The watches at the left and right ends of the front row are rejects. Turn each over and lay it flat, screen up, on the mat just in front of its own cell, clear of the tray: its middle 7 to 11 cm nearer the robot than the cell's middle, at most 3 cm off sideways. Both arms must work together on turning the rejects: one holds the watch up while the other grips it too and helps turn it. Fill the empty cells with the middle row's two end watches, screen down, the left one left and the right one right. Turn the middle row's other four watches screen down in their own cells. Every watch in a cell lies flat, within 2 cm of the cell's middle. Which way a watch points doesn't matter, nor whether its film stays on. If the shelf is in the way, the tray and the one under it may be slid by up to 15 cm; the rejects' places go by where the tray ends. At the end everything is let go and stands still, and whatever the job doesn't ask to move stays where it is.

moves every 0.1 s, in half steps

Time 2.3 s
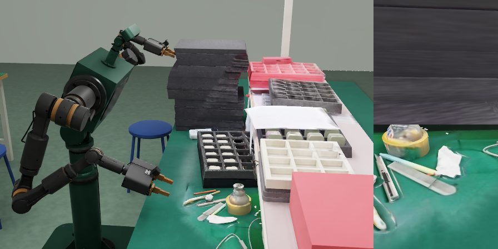C520 R488683591592538491489505401072e356697596 L486613821592537488489495401072e427633891

R500502498e500498496
R499506490498500502500e496496482
R496510478494498505500e496492462
R493510467493498507500e493484444
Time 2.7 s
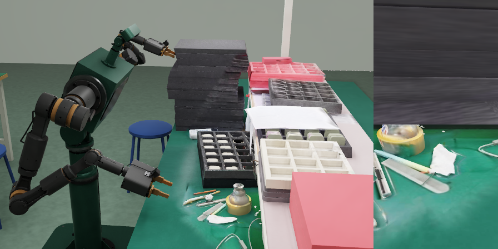C520 R488683589592539491489503401072e355696592 L486613821592537488489495401072e427633891

R490512457491498509500e491478429
R491510447489496509500e490468415
R490506437485496512500e492456400
R491498429483498512500e496446392
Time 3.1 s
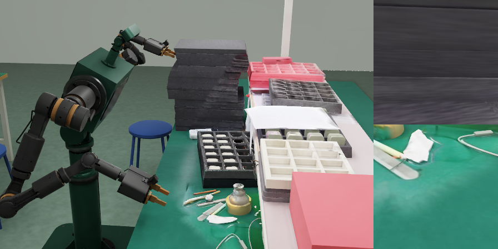C520 R485685576588545490492492401072e353687571 L486613821592537488489495401072e427633891

R493488424483496512500e497432388
R494478422481496512500e501418387
R498466420479498512500e509404385
R503454423479496512500e517392388
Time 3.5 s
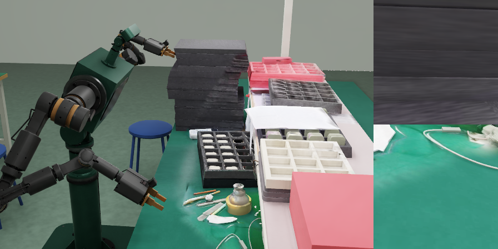C520 R484680559584552485496479402072e355669546 L486613821592537488489495401072e427633891

R509442431479496510500e522382399
R514430438477496508500e531370407
R519424450479496508500e536364420
R525416463479496508500e548358431
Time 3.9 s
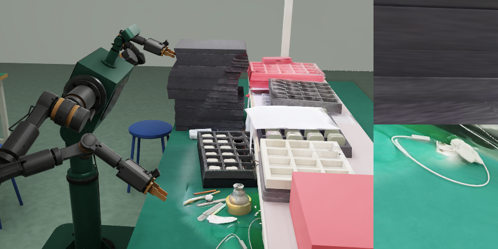C520 R486668548581555480500466406072e360645529 L486613821592537488489495401072e427633891

R528412479479494508500e551358445
R531412493478492506500e554358461
R533414505480492506500e556362476
R532418517482494506500e559370488
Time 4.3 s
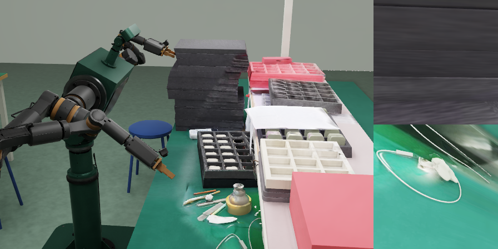C520 R493648547579557476508452413072e373612520 L486613821592537488489495401072e427633891

R531422527482494504500e558378498
R530430535484492504500e553390509
R526446540488492505500e550404515
R522450540490494501500e542418520
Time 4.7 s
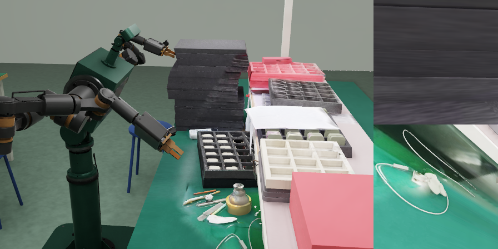C520 R498634555578557474514444419072e384590522 L486613821592537488489495401072e427633891

R520460538490494501500e540430520
R515470533492494503500e532446519
R510480523494496503500e523462514
R505488514e513480509
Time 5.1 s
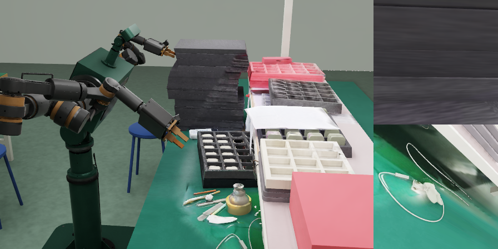C520 R501628561578557474518440422072e390579525 L486613821592537488489495401072e427633891

R502496504e504492504
hold
hold
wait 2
R504500498e506494501
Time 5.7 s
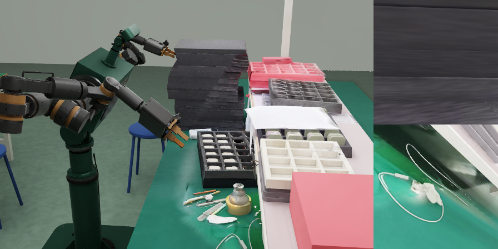C520 R501628561578557474518439422072e391577526 L486613821592537488489495401072e427633891

R514500495498504502500e519480508
R527498491498510504500e542460518
R542496494497510506500e561446528
R556494501497512508500e578438539
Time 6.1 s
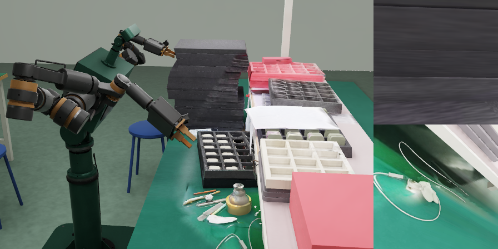C520 R508628560574559468515439422072e401569531 L486613821592537488489495401072e427633891

R570496515497514508500e602434552
R584500536499512506500e619436567
R595508563503510506500e633446582
R599520593505510508500e646460596
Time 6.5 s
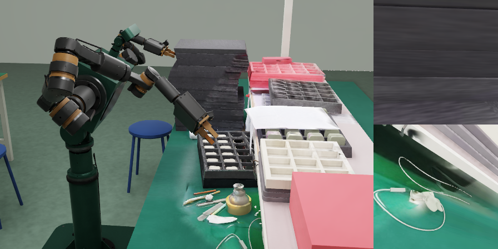C520 R526629569567564461509441420072e426558546 L486613821592537488489495401072e427633891

R599534627511508507500e654478612
R590556662517506508500e653500622
R577574691519506510500e648522632
R553592716525504514500e638540639
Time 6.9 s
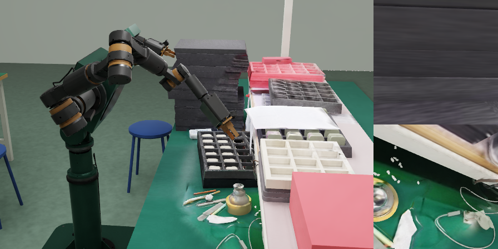C520 R544641605560573467507454411072e457559572 L486613821592537488489495401072e427633891

R524602731530504517500e618556635
R497604735530504519500e598566637
R469604736532504523500e579572633
R445594720533506525500e558572623
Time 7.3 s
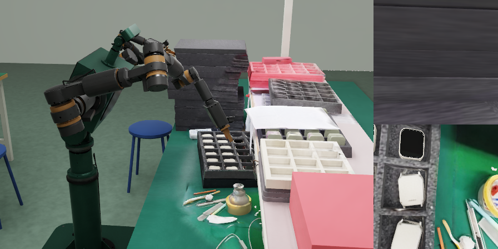C520 R543661649548586482508475403072e476570597 L486613821592537488489495401072e427633891

R429584702529506525500e543570610
R422568672524506524500e527562596
R425550640520504522500e516550577
R443534600514504517500e509536555
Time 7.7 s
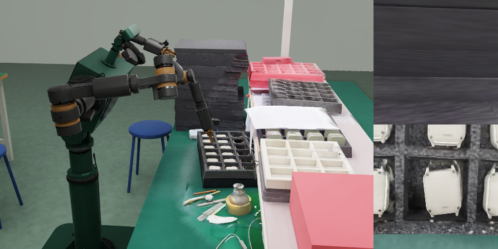C520 R526676689529596499505497400072e483584618 L486613821592537488489495401072e427633891

R465518558507502509500e503520534
R488506519e501508510
R498502504
hold
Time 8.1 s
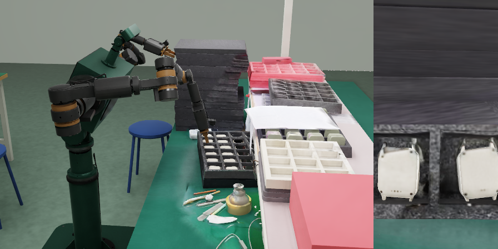C520 R522678694526597501505499400072e484586622 L486613821592537488489495401072e427633891

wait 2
R502512500
R504522500
R506526499e493490515
R506528499500498500500e490484517
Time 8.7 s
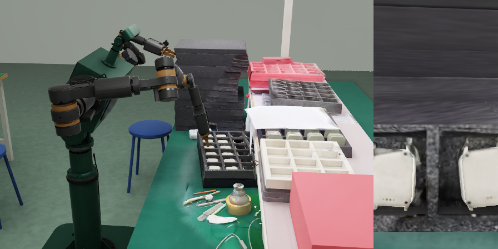C520 R523683694525597501504500400072e484587623 L486613821592537488489495401072e427633891

R506526497
R506526499
R502522500
R500522500e495496511
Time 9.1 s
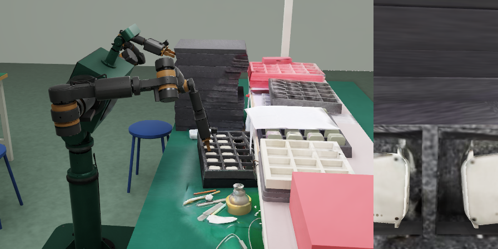C520 R524688693525597501505499400072e483588625 L486613821592537488489495401072e427633891

R500526500e495496515
R502514498
R494502499
R486500497
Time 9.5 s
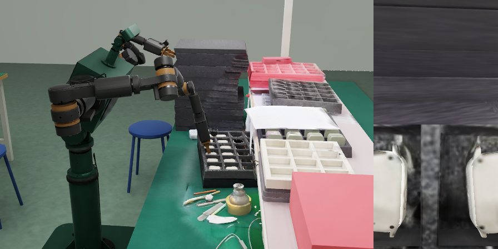C520 R524690694526597501505499400072e483587627 L486613821592537488489495401072e427633891

R480498496
R474498497
R474500497
R472500499e488478505
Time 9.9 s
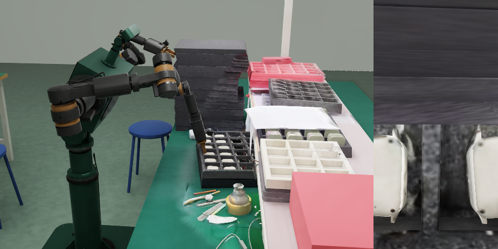C520 R519690693527596501505500400072e481584626 L486613821592537488489495401072e427633891

R472500499e488476505
R472500499
R474500499
R472502499
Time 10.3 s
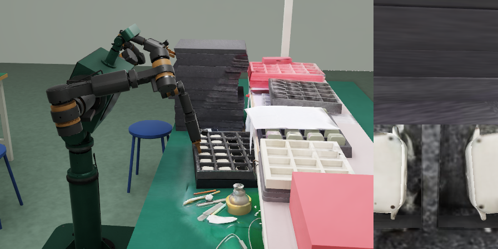C520 R514689692527596501505499400072e479580627 L486613821592537488489495401072e427633891

R472502499
R470502499
R470502499
R468502499
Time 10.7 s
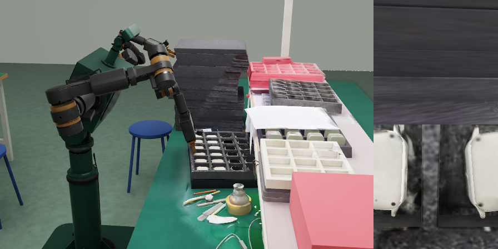C520 R508689692528596501505499400072e478577628 L486613821592537488489495401072e427633891

R470502499
R472502499
R480502500
R496492500
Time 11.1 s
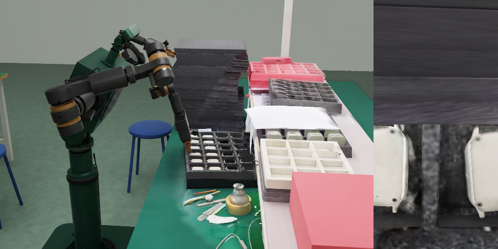C520 R504689692527596501505499400072e476575628 L486613821592537488489495401072e427633891

R506484499
R498458500500498500460
R492430499502498500460
R496454500502500500466
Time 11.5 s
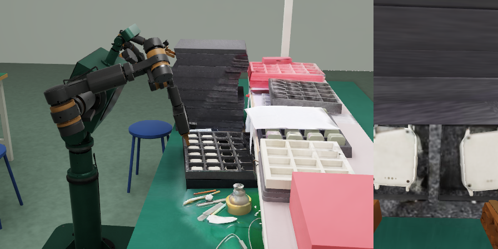C520 R502681692526597501506500400051e475571626 L486613821592537488489495401072e427633891

R502488502500500500478
R500500500500500500489
hold
hold
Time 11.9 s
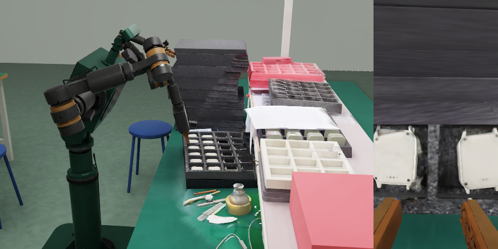C520 R502680692526597501506500400030e475571625 L486613821592537488489495401072e427633891

hold
hold
R505500493500500498500e500500496
R522502474497500492500e501496486
R539502450497502486500e499490472
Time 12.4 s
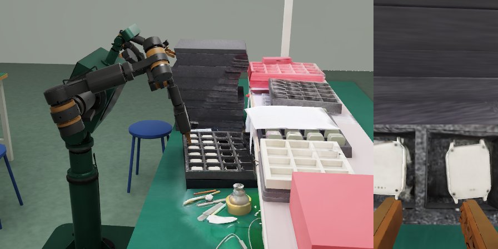C520 R504680690528596500506499400029e475570624 L486613821592537488489495401072e427633891

R547502429496504482500e498486460
R550502413496502478500e497484448
R545502407498500480500e494482440
R533504402500500482500e492482436
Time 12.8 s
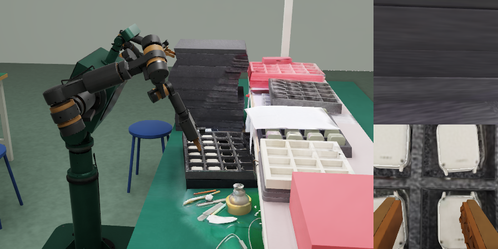C520 R515681670544590499504496400029e474567612 L486613821592537488489495401072e427633891

R517504410501500486500e488482437
R500508416501498492500e488484439
R489508429504498496500e487486445
R482508443504500498500e487490453
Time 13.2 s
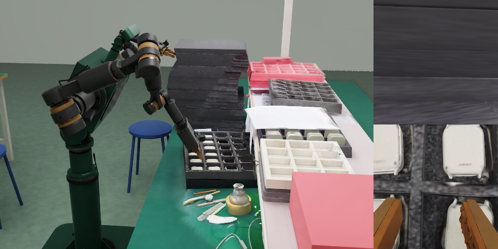C520 R515682654550587501505498400029e471564600 L486613821592537488489495401072e427633891

R482506460e491494465
R488504477502500500500e494496478
R495502492e495496490
hold
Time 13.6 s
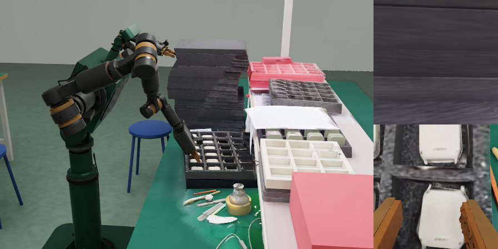C520 R513683650550586502505499400029e470563596 L486613821592537488489495401072e427633891

hold
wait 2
R500502500504500502500e503506486
R504508502514500501500e508522455
R508514499524500502500e513540424
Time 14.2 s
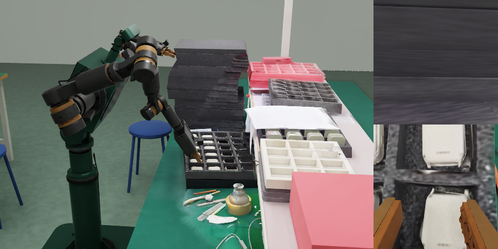C520 R514683650551586506506504400029e471565592 L486613821592537488489495401072e427633891

R506518495528500503500e511554403
R503518488528504503500e504560401
R503516486526504501500e498552416
R501512488516504500500e497534446
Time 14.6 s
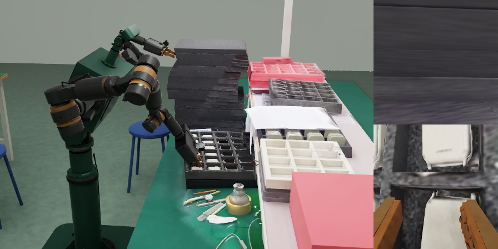C520 R515687649550583524504526403029e472576572 L486613821592537488489495401072e427633891

R499504494e498514478
hold
hold
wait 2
R500506500
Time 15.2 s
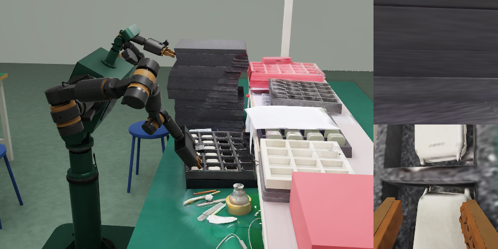C520 R514688648549583525504527404029e472578570 L486613821592537488489495401072e427633891

R502516502
R502516502
R500506502
R498498498
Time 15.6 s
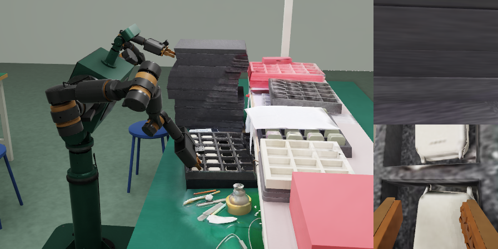C520 R514689649550583525504527404029e473580570 L486613821592537488489495401072e427633891

R496494496
R492496505
R491498511
R495498509
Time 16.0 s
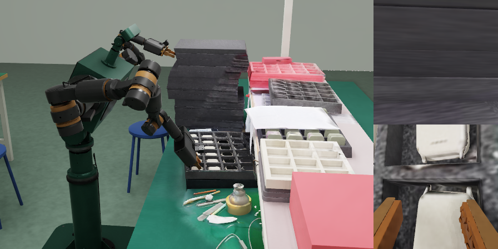C520 R514688649550583525504527404029e473579571 L486613821592537488489495401072e427633891

R495500511
R493502513
R495502511
R500500500
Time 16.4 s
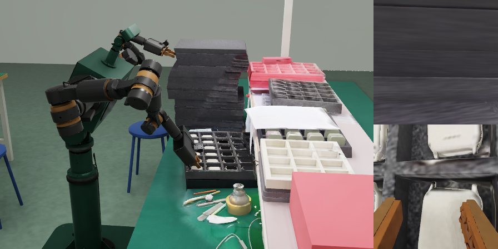C520 R514688651550583525504527404029e474579572 L486613821592537488489495401072e427633891

R501500494
R501500494
R502482498
R498464502
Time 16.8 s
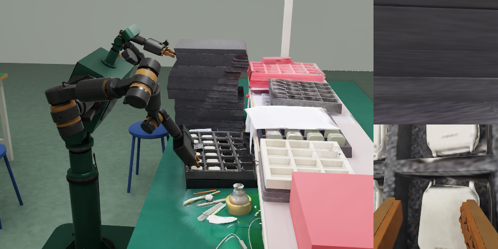C520 R513686650549583525503527404029e473577572 L486613821592537488489495401072e427633891

R500476502
R502496502
hold
R500502500
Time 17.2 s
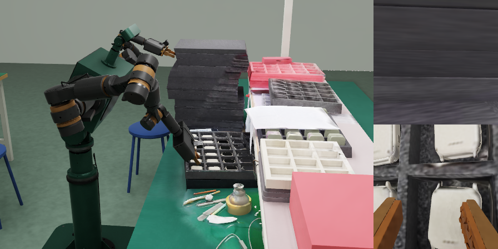C520 R513684651549583525504527404029e471575573 L486613821592537488489495401072e427633891

hold
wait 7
R502504500496500500500e503494514
R502514498484500500500e511482551
R504522496472498499500e515472589
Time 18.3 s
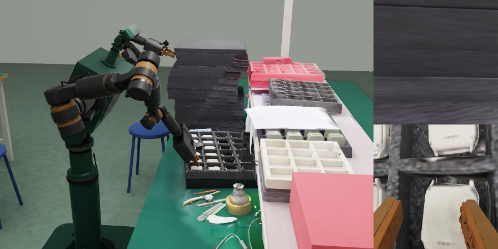C520 R513686651549585521503522403029e472573577 L486613821592537488489495401072e427633891

R506520495466498499500e510468607
R505514493468500499500e504472602
R502508498480498498500e499482570
R500502500492498499500e499492528
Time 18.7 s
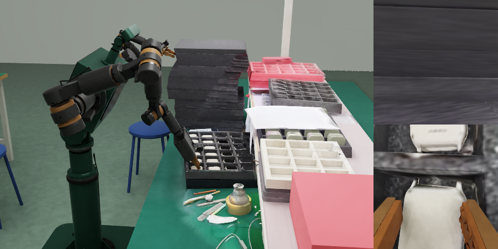C520 R513690649549587502504500400029e474568597 L486613821592537488489495401072e427633891

hold
hold
hold
hold
R500500502500500500512
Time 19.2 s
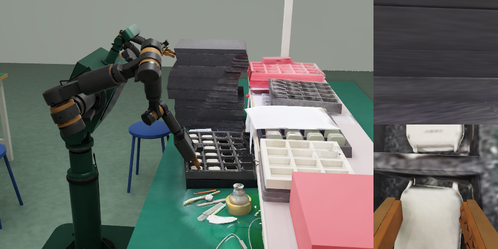C520 R514690649549587502504500400032e474567597 L486613821592537488489495401072e427633891

R498498504500498500512
R498498504500498500505
R498498504
R499498506500498500500
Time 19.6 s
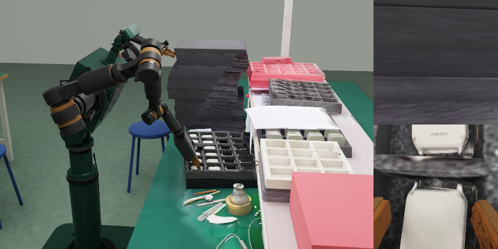C520 R514689649550587502505500400041e474567597 L486613821592537488489495401072e427633891

R498498504
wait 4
R502502498
R502504496
R502506496
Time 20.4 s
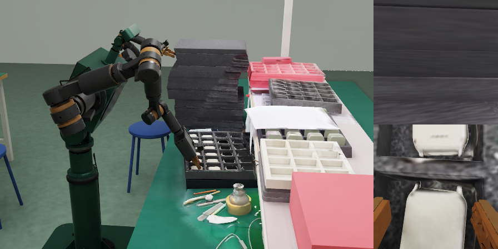C520 R514689649550587502506499400041e474567597 L486613821592537488489495401072e427633891

R502506498
R500506500
R500506500
R500506500
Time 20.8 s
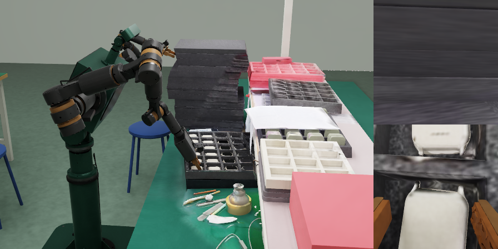C520 R514690649550587503506500400041e474568597 L486613821592537488489495401072e427633891

R498506500
R498506500
R500506500
R500506500
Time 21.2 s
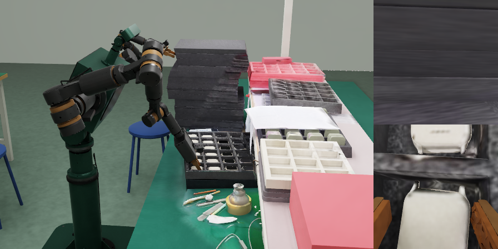C520 R514691649550586503506500400041e475569597 L486613821592537488489495401072e427633891

R500506500
R500506500
R498506500
R498502500500506500500
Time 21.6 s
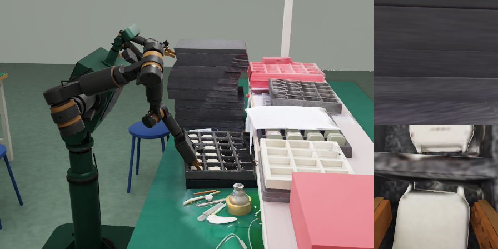C520 R514692649551586503506500400041e475570597 L486613821592537488489495401072e427633891

R500498500500512500500
R500498502500508500495
R500500502500502500495
R500500500500500500493
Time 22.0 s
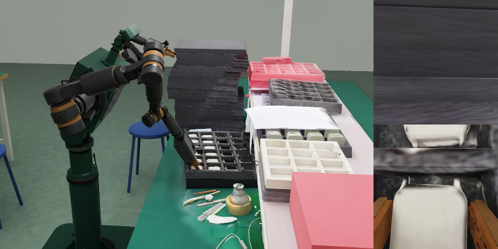C520 R514692649550587500500500400037e476570599 L486613821592537488489495401072e427633891

R498500500500500500493
R500500500500500500493
R500500500500500500495
R500500500500500500506
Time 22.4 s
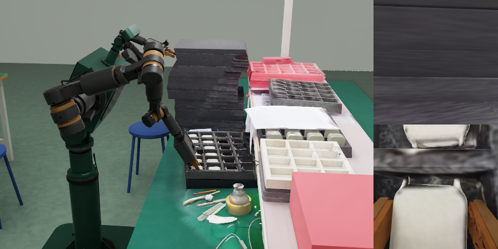C520 R514692649550587500500499400036e476570599 L486613821592537488489495401072e427633891

hold
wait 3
R500492500
R498486500
R498468500
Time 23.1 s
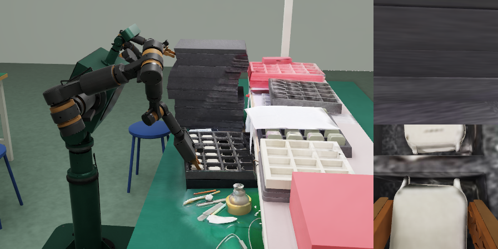C520 R514690649550586499500499400036e474567599 L486613821592537488489495401072e427633891

R500454500
R502426500
R502404500
R504442500
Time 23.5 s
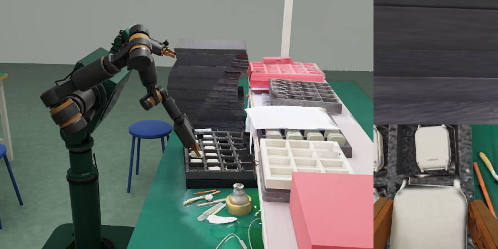C520 R514676649550587499500499400036e465557598 L486613821592537488489495401072e427633891

R504484502
hold
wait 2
R498502502502502504500e500500496
R489508513511504509500e501502492
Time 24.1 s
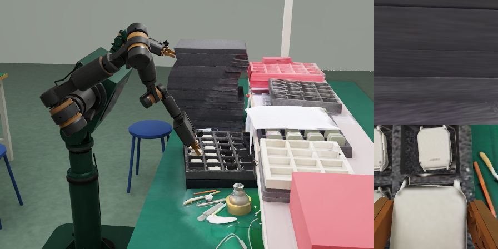C520 R513675650548588501499501400036e464556597 L486613821592537488489495401072e427633891

R477514528522508516500e502506484
R470514543530512523500e506510477
R470510559539516528500e507514473
R469498575549520531500e509516467
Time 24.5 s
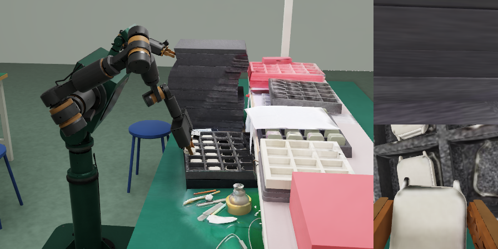C520 R507677659535592517489521403036e465557593 L486613821592537488489495401072e427633891

R476480589557522531500e508518463
R487458596563526530500e508520461
R503436596567528530500e508522457
R525414588569530527500e506522457
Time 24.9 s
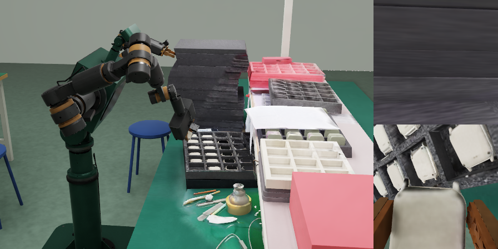C520 R504666682519578559459561432036e467562584 L486613821592537488489495401072e427633891

R547396574571534523500e504522457
R566382556572534519500e502522460
R580374532568536516500e504526457
R589378505563536512500e500522460
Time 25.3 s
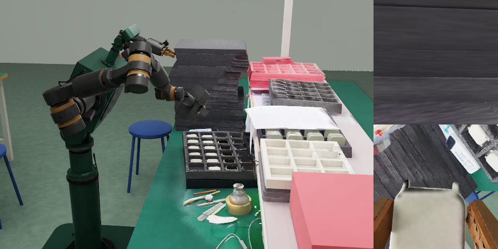C520 R516644693528547584439576478036e467566576 L486613821592537488489495401072e427633891

R589390485557534507500e499520468
R584406472547532507500e499518472
R571424467537526504500e498514476
R553446467528520501500e498510482
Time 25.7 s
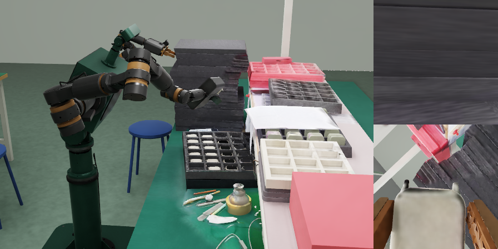C520 R534621688548514587435572524036e467570570 L486613821592537488489495401072e427633891

R532470479516512500500e499506490
R513490491504504502500e500502496
R506496495
R506496497
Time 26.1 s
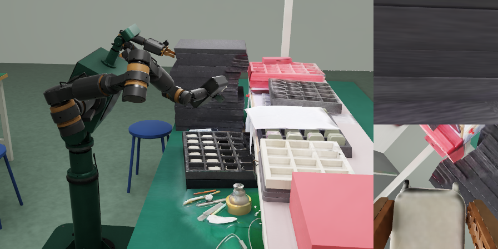C520 R537619686550510586435570529036e467571568 L486613821592537488489495401072e427633891

R504498498
R504498498
R504496498
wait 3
L500498498e496496500
L498492496494500505500e486484503
L495484492487500509500e473468507
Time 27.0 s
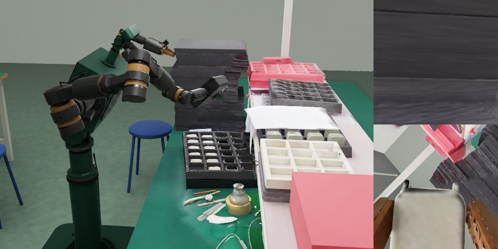C520 R537618686551510586435570530036e467571568 L485612820591539486488491401072e425630891

L495474486481498512500e461448508
L498466478477498516500e454426506
L505456467474498521500e454404502
L514448454470496523500e461386494
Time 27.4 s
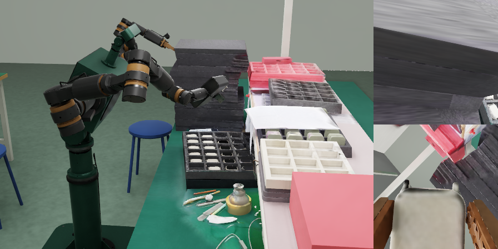C520 R537618686551510586435570530036e467571568 L485603814586547479493470405072e417613891

L526446441468494525500e474368482
L541442424466494527500e493358469
L555442406467496529500e516350454
L571452387465496530500e540350440
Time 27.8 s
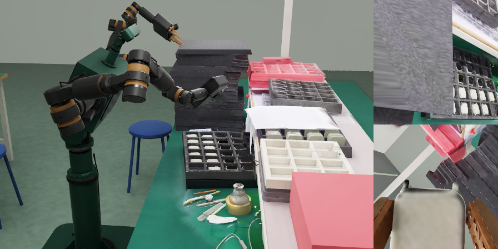C520 R537618686551510586435570530036e467571568 L495590796576556467505444417072e417584884

L584464367465496532500e567358423
L592480350465496536500e594372409
L594500334465496536500e612390395
L591520322465498538500e626416387
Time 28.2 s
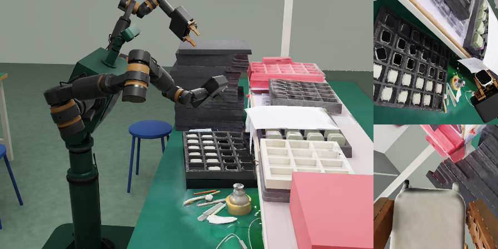C520 R537618686551510586435570530036e467571568 L515585763562562452525426437072e437559865

L587542317466500540500e635446382
L575556316467500537500e633470379
L557570322469500537500e625492381
L542572331471502537500e614510386
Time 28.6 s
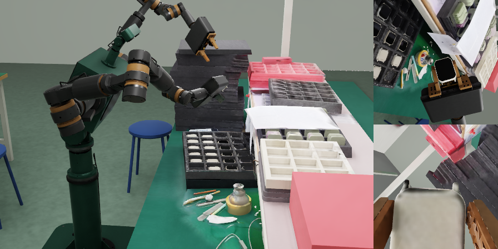C520 R537618686551510586435570530036e467571568 L530596724545562436546422457072e463553840

L527574349475502535500e600524396
L515568370481500530500e582530410
L506560395484500526500e565532425
L499544424488502519500e543526448
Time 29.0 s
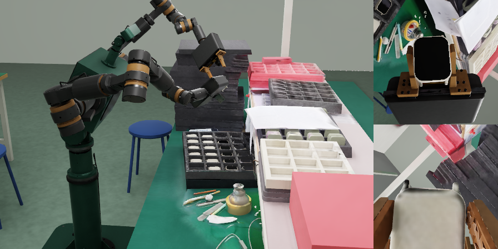C520 R537618686551510586435570530036e467571568 L534608699533560427562428469072e479558823

L498528456493502511500e523516470
L498510482e509506487
L500502496
hold
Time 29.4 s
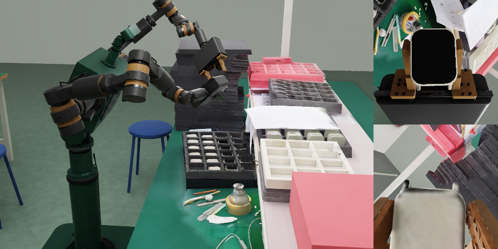C520 R537618686551510586435570530036e467571568 L533610695530559425564429470072e482560820

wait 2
L506514483502498502500e504498476
L516540454508494503500e512500437
L513544450510494503500e513504430
L503522474e507504467
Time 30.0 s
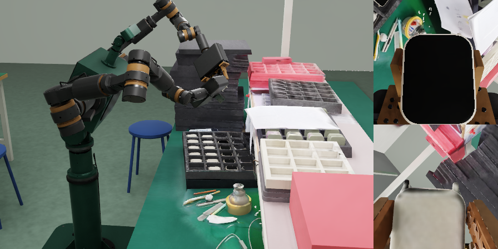C520 R537618686551510586435570530036e467571568 L535616687531563429566432469072e484560810

L499506494
hold
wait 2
L500498500500502500500
L500496500
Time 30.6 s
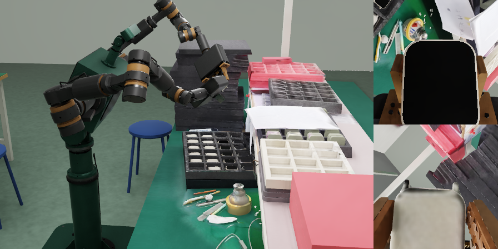C520 R537618686551510586435570530036e467571568 L536617687531564429566432468072e484561809

L502496500
L500498500498502500495
L500498500500502500495
L500500500500500500493
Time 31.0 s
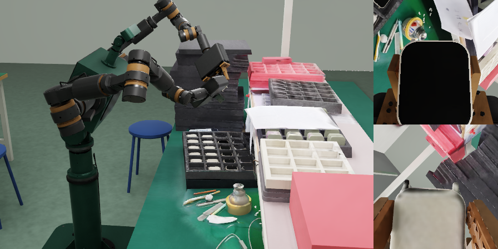C520 R537618686551510586435570530036e467571568 L536616687531563429566432468067e485561810

L498500498500500500493
L500500500500500500493
L500500500500502500493
L500500502500500500493
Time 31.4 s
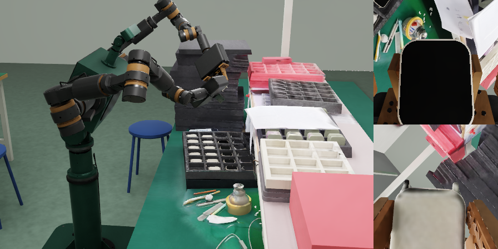C520 R537618686551510586435570530036e467571568 L536616687531563429566432468057e485561810

L500498498500500500493
L500500500500500500493
L500500500500500500493
L500500500500500500493
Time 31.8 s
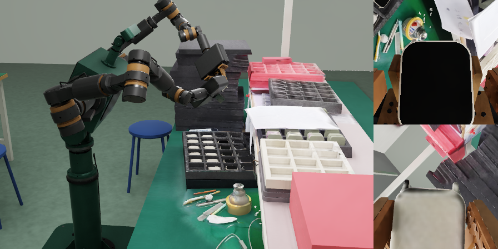C520 R537618686551510586435570530036e467571568 L536616688531564429566432468048e485561810

L500500500500500500493
L500500500500500500493
L500500498500500500493
L500500500500500500493
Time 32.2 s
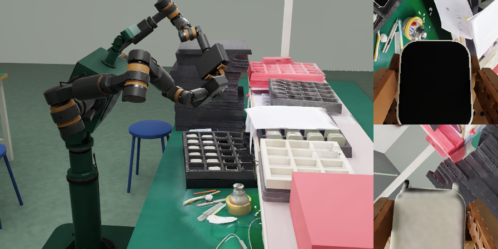C520 R537618686551510586435570530036e467571568 L536616687531563429566432468038e485561810

L500498500500500500493
L500500500500500500493
L500500500500500500495
L500502502500500500495
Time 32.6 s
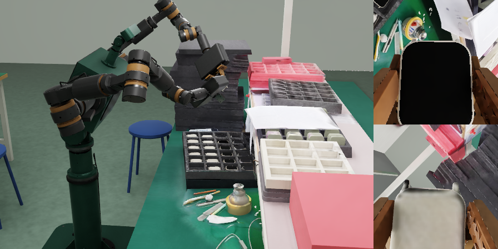C520 R538618686551510586436570530036e468572568 L536616687531563429566432468036e485561809

R500500500510500497500 L500498498510500497506
R500498500520500496500 L500498498520500496500
R502504498522500498500 L495498494522500498500
R502504498512500499500 L498498496512500499500
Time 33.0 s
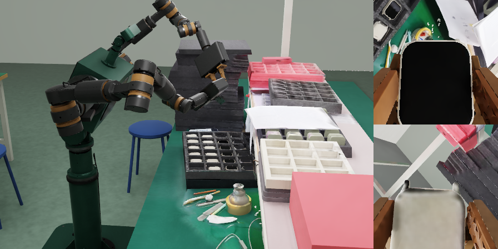C520 R538618686551499586437568538036e471578566 L536616687532571437565435460036e483559804

R502504500516500498500 L500498496516500496500
R502500502530500495500 L500500500530500495500
R500506502530500497500 L498498496530500495500
R500508502526500497500 L497498494524500496500
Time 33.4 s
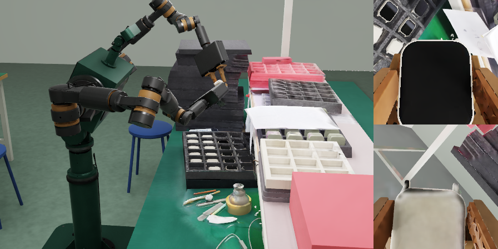C520 R538618686550480584439561551036e477591566 L536615687534581452563442448036e480557792

R500504504522500496500 L499498494520502496500
R500504504526500497500 L500498496526500495500
R500504502532500497500 L500500496532500495500
R498506502532500495500e527564532 L499500494534500495500
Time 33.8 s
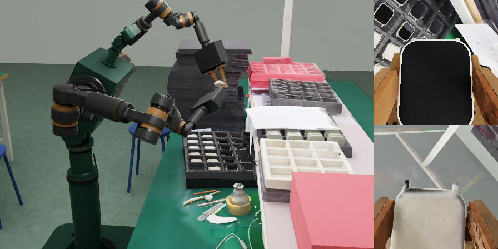C520 R538617686549460577441550563036e482605569 L536615687537588470561453436036e477558779

R500506502532500495500e526560540 L497502494534500495500
R500504504518500498500 L497502492518500496500
R500506504 L499502494
hold
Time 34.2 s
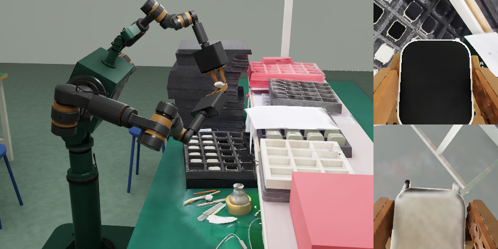C520 R538618686549451572442544569036e484612573 L536615687539590481560459431036e473559769

hold
hold
R500500500500500500514
R500500500500500500511
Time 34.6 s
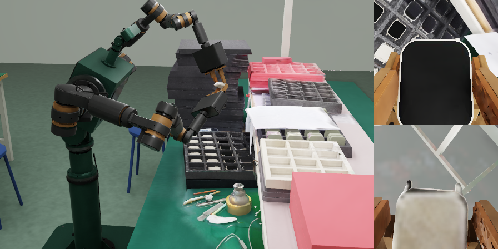C520 R538618686549451572442544569045e484612573 L536615687539590481560459431036e473559769

R500500500500500500505
hold
hold
hold
R493506491
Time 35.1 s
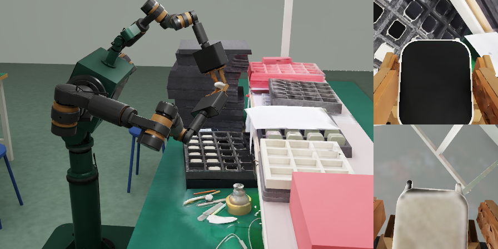C520 R538618686549451572443544569047e484611572 L536615687539590481560459431036e473559769

R488512483
R490514483
R508486463
R524456441e476448460
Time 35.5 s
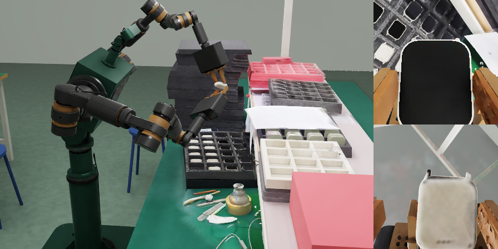C520 R538617680549451572442543569047e482610568 L536615687539590481560459431036e473559769

R530448433e470444459
R529452431
R529454431
R527452431
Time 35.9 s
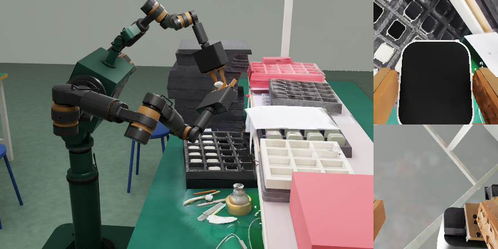C520 R544606665549451572442543569047e475600559 L536615687539590481560459431036e473559769

R527452431
R529452431
R516472460
R503492492
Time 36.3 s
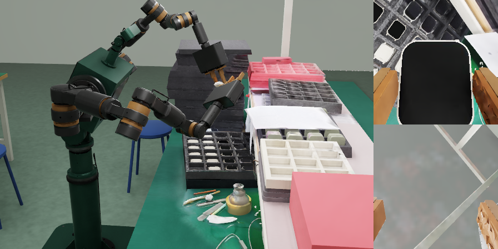C520 R549598654549450571443543570047e470595553 L536615687539590481560459431036e473560769

hold
hold
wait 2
L500512496504504498500e502504496
L498550482513514493500e508520479
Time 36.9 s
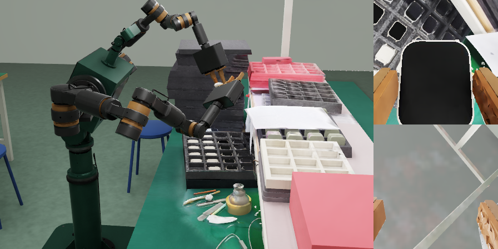C520 R549598654549450571443543570047e470595553 L536616687539590482559460430036e474560769

L493594467525526486500e512538461
L477632448534540479500e515554444
L455654432538554474500e512568435
L428666417538566476500e507578429
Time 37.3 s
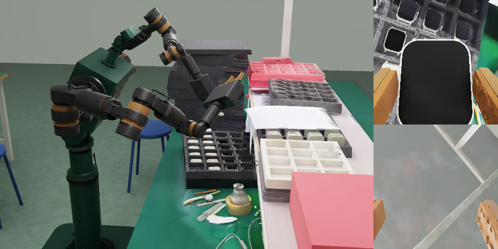C520 R549598654549450571443544570047e470595553 L530646673551585489522474406036e476573756

L395664408536576476500e497582428
L366652407530578479500e489580433
L347636412523576486500e484574437
L350606428517566488500e481562450
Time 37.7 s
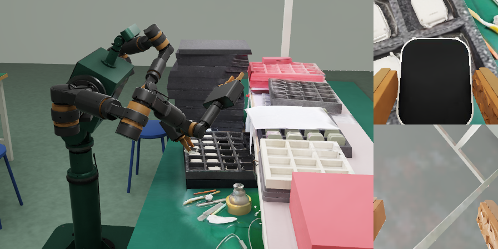C520 R549598654549450571443544570047e470595553 L502676654554580475464495407036e474588743

L372576446511552491500e482548462
L421544470504532498500e488526479
L469518491502510500500e495508492
hold
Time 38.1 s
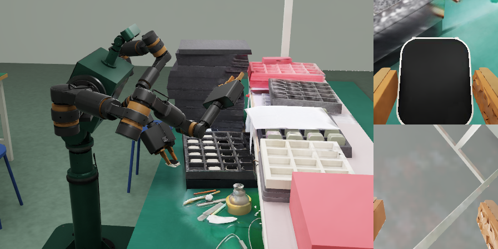C520 R549598654549450571443544570047e470595553 L488684648551580468446500416036e472594738

hold
hold
hold
L502524500e502514496
L504576502e501544486
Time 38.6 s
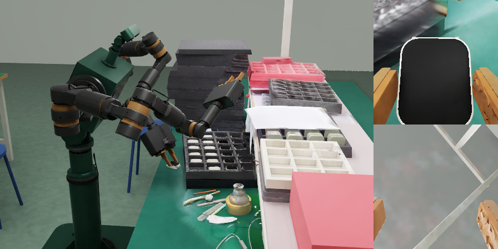C520 R549598654549450571443544570047e470595553 L489689648551579468446500416036e472596737

L498610502e498564478
L494588503e494552480
L494538501e497522492
L498508500
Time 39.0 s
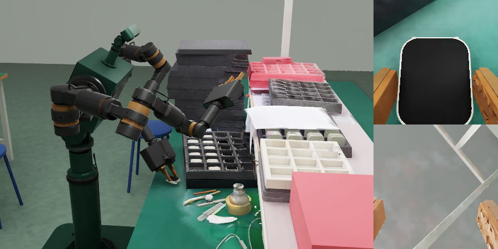C520 R549598654549450571443544570047e470595553 L488703649551580468446500416036e471605734

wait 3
L498502500
L498504500
L498504500
L498504498
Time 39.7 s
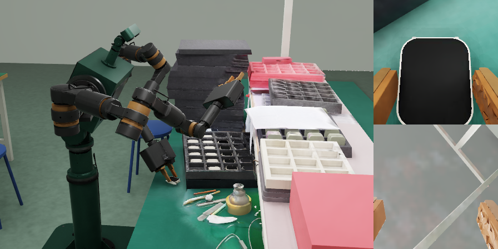C520 R549598654549450571443544570047e470595553 L488703648551580468446500416036e471606734

L500506498
L500506500
hold
L498504500
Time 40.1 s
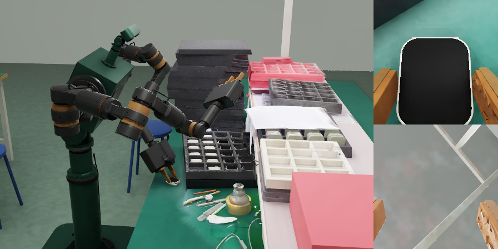C520 R549598654549450571443544570047e470595553 L488704648551580468446500416036e471606733

L500504500
L500504500
L500500500
L500500500
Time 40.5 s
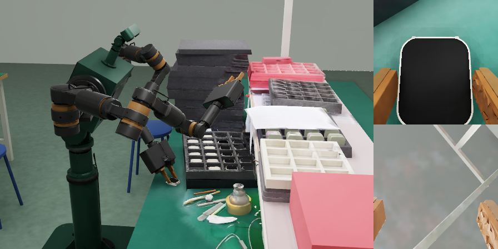C520 R549598654549450571443544570047e470595553 L488705648551580468446500416036e471607733

hold
hold
L500500500500500500514
L500500500500500500510
hold
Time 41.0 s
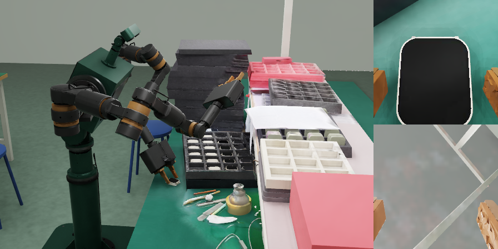C520 R549598654549450571443544570047e470595553 L488705648551580468446500416046e471606733

hold
hold
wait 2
L500456502
L502412502
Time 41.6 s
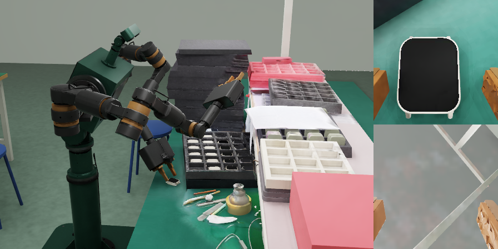C520 R549598654549450571443544570047e470595553 L486699648550580468446500416046e471603734

L502400500500500500495
L504400500500500498495
L504442498498500498493e508476515
L502484498498500500493e509502507
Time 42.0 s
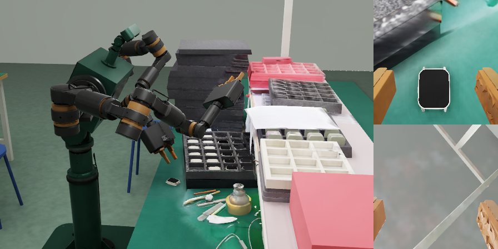C520 R549598654549450571443544570047e470595553 L487683648552579467446500416039e472594738

L498500500500500502493
L500500500500500500493
L500500500500500500494
hold
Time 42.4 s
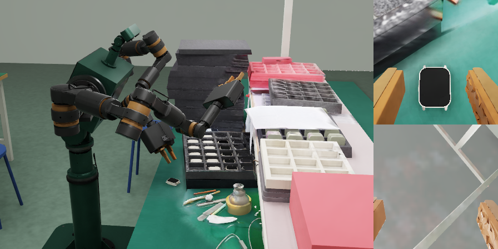C520 R549598654549450571443544570047e470595553 L487683648551580467446500416029e473594738

hold
hold
L507502509e503494506
L524504538500494500500e514480519
L544504578502486502500e524462538
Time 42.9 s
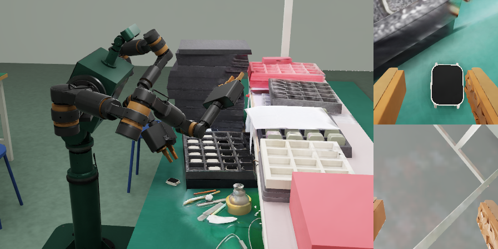C520 R549598654549450571443544570047e470595553 L490684654551580469449500414029e474591742

L562504617502478504500e530442557
L569504650502472504500e529428572
L570500680504468504500e524420586
L560494699505462506500e515416595
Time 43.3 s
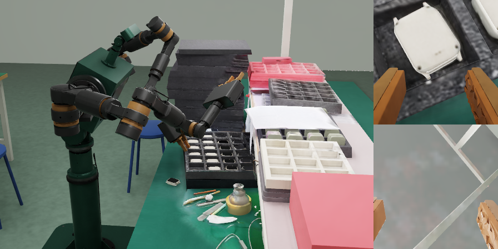C520 R549598654549450571443544570047e470595553 L504686689553583483470500405029e480576757

L544488707503458508500e504416598
L527486696501460508500e495424593
L510486670501464506500e488438582
L499488631501470506500e488454561
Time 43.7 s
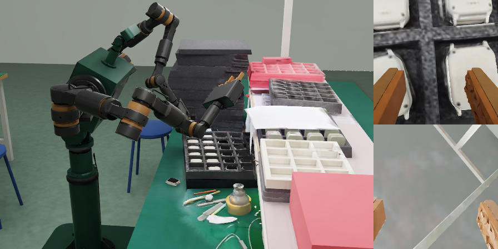C520 R549598654549450571443544570047e470595553 L508684728551586499499500400029e479562775

L497492577500482504500e492474537
L501496528e495490513
L500500504
hold
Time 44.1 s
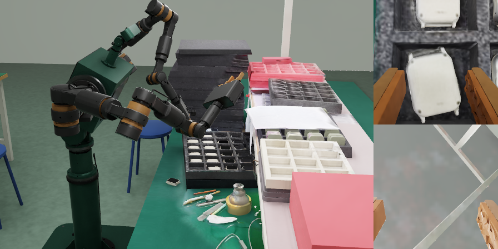C520 R549598654549450571443544570047e470595553 L508683735550587502505500400029e478559779

hold
hold
L500502502500498504500e505502506
L503512506499490514500e520512518
L503522506499480526500e535526533
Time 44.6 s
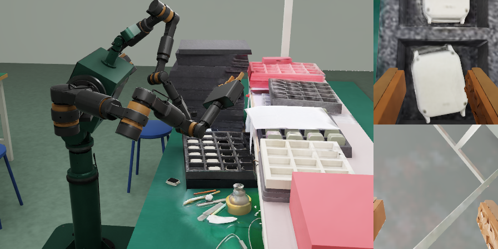C520 R549598654549450571443544570047e470595553 L508684736543590505509501400029e481560781

L496528504496476539500e544534544
L488526499492476543500e543536548
L485520495492482537500e536534541
L489514493492490525500e523522526
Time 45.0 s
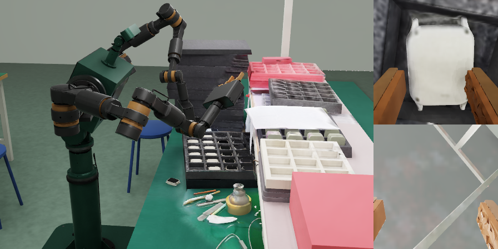C520 R549598654549450571443544570047e470595553 L506689736516599505523501403029e488567789

L496506496495496511500e509510511
hold
hold
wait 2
L500500498500498500509
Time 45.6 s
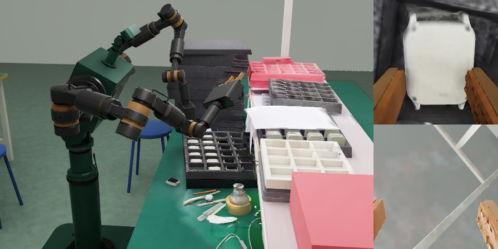C520 R549598654549450571443544570047e470595553 L505690735514599503525500403031e489568791

L500500496500498500509
L502498496
hold
hold
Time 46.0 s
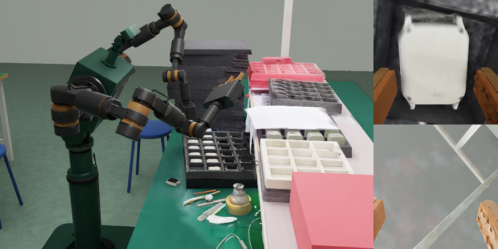C520 R549598654549450571443544570047e470595553 L506690735513599503526499403037e489568791

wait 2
L500502502
L500504504
hold
L500504500
L502504500
L500504500
L500506500
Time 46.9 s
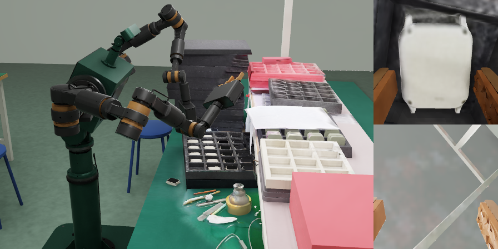C520 R549598654549450571443544570047e470595553 L506690735513599503526499403037e490568791

L500506500
L500504500
L500504500
L500506500
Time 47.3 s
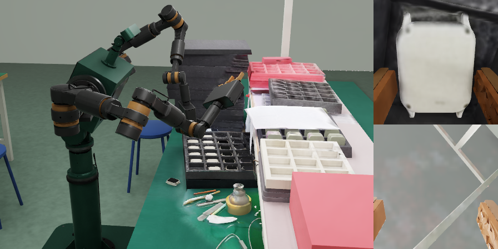C520 R549598654549450571443544570047e470595553 L506691735513599503526500403037e490569790

L500506500
L500504500
L500504500
hold
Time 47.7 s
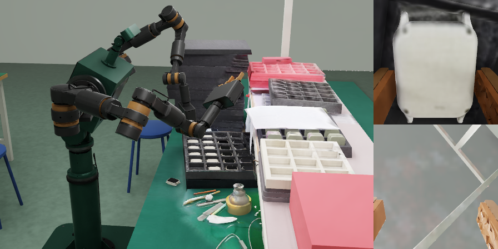C520 R549598654549450571443544570047e470595553 L506692735513599503526499403037e490569790

hold
L500500500500500500495
L502500500500500500495
L500500500500500500493
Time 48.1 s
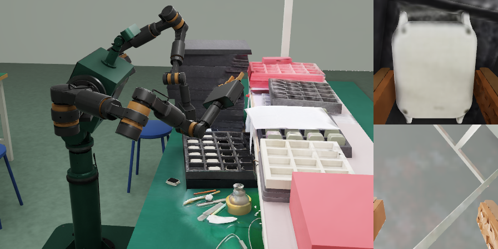C520 R549598654549450571443544570047e470595553 L506692735513599503526499403036e490569790

L500500500500500500495
L500500500500500500495
L500500500500500500506
hold
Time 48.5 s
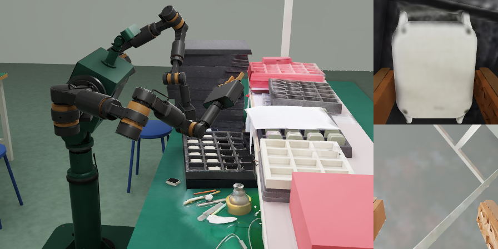C520 R549598654549450571443544570047e470595553 L506692735513599503526499403036e490569790

hold
hold
L502490500
L502480500
L500466500
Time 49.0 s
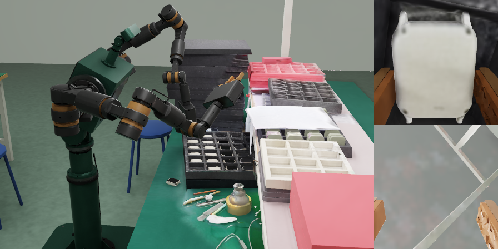C520 R549598654549450571443544570047e470595553 L506690735513599503525500403036e489568791

L500454502
L502428500
L504404498
L502442498
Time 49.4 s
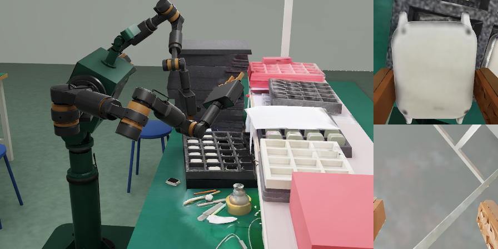C520 R549598654549450571443544570047e470595553 L505676735513599504525500403036e485562795

L502486498
hold
hold
L507484485494488501500e498498500
L523440444482462502500e490488499
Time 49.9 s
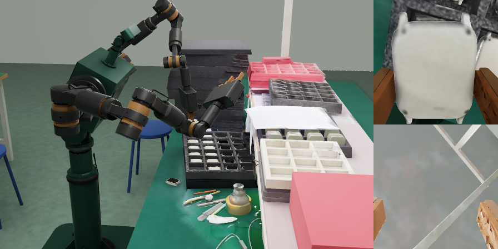C520 R549598654549450571443544570047e470595553 L507671732512599501534496406036e484560796

L536384400466434505500e480480496
L536342374455418512500e474474497
L522326375452422521500e471472495
L508340397456438522500e474476497
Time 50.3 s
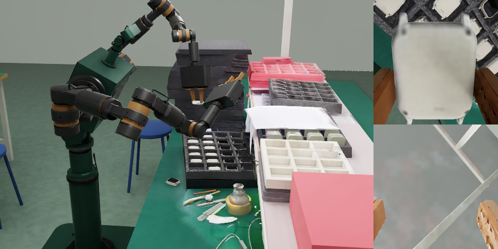C520 R549598654549450571443544570047e470595553 L513638707507596474581479445036e479555796

L502392438471462517500e484486498
L502458478491486507500e494494499
L502492496
hold
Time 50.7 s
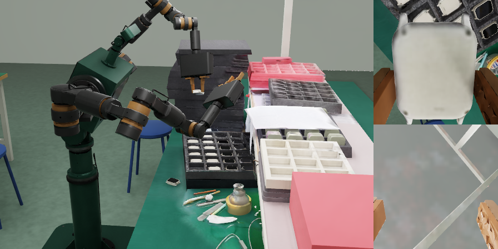C520 R549598654549450571443544570047e470595553 L513628701506594467587479456036e477554795

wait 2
R493516515500496502500e506510503
R477554552499488508500e521538514
R451594595501478514500e537572527
R423614622504470518500e546604540
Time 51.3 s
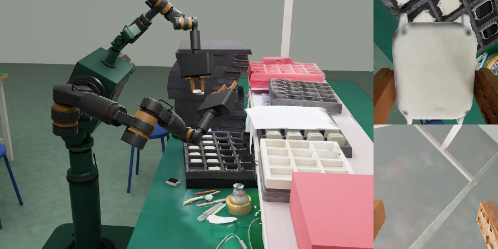C520 R541613669544454577432539562047e475606557 L513628701506594467587479456036e477554795

R400616632508466521500e541624546
R389602623512468521500e531632549
R392578605514472519500e519624548
R411550577513478515500e508602539
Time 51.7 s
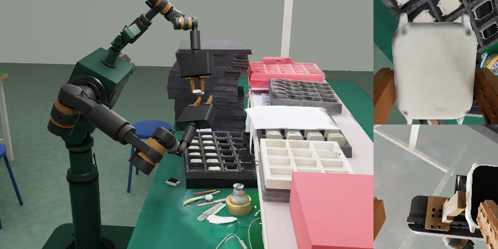C520 R519632693532452582415524547047e481631566 L513628701506594467587479456036e477554795

R446526543509488509500e500564524
R481510516e499524510
R496502502
hold
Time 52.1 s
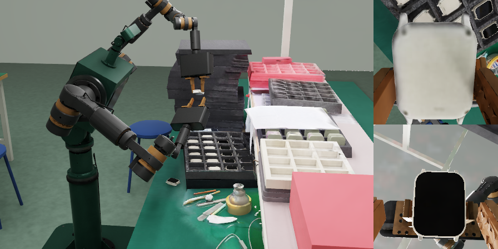C520 R514634697530450582413520544047e482638570 L513628701506594467587479456036e477554795

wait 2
R504494516e505498512
R508484541498500502500e515496531
R506480546e515494535
R502488522e508496517
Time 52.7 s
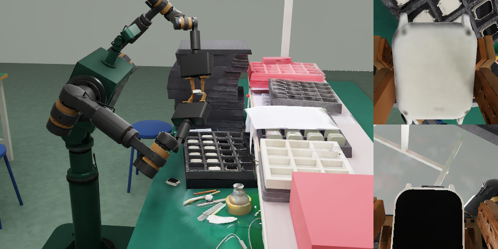C520 R515631704530451582413520544047e484637574 L513628702506594467587480456036e477554795

R499498506
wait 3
R502498502
R502498504500498500500
R500498504e512460517
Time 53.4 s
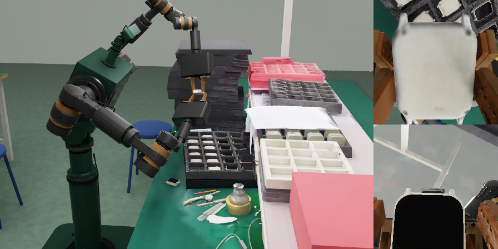C520 R515631705530451582412520544047e484636575 L513628702506594467588479456036e477554795

R500498502500500500495e512462515
R496502502498500498495
R498500500500500500493
R500500500500500500493
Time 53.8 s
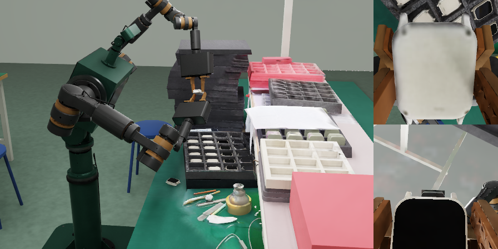C520 R515630705530452582412520544040e485632577 L513628701506594467588480456036e477554795

R500500500500500500493
R500500500500500500493
R500500500500500500493
R500500500500500500495
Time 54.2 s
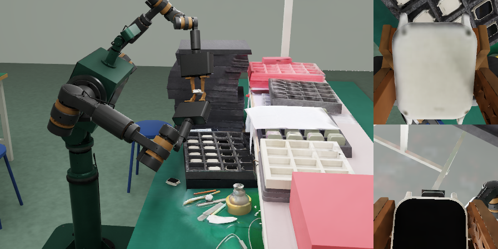C520 R515630705530452582412520544036e485631577 L513628701505594467588480456036e477554796

R500500500500500500495
R500502498488500501506 L500498500488500499500
R500504498478500500500 L502498500478500500500
R500500496478500500500 L502498504478500502500
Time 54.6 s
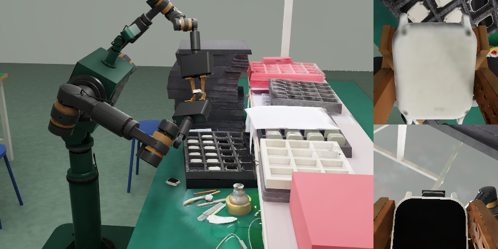C520 R516631704531460587413525542036e485624574 L513628701506591458587475458036e478554802

R500498496474500503500e497404490 L502498504474500503500
R500500496468500501500e493388495 L500498504468500501500
R498498496466498499500 L501500506466500501500
R500494496468500501500 L501500506466500503500
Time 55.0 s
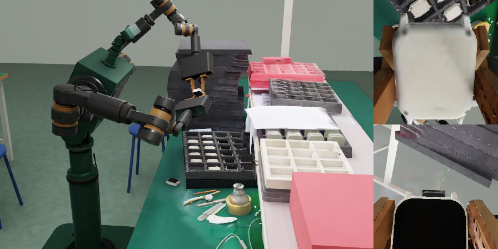C520 R516632704531483594412533535036e483604572 L513628701505578437588467466036e481558817

R500496496466500503500 L501500506466500503500
R498494498466500501500 L499500506468500501500
R500494498470500501500 L498502504470500501500
R500494498474500501500 L500500502472500503500
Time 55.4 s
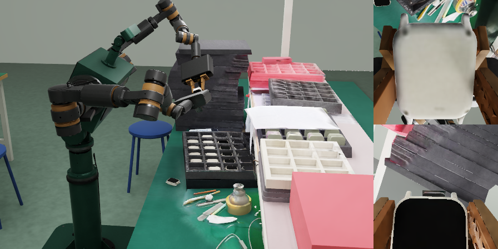C520 R515632703531507595412539526036e477585573 L513628702504560420589461475036e483565829

R502494498480500500500 L500500502480500502500
R500494500492500501500 L500502502492500501500
R500496500
hold
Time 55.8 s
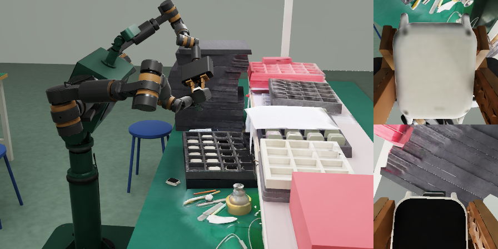C520 R515632703531514594411540523036e475579574 L513628702504555416589460478036e485569833

hold
hold
L500500500500500500514
L500500500500500500511
hold
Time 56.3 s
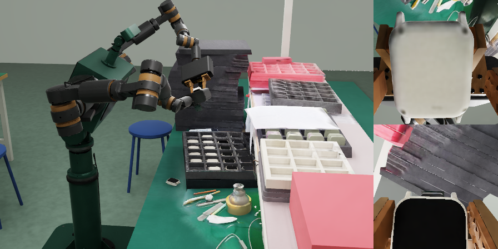C520 R515632703531514594411540523036e475579574 L513628702504554416589459477048e485569833

hold
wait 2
L499492512
L498484524
L497458534
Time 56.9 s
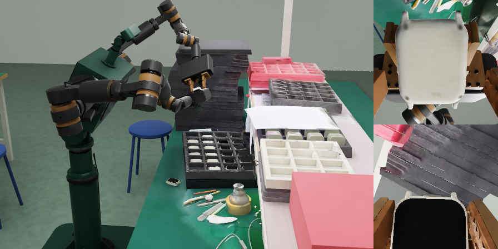C520 R515632703531514594411540523036e475579574 L513625705503555416589460477047e483569836

L498436540
L498428542
L496430545
L500460524
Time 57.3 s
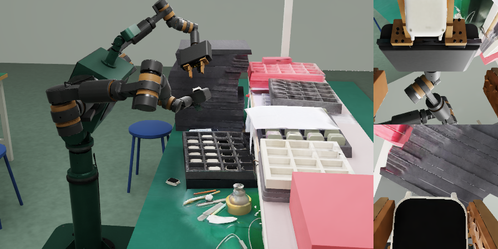C520 R515632703531514594411540523036e475579574 L512611714503554416589460477047e478568844

L503490506
hold
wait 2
R493506507496496496500e502500504
R472522527487486491500e506496520
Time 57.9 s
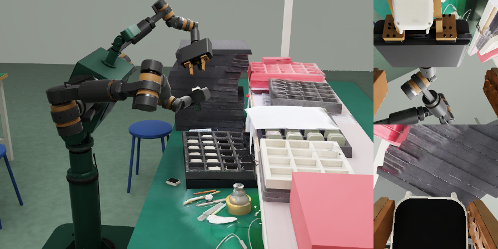C520 R513633705528515595411542519036e476579576 L512610714504554416589459478047e477568845

R448542547476476482500e512492543
R426564563465464473500e516488563
R410584567457456466500e516486581
R402600564450448457500e513486597
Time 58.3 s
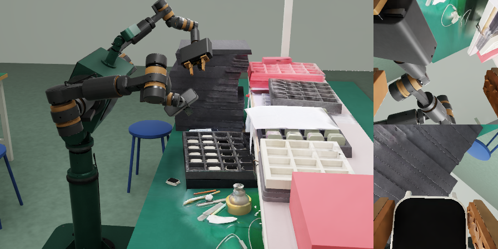C520 R499646716510535593420558487036e478577587 L512610714504554416589459478047e477568845

R407614553445444449500e509486610
R421618536442442441500e501486618
R440614524441440435500e492488623
R462604518443440431500e484492626
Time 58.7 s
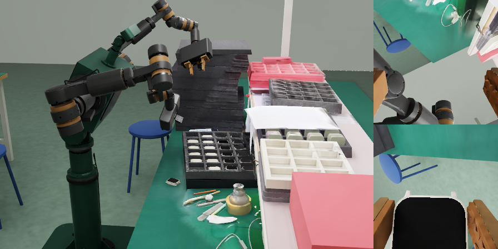C520 R482671724497572569469565431036e479575611 L512610714504554416589459478047e477568845

R483584516447442429500e472490629
R500562518453446428500e464494622
R512538525459450430500e461498610
R517518532466454435500e457502599
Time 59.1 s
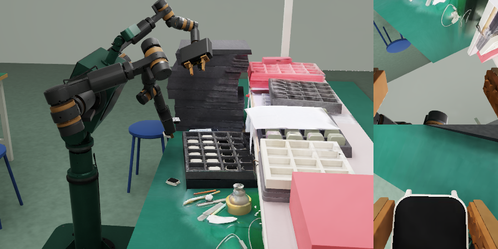C520 R483686728524589540537529412036e471573639 L512610714504554416589459478047e477568845

R516502539472462444500e458504584
R512492537479470454500e464504568
R507490529487478465500e472504547
R502494518492488481500e483502528
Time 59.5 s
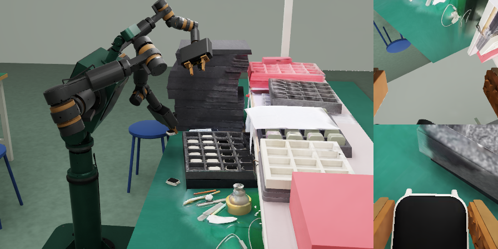C520 R486685735544583535560502420036e465574652 L512610714504554416589459478047e477568845

R501498506497496494500e493500511
hold
hold
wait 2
R506540499e509528513
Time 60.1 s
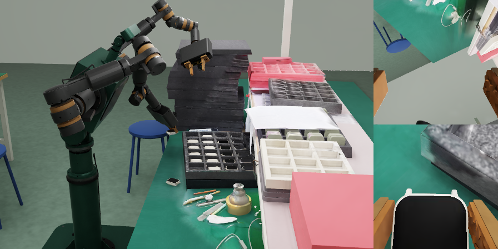C520 R487686735546582535560500420036e464576654 L512610714504554416589459478047e477568845

R506614501e522584536
R496626502e520594540
R490566501e510550519
R494514501
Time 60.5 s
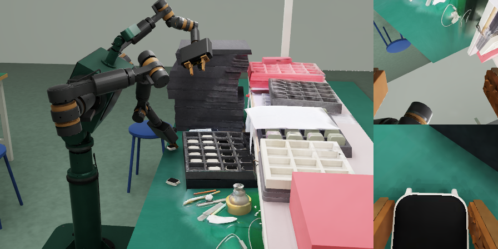C520 R486704736545582534561500421036e467588659 L512610714504554416589459478047e477568845

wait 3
R500504500
R498506498
R498504498
R500502500
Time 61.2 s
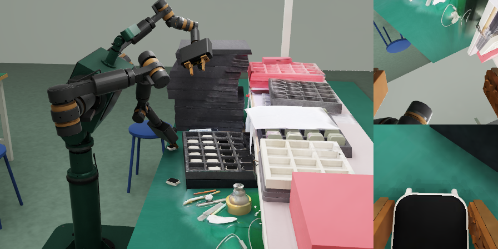C520 R486705736545582535561500420036e467589659 L512610714504554416589459478047e477568845

R500504500
R500506500
R500504500
R500504500
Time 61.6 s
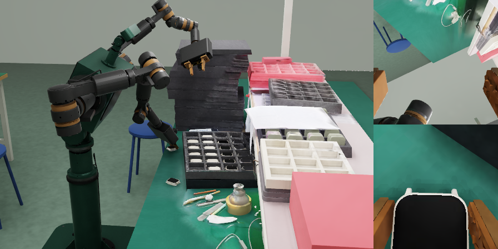C520 R486706736545582535561500420036e467589659 L512610714504554416589459478047e477568845

R500504500
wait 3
R500498500
R498496498
hold
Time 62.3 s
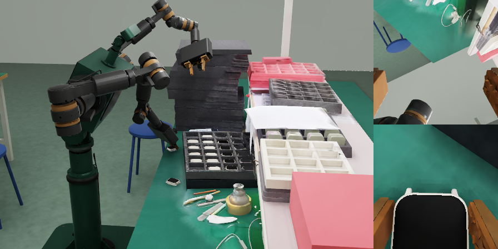C520 R486706736545582535560500420036e468590659 L512610714504554416589459478047e477568845

R500500500500500500514
R500500500500500500510
hold
hold
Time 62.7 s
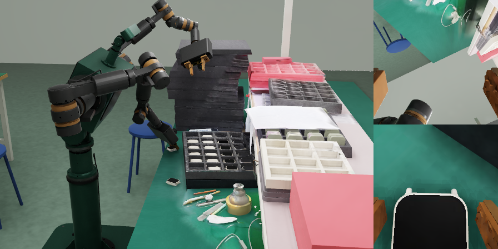C520 R486706736545582535560500420046e467589659 L512610714504554416589459478047e477568845

hold
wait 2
R500456500
R500412500
R504398500500500498495
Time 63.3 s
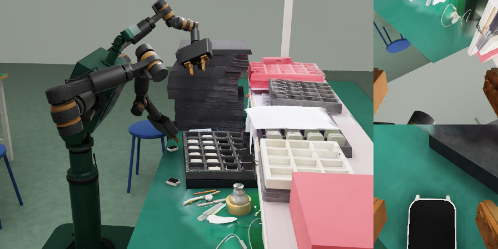C520 R486694736546582534560500420045e465581657 L512610714504554416589459478047e477568845

R504400500500500500495
R504442500500500498493
R502484502502500498493
R498500500500500500493
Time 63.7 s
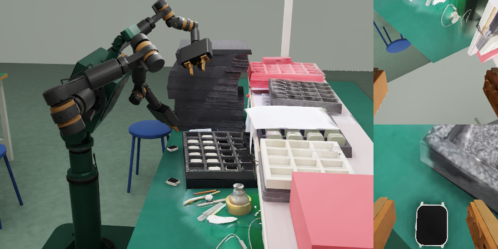C520 R486683736546582535560500420035e462572654 L512610714504554416589459478047e477568845

R500500500500500500493
R500500500500500500495
hold
hold
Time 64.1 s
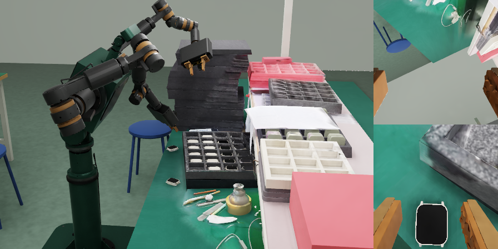C520 R486684735546582534560500420030e462572653 L512610714504554416589459478047e477568845

hold
R521498488500504500500e509498487
R574490451500514500500e526496457
R633482397500528500500e546492417
R674482344498538502500e555492384
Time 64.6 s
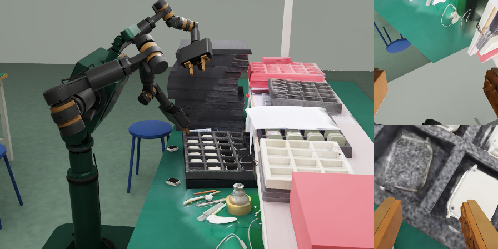C520 R506681720550582527549500413029e468571641 L512610714504554416589459478047e477568845

R687488297498546504500e555496358
R674496266499548506500e547502345
R643506255499546508500e531506344
R606514271499542508500e517510362
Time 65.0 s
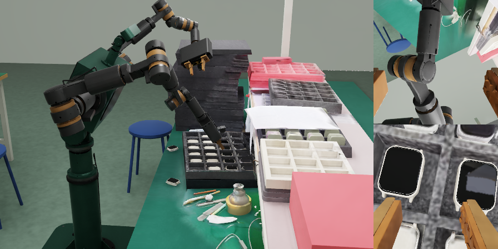C520 R540681671552585508517499401029e477572612 L512610714504554416589459478047e477568845

R566516313499534506500e505510391
R533512384500520504500e500508434
R512504457500508502500e499502474
R501500492
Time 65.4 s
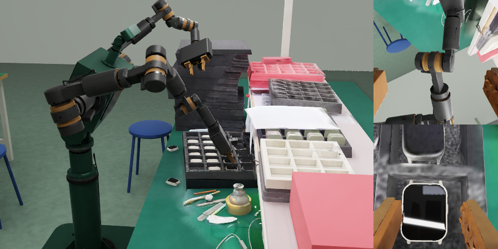C520 R547683650550586501504499400029e478573598 L512610714504554416589459478047e477568845

hold
hold
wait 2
R504514500e506510501
R512540501e517528504
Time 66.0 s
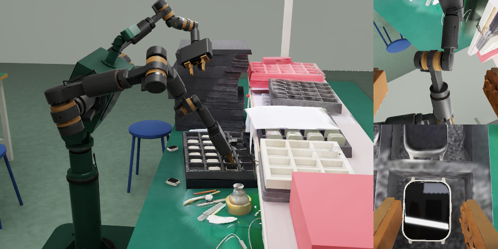C520 R547686651550586501504499400029e478574598 L512610714504554416589459478047e477568845

R510546501500498500500e517532506
R504524500e508516501
R500506498
hold
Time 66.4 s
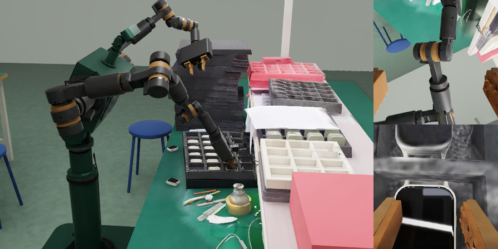C520 R548690651550586502505499400029e480578599 L512610714504554416589459478047e477568845

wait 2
R500502500
R498504500500498500500
R498504500
R498504500
R500502500500498500511
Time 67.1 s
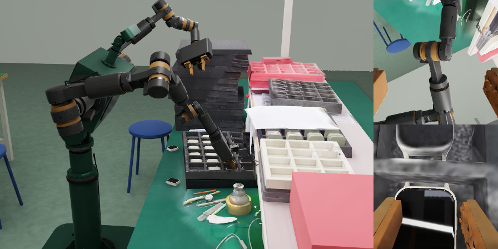C520 R548691651551586502506499400033e480578599 L512610714504554416589459478047e477568845

R500502500500498502511
R500502498500500500505
hold
hold
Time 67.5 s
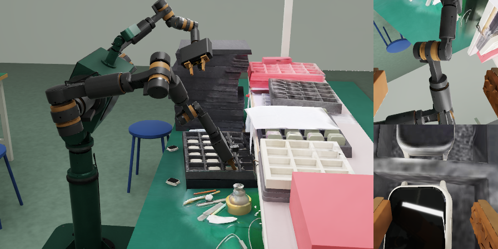C520 R548691651551586503506499400040e481578599 L512610714504554416589459478047e477568845

hold
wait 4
R500496500
R502494500
R502496500500500500495
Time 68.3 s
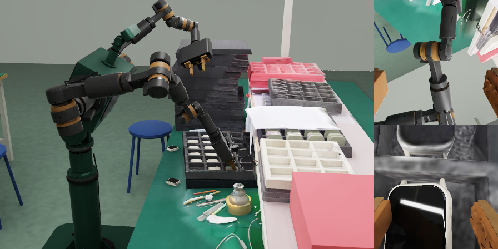C520 R548691651550586503506500400039e480578599 L512610714504554416589459478047e477568845

R500498500500500500495
R500500500500500500493
R500500500500500500493
R500500500500500500495
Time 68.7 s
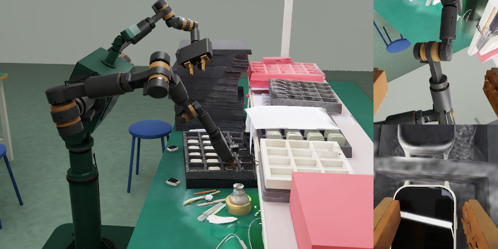C520 R548691651550586503506500400031e480578599 L512610714504554416589459478047e477568845

hold
hold
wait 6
R502502500490500499500e502500524
R506502503468502497500e506504578
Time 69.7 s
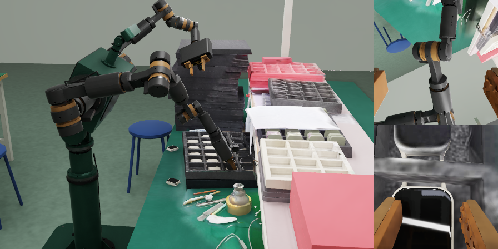C520 R549690651551586496506493400029e480578602 L512610714504554416589459478047e477568845

R499498512454502498500e501508614
R490496521464498500500e497508597
R493498515486498499500e498504542
R498502504
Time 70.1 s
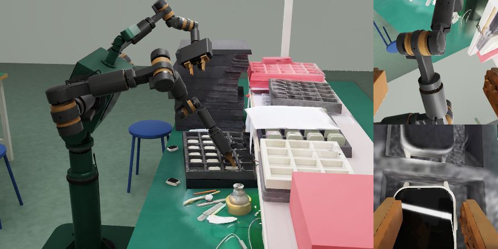C520 R548690653552583479505472404029e480579618 L512610714504554416589459478047e477568845

hold
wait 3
R498500496
R498500496
hold
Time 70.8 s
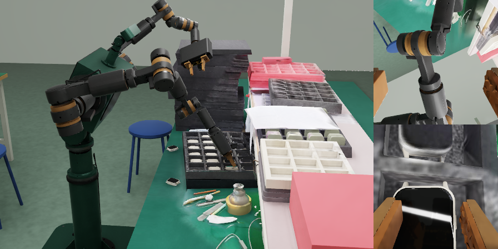C520 R548690652552583479505473404029e480579617 L512610714504554416589459478047e477568845

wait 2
R499500494
R501500488
R501500492
R499500492
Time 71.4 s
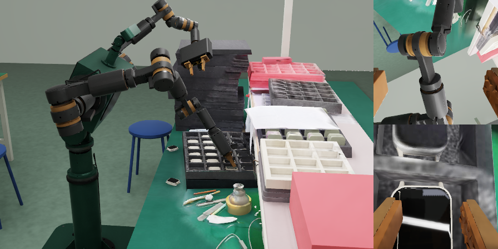C520 R548690651552583479505473404029e480578617 L512610714504554416589459478047e477568845

R499500488
R497500490
R498500498
R498500504
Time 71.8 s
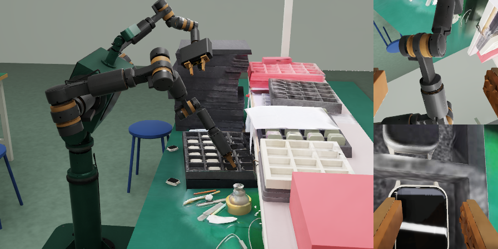C520 R548689650552583479505473404029e480578616 L512610714504554416589459478047e477568845

R498500504
R498484502
R498466500
R500478498
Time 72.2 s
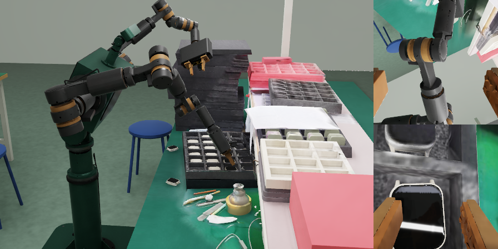C520 R547686650551583479505472404029e479576615 L512610714504554416589459478047e477568845

R502494500
hold
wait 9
R504508502510500499500e502502482
R511524505532500499500e508508441
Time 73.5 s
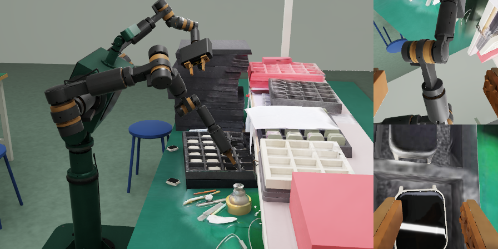C520 R548687651552584485505480402029e479576612 L512610714504554416589459478047e477568845

R507532505547500504500e508512413
R500522500537500504500e503510427
R498508496514500503500e501504470
hold
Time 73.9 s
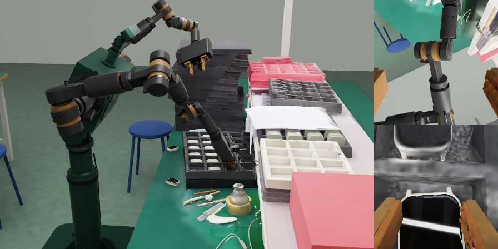C520 R549691651550586502505500400029e480577600 L512610714504554416589459478047e477568845

hold
hold
hold
R502498502500502500512
R502494502500502500512
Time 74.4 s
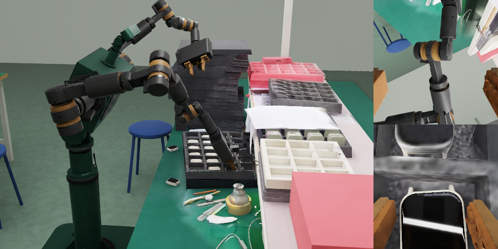C520 R548691651550587502505500400039e480577600 L512610714504554416589459478047e477568845

R500496502500500500505
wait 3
R500502498
R498504498
R498506498
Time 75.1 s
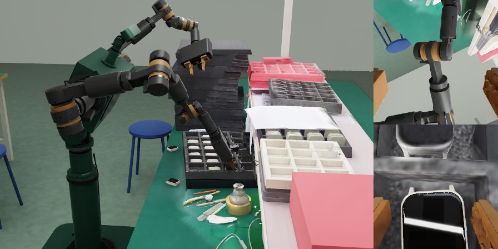C520 R548691651550587502505500400041e480577601 L512610714504554416589459478047e477568845

R498504498
R500504498
R500506498
R500506500
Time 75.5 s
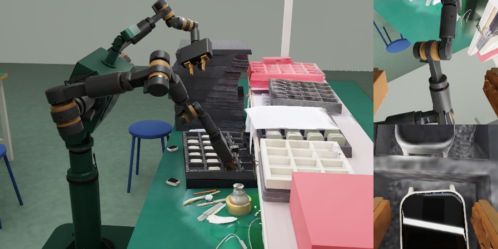C520 R548691651550586502505500400041e480578601 L512610714504554416589459478047e477568845

R500506500
R500506500
R500506500
R500506500
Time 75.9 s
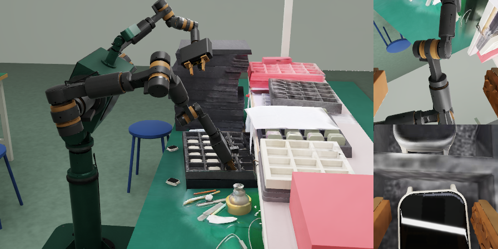C520 R548692651550586502505500400041e481578601 L512610714504554416589459478047e477568845

R500506500
R500504500500494500500
R500500498500486500500
R500500496500492500495
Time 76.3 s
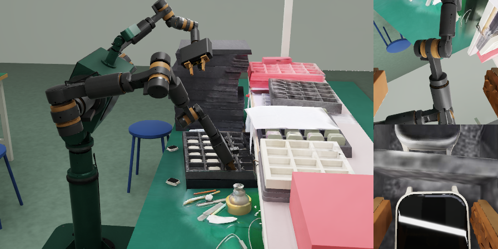C520 R548693651550587505509500400040e481579599 L512610714504554416589459478047e477568845

R500500498500498500495
R500500500500500500493
R500500498500500500493
R500502500500500500493
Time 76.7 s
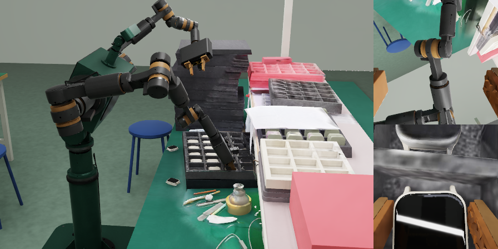C520 R548693651550587505510500401037e481579599 L512610714504554416589459478047e477568845

R500502500500500500495
R500500500500500500506
hold
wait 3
R500492500
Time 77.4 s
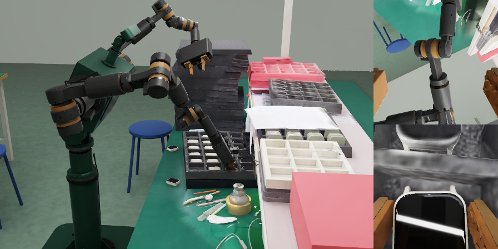C520 R548693651550587505511500401037e480578599 L512610714504554416589459478047e477568845

R502482502
R502466502
R500452500
R500426502
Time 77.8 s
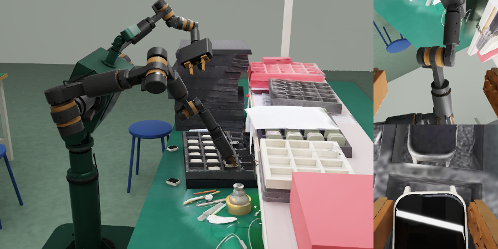C520 R548685651549587505511500401037e478574598 L512610714504554416589459478047e477568845

R502406500
R502442502
R502486502
hold
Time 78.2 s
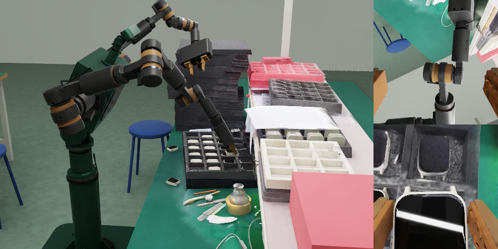C520 R549674651550586506511500401037e474568596 L512610714504554416589459478047e477568845

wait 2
R497504508506502501500e502504496
R485516534521506508500e507514487
R470528565540512516500e516528478
R461530592559520524500e521542468
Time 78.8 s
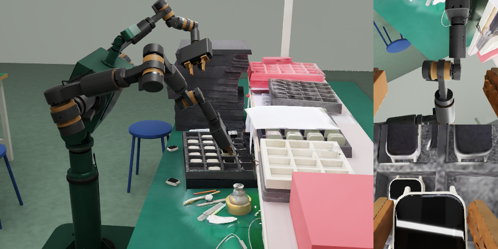C520 R544678662543587522502524403037e477573593 L512610714504554416589459478047e477568845

R457520611571526531500e524554459
R457502617578532539500e524564453
R463476614585536544500e521570450
R478454601587538548500e517576446
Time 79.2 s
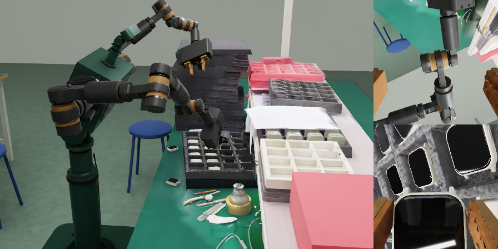C520 R536676687529571564465571438037e481586583 L512610714504554416589459478047e477568845

R494438579587540552500e513578447
R509424553583540550500e507574451
R523422526577534547500e502570454
R533430505568530542500e498564460
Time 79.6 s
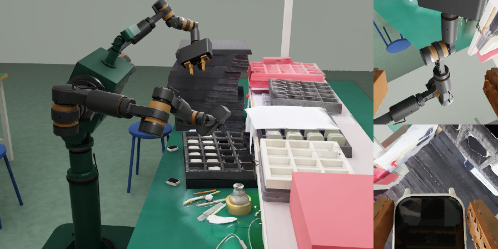C520 R538660698531536588431572495037e483600573 L512610714504554416589459478047e477568845

R533442489555526533500e497552466
R527458483541518526500e495540474
R517478486521510514500e496522484
R508494495507504505500e500508496
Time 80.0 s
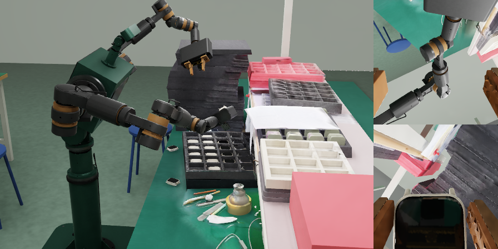C520 R544651695539515591420555526037e482608568 L512610714504554416589459478047e477568845

R500498500
hold
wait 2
L515516492504498500500e507498487
L554554479511492493500e526498457
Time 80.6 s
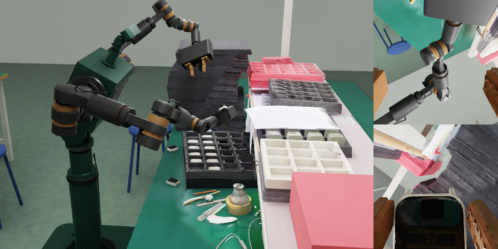C520 R544650695539514591420554526037e482609568 L515613713506556417588458478047e479568842

L589598465521488486500e545502425
L602624456526490479500e553508402
L594626453526494475500e550514397
L568608459522498478500e539518410
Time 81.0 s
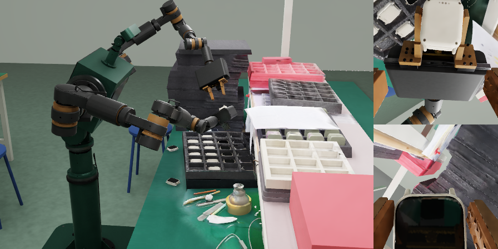C520 R544650695539514591420554526037e482609568 L536637704522567429582448476047e488569824

L535568470513502487500e524514441
L511526487506502495500e510506477
L500506498
hold
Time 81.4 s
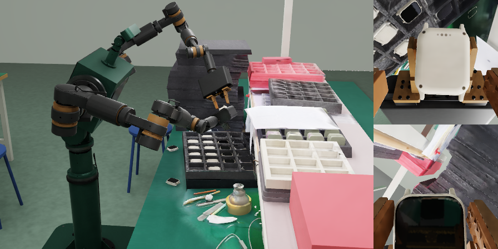C520 R544650695539514591420554526037e482609568 L539643701524569432580446473047e491571817

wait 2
L507510489500498498500e503500486
L517526470503498492500e506500457
L515532468505500491500e507500453
L502518484e504500476
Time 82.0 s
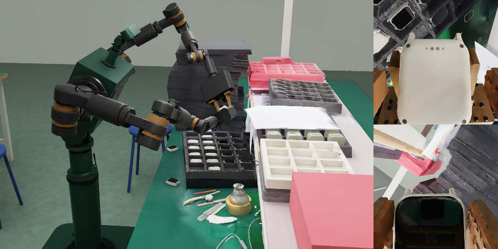C520 R544650695539514591420554526037e482609568 L542648697528569433578443473047e492571811

L498504496
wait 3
L500498500
L500494496
L500496498500502500495
L500498500500502500495
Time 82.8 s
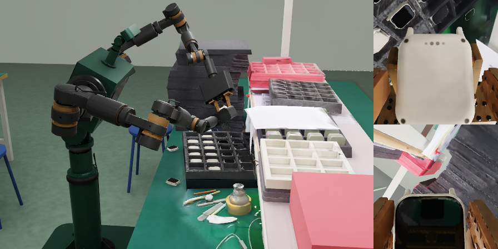C520 R544650695539514591420554526037e482609568 L542647696527569433577443472044e492571810

L500498498500500500493
L500500500500500500493
L500500500500500500493
L500500500500500500493
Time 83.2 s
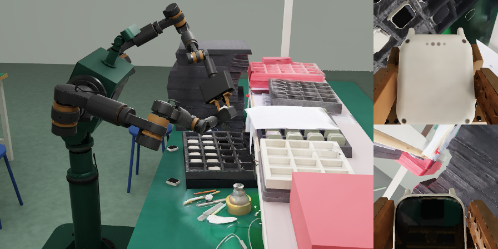C520 R544650695539514591420554526037e482609568 L542647696527569433578443472037e492571810

L500500500500500500493
L500500500500500500495
L500500500500500500495
L500500500500500500506
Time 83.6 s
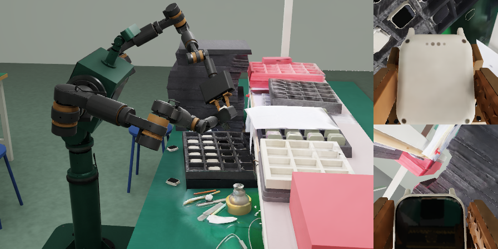C520 R544650695539514591420554526037e482609568 L542647696527569433578443472036e492571810

hold
hold
hold
R500500500500500500514
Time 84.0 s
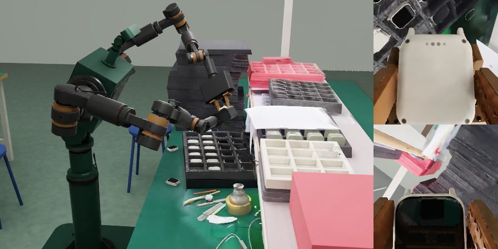C520 R544650695539514591420554526039e482609568 L542647696527569433578443472036e492571810

R502500500500500500510
hold
hold
hold
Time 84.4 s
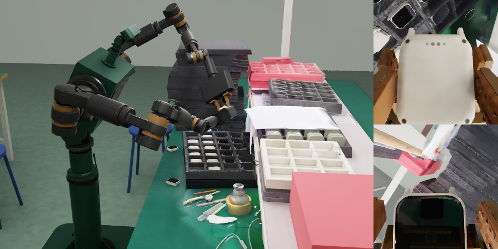C520 R544650695539514591420554526046e482608567 L542647696527569433578443472036e492571810

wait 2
R495500488
R490498477
R492500479e492466497
R482478462e480442484
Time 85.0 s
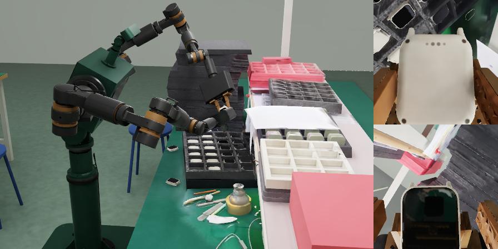C520 R541650690539514591420553527046e479605564 L542647696527569433578443472036e492571810

R470462441
R468452435
R469448433
R469448431e443448447
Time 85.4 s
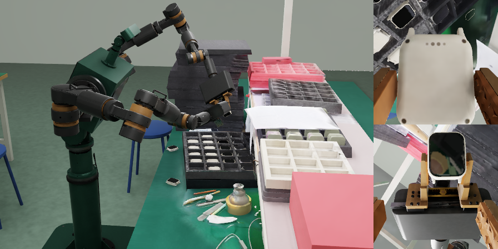C520 R535640679539514591420554526046e471597554 L542647696527569433578443472036e492571810

R469450431e439448452
R469452433
R469452431
R469452431
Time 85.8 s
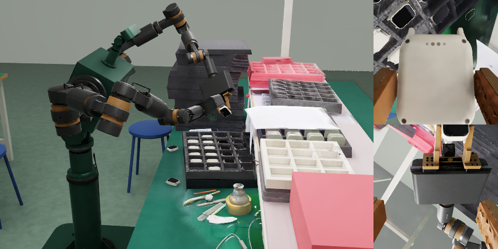C520 R527628663539514591420554526046e455587542 L542647696527569433578443472036e492571810

R467452431
R467454433
R471452430
R486472459
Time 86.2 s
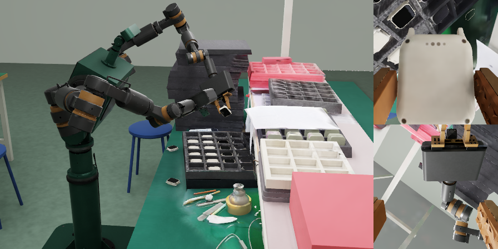C520 R520619649539514591420554526046e441581534 L542647696527569433578443472036e492571810

R499490490
hold
hold
L504504498500502496500e499498494
L513514489503506488500e500496478
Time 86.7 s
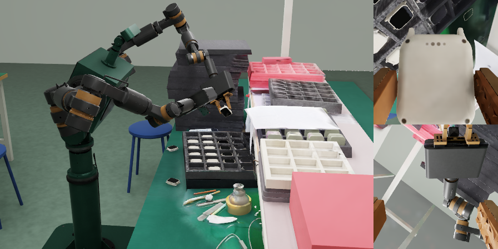C520 R520618648540514591420554527046e439580533 L543648696528569433576441472036e492571809

L524528480510514475500e500496456
L529538467515524464500e500496436
L532544459518534456500e496496418
L527546449521544446500e489498403
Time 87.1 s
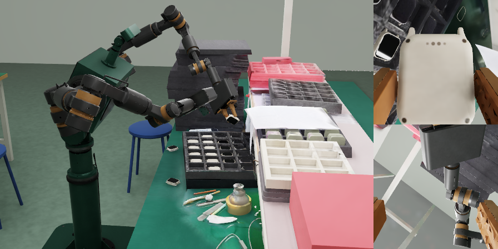C520 R520618648540514591420554527046e439580533 L550655688535566433546426451036e491570794

L516542438524552439500e481500391
L499538428528564435500e473502384
L474532416532574433500e462506377
L453530414534580432500e452508380
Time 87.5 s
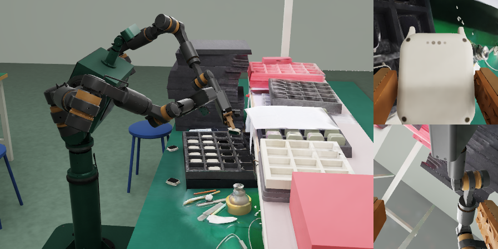C520 R520618648540514591420554527046e439580533 L548662671532563429476433430036e484570769

L427532411536588434500e447516385
L410532418534590440500e437516390
L399536429535588446500e432518400
L398536446536580452500e431520412
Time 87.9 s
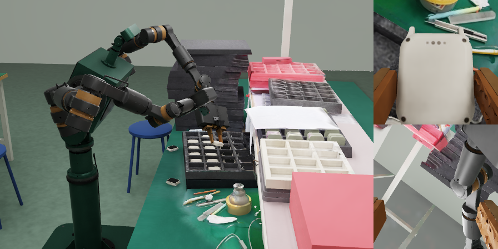C520 R520618648540514591420554527046e439580533 L528668655513571431413475457036e472574748

L402534459531572463500e435518428
L419528474527560469500e446516445
L442522486520542478500e458512462
L465512491511524489500e474508478
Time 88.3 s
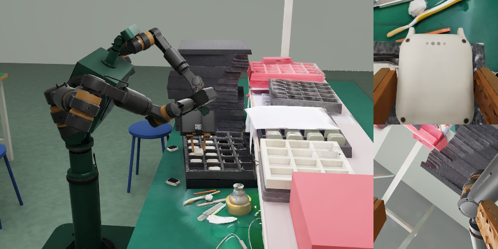C520 R520618648540514591420554527046e439580533 L513673649503581441400498492036e461577737

L486506497504508496500e489502491
hold
hold
hold
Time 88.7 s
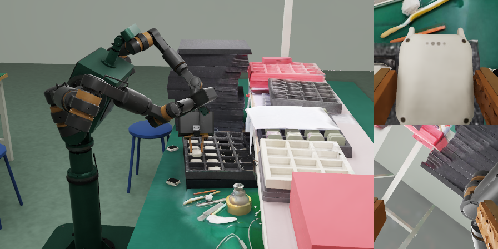C520 R520618648540514591420554527046e439580533 L511674649502582443400500496036e461578735

hold
L502524500e510512499
L502568500e528536497
L498576500e532540497
L494540501e516520498
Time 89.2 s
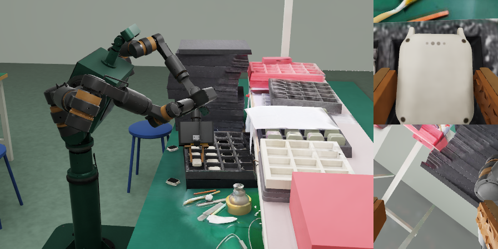C520 R520618648540514591420554527046e439580533 L511685649502582443400500496036e464583735

L496510500
hold
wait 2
L502508500
L502516500
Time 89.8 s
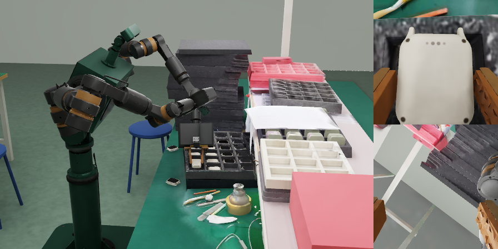C520 R520618648540514591420554527046e439580533 L511687649502582443400499496036e465584735

L500518500
L500518500
L500518500
L498514500e519508510
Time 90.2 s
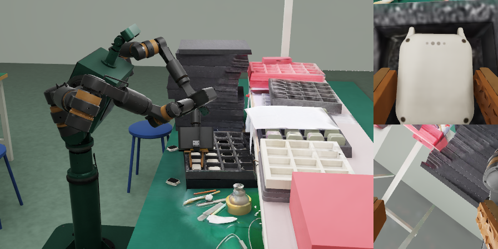C520 R520618648540514591420554527046e439580533 L511691649502582443400500496036e467586735

L498506500e515502511
L500498500
L500500500500500500514
L500500500500500500505
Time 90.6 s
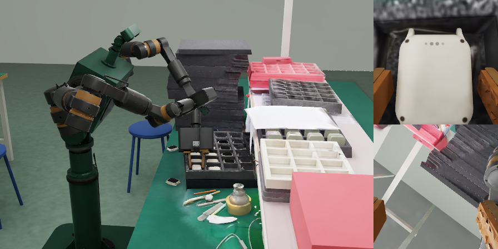C520 R520618648540514591420554527046e439580533 L511691649502582443400500496041e468586736

hold
hold
hold
L500492498
L498484496
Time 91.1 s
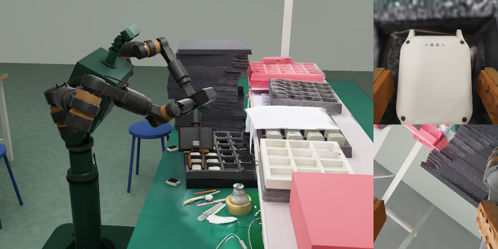C520 R520618648540514591420554527046e439580533 L511690649502582443400499496041e468586736

L500484496
L500484498500500500495
L500482500500500500495
L500482500500500500493e505488510
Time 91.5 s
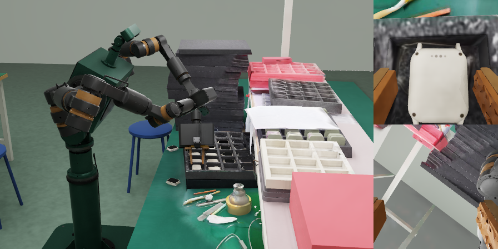C520 R520618648540514591420554527046e439580533 L511686648502582443400499496036e467584736

L498482500500500500493e505488512
L498480500500500500494
L500480500
L500486500
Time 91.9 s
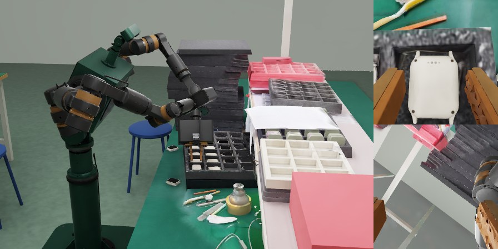C520 R520618648540514591420554527046e439580533 L511682648502582443400500496029e466581737

L500496500
hold
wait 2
L508498501498498500500e502498504
L527496509496488500500e507494509
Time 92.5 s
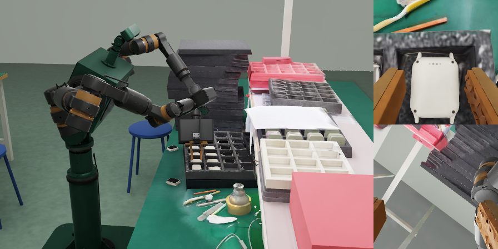C520 R520618648540514591420554527046e439580533 L512682649503581442400500494029e467581738

L550494523494472501500e514488519
L572492537492460503500e519482526
L588488554490452503500e523480534
L598490575490444503500e526474542
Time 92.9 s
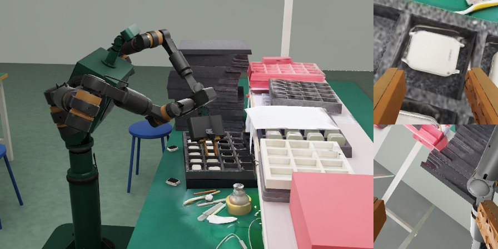C520 R520618648540514591420554527046e439580533 L527681656519578441406497467029e470578743

L598492595490436505500e525472548
L592496616493432507500e525470552
L577500635499432508500e524468556
L556504645501432510500e520468556
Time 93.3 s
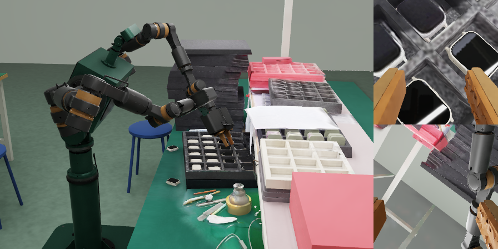C520 R520618648540514591420554527046e439580533 L548680686546578457440491420029e476570756

L537506651503434508500e518468559
L511510652505440510500e514470559
L492508643509444511500e510472557
L477506631511452511500e507476554
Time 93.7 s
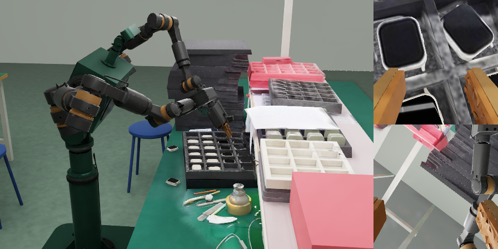C520 R520618648540514591420554527046e439580533 L550683718554583485482494402029e479564768

L469504612509460509500e504478546
L467502590509470509500e502482538
L474500565509480507500e501488528
L485498536504488504500e502492516
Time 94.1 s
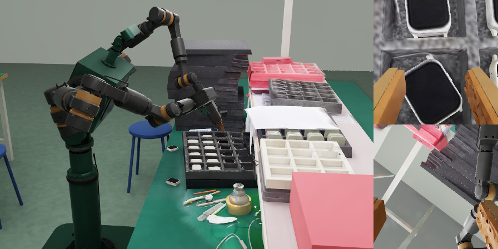C520 R520618648540514591420554527046e439580533 L543683736550587501503500400029e480561775

L493498511e501496506
hold
hold
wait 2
L506500499498496500500e504504502
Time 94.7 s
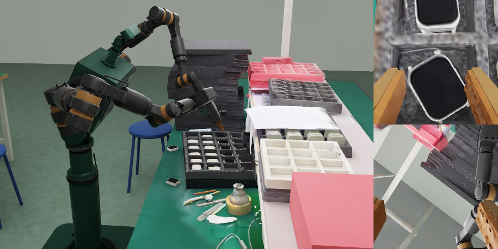C520 R520618648540514591420554527046e439580533 L543683737550587502504500400029e480561776

L516504500496484504500e515514507
L522510504493468511500e529528511
L518516504490458517500e538538516
L505524506489456527500e542544520
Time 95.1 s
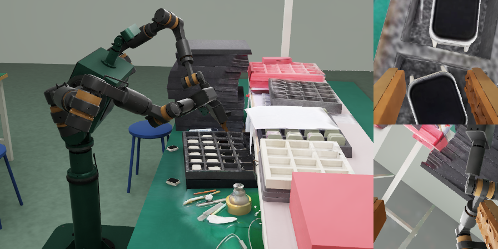C520 R520618648540514591420554527046e439580533 L546684738542590508526497403029e485566778

L490530499487458533500e540548520
L480528498487462535500e536546517
L475522494491472531500e527538513
L481512492494482519500e517524508
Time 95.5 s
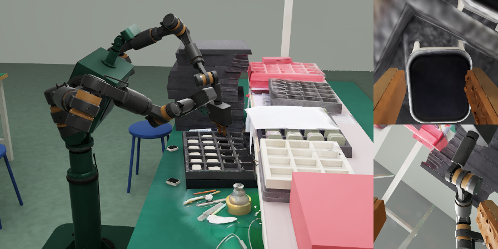C520 R520618648540514591420554527046e439580533 L543690738515598509552499415029e492575782

L494506497497494506500e506508503
hold
hold
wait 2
L502500502500500500509
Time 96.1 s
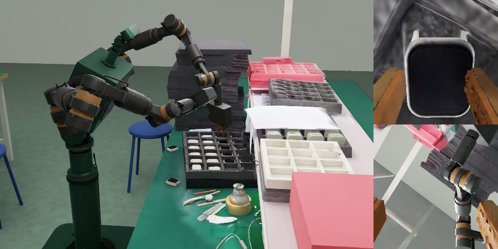C520 R520618648540514591420554527046e439580533 L542691737512599507555500416031e493576782

L502502502500500500509
L502502502
L502502504
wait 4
L504500500
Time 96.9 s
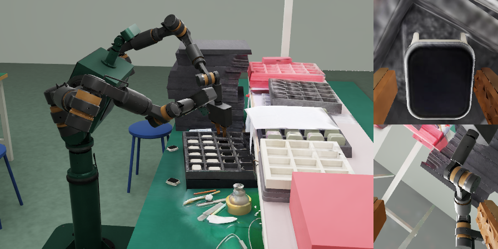C520 R520618648540514591420554527046e439580533 L542691737512599507555499417037e493576782

L506500501
L504500502
L504500500
hold
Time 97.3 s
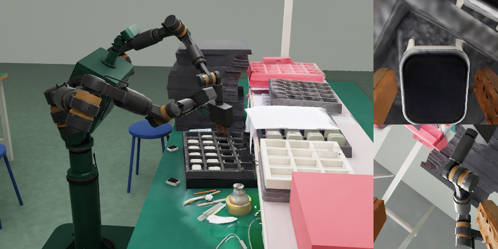C520 R520618648540514591420554527046e439580533 L543691737512599507555499417037e494577782

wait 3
L500502500
L498502498
L500504498
L500504500
L500504500
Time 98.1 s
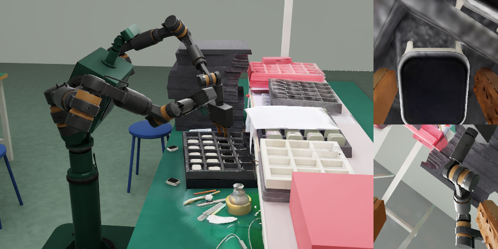C520 R520618648540514591420554527046e439580533 L543692737512599507555499417037e494578782

L500506500
L500506500
L500506500
L500506500
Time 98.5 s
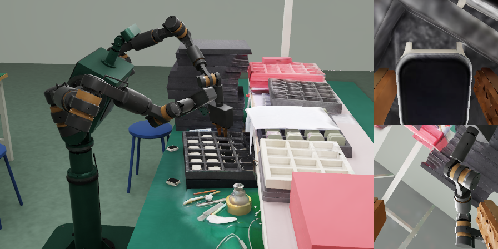C520 R520618648540514591420554527046e439580533 L543693737512599507555499417037e494578782

L500504500
hold
hold
L500502502500500500495
L500502502500500500495
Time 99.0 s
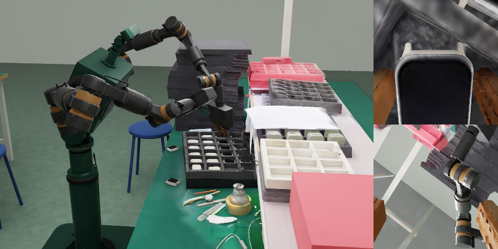C520 R520618648540514591420554527046e439580533 L543693737512599507555499417036e494578782

L500500500500500500493
L500500500500500500495
L500500500500500500495
L500500500500500500506
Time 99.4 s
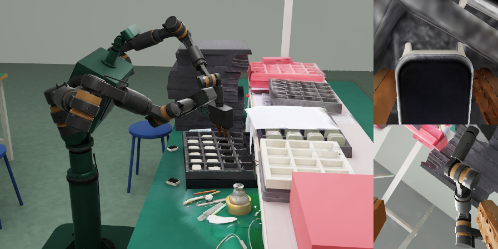C520 R520618648540514591420554527046e439580533 L543693737512599507555499417036e494578782

hold
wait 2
L500490500
L502480500
L502466500
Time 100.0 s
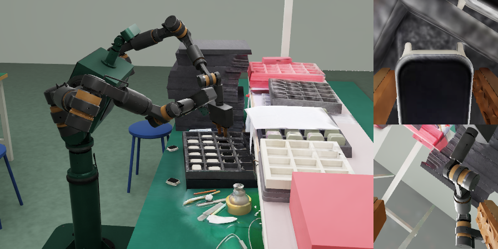C520 R520618648540514591420554527046e439580533 L543691737512599508555500416036e494577782

L500454500
L502426498
L502404498
L502442498
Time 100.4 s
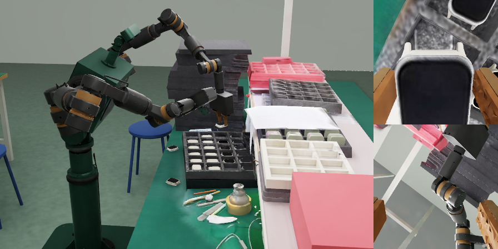C520 R520618648540514591420554527046e439580533 L543677737511599508555500416036e490570784

L502486498
hold
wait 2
L492500475486496505500e503502510
L471490408453484515500e512506537
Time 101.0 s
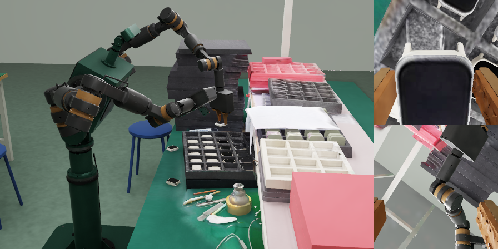C520 R520618648540514591420554527046e439580533 L542674731509600497558493419036e490570787

L456454341418468526500e518510565
L463394311397456534500e518514583
L491340330397450536500e516516585
L514326378413456533500e509514573
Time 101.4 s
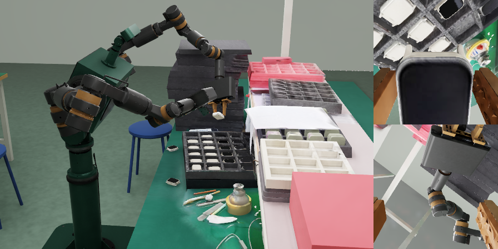C520 R520618648540514591420554527046e439580533 L537649694499573432585464461036e493572802

L518378438446472521500e504510546
L507454485481490508500e502504518
L502492498
hold
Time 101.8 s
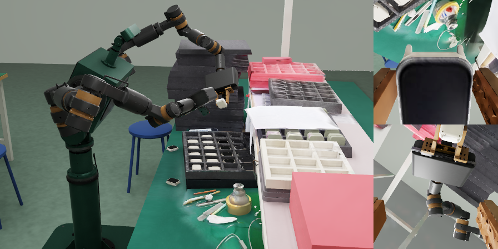C520 R520618648540514591420554527046e439580533 L538638689501561421590464474036e494573808

hold
hold
R509508511500498502500e517502508
R528530541505496508500e559510532
R546552580511492513500e604524560
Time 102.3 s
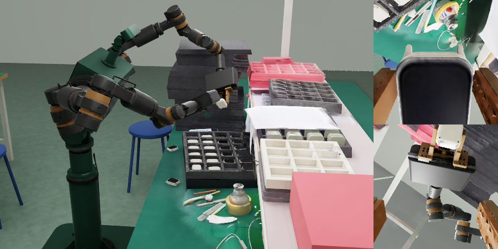C520 R524623655537513592417550526046e448582539 L538638689501561421590464474036e494573808

R553564613514488517500e631540586
R548570624516488517500e626554596
R533558613517492514500e601556589
R518536577511496509500e560538560
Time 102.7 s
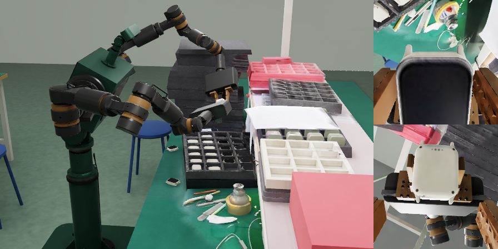C520 R533634676530506595411538526046e470591555 L538638689501561420590464474036e494573808

R505516532e523516526
R501504506
hold
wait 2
R505500514e509504511
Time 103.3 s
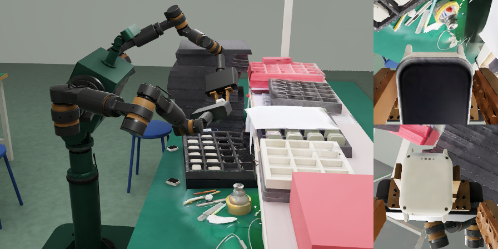C520 R534636680529505596410536526046e473593558 L538638689501561420590464474036e494573808

R518504538e523510532
R518504544e526512536
R506502523e512506519
R501502506
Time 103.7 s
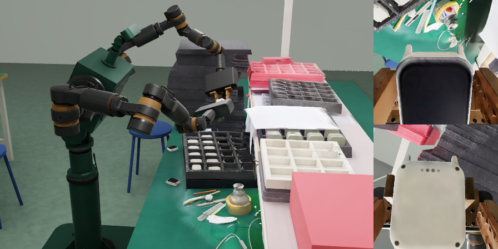C520 R536636687529504596410536526046e476595563 L538638689501561420590464474036e494573808

R500502500
hold
hold
R500500500500500502495
R500500500500500502495
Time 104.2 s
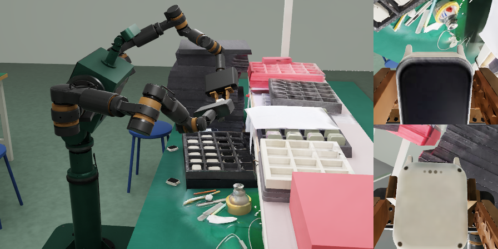C520 R537636687529504596410536526044e476595563 L538638689501561420590464474036e494573808

R500500500500500500493
R500500500500500500493
R500500500500500500493
R500500500500500500493
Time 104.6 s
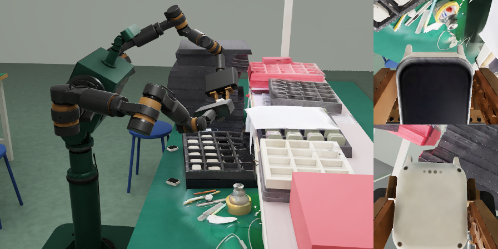C520 R537636687529504596410536526036e476595563 L538638689501561420590464474036e494573808

R500500500500500500493
R500500500500500500495
R500500500500500500495
R500500500500500500506
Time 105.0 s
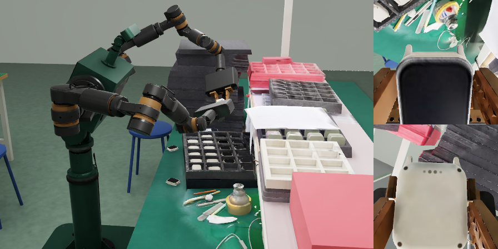C520 R537636687529504596410536526036e476595563 L538638689501561420590464474036e494573808

hold
hold
hold
L500500500500500500514
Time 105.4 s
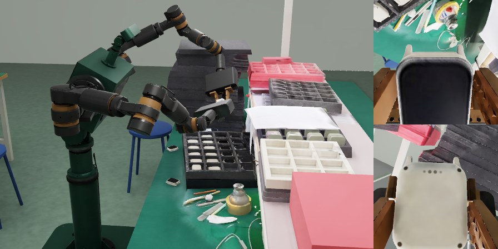C520 R537636687529504596410536526036e476595563 L538638689501561420590464474039e494573808

L500500500500500500511
hold
hold
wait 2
L501490512
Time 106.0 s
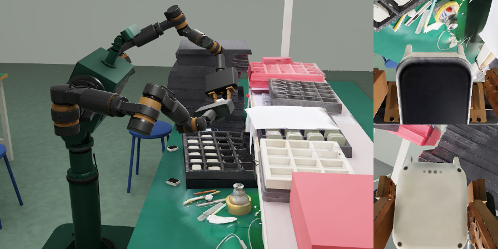C520 R537636687529504596410536526036e476595563 L538638690501561421590464474047e493573808

L502480524
L497452526
L488426525
L486416523
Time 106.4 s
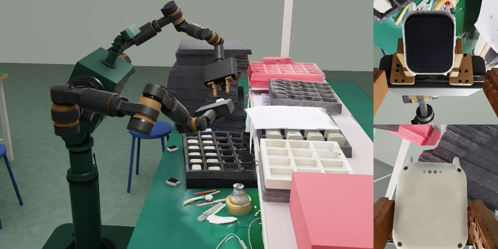C520 R537636687529504596410536526036e476595563 L536627695501561421590465474047e490568813

L488416523
L488418525
L486418523
L493454513
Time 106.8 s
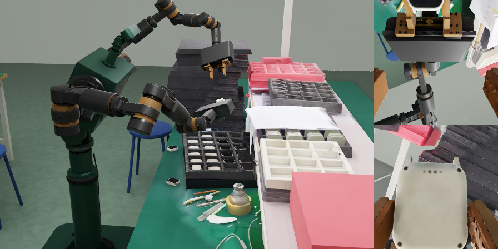C520 R537636687529504596410536526036e476595563 L533610699501560420590464474047e484561816

L500488502
hold
hold
R500502504e502500504
R499512514494498497500e505500512
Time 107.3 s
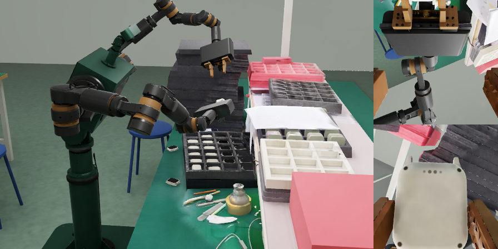C520 R537636687530504595410536526036e477595563 L533609700501560420590464474047e483560817

R497524530485496493500e510496523
R496534543479494490500e515494535
R493544555473492487500e519492546
R492552563466492483500e522490558
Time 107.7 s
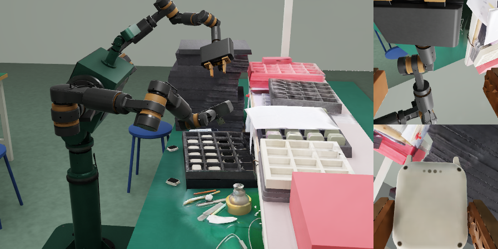C520 R536646697526521594413548514036e480594573 L533609700501560420590464474047e483560817

R489558569462490480500e523488566
R485562572459488476500e521488576
R479564574455484474500e518486587
R475564573453482472500e515486593
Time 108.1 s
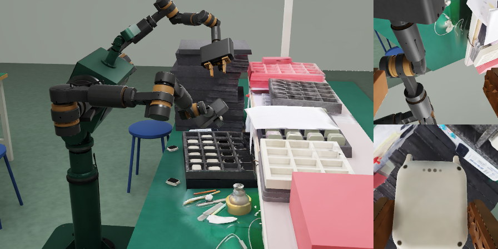C520 R534659710524543587422562491036e484591587 L533609700501560420590464474047e483560817

R475560569451480471500e509486598
R470558565449478469500e504486604
R468552559449476467500e498484607
R465544552447476467500e491486609
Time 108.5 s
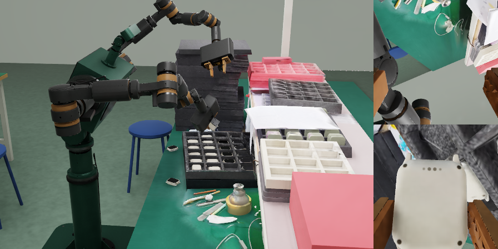C520 R528673724526571565446567449036e485588611 L533609700501560420590464474047e483560817

R464538546447476469500e482486608
R462530540449474469500e476488607
R459518536451474469500e470490601
R461510528451476471500e465490598
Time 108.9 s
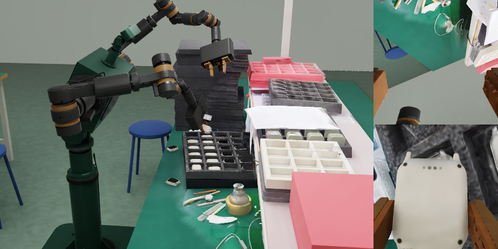C520 R520679730536585539473549417036e480585633 L533609700501560420590464474047e483560817

R460502522453478472500e461492590
R458496520457478474500e458494584
R461492514460480478500e459496574
R461488512462482480500e458498568
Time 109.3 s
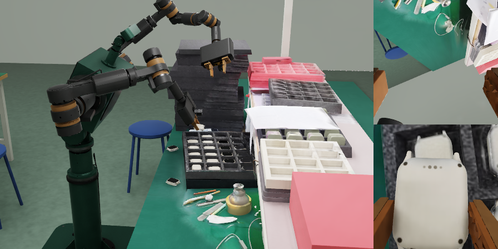C520 R513678733548586516495521402036e471584650 L533609700501560420590464474047e483560817

R463486512468486483500e461498558
R467486509473488487500e464500548
R475488507479490488500e471500535
R480490504485494491500e480500524
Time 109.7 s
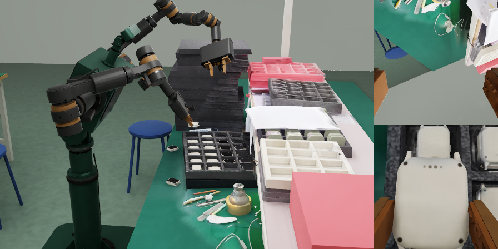C520 R506676734556583504504502400036e465584660 L533609700501560420590464474047e483560817

R488494503492496497500e489500513
R496498502e496498504
hold
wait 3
R500524502e501514508
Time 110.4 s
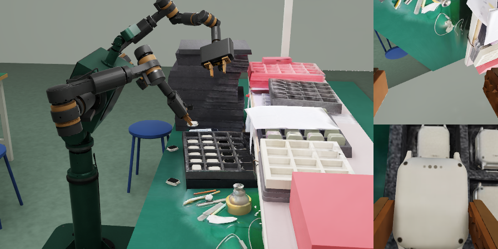C520 R506676734557582502505500400036e463585662 L533609700501560420590464474047e483560817

R499566506e502538520
R495572509e500544522
R494538505e499522512
R498508500
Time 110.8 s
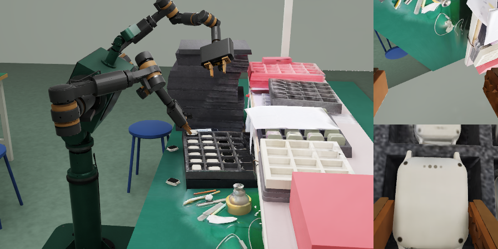C520 R505686735557582502505499400036e463590665 L533609700501560420590464474047e483560817

R500500498
hold
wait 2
R500508500
R498516498
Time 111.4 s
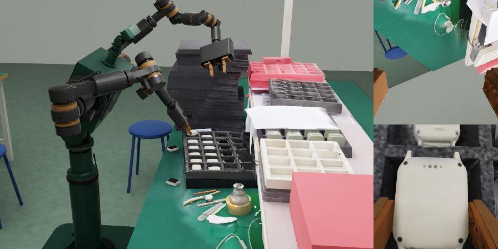C520 R505687735557582502504499400036e463591665 L533609700501560420590464474047e483560817

R498512498
R500512500
R502516500
R500518498
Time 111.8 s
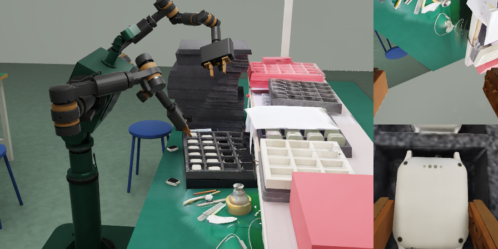C520 R505690735557582502505499400036e464592666 L533609700501560420590464474047e483560817

R500516500
R502508500
hold
R500502500500500500514
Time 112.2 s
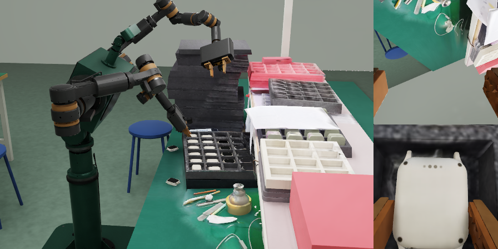C520 R505692735557582502505499400038e464594666 L533609700501560420590464474047e483560817

R500502500500500500505
hold
hold
hold
R502492498
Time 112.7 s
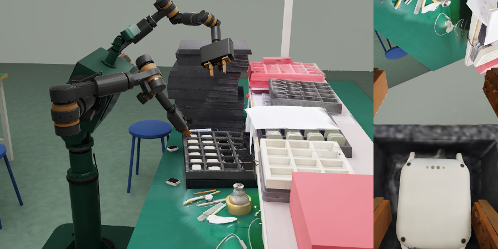C520 R505692735557582503505500400041e464594666 L533609700501560420590464474047e483560817

R502484498
R502482498
R502488498
R502486500500500500495e507500491
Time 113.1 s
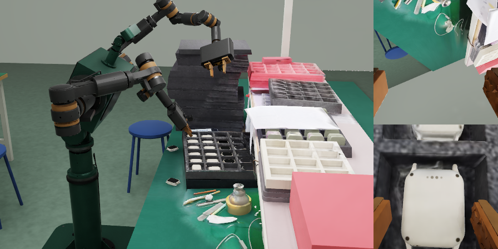C520 R506688735557582503505500400039e464592665 L533609700501560420590464474047e483560817

R500482500500500500495e507498491
R500484500500500500493
R500484500500500500493
R500480502500500500495
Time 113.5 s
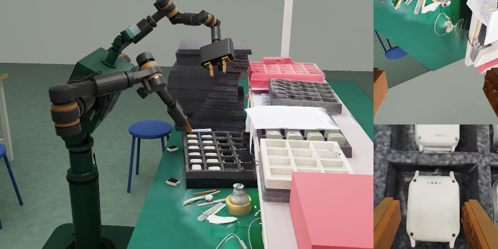C520 R506685735557582503505500400031e465590664 L533609700501560420590464474047e483560817

R500480500
R500486500
R500494500
hold
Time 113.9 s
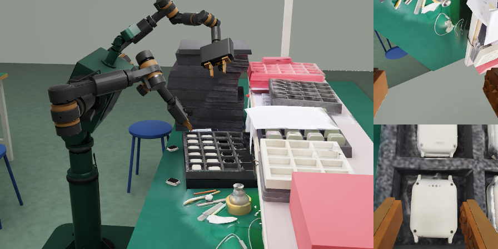C520 R506682735557582503505500400029e465589662 L533609700501560420590464474047e483560817

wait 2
R515502488e507496489
R552506453498498500500e525488463
R593508405496498502500e543478429
R619508362496500504500e553470400
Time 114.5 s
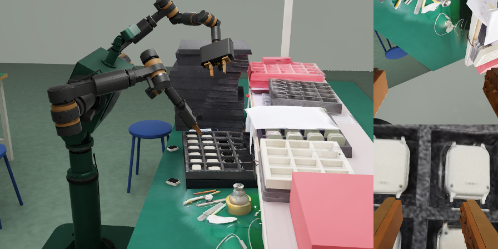C520 R519684721556583502507498400029e470585652 L533609700501560420590464474047e483560817

R626504331496502504500e550464379
R616500312497504506500e541460365
R598496310501504506500e529460363
R572492328505504506500e514464372
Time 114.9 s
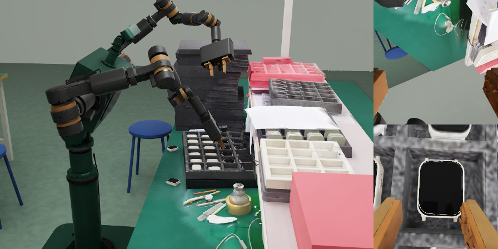C520 R542684683552586502506498400029e478578626 L533609700501560420590464474047e483560817

R545494365505504506500e504472399
R524494417e500484440
R509496467e500494476
R501500494
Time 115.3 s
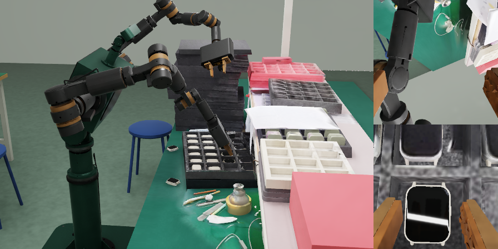C520 R546683668550586502504499400029e479575613 L533609700501560420590464474047e483560817

hold
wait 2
R504516500e506510501
R508544499e515528509
R508548499e515532511
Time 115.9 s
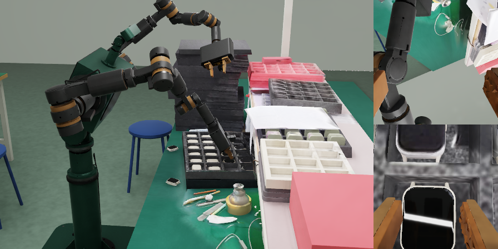C520 R547689668550587502505499400029e480577614 L533609700501560420590464474047e483560817

R502524502e507516505
R500506500
hold
hold
hold
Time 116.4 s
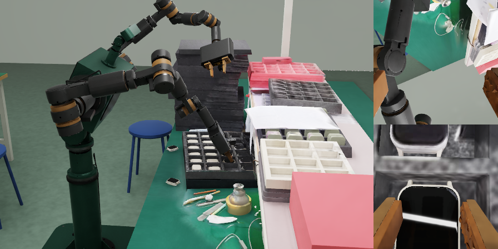C520 R547691669550587502505499400029e481579615 L533609700501560420590464474047e483560817

R500502500500500500512
R502502498500500500512
R502502496500500500505
hold
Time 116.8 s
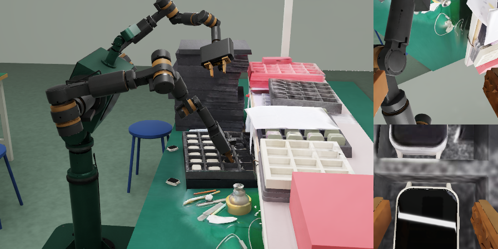C520 R547691668550587502505499400041e481579615 L533609700501560420590464474047e483560817

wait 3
R500502502
R498504504
R498502502
R500504500
R500506500
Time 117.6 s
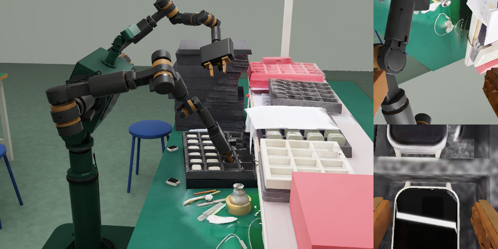C520 R547692668550586502505499400041e481580615 L533609700501560420590464474047e483560817

R500506500
R500506502
R500506500
R500506500
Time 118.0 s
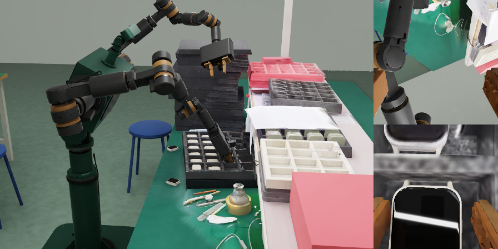C520 R547693668550586502505499400041e482581615 L533609700501560420590464474047e483560817

R500506500
R500506500
hold
hold
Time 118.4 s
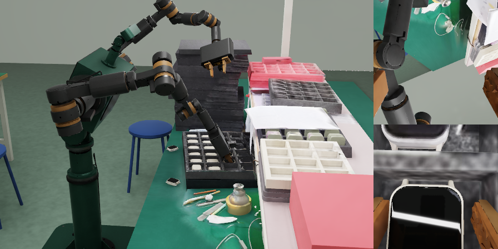C520 R547694668550587502505499400041e482581615 L533609700501560420590464474047e483560817

hold
R498500500500500500495
R500500500500500500495
R500500500500500500493
R500500502500500500493
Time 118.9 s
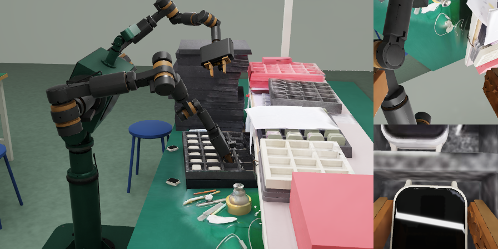C520 R548694668550586502505499400037e482581615 L533609700501560420590464474047e483560817

R500500502500500500493
R500500500500500500495
R500500500500500500506
hold
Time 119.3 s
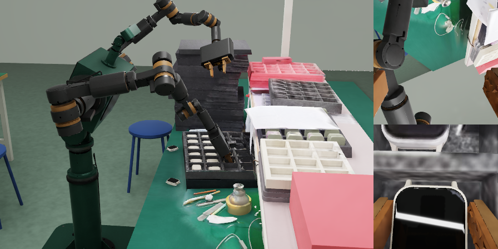C520 R548694668550586502505499400036e482581615 L533609700501560420590464474047e483560817

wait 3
R500490498
R500482498
R502466500
R502452500
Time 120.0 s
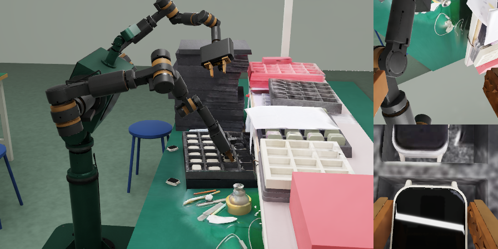C520 R548689669550586502505499400036e480578614 L533609700501560420590464474047e483560817

R502428500
R500406502
R500442502
R502486502
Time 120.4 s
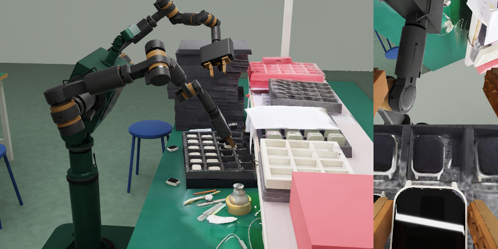C520 R548675669551586502505500400036e477571611 L533609700501560420590464474047e483560817

hold
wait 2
R500502500502500502500e502500496
R495508507511504505500e503504488
R487518513523508508500e506508475
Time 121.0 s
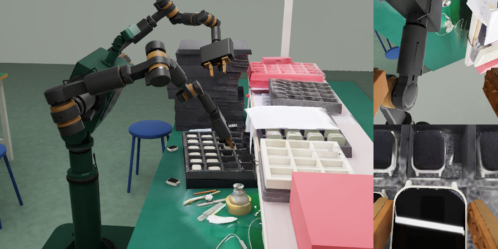C520 R548676669549587504504502400036e477572611 L533609700501560420590464474047e483560817

R482524520533512513500e508510463
R478524522542516518500e509516453
R477518528550518521500e509518443
R475510529554522523500e506522437
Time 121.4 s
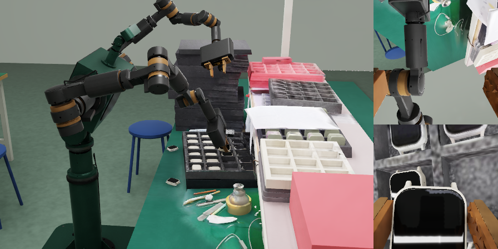C520 R543680675540588527491534406036e479575601 L533609700501560420590464474047e483560817

R475498529561526524500e505524431
R480484526565528528500e501526426
R486472519567532530500e499530426
R493456511569534529500e494532422
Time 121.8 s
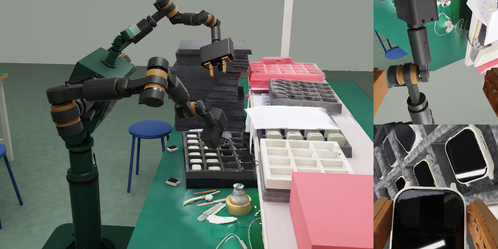C520 R538676683533572561462569439036e479580586 L533609700501560420590464474047e483560817

R498444498567532530500e490532423
R508436483567534528500e486534423
R516428474565532526500e483532427
R520428462563530524500e482528435
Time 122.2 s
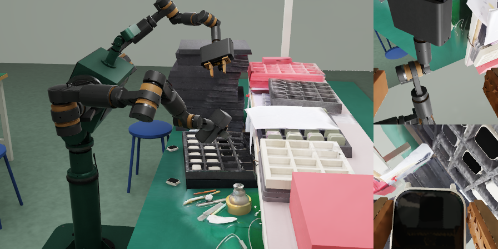C520 R539660680539537584435576497036e476587568 L533609700501560420590464474047e483560817

R522430454558528520500e480526442
R521438446550524517500e479522448
R521446444544520514500e480518456
R517458452535518511500e483514466
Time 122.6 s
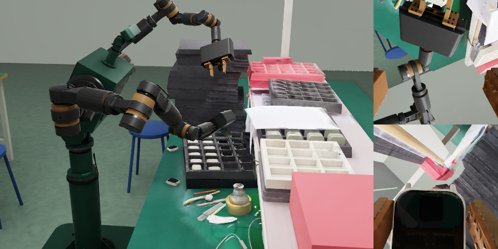C520 R544647669551511585429561534036e472592558 L533609700501560420590464474047e483560817

R512470463525514508500e488510475
R508482477515506505500e490506485
R505494489e495502494
R502500496
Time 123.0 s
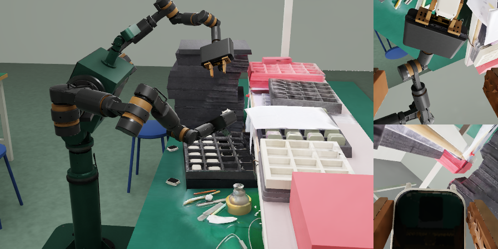C520 R544643666554504584428555543036e471593555 L533609700501560420590464474047e483560816

hold
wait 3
L509516485505500493500e504500482
L529558445516502480500e517508430
L538600400525506467500e526520375
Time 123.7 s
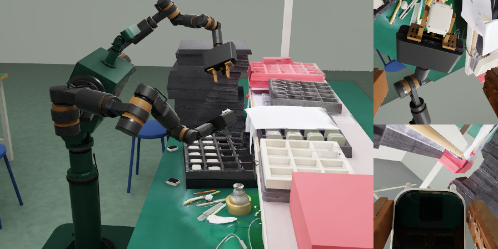C520 R545643665554504584429555543036e471593555 L539617692508566425585456471047e485562807

L528616373528512461500e521532347
L512598380525514463500e511538360
L498564416516512476500e501530407
L492528463505506493500e500514462
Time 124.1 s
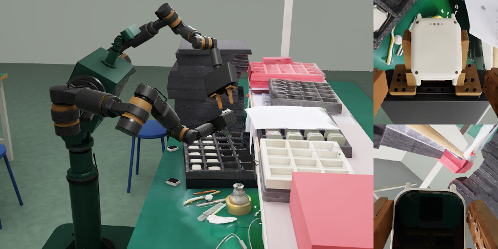C520 R545643665554504584429555543036e471593555 L541634671517574434571445456047e487568783

L497506494
hold
hold
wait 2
L503514490504498500500e498504482
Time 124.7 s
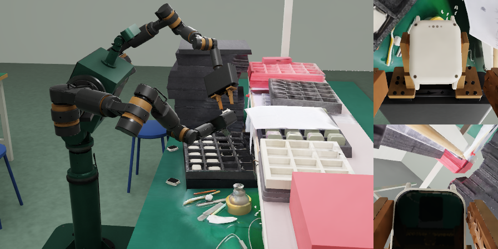C520 R545643665554504584429555543036e471593555 L542635671518574435571445457047e487568781

L507536471508494497500e495516452
L507540467508494497500e493518450
L500520484e497510474
L497504494
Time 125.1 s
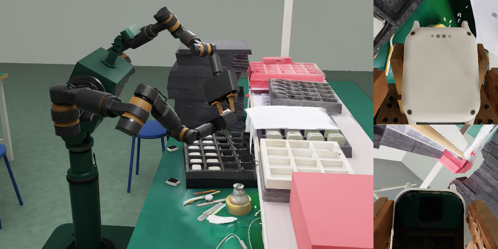C520 R545643665554504584429555543036e471593555 L542641666520576439572446456047e487571774

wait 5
L500500498
L500500496
L500498496
L500498498500500500495
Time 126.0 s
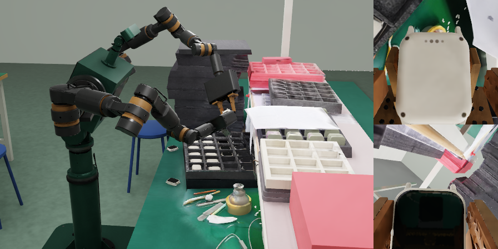C520 R545643665554504584429555543036e471593555 L543640666521576439572446457046e487571774

L500500498500500500495
L500500500500500500493
L500500500500500500493
L500500500500500500493
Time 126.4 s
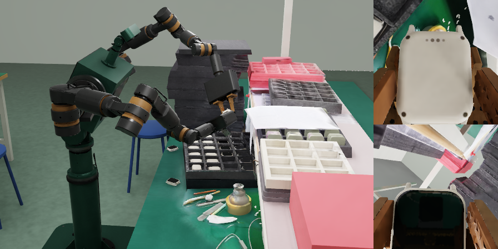C520 R545643665554504584429555544036e471593555 L543640666520576439572446457037e487571774

L500500500500500500493
L500500500500500500493
L500500500500500500495
L500500500500500500495
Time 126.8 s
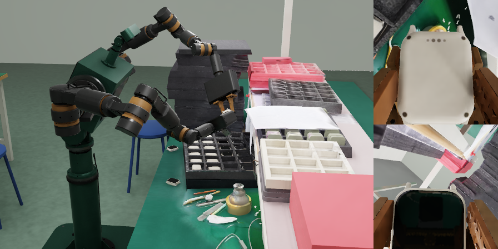C520 R545643665554504584429555544036e471593555 L543640666520576439572446457036e487571774

L500500500500500500506
hold
hold
hold
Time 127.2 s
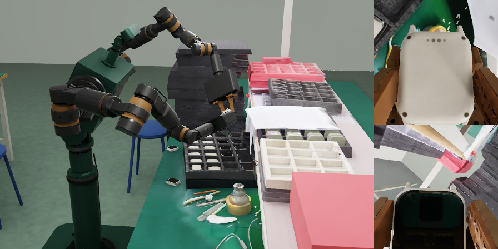C520 R545643665554504584429555544036e471593555 L543640666520576439572446457036e487571774

R502500500498500500514
R502500500500500500511
hold
hold
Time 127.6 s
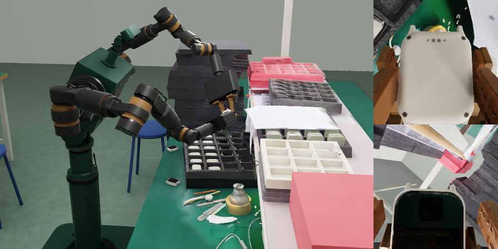C520 R545643665554504584429555544047e471593555 L543640666520576439572446457036e487571774

hold
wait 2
R493498491
R488498479
R490500479
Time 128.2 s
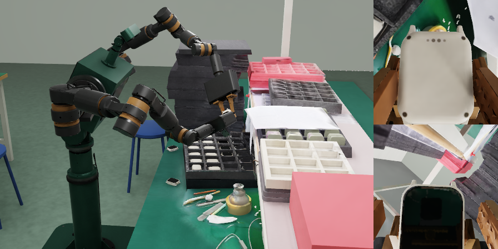C520 R544643662554504584429555544047e468592552 L543640666520576439572446457036e487571774

R483476468
R475450452
R474440444
R474438444
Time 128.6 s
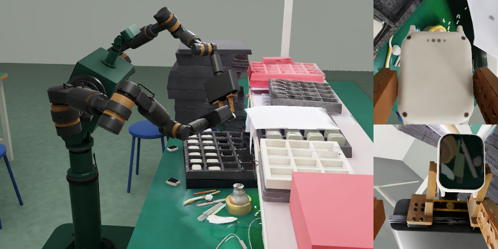C520 R538633653554504584429555544047e458587544 L543640666520576439572446457036e487571774

R476438442
R476438444
R487464469
R497492490
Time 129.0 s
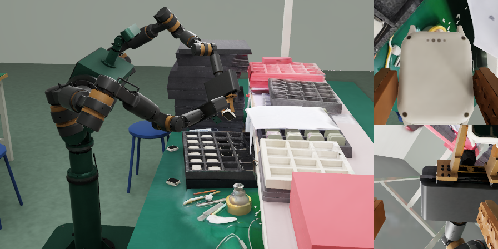C520 R534623644555503584429555544047e447582537 L543640666520576439572446457036e487571774

hold
hold
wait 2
L502520502507506493500e499508488
L509574507530516481500e498526456
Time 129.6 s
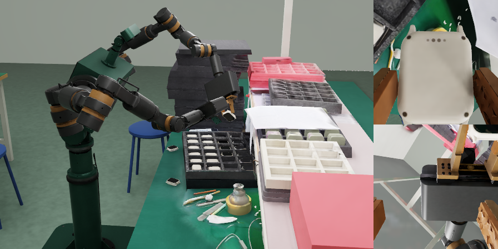C520 R534623644555503584429555544047e447582537 L543644667522579443568445451036e486573771

L514626517555530467500e492552418
L514646521572544455500e480570395
L506634518580552450500e465580385
L496596502580554450500e449580386
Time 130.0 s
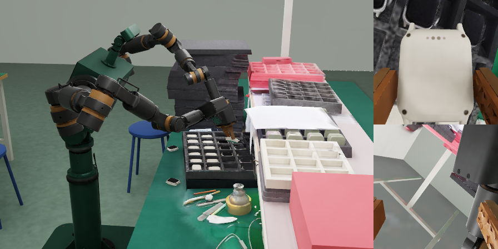C520 R534623644555503584429555544047e447582537 L547669671537590476533463413036e482585753

L489554489572548455500e442574399
L482524478555538465500e446558423
L484506481530522479500e466532457
L489504489509508493500e486512483
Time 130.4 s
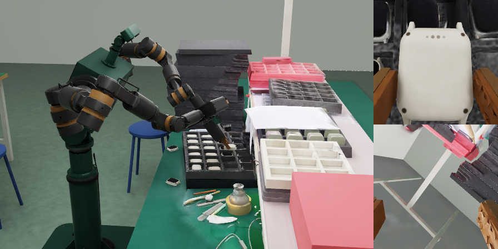C520 R534623644555503584429555544047e447582537 L544676668557582499500498400036e472597736

hold
hold
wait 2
L500522498e502516498
L500564498e507542493
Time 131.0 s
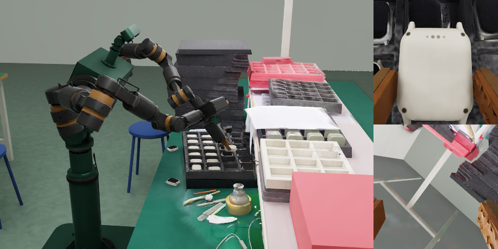C520 R534623644555503584429555544047e447582537 L545679668558582500500499400036e472599736

L494574499e507546493
L494540499e504524496
L496512500
hold
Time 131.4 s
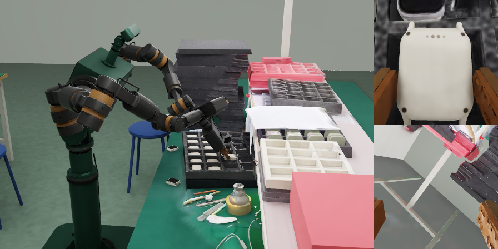C520 R534623644555503584429555544047e447582537 L544687668557582500500499400036e473604735

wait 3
L500508500
L498516502500502500500
L498512502
L500510500
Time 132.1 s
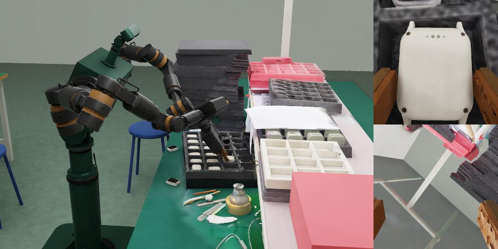C520 R534623644555503584429555544047e447582537 L544689668557582499499500400036e474604735

L500516498
L498520498
L498518498
L500508500
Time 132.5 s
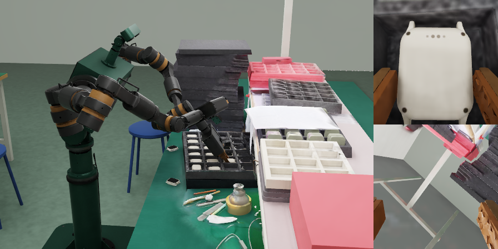C520 R534623644555503584429555544047e447582537 L544693668557582499499500400036e474607735

hold
L500500500500500500514
L500500500500500500505
hold
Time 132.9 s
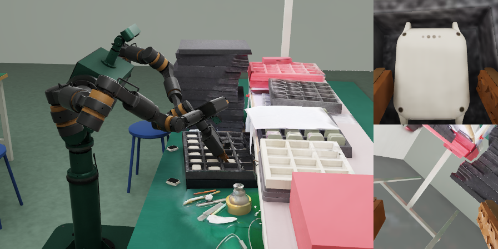C520 R534623644555503584429555544047e447582537 L544693668557582499499499400041e474607735

hold
hold
L500494502
L500486502
L504480502
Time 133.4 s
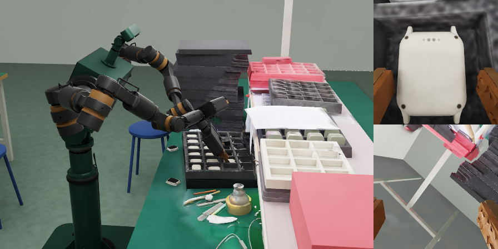C520 R534623644555503584429555544047e447582537 L544691668558582499499499400040e474606735

L502488500e507500507
L502488500500500500495e507502507
L502484500500500500495
L500482500500500500493
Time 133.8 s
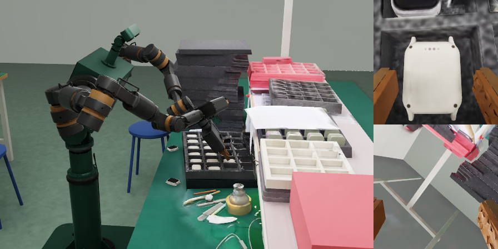C520 R534623644555503584429555544047e447582537 L544688668558582499499499400035e474605736

L500480500500500500493
L500480500500500500495
L502482500
L502486500
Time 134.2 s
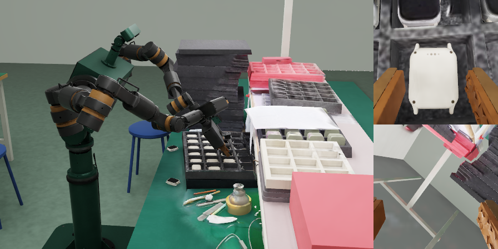C520 R534623644555503584429555544047e447582537 L544684668557582499499500400029e474602736

L500492500
hold
hold
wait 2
L503502514500500502500e507482511
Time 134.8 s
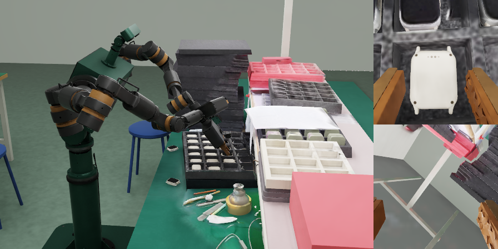C520 R534623644555503584429555544047e447582537 L544683668558582499499500400029e474602736

L507502556499498510500e519444534
L510500600499492514500e523412554
L509496596501490510500e512426545
L508492543500494504500e504468520
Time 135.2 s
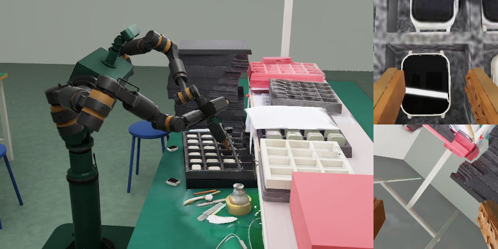C520 R534623644555503584429555544047e447582537 L546684685550587501504499400029e478588745

L505494510
hold
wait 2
L502514500e502510498
L506540499e507528493
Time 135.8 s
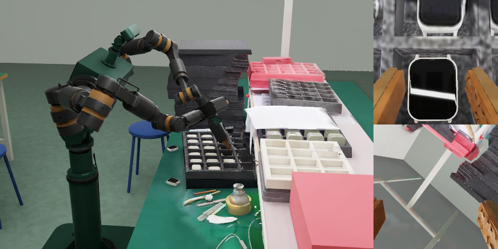C520 R534623644555503584429555544047e447582537 L546686686550587502505499400029e478588746

L506544499e509532493
L500524500e506516497
L500506500
hold
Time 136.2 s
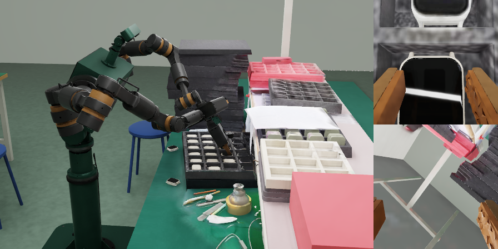C520 R534623644555503584429555544047e447582537 L547690686549587502505499400029e479592745

hold
hold
L498502500500500500511
L498504500500500500511
L498502500500500500505
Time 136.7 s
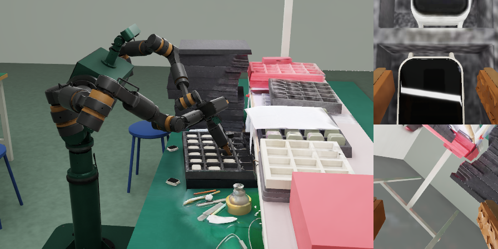C520 R534623644555503584429555544047e447582537 L547690685549587502505499400040e480592745

hold
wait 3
L500502502
L500502504
hold
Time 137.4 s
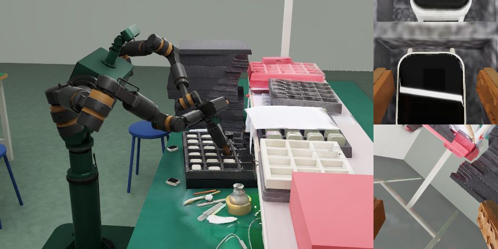C520 R534623644555503584429555544047e447582537 L546691685549587502505499400040e480592745

L500504500
L500506500
L500504500
L500504500
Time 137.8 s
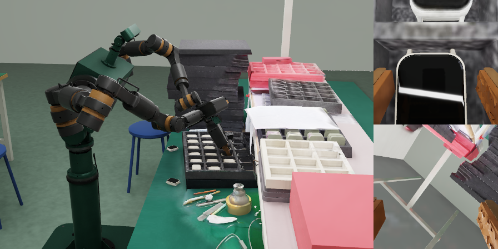C520 R534624644555503584429555544047e447582537 L546692685549587501504499400040e480592745

L500504500
L500506500
L500506500
L500506500
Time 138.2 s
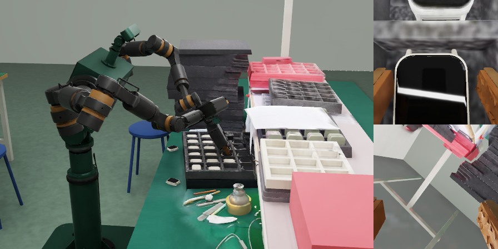C520 R534624644555503584429555544047e447582537 L547693685550587501504499400040e480593745

L500506500
L500504500
hold
hold
L498500500500500500495
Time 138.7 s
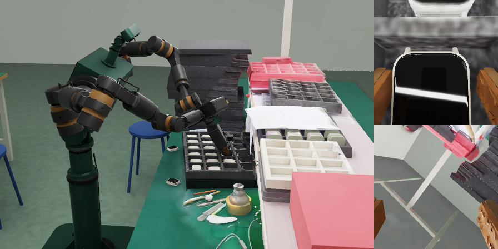C520 R534624644555503584429555544047e447582537 L547693685549587501505499400039e480593745

L500500500500500500495
L500500500500500500493
L500500500500500500493
L500500500500500500493
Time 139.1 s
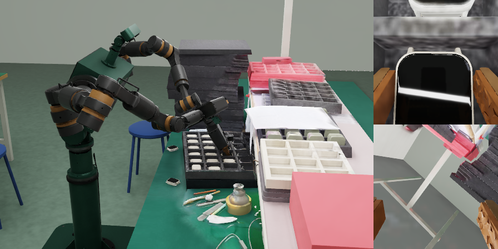C520 R534624644555503584429555544047e447582537 L547693685549587501505499400036e480593745

L498502498500500500506
L500500500
hold
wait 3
L500492502
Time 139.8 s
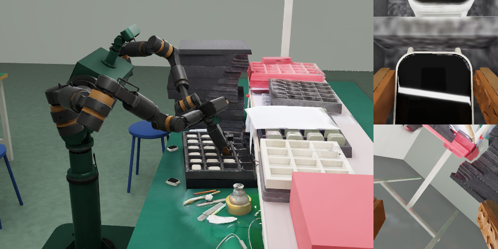C520 R534624644555503584429555544047e447582537 L547693685550587502504499400036e480593745

L500482502
L500466502
L502452500
L504426500
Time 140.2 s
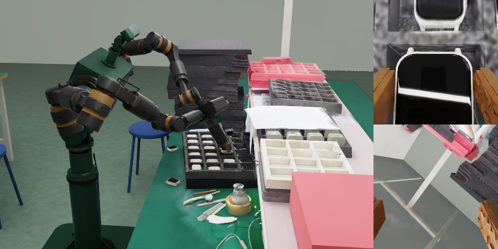C520 R534624644555503584429555544047e447582537 L546685686549587502504500400036e478588745

L504404498
L504440498
L504482498
hold
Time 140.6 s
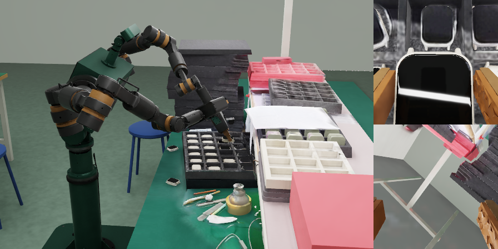C520 R534624644555503584429555544047e447582537 L547674685550587501504499400036e477583748

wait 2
L494504497487492509500e509496513
L482502478455470531500e535486549
L475476452419446552500e557478591
L481418430396432566500e564470622
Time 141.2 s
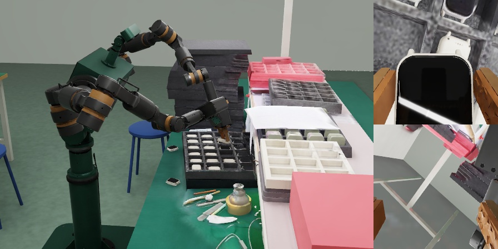C520 R534624644555503584429555544047e447582537 L541671677526592471538463416036e484580760

L499356428392430569500e555472631
L517332446407440559500e540478621
L520374474441464538500e521488576
L512448497479486514500e507494531
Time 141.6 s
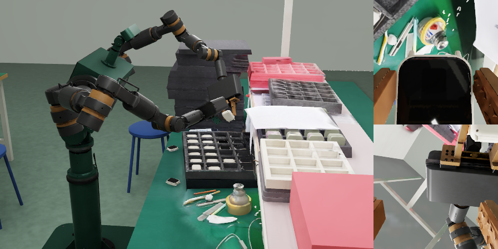C520 R534624644555503584429555544047e447582537 L544644667514571431578449464036e492576780

L504492502
hold
hold
hold
R511532529495496507500e530504519
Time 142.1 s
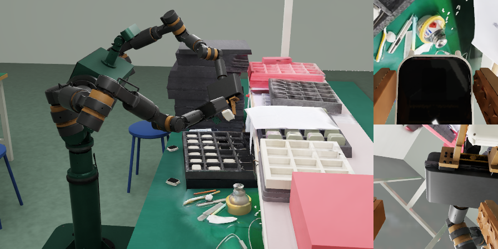C520 R534625645554505584428555543047e449583539 L544643667514570430579450465036e492576781

R524594584486490517500e584520556
R519602595486488519500e591528564
R505550552493494509500e545514534
R499510512
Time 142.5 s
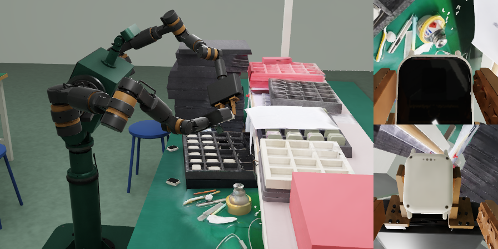C520 R537640658549516586421551535047e461586547 L544643667514570430579450465036e492576781

hold
hold
hold
R510500515e511500513
R524502544498500502500e532498537
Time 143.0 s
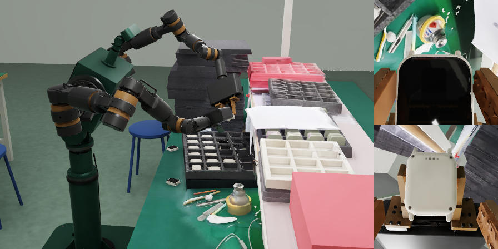C520 R539640661549517586421550535047e462586549 L544643667514570430579450465036e492576781

R523502550e534496541
R508500525e516498521
R501502506
hold
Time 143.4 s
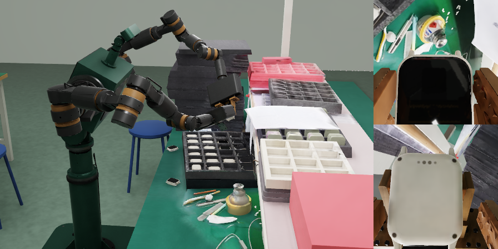C520 R541640666548517586421550534047e466586553 L544643667514570430579450465036e492576781

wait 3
R502498502498500500500
R504498502
hold
R500500500500502500495
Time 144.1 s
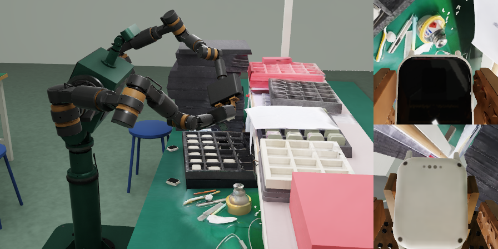C520 R542640666549518586421550534047e466585554 L544643667514570430579450465036e492576781

R500500500500502500495
R500498500500500500493
R500500500500500500493
R500500500500500500493
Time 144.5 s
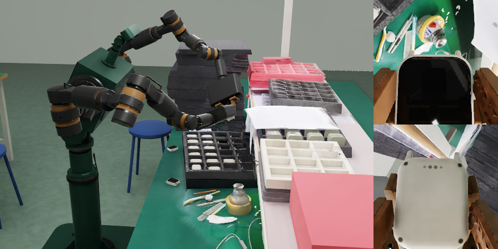C520 R542640666549518585421550535037e466585554 L544643667514570430579450466036e492576781

R500500500500500500493
R500500500500500500493
R500500500500500500495
R500500500500500500495
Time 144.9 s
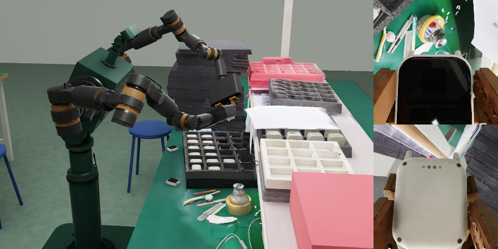C520 R542640666549518585421550535036e466585554 L544643667514570430579450466036e492576781

R500500500500500500506
hold
hold
hold
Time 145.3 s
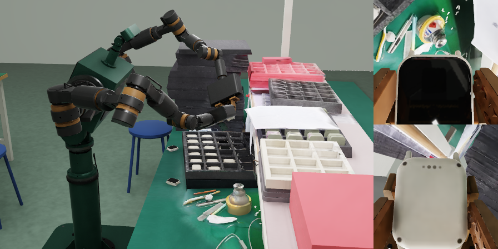C520 R542640666549518585421550535036e466585554 L544643667514570430579450466036e492576781

L500500500500500500514
L500500500500500500510
hold
hold
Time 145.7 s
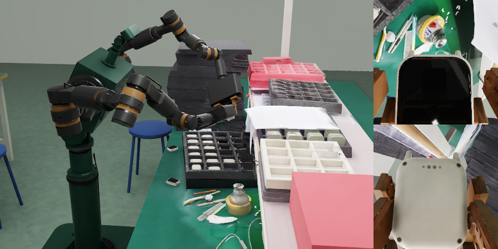C520 R542640666549518585421550535036e466585554 L544643667514570430579450466046e492576781

hold
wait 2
L499488510
L498476522
L497452534
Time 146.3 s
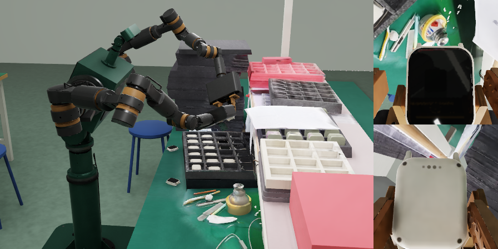C520 R542640666549518585421550535036e466585554 L543640670514571431579450465046e491573784

L496432545
L496424547
L496424547
L496426547
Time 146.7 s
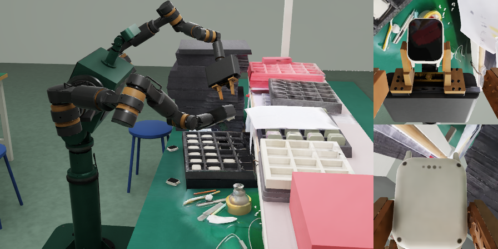C520 R542640666549518585421550535036e466585554 L542627679514571431579450465046e488566792

L496426547
L498424546
L498424546
L499456526
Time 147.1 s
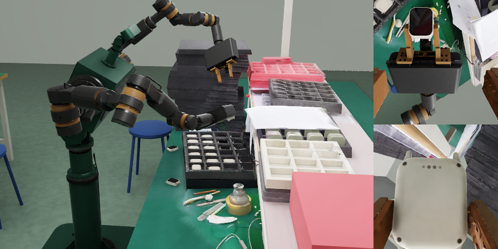C520 R542640666549518585421550535036e466585554 L541610690514571431579450465046e484560800

L501488506
hold
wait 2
R499506506496498498500e502498504
R494522521485492495500e510494517
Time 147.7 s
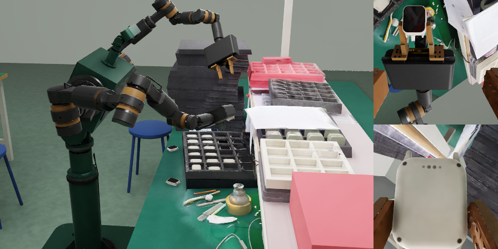C520 R541641667548520585421552532036e467585556 L541608690514570430579449466046e483559802

R488544537471486491500e519488534
R483562552458480486500e527484552
R478576558448474483500e533480569
R476586559440468478500e534478583
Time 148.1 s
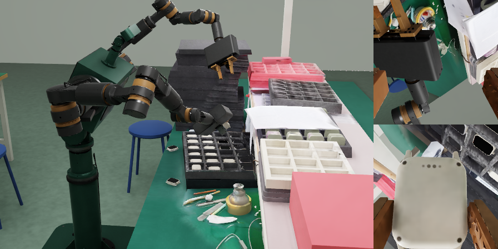C520 R537657678537545581425567498036e473581568 L541608690514570430579449466046e483559802

R477590552433464472500e531476595
R484588540429462469500e526474606
R489578531426460467500e521474612
R498564518424458463500e514474619
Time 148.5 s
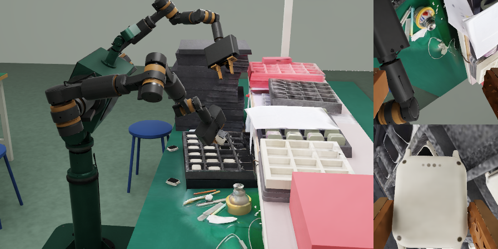C520 R535675684533576556452564440036e478576590 L541608690514570430579449466046e483559802

R509546509424458463500e504476620
R517528506428462465500e495480617
R519506508434466466500e489482610
R520494504441470468500e483486598
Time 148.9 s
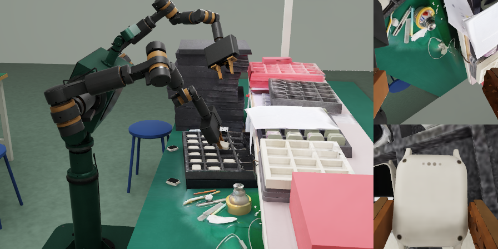C520 R538681684542587525484534407036e477572612 L541608690514570430579449466046e483559802

R519484508449472471500e482490584
R519478506457480476500e483494568
R513480507468486483500e485496552
R507488505483492490500e491498529
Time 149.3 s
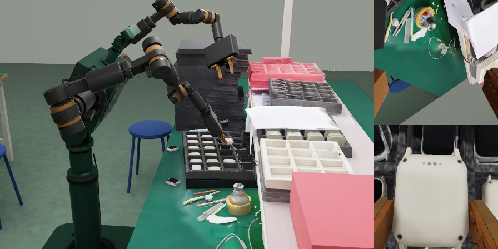C520 R542677685555583504504503400036e474571627 L541608690514570430579449466046e483559802

R500496504496498496500e497500510
hold
hold
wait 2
R500524500e507514507
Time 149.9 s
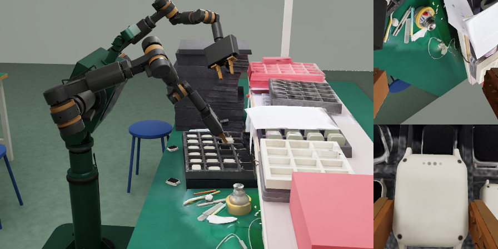C520 R543677685557582503505500400036e474571628 L541608690514570430579449466046e483559802

R498568502e516538523
R496576502e517542527
R496538502e508522515
R498508500
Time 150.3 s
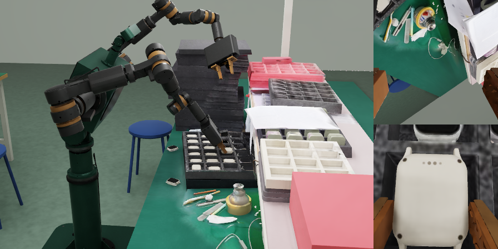C520 R542688685557582502504500400036e476577632 L541608690514570430579449466046e483559802

hold
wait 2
R498508500
R496514502
R498516500
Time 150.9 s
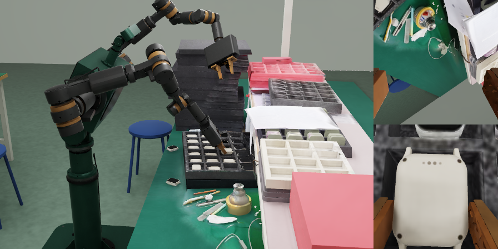C520 R542689686557582502504500400036e476577632 L541608690514570430579449466046e483559802

R500518500
R500520500
R498518500
R500510500
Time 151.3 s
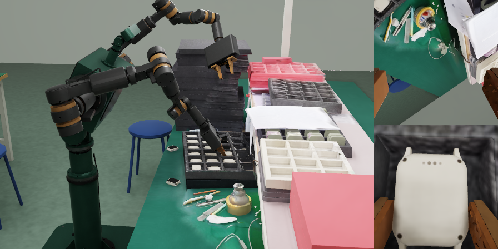C520 R542693686557582502504500400036e477580633 L541608690514570430579449466046e483559802

hold
R500500500500502500514
R498500500500502500505
R498500500
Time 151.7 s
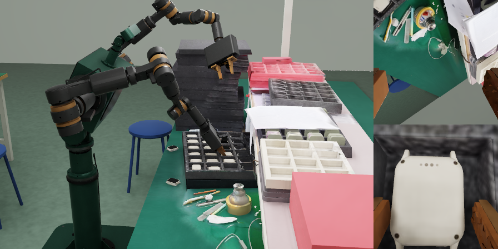C520 R542693686557582502504499400041e477580633 L541608690514570430579449466046e483559802

hold
hold
R502494500
R502484500
R502482498
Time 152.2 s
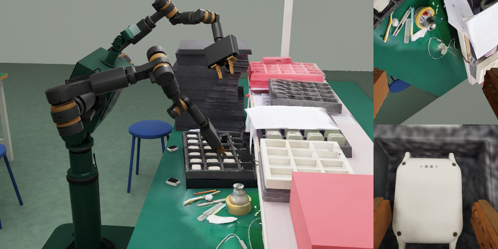C520 R542691686557582502503500400041e477579633 L541608690514570430579449466046e483559802

R502486498
R500486500500498500495
R500482500498498500495
R502482498498500500493
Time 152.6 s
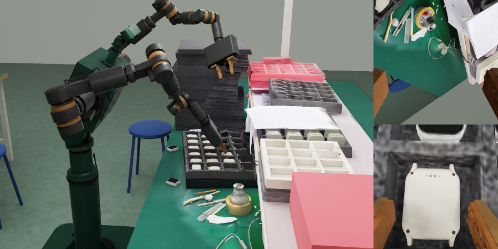C520 R542688686557582502505500400037e476577632 L541608690514570430579449466046e483559802

R500482500500500500493
R500482500500500500495
R500480500
R500484500
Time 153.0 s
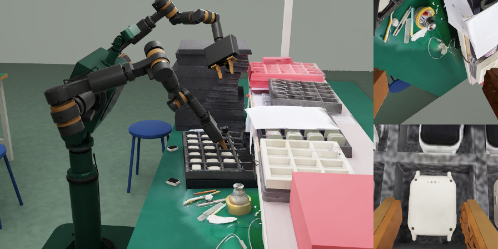C520 R542684686557582502505500400030e475575632 L541608690514570430579449466046e483559802

R500494500
hold
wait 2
R505498508e501504506
R515496531498502502500e501516526
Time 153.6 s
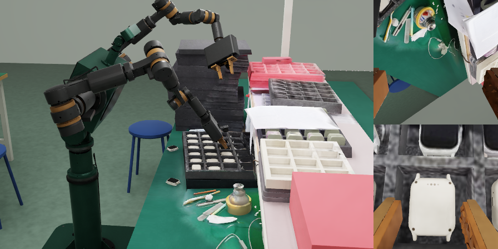C520 R543683687557582501504499400030e475575633 L541608690514570430579449466046e483559802

R518498557497502506500e499528548
R509500575501500510500e496534559
R499500576503498510500e493530553
R493500555503500508500e494522537
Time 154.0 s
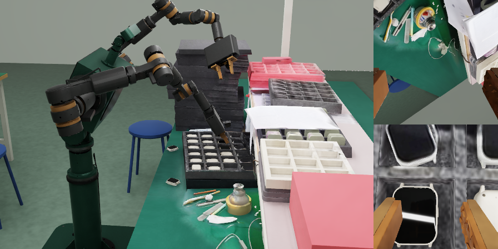C520 R544683701551586501504499400030e474581643 L541608690514570430579449466046e483559802

R496500522e497510514
R499502506
hold
hold
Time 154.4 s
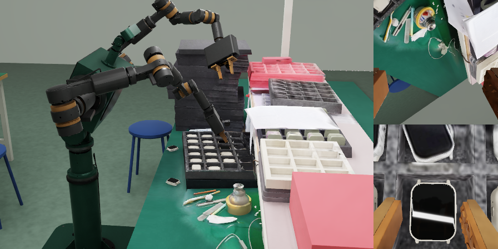C520 R544683703550586502504500400030e474583645 L541608690514570430579449466046e483559802

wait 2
R504514500e504510502
R508540499e511530507
R508546499e511534509
R502524502e505518506
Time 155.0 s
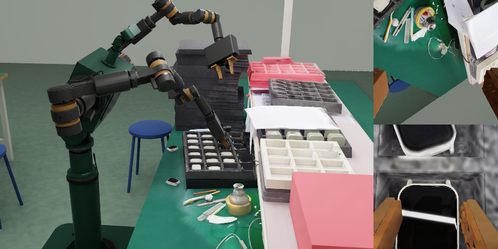C520 R545690703550587501504499400030e475587645 L541608690514570430579449466046e483559802

R500506500
hold
hold
hold
R500500500500500500511
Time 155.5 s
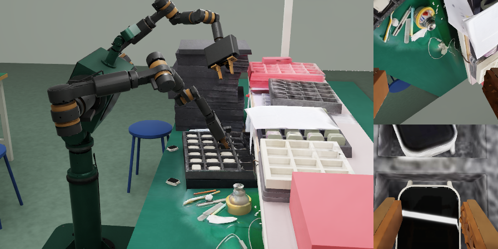C520 R545691703550587501504500400033e475587645 L541608690514570430579449466046e483559802

R500502498500500500511
R500502498500500500505
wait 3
R500502500
R500504502
R498504504
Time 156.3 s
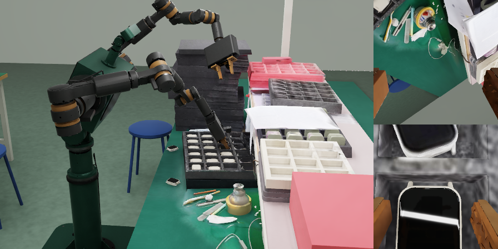C520 R545691703550587502504500400040e475587646 L541608690514570430579449466046e483559802

hold
R500504500
R500506500
R500506500
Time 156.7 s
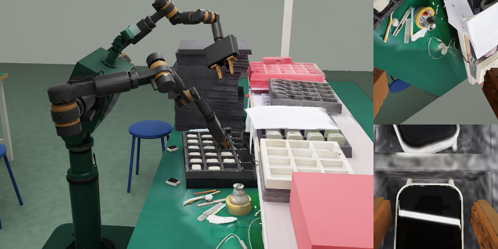C520 R545692703550587501504499400040e475588646 L541608690514570430579449466046e483559802

R500504500
R500506502
R500506502
R500506500
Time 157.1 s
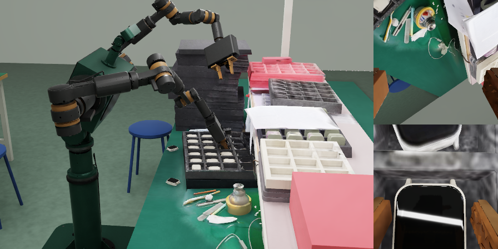C520 R545693703550587501504499400040e476589646 L541608690514570430579449466046e483559802

hold
hold
hold
R500500500500500500495
R500500500500500500495
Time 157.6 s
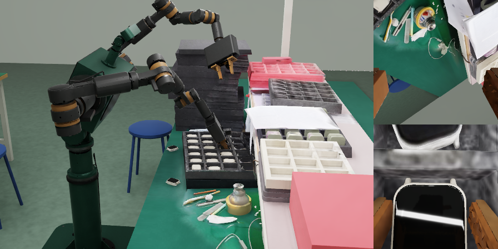C520 R545693703550587501504499400038e476589646 L541608690514570430579449466046e483559802

R498502500500500500493
R500500500500500500493
R500500500500500500493
R498502500500500500495
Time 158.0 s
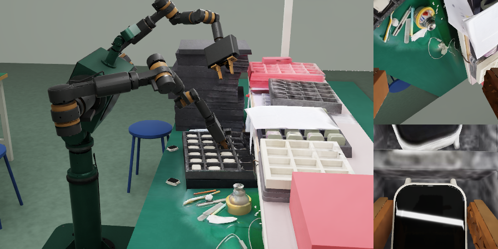C520 R545693703550587501504499400036e476589646 L541608690514570430579449466046e483559802

R500500500500500500506
hold
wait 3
R500492498
R502482498
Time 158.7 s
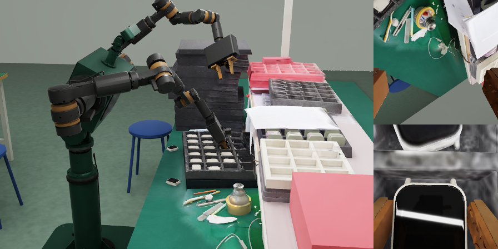C520 R545692703550587502504500400036e475588646 L541608690514570430579449466046e483559802

R502466500
R500454500
R502436500
R502424500
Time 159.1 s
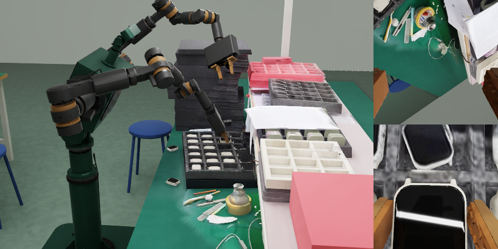C520 R545681703550587502504500400036e474582644 L541608690514570430579449466046e483559802

R502420502
R502418502
R502454500
R502488500
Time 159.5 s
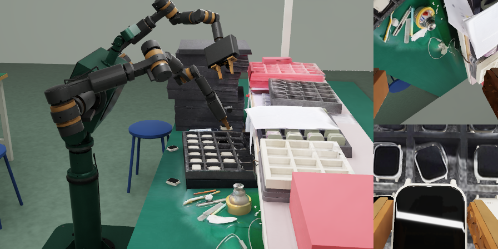C520 R546668704551586502504500400036e472576641 L541608690514570430579449466046e483559802

hold
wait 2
R500504502502502502500e502502498
R501512506510504503500e509506487
R501522510523508506500e517510472
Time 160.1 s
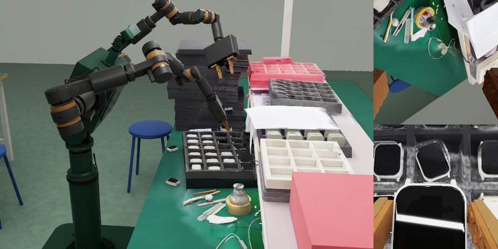C520 R546669704549587504502503400037e473577640 L541608690514570430579449466046e483559802

R501528514533512511500e524514459
R498532518542516516500e531520449
R496530522548520519500e534528436
R494526523554524523500e535532428
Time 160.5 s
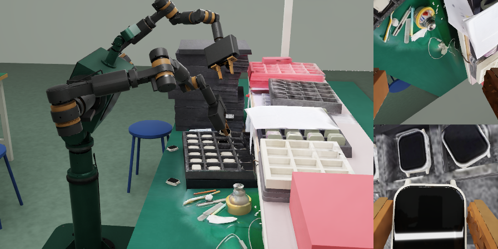C520 R546675709542587526489533406037e479581629 L541608690514570430579449466046e483559802

R492520525561528528500e534538420
R494508519563530532500e532542415
R495494513568532534500e527546409
R494484505568532536500e521548406
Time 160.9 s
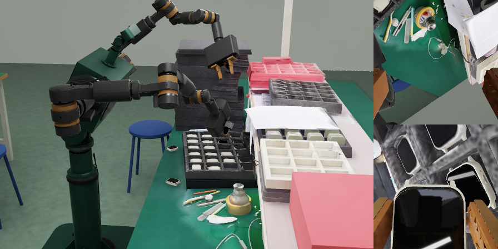C520 R544677714532574559458567439037e486590611 L541608690514570430579449466046e483559802

R497472494566532540500e515552408
R503460486566532540500e507552409
R506452477566528538500e502550413
R507448465560524536500e496550414
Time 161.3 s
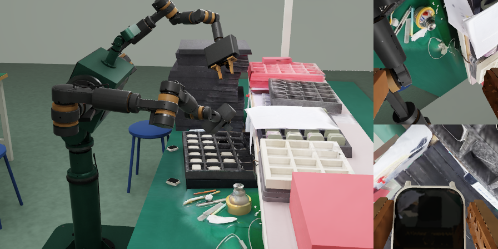C520 R544665712532541586426567495037e488601590 L541608690514570430579449466046e483559802

R508448459555522533500e492546422
R511450453551520531500e489540431
R508454455543516526500e486532443
R508464457534512519500e488524455
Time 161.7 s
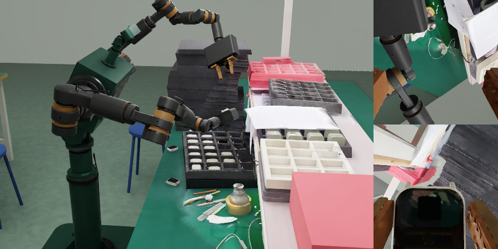C520 R546656704537518591416548525037e486609577 L541608690514570430579449466046e483559802

R505472467525508514500e491518469
R502486482513504509500e494510482
R501496492e497504494
hold
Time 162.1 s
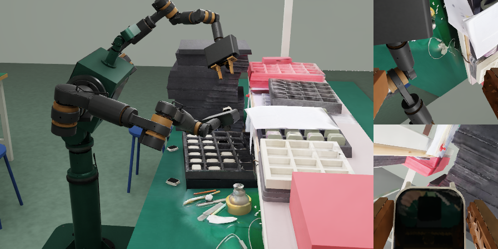C520 R546652699539509591414538533037e484611573 L541608690514570430579449466046e484560802

hold
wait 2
L513570529509494505500e516518517
L524696584522484516500e547554546
L509718596522486520500e549564549
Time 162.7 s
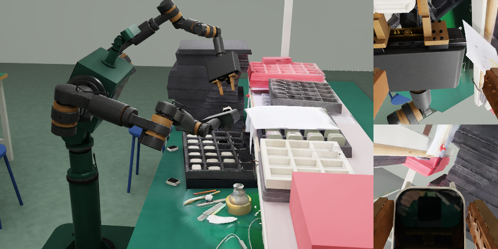C520 R546652699539509591414538533037e484611573 L543634700513578438585459466046e488565806

L499606550511494511500e523534526
L497522510
hold
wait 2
L505512489502500498500e503502486
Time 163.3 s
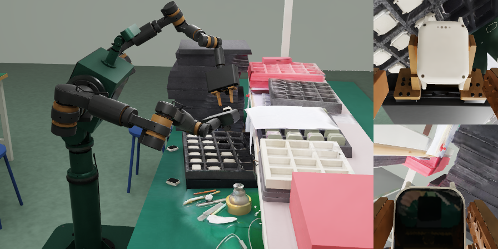C520 R546652699539509591414538533037e484611573 L544642704512580441586462466046e491569808

L513536473506498495500e508508459
L513540469508498495500e507512453
L504522483e504506476
L497506494
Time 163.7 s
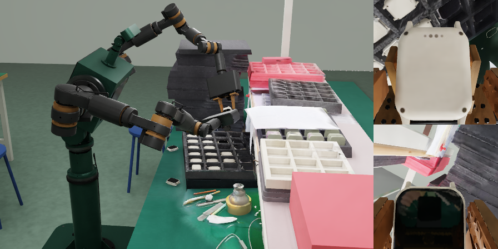C520 R546652699539509591414538533037e484611573 L545648699515582444585461465046e492570801

hold
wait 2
L500500502500500500495
L500500500500500500495
L500500500500500500493
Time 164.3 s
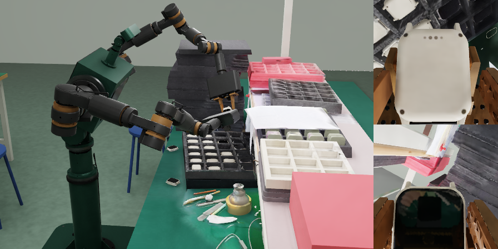C520 R546652699539509591414538533037e484611573 L545648699515582444585461465041e492570801

L500500500500500500493
L500500500500500500493
L500500500500500500493
L500500500500500500493
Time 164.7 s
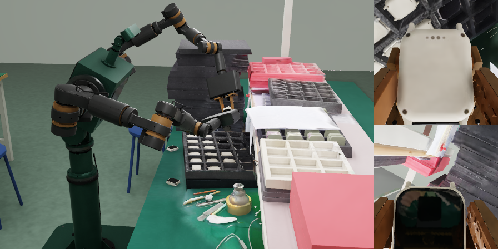C520 R547652699539509591414538533037e484611573 L545648699515582444585461465036e492570801

L500500500500500500495
L500500500500500500495
L500500500500500500506
hold
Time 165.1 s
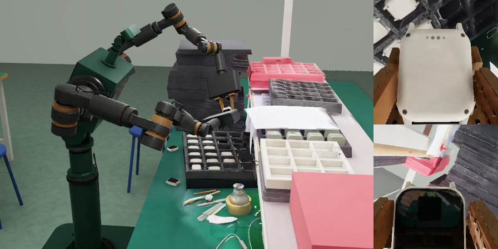C520 R547652699539509591414538533037e484611573 L545648699515582444585461465036e492570801

hold
hold
R500500500500500500514
R500500502500500500510
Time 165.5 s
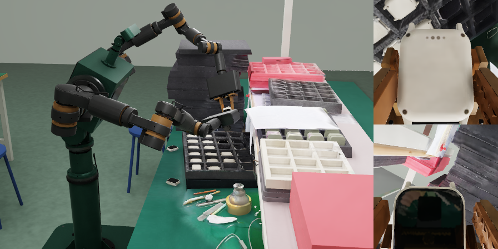C520 R547652699539509591414538533045e484611573 L545648699515582444585461465036e492570801

hold
hold
hold
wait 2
R497500488
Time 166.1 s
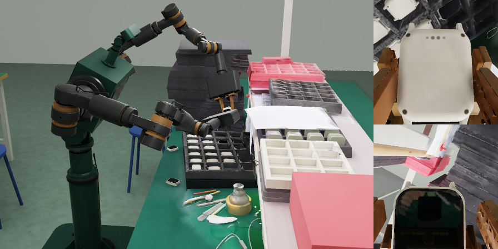C520 R547652699539509591414538533046e484611573 L545648699515582444585461465036e492570801

R494498477
R494500477e494466497
R496480458e485446485
R496462438
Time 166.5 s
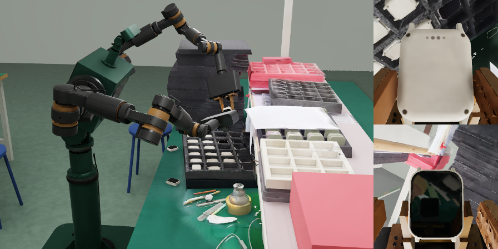C520 R545650693539509592413537533046e482605570 L545648699515582444585461465036e492570801

R499452428
R499454428
R499456426e460452456
R499454426e458450460
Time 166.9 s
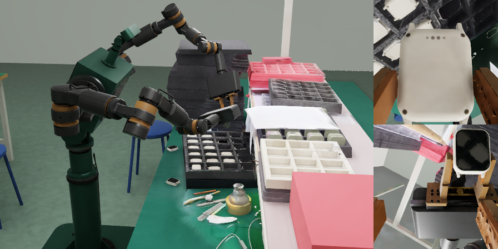C520 R544638676539509592414537533046e474596558 L545648699515582444585461465036e492570801

R500474458
R501494490
hold
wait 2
L496516500508506495500e499500488
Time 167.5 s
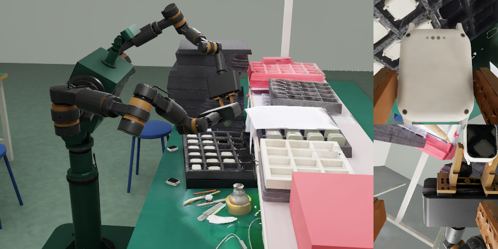C520 R544636672540509591414538534046e471593555 L545649700515582445585461465036e492570799

L484554502528520481500e494496454
L474592505553540465500e486492415
L475606510570556453500e475494384
L483596514577566444500e461496369
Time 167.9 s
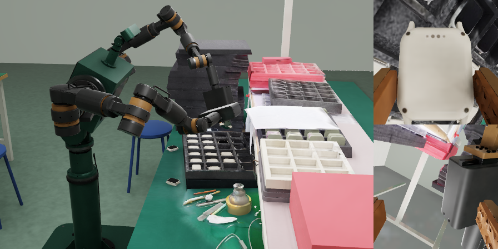C520 R544636672540509591414538534046e471593555 L542667702528593476554464424036e488569782

L491572509579570444500e449502366
L496544500571564449500e446508381
L499522492556552458500e451508408
L499508492534532477500e469506445
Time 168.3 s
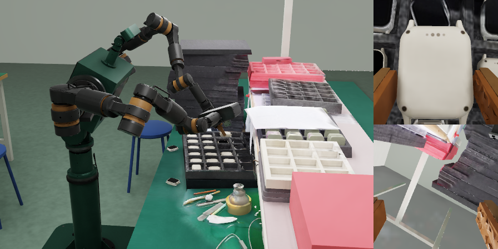C520 R544636672540509591414538534046e471593555 L541676702555584501507496400036e478570760

L497504494511512493500e486502479
hold
hold
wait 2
L502522500e505512493
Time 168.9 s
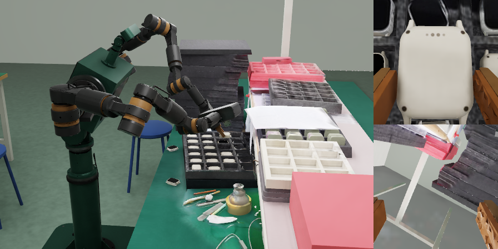C520 R544636672540509591414538534046e471593555 L542677702557582502504499400036e477571757

L504564500500502498500e514536481
L500572500e516540480
L496538500e509522489
L498510500
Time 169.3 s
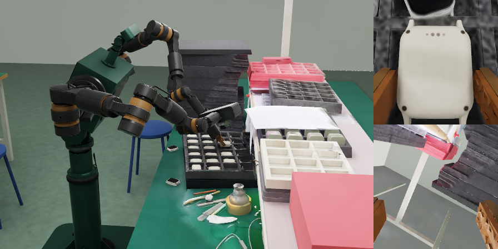C520 R544636672540509591414538534046e471593555 L542687703557582502504500400036e479577755

hold
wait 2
L498508500
L494516501
L494514501
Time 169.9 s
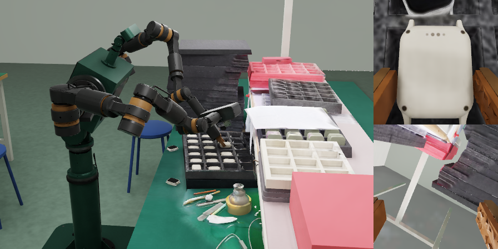C520 R544636672540509591414538534046e471593555 L542688702558582501504499400036e480577754

L498514500
L500518500
L500520500
L500518500
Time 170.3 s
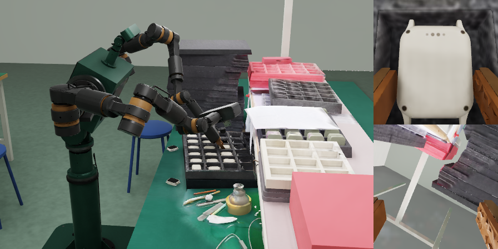C520 R544636672540509591414538534046e471593555 L542692703557582502504499400036e480579753

L500510500
hold
L500500500500500500514
L500500500500500500505
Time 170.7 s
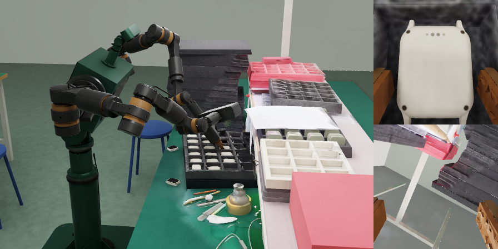C520 R544636672540509591414538534046e471593555 L542693703557582502504500400041e480580753

hold
hold
hold
L500492500
L502484502
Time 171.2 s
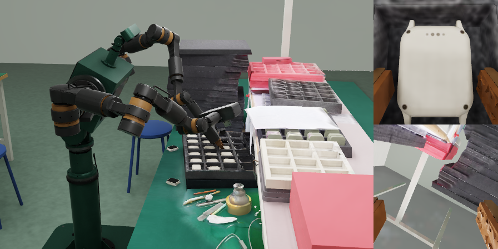C520 R544636672540509591414538534046e471593555 L541692703557582502504500400041e480580753

L502482502
L502488500
L502486500500500500495
L500482500500500500495
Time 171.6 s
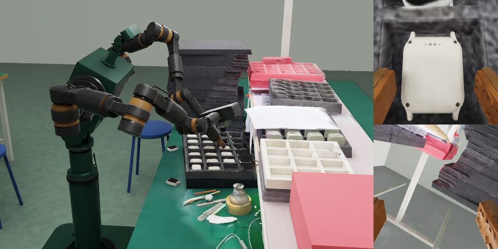C520 R544636672540509591414538534046e471593555 L542689702558582501503499400037e480578754

L500480500500500500493
L500482500500500500493
L502480500500500500495
L500480500
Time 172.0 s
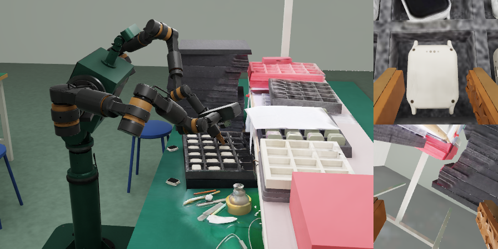C520 R544636672540509591414538534046e471593555 L542685702557582501503500400030e479575755

L500484500
L502492500
hold
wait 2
L506500538501500506500e508486525
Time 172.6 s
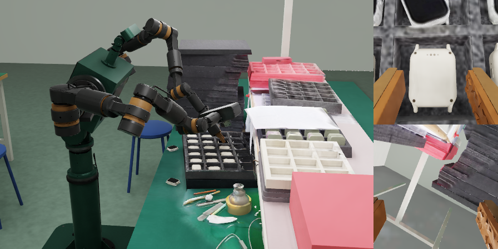C520 R544636672540509591414538534046e471593555 L542683702557582501503500400029e478574755

L514502603501500514500e519460572
L513500615500500516500e518456581
L508496558499498508500e508476543
L505494512
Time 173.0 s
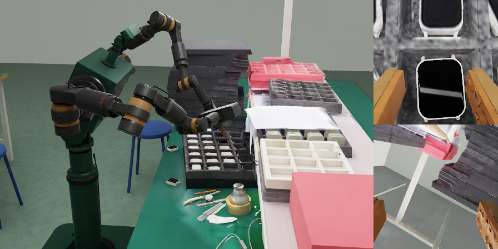C520 R544636672540509591414538534046e471593555 L544683720550587502504500400029e482568768

hold
hold
hold
L506514501e506510495
L514540501500498500500e517530488
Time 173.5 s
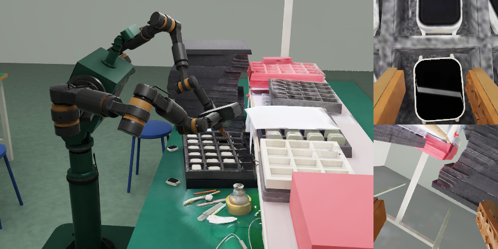C520 R544636672540509591414538534046e471593555 L545685720550587502504500400029e482569767

L512546501e519534486
L504526500e509518493
L500506502
hold
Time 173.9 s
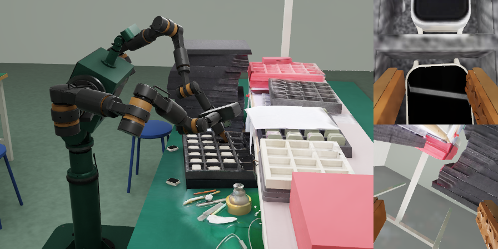C520 R544636672540509591414538534046e471593555 L546690720549587502504500400029e484573766

hold
hold
L500500500500498500511
L498502502500500500511
L496502502500502500505
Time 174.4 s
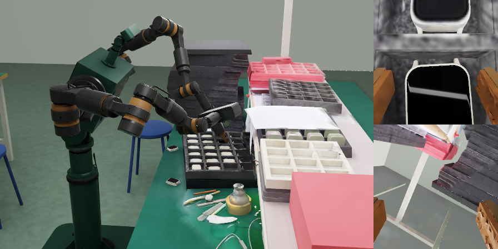C520 R544636672540509591414538534046e471593555 L546690720549587502504500400040e484573766

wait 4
L500502498
L500504498
L500504500
L500504500
L498506500
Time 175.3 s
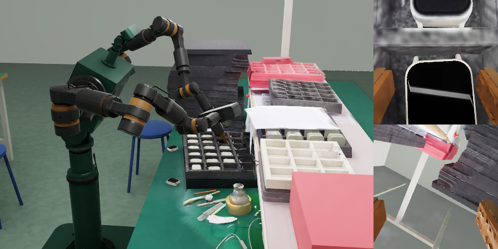C520 R544636672540509591414538534046e471593555 L545691720549587502504500400040e484573766

L498506498
L500506498
L500506500
L500504500
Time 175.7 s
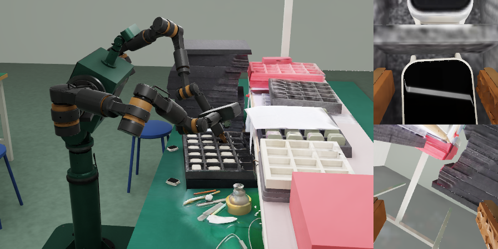C520 R544636672540509591414538534046e471593555 L545692720550587502504500400040e485573765

L500504500
L500506498
L500506498
L498504500
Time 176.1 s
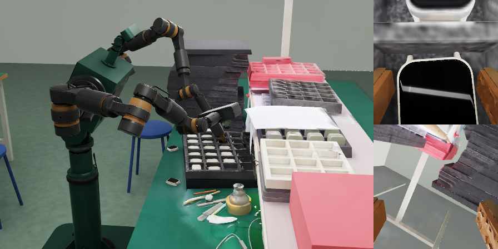C520 R544636672540509591414538534046e471593555 L545693720550587502504500400040e485574765

L498502500500496500500
L498502500500492500500
L498500498500496500495
L500500498500498500495
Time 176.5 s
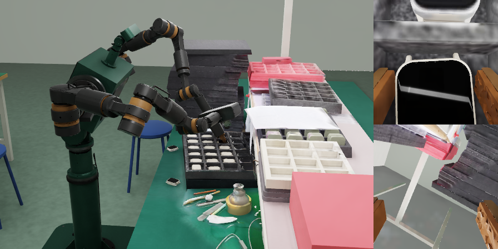C520 R544636672540509591414538534046e471593555 L545693720550587504508500400038e485574764

L500500498500500500493
L500502498500500500493
L500502500500500500493
L500500500500500500506
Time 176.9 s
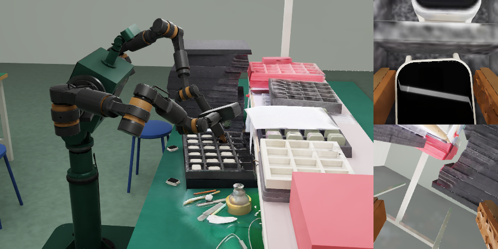C520 R544636672540509591414538534046e471593555 L545693720550587504508500400037e485575764

hold
hold
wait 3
L502490500
L504482502
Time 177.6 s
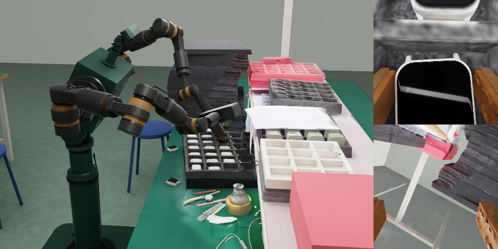C520 R544636672540509591414538534046e471593555 L545692720549587504507500400037e484574764

L502466502
L500454502
L502426500
L504404498
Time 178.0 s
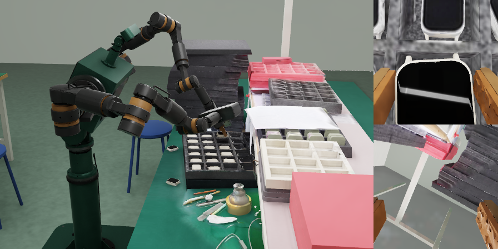C520 R544636672540509591414538534046e471593555 L545680720549587504507501400037e482568767

L504440498
L504482500
hold
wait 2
L491504489487490507500e507502513
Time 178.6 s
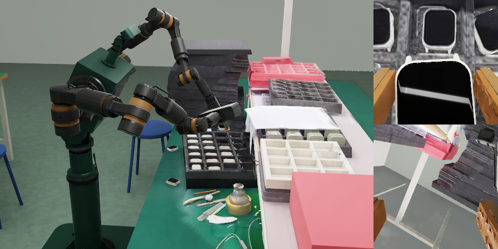C520 R544636672540509591414538534046e471593555 L545675719549587503509498400037e481565772

L476502460450464527500e529504553
L466480423412434549500e548512602
L478432402390416565500e555522631
L505384411388414569500e546528638
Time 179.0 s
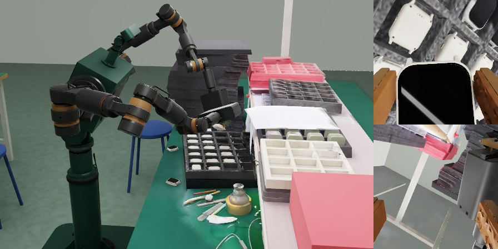C520 R544636672540509591414538534046e471593555 L539665702522588458565455438037e489567791

L530366439405428559500e530528620
L534400473441454538500e516520579
L516462494479484514500e505508530
L504494502
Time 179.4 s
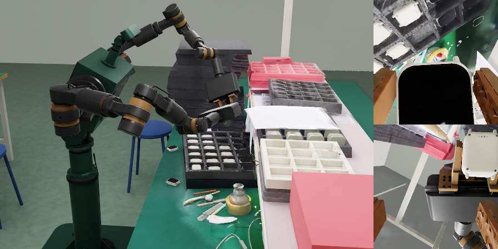C520 R544636672540509591414538534046e471593555 L545649696519572434587457478037e493571806

hold
hold
hold
R491516533494496499500e515488529
R476550587482488496500e539466587
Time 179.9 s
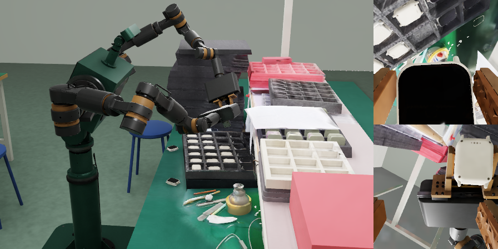C520 R543640678538512592413540530046e473591559 L545649696519572434587457478037e493571806

R471556593480486496500e540462599
R481528550488490497500e519482550
R495504511
hold
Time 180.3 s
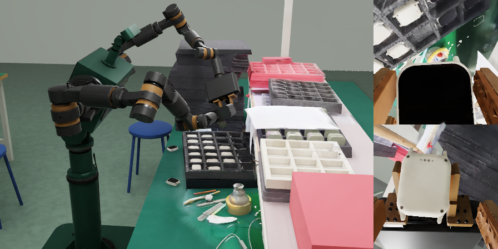C520 R539645687532518593413543522046e477587570 L545649696519572434587457478037e493571806

hold
hold
R507502513500500504500e507504513
R522506540501498510500e520510538
R523508548501496508500e522510544
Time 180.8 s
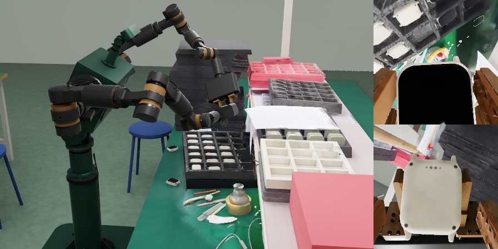C520 R542646692531519593411539522046e479588574 L545649696519572434587457478037e493571806

R508506525e510506523
R501500506
hold
hold
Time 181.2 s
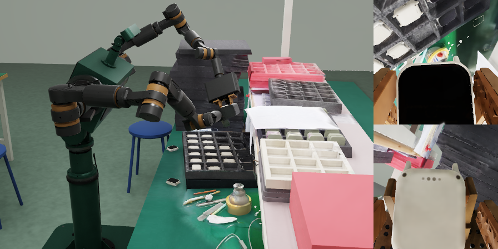C520 R543646694530520593410539521046e480589577 L545649696519572434587457478037e493571806

hold
R498502500500500502495
R500500500500500502495
R500500500500500500493
R500500500500500500493
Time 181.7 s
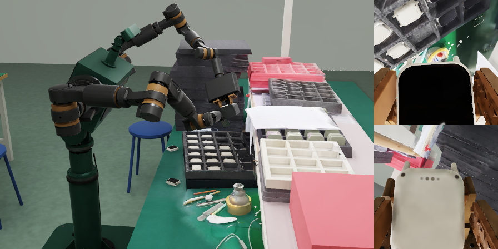C520 R543646694530520593410538521038e480589577 L545649696519572434587457477037e493571806

R500500500500500500493
R500500500498500500493
R500500500500500500495
R500500500500500500495
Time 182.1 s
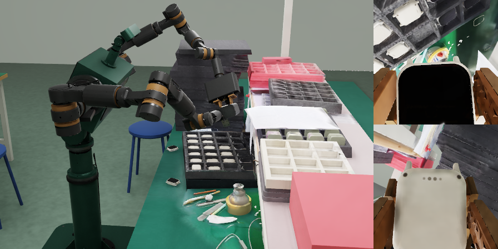C520 R543646694530520593410539521036e480589577 L545649696519572434587457477037e493571806

R500500500498500500506
hold
hold
hold
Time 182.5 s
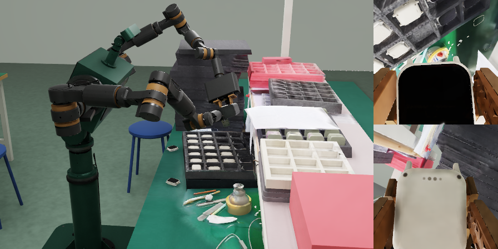C520 R543646694530520593410539521036e480589577 L545649696519572433587457477037e493571806

L500500500500500500514
L500500500500500500510
hold
hold
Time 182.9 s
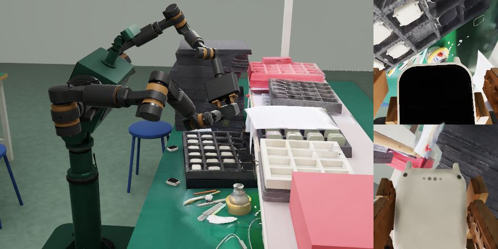C520 R543646694530520593410539521036e480589577 L545649696519572434587457477047e493571806

hold
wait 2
L499488510
L498476522
L507452533
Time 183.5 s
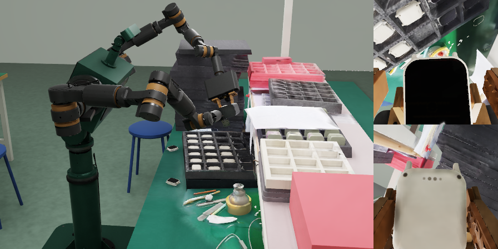C520 R543646694530520593410539521036e480589577 L544646699518573434588458477047e492570809

L514432541
L516426543
L516426543
L516426543
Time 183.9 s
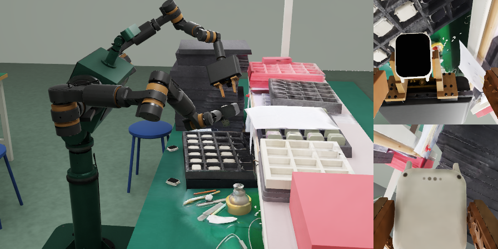C520 R543646694530520593410539521036e480589577 L547631708518573434588458477047e488567817

L516428545
L510458523
L503490506
hold
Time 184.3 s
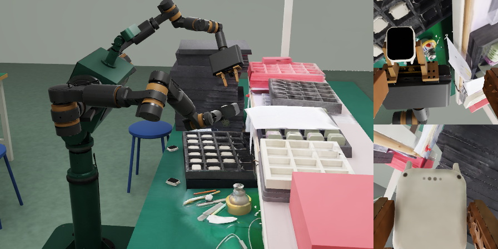C520 R543646694530520593410539521036e480589577 L549622713519572433587457478047e486565820

hold
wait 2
R500504504498500498500e502502502
R505516512491500493500e505502514
R510532521481498486500e509500527
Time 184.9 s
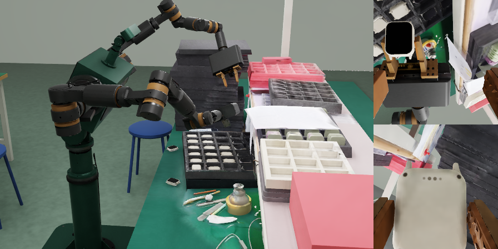C520 R544648695531524592412543518036e481588579 L549622713519572433587457478047e486565820

R513544531470496479500e512498541
R516554539463494473500e513498555
R518560544457490468500e515498567
R519562546450486465500e514498577
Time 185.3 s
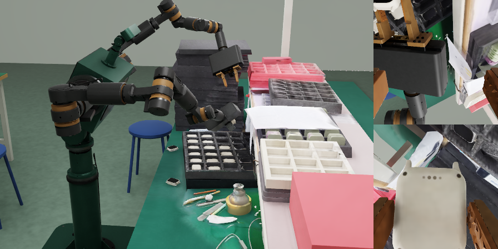C520 R548662703534545583423564496036e484588591 L549622713519572433587457478047e486565820

R516564545444484463500e510496583
R512560545440482462500e507496592
R512552541438480460500e501498594
R506544540438476462500e496498599
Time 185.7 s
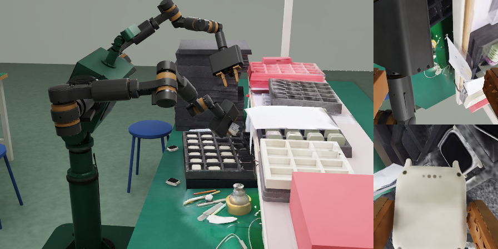C520 R552674711541568561449572454036e485588611 L549622713519572433587457478047e486565820

R500536536436474466500e490500601
R493522535437474468500e482496604
R487514531439472472500e477498597
R482504526441472476500e475500591
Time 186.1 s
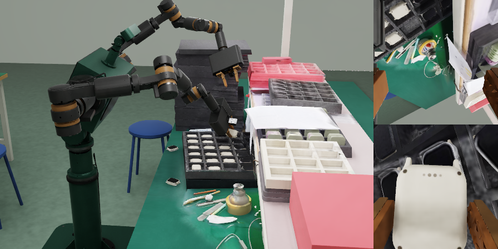C520 R551679716549581533478548415036e481587631 L549622713519572433587457478047e486565820

R476496520444474479500e472500581
R471492517448478483500e471502575
R470488517454480486500e470502567
R469486515461482492500e471500555
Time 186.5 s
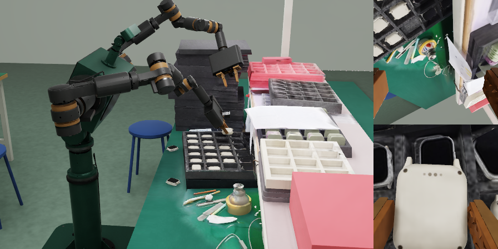C520 R545678719555583510497514401036e475588646 L549622713519572433587457478047e486565820

R475486510469486495500e476500543
R479490508480490496500e483500530
R486494505490494497500e489500515
R496498502e497500506
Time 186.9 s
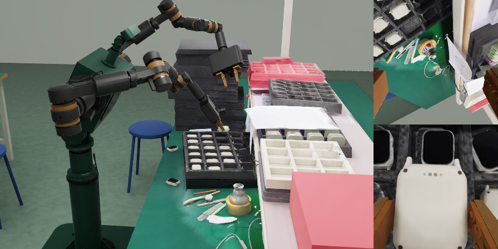C520 R542676720557582502503501400036e472588652 L549622713519572433587457478047e486565820

hold
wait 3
R502524500e502514504
R502568502500498500500e509538509
R498576500498496500500e509542509
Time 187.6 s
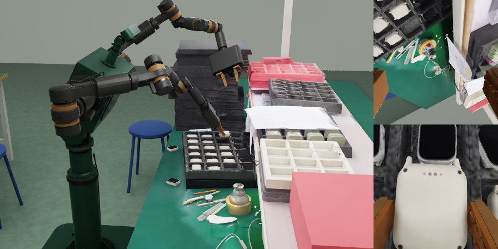C520 R542684720557582502505500400036e473592653 L549622713519572433587457478047e486565820

R496540498e504522504
R498508500
hold
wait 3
R500508500
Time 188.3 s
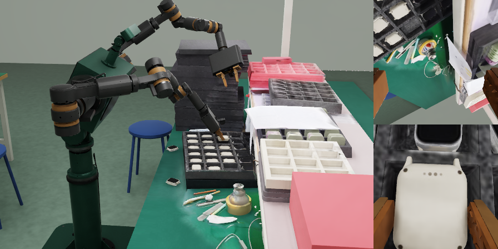C520 R542687720557582502505499400036e473594654 L549622713519572433587457478047e486565820

R498516500500502500500
R498518500
R500518502
R500518500
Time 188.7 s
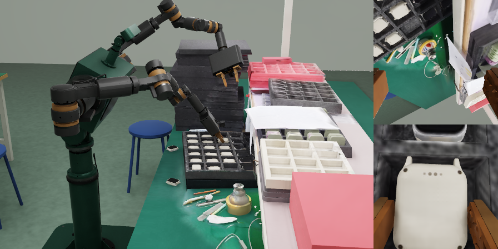C520 R542691720557582502505499400036e473597655 L549622713519572433587457478047e486565820

R500518500
R500510500
hold
R500500500500500500514
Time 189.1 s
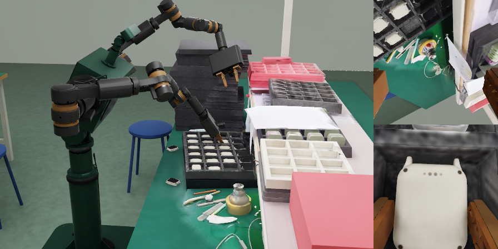C520 R542693720557582502504499400039e473598655 L549622713519572433587457478047e486565820

R500500500502500500505
hold
hold
hold
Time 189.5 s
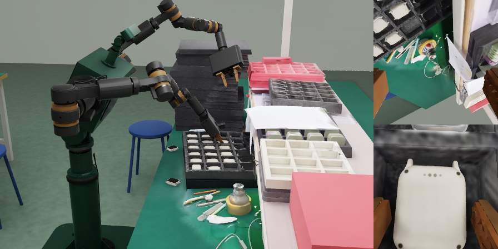C520 R542693720557582502504500400041e474598655 L549622713519572433587457478047e486565820

R502492498
R502484498
R504482498
R502488498
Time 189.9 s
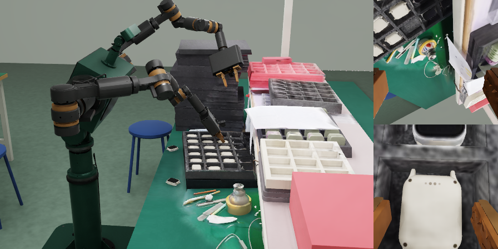C520 R542690720558582503505500400041e473596655 L549622713519572433587457478047e486565820

R500488500
R500482500
R502480500
R502480500
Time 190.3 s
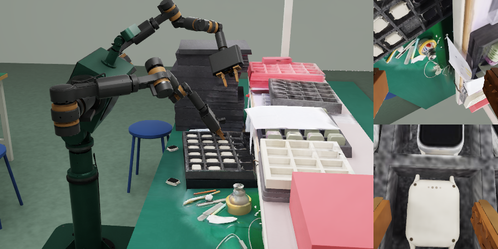C520 R542687720557582503505500400041e473594654 L549622713519572433587457478047e486565820

R500482500
R500482500
R500484500
R500492500
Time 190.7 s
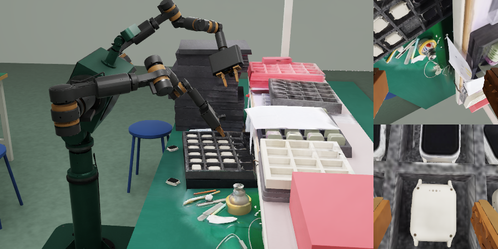C520 R542683720558582503505500400041e473592653 L549622713519572433587457478047e486565820

hold
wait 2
R505500489498500500500e504500496
R512500463496502500500e510492479
R523496425492502501500e520480454
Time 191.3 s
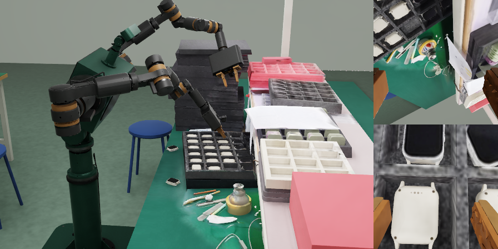C520 R544683715557582501504498400041e474590649 L549622713519572433587457478047e486565820

R530490391490502503500e525468429
R527486365490504503500e525458409
R523478341490506503500e521450389
R510468330490504505500e512442374
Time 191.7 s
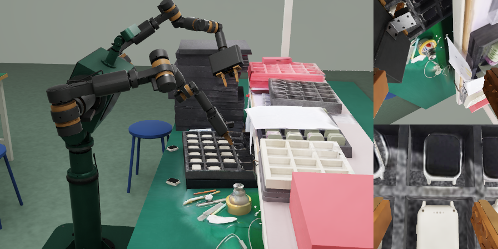C520 R548679684555583493502490401041e478581629 L549622713519572433587457478047e486565820

R491460324493504507500e498436359
R473454330497504506500e481436351
R456448341501504506500e465436349
R442444357504504504500e449442350
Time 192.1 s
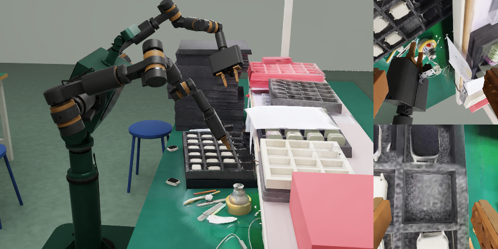C520 R541669650551585490501488401041e474568598 L549622713519572433587457478047e486565820

R426446381508500503500e436450356
R422448401510500503500e427460366
R422452421510500501500e424472383
R424458443510498501500e428482401
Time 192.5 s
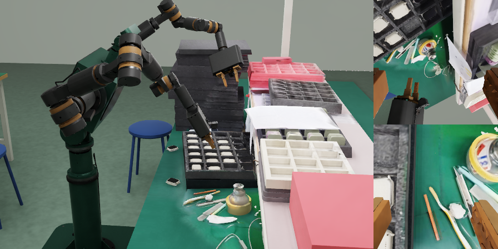C520 R526660632550587496502494400041e461560574 L549622713519572433587457478047e486565820

R438464460510498501500e436488420
R452476477508498499500e450494443
R471486489506498499500e471498467
R489494495e487500485
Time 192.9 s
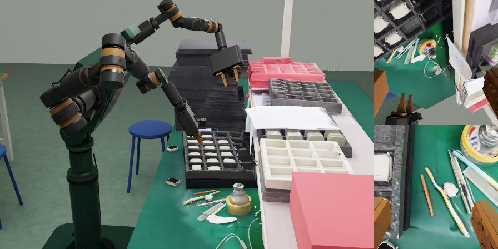C520 R515654626550587502504499400041e451558561 L549622713519572433587457478047e486565820

hold
hold
hold
hold
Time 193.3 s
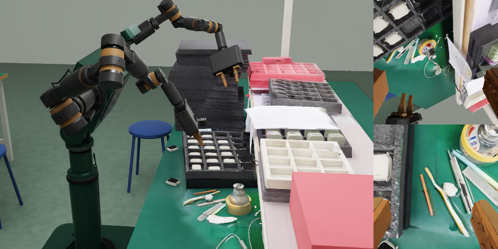C520 R515654626550587502504500400041e450558560 L549622713519572433587457478047e486565820

hold
hold
hold
hold
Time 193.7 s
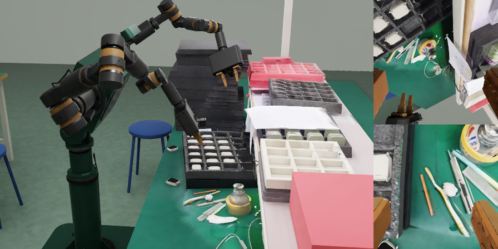C520 R515654626550587502504500400041e450558560 L549622713519572433587457478047e486565820

hold
hold
hold
hold
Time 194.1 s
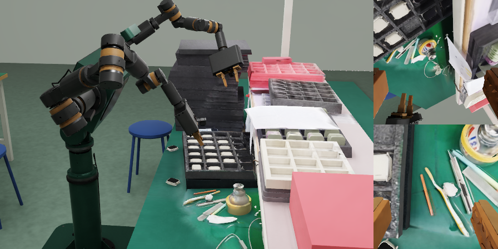C520 R515654626550587502504500400041e450558560 L549622713519572433587457478047e486565820

done
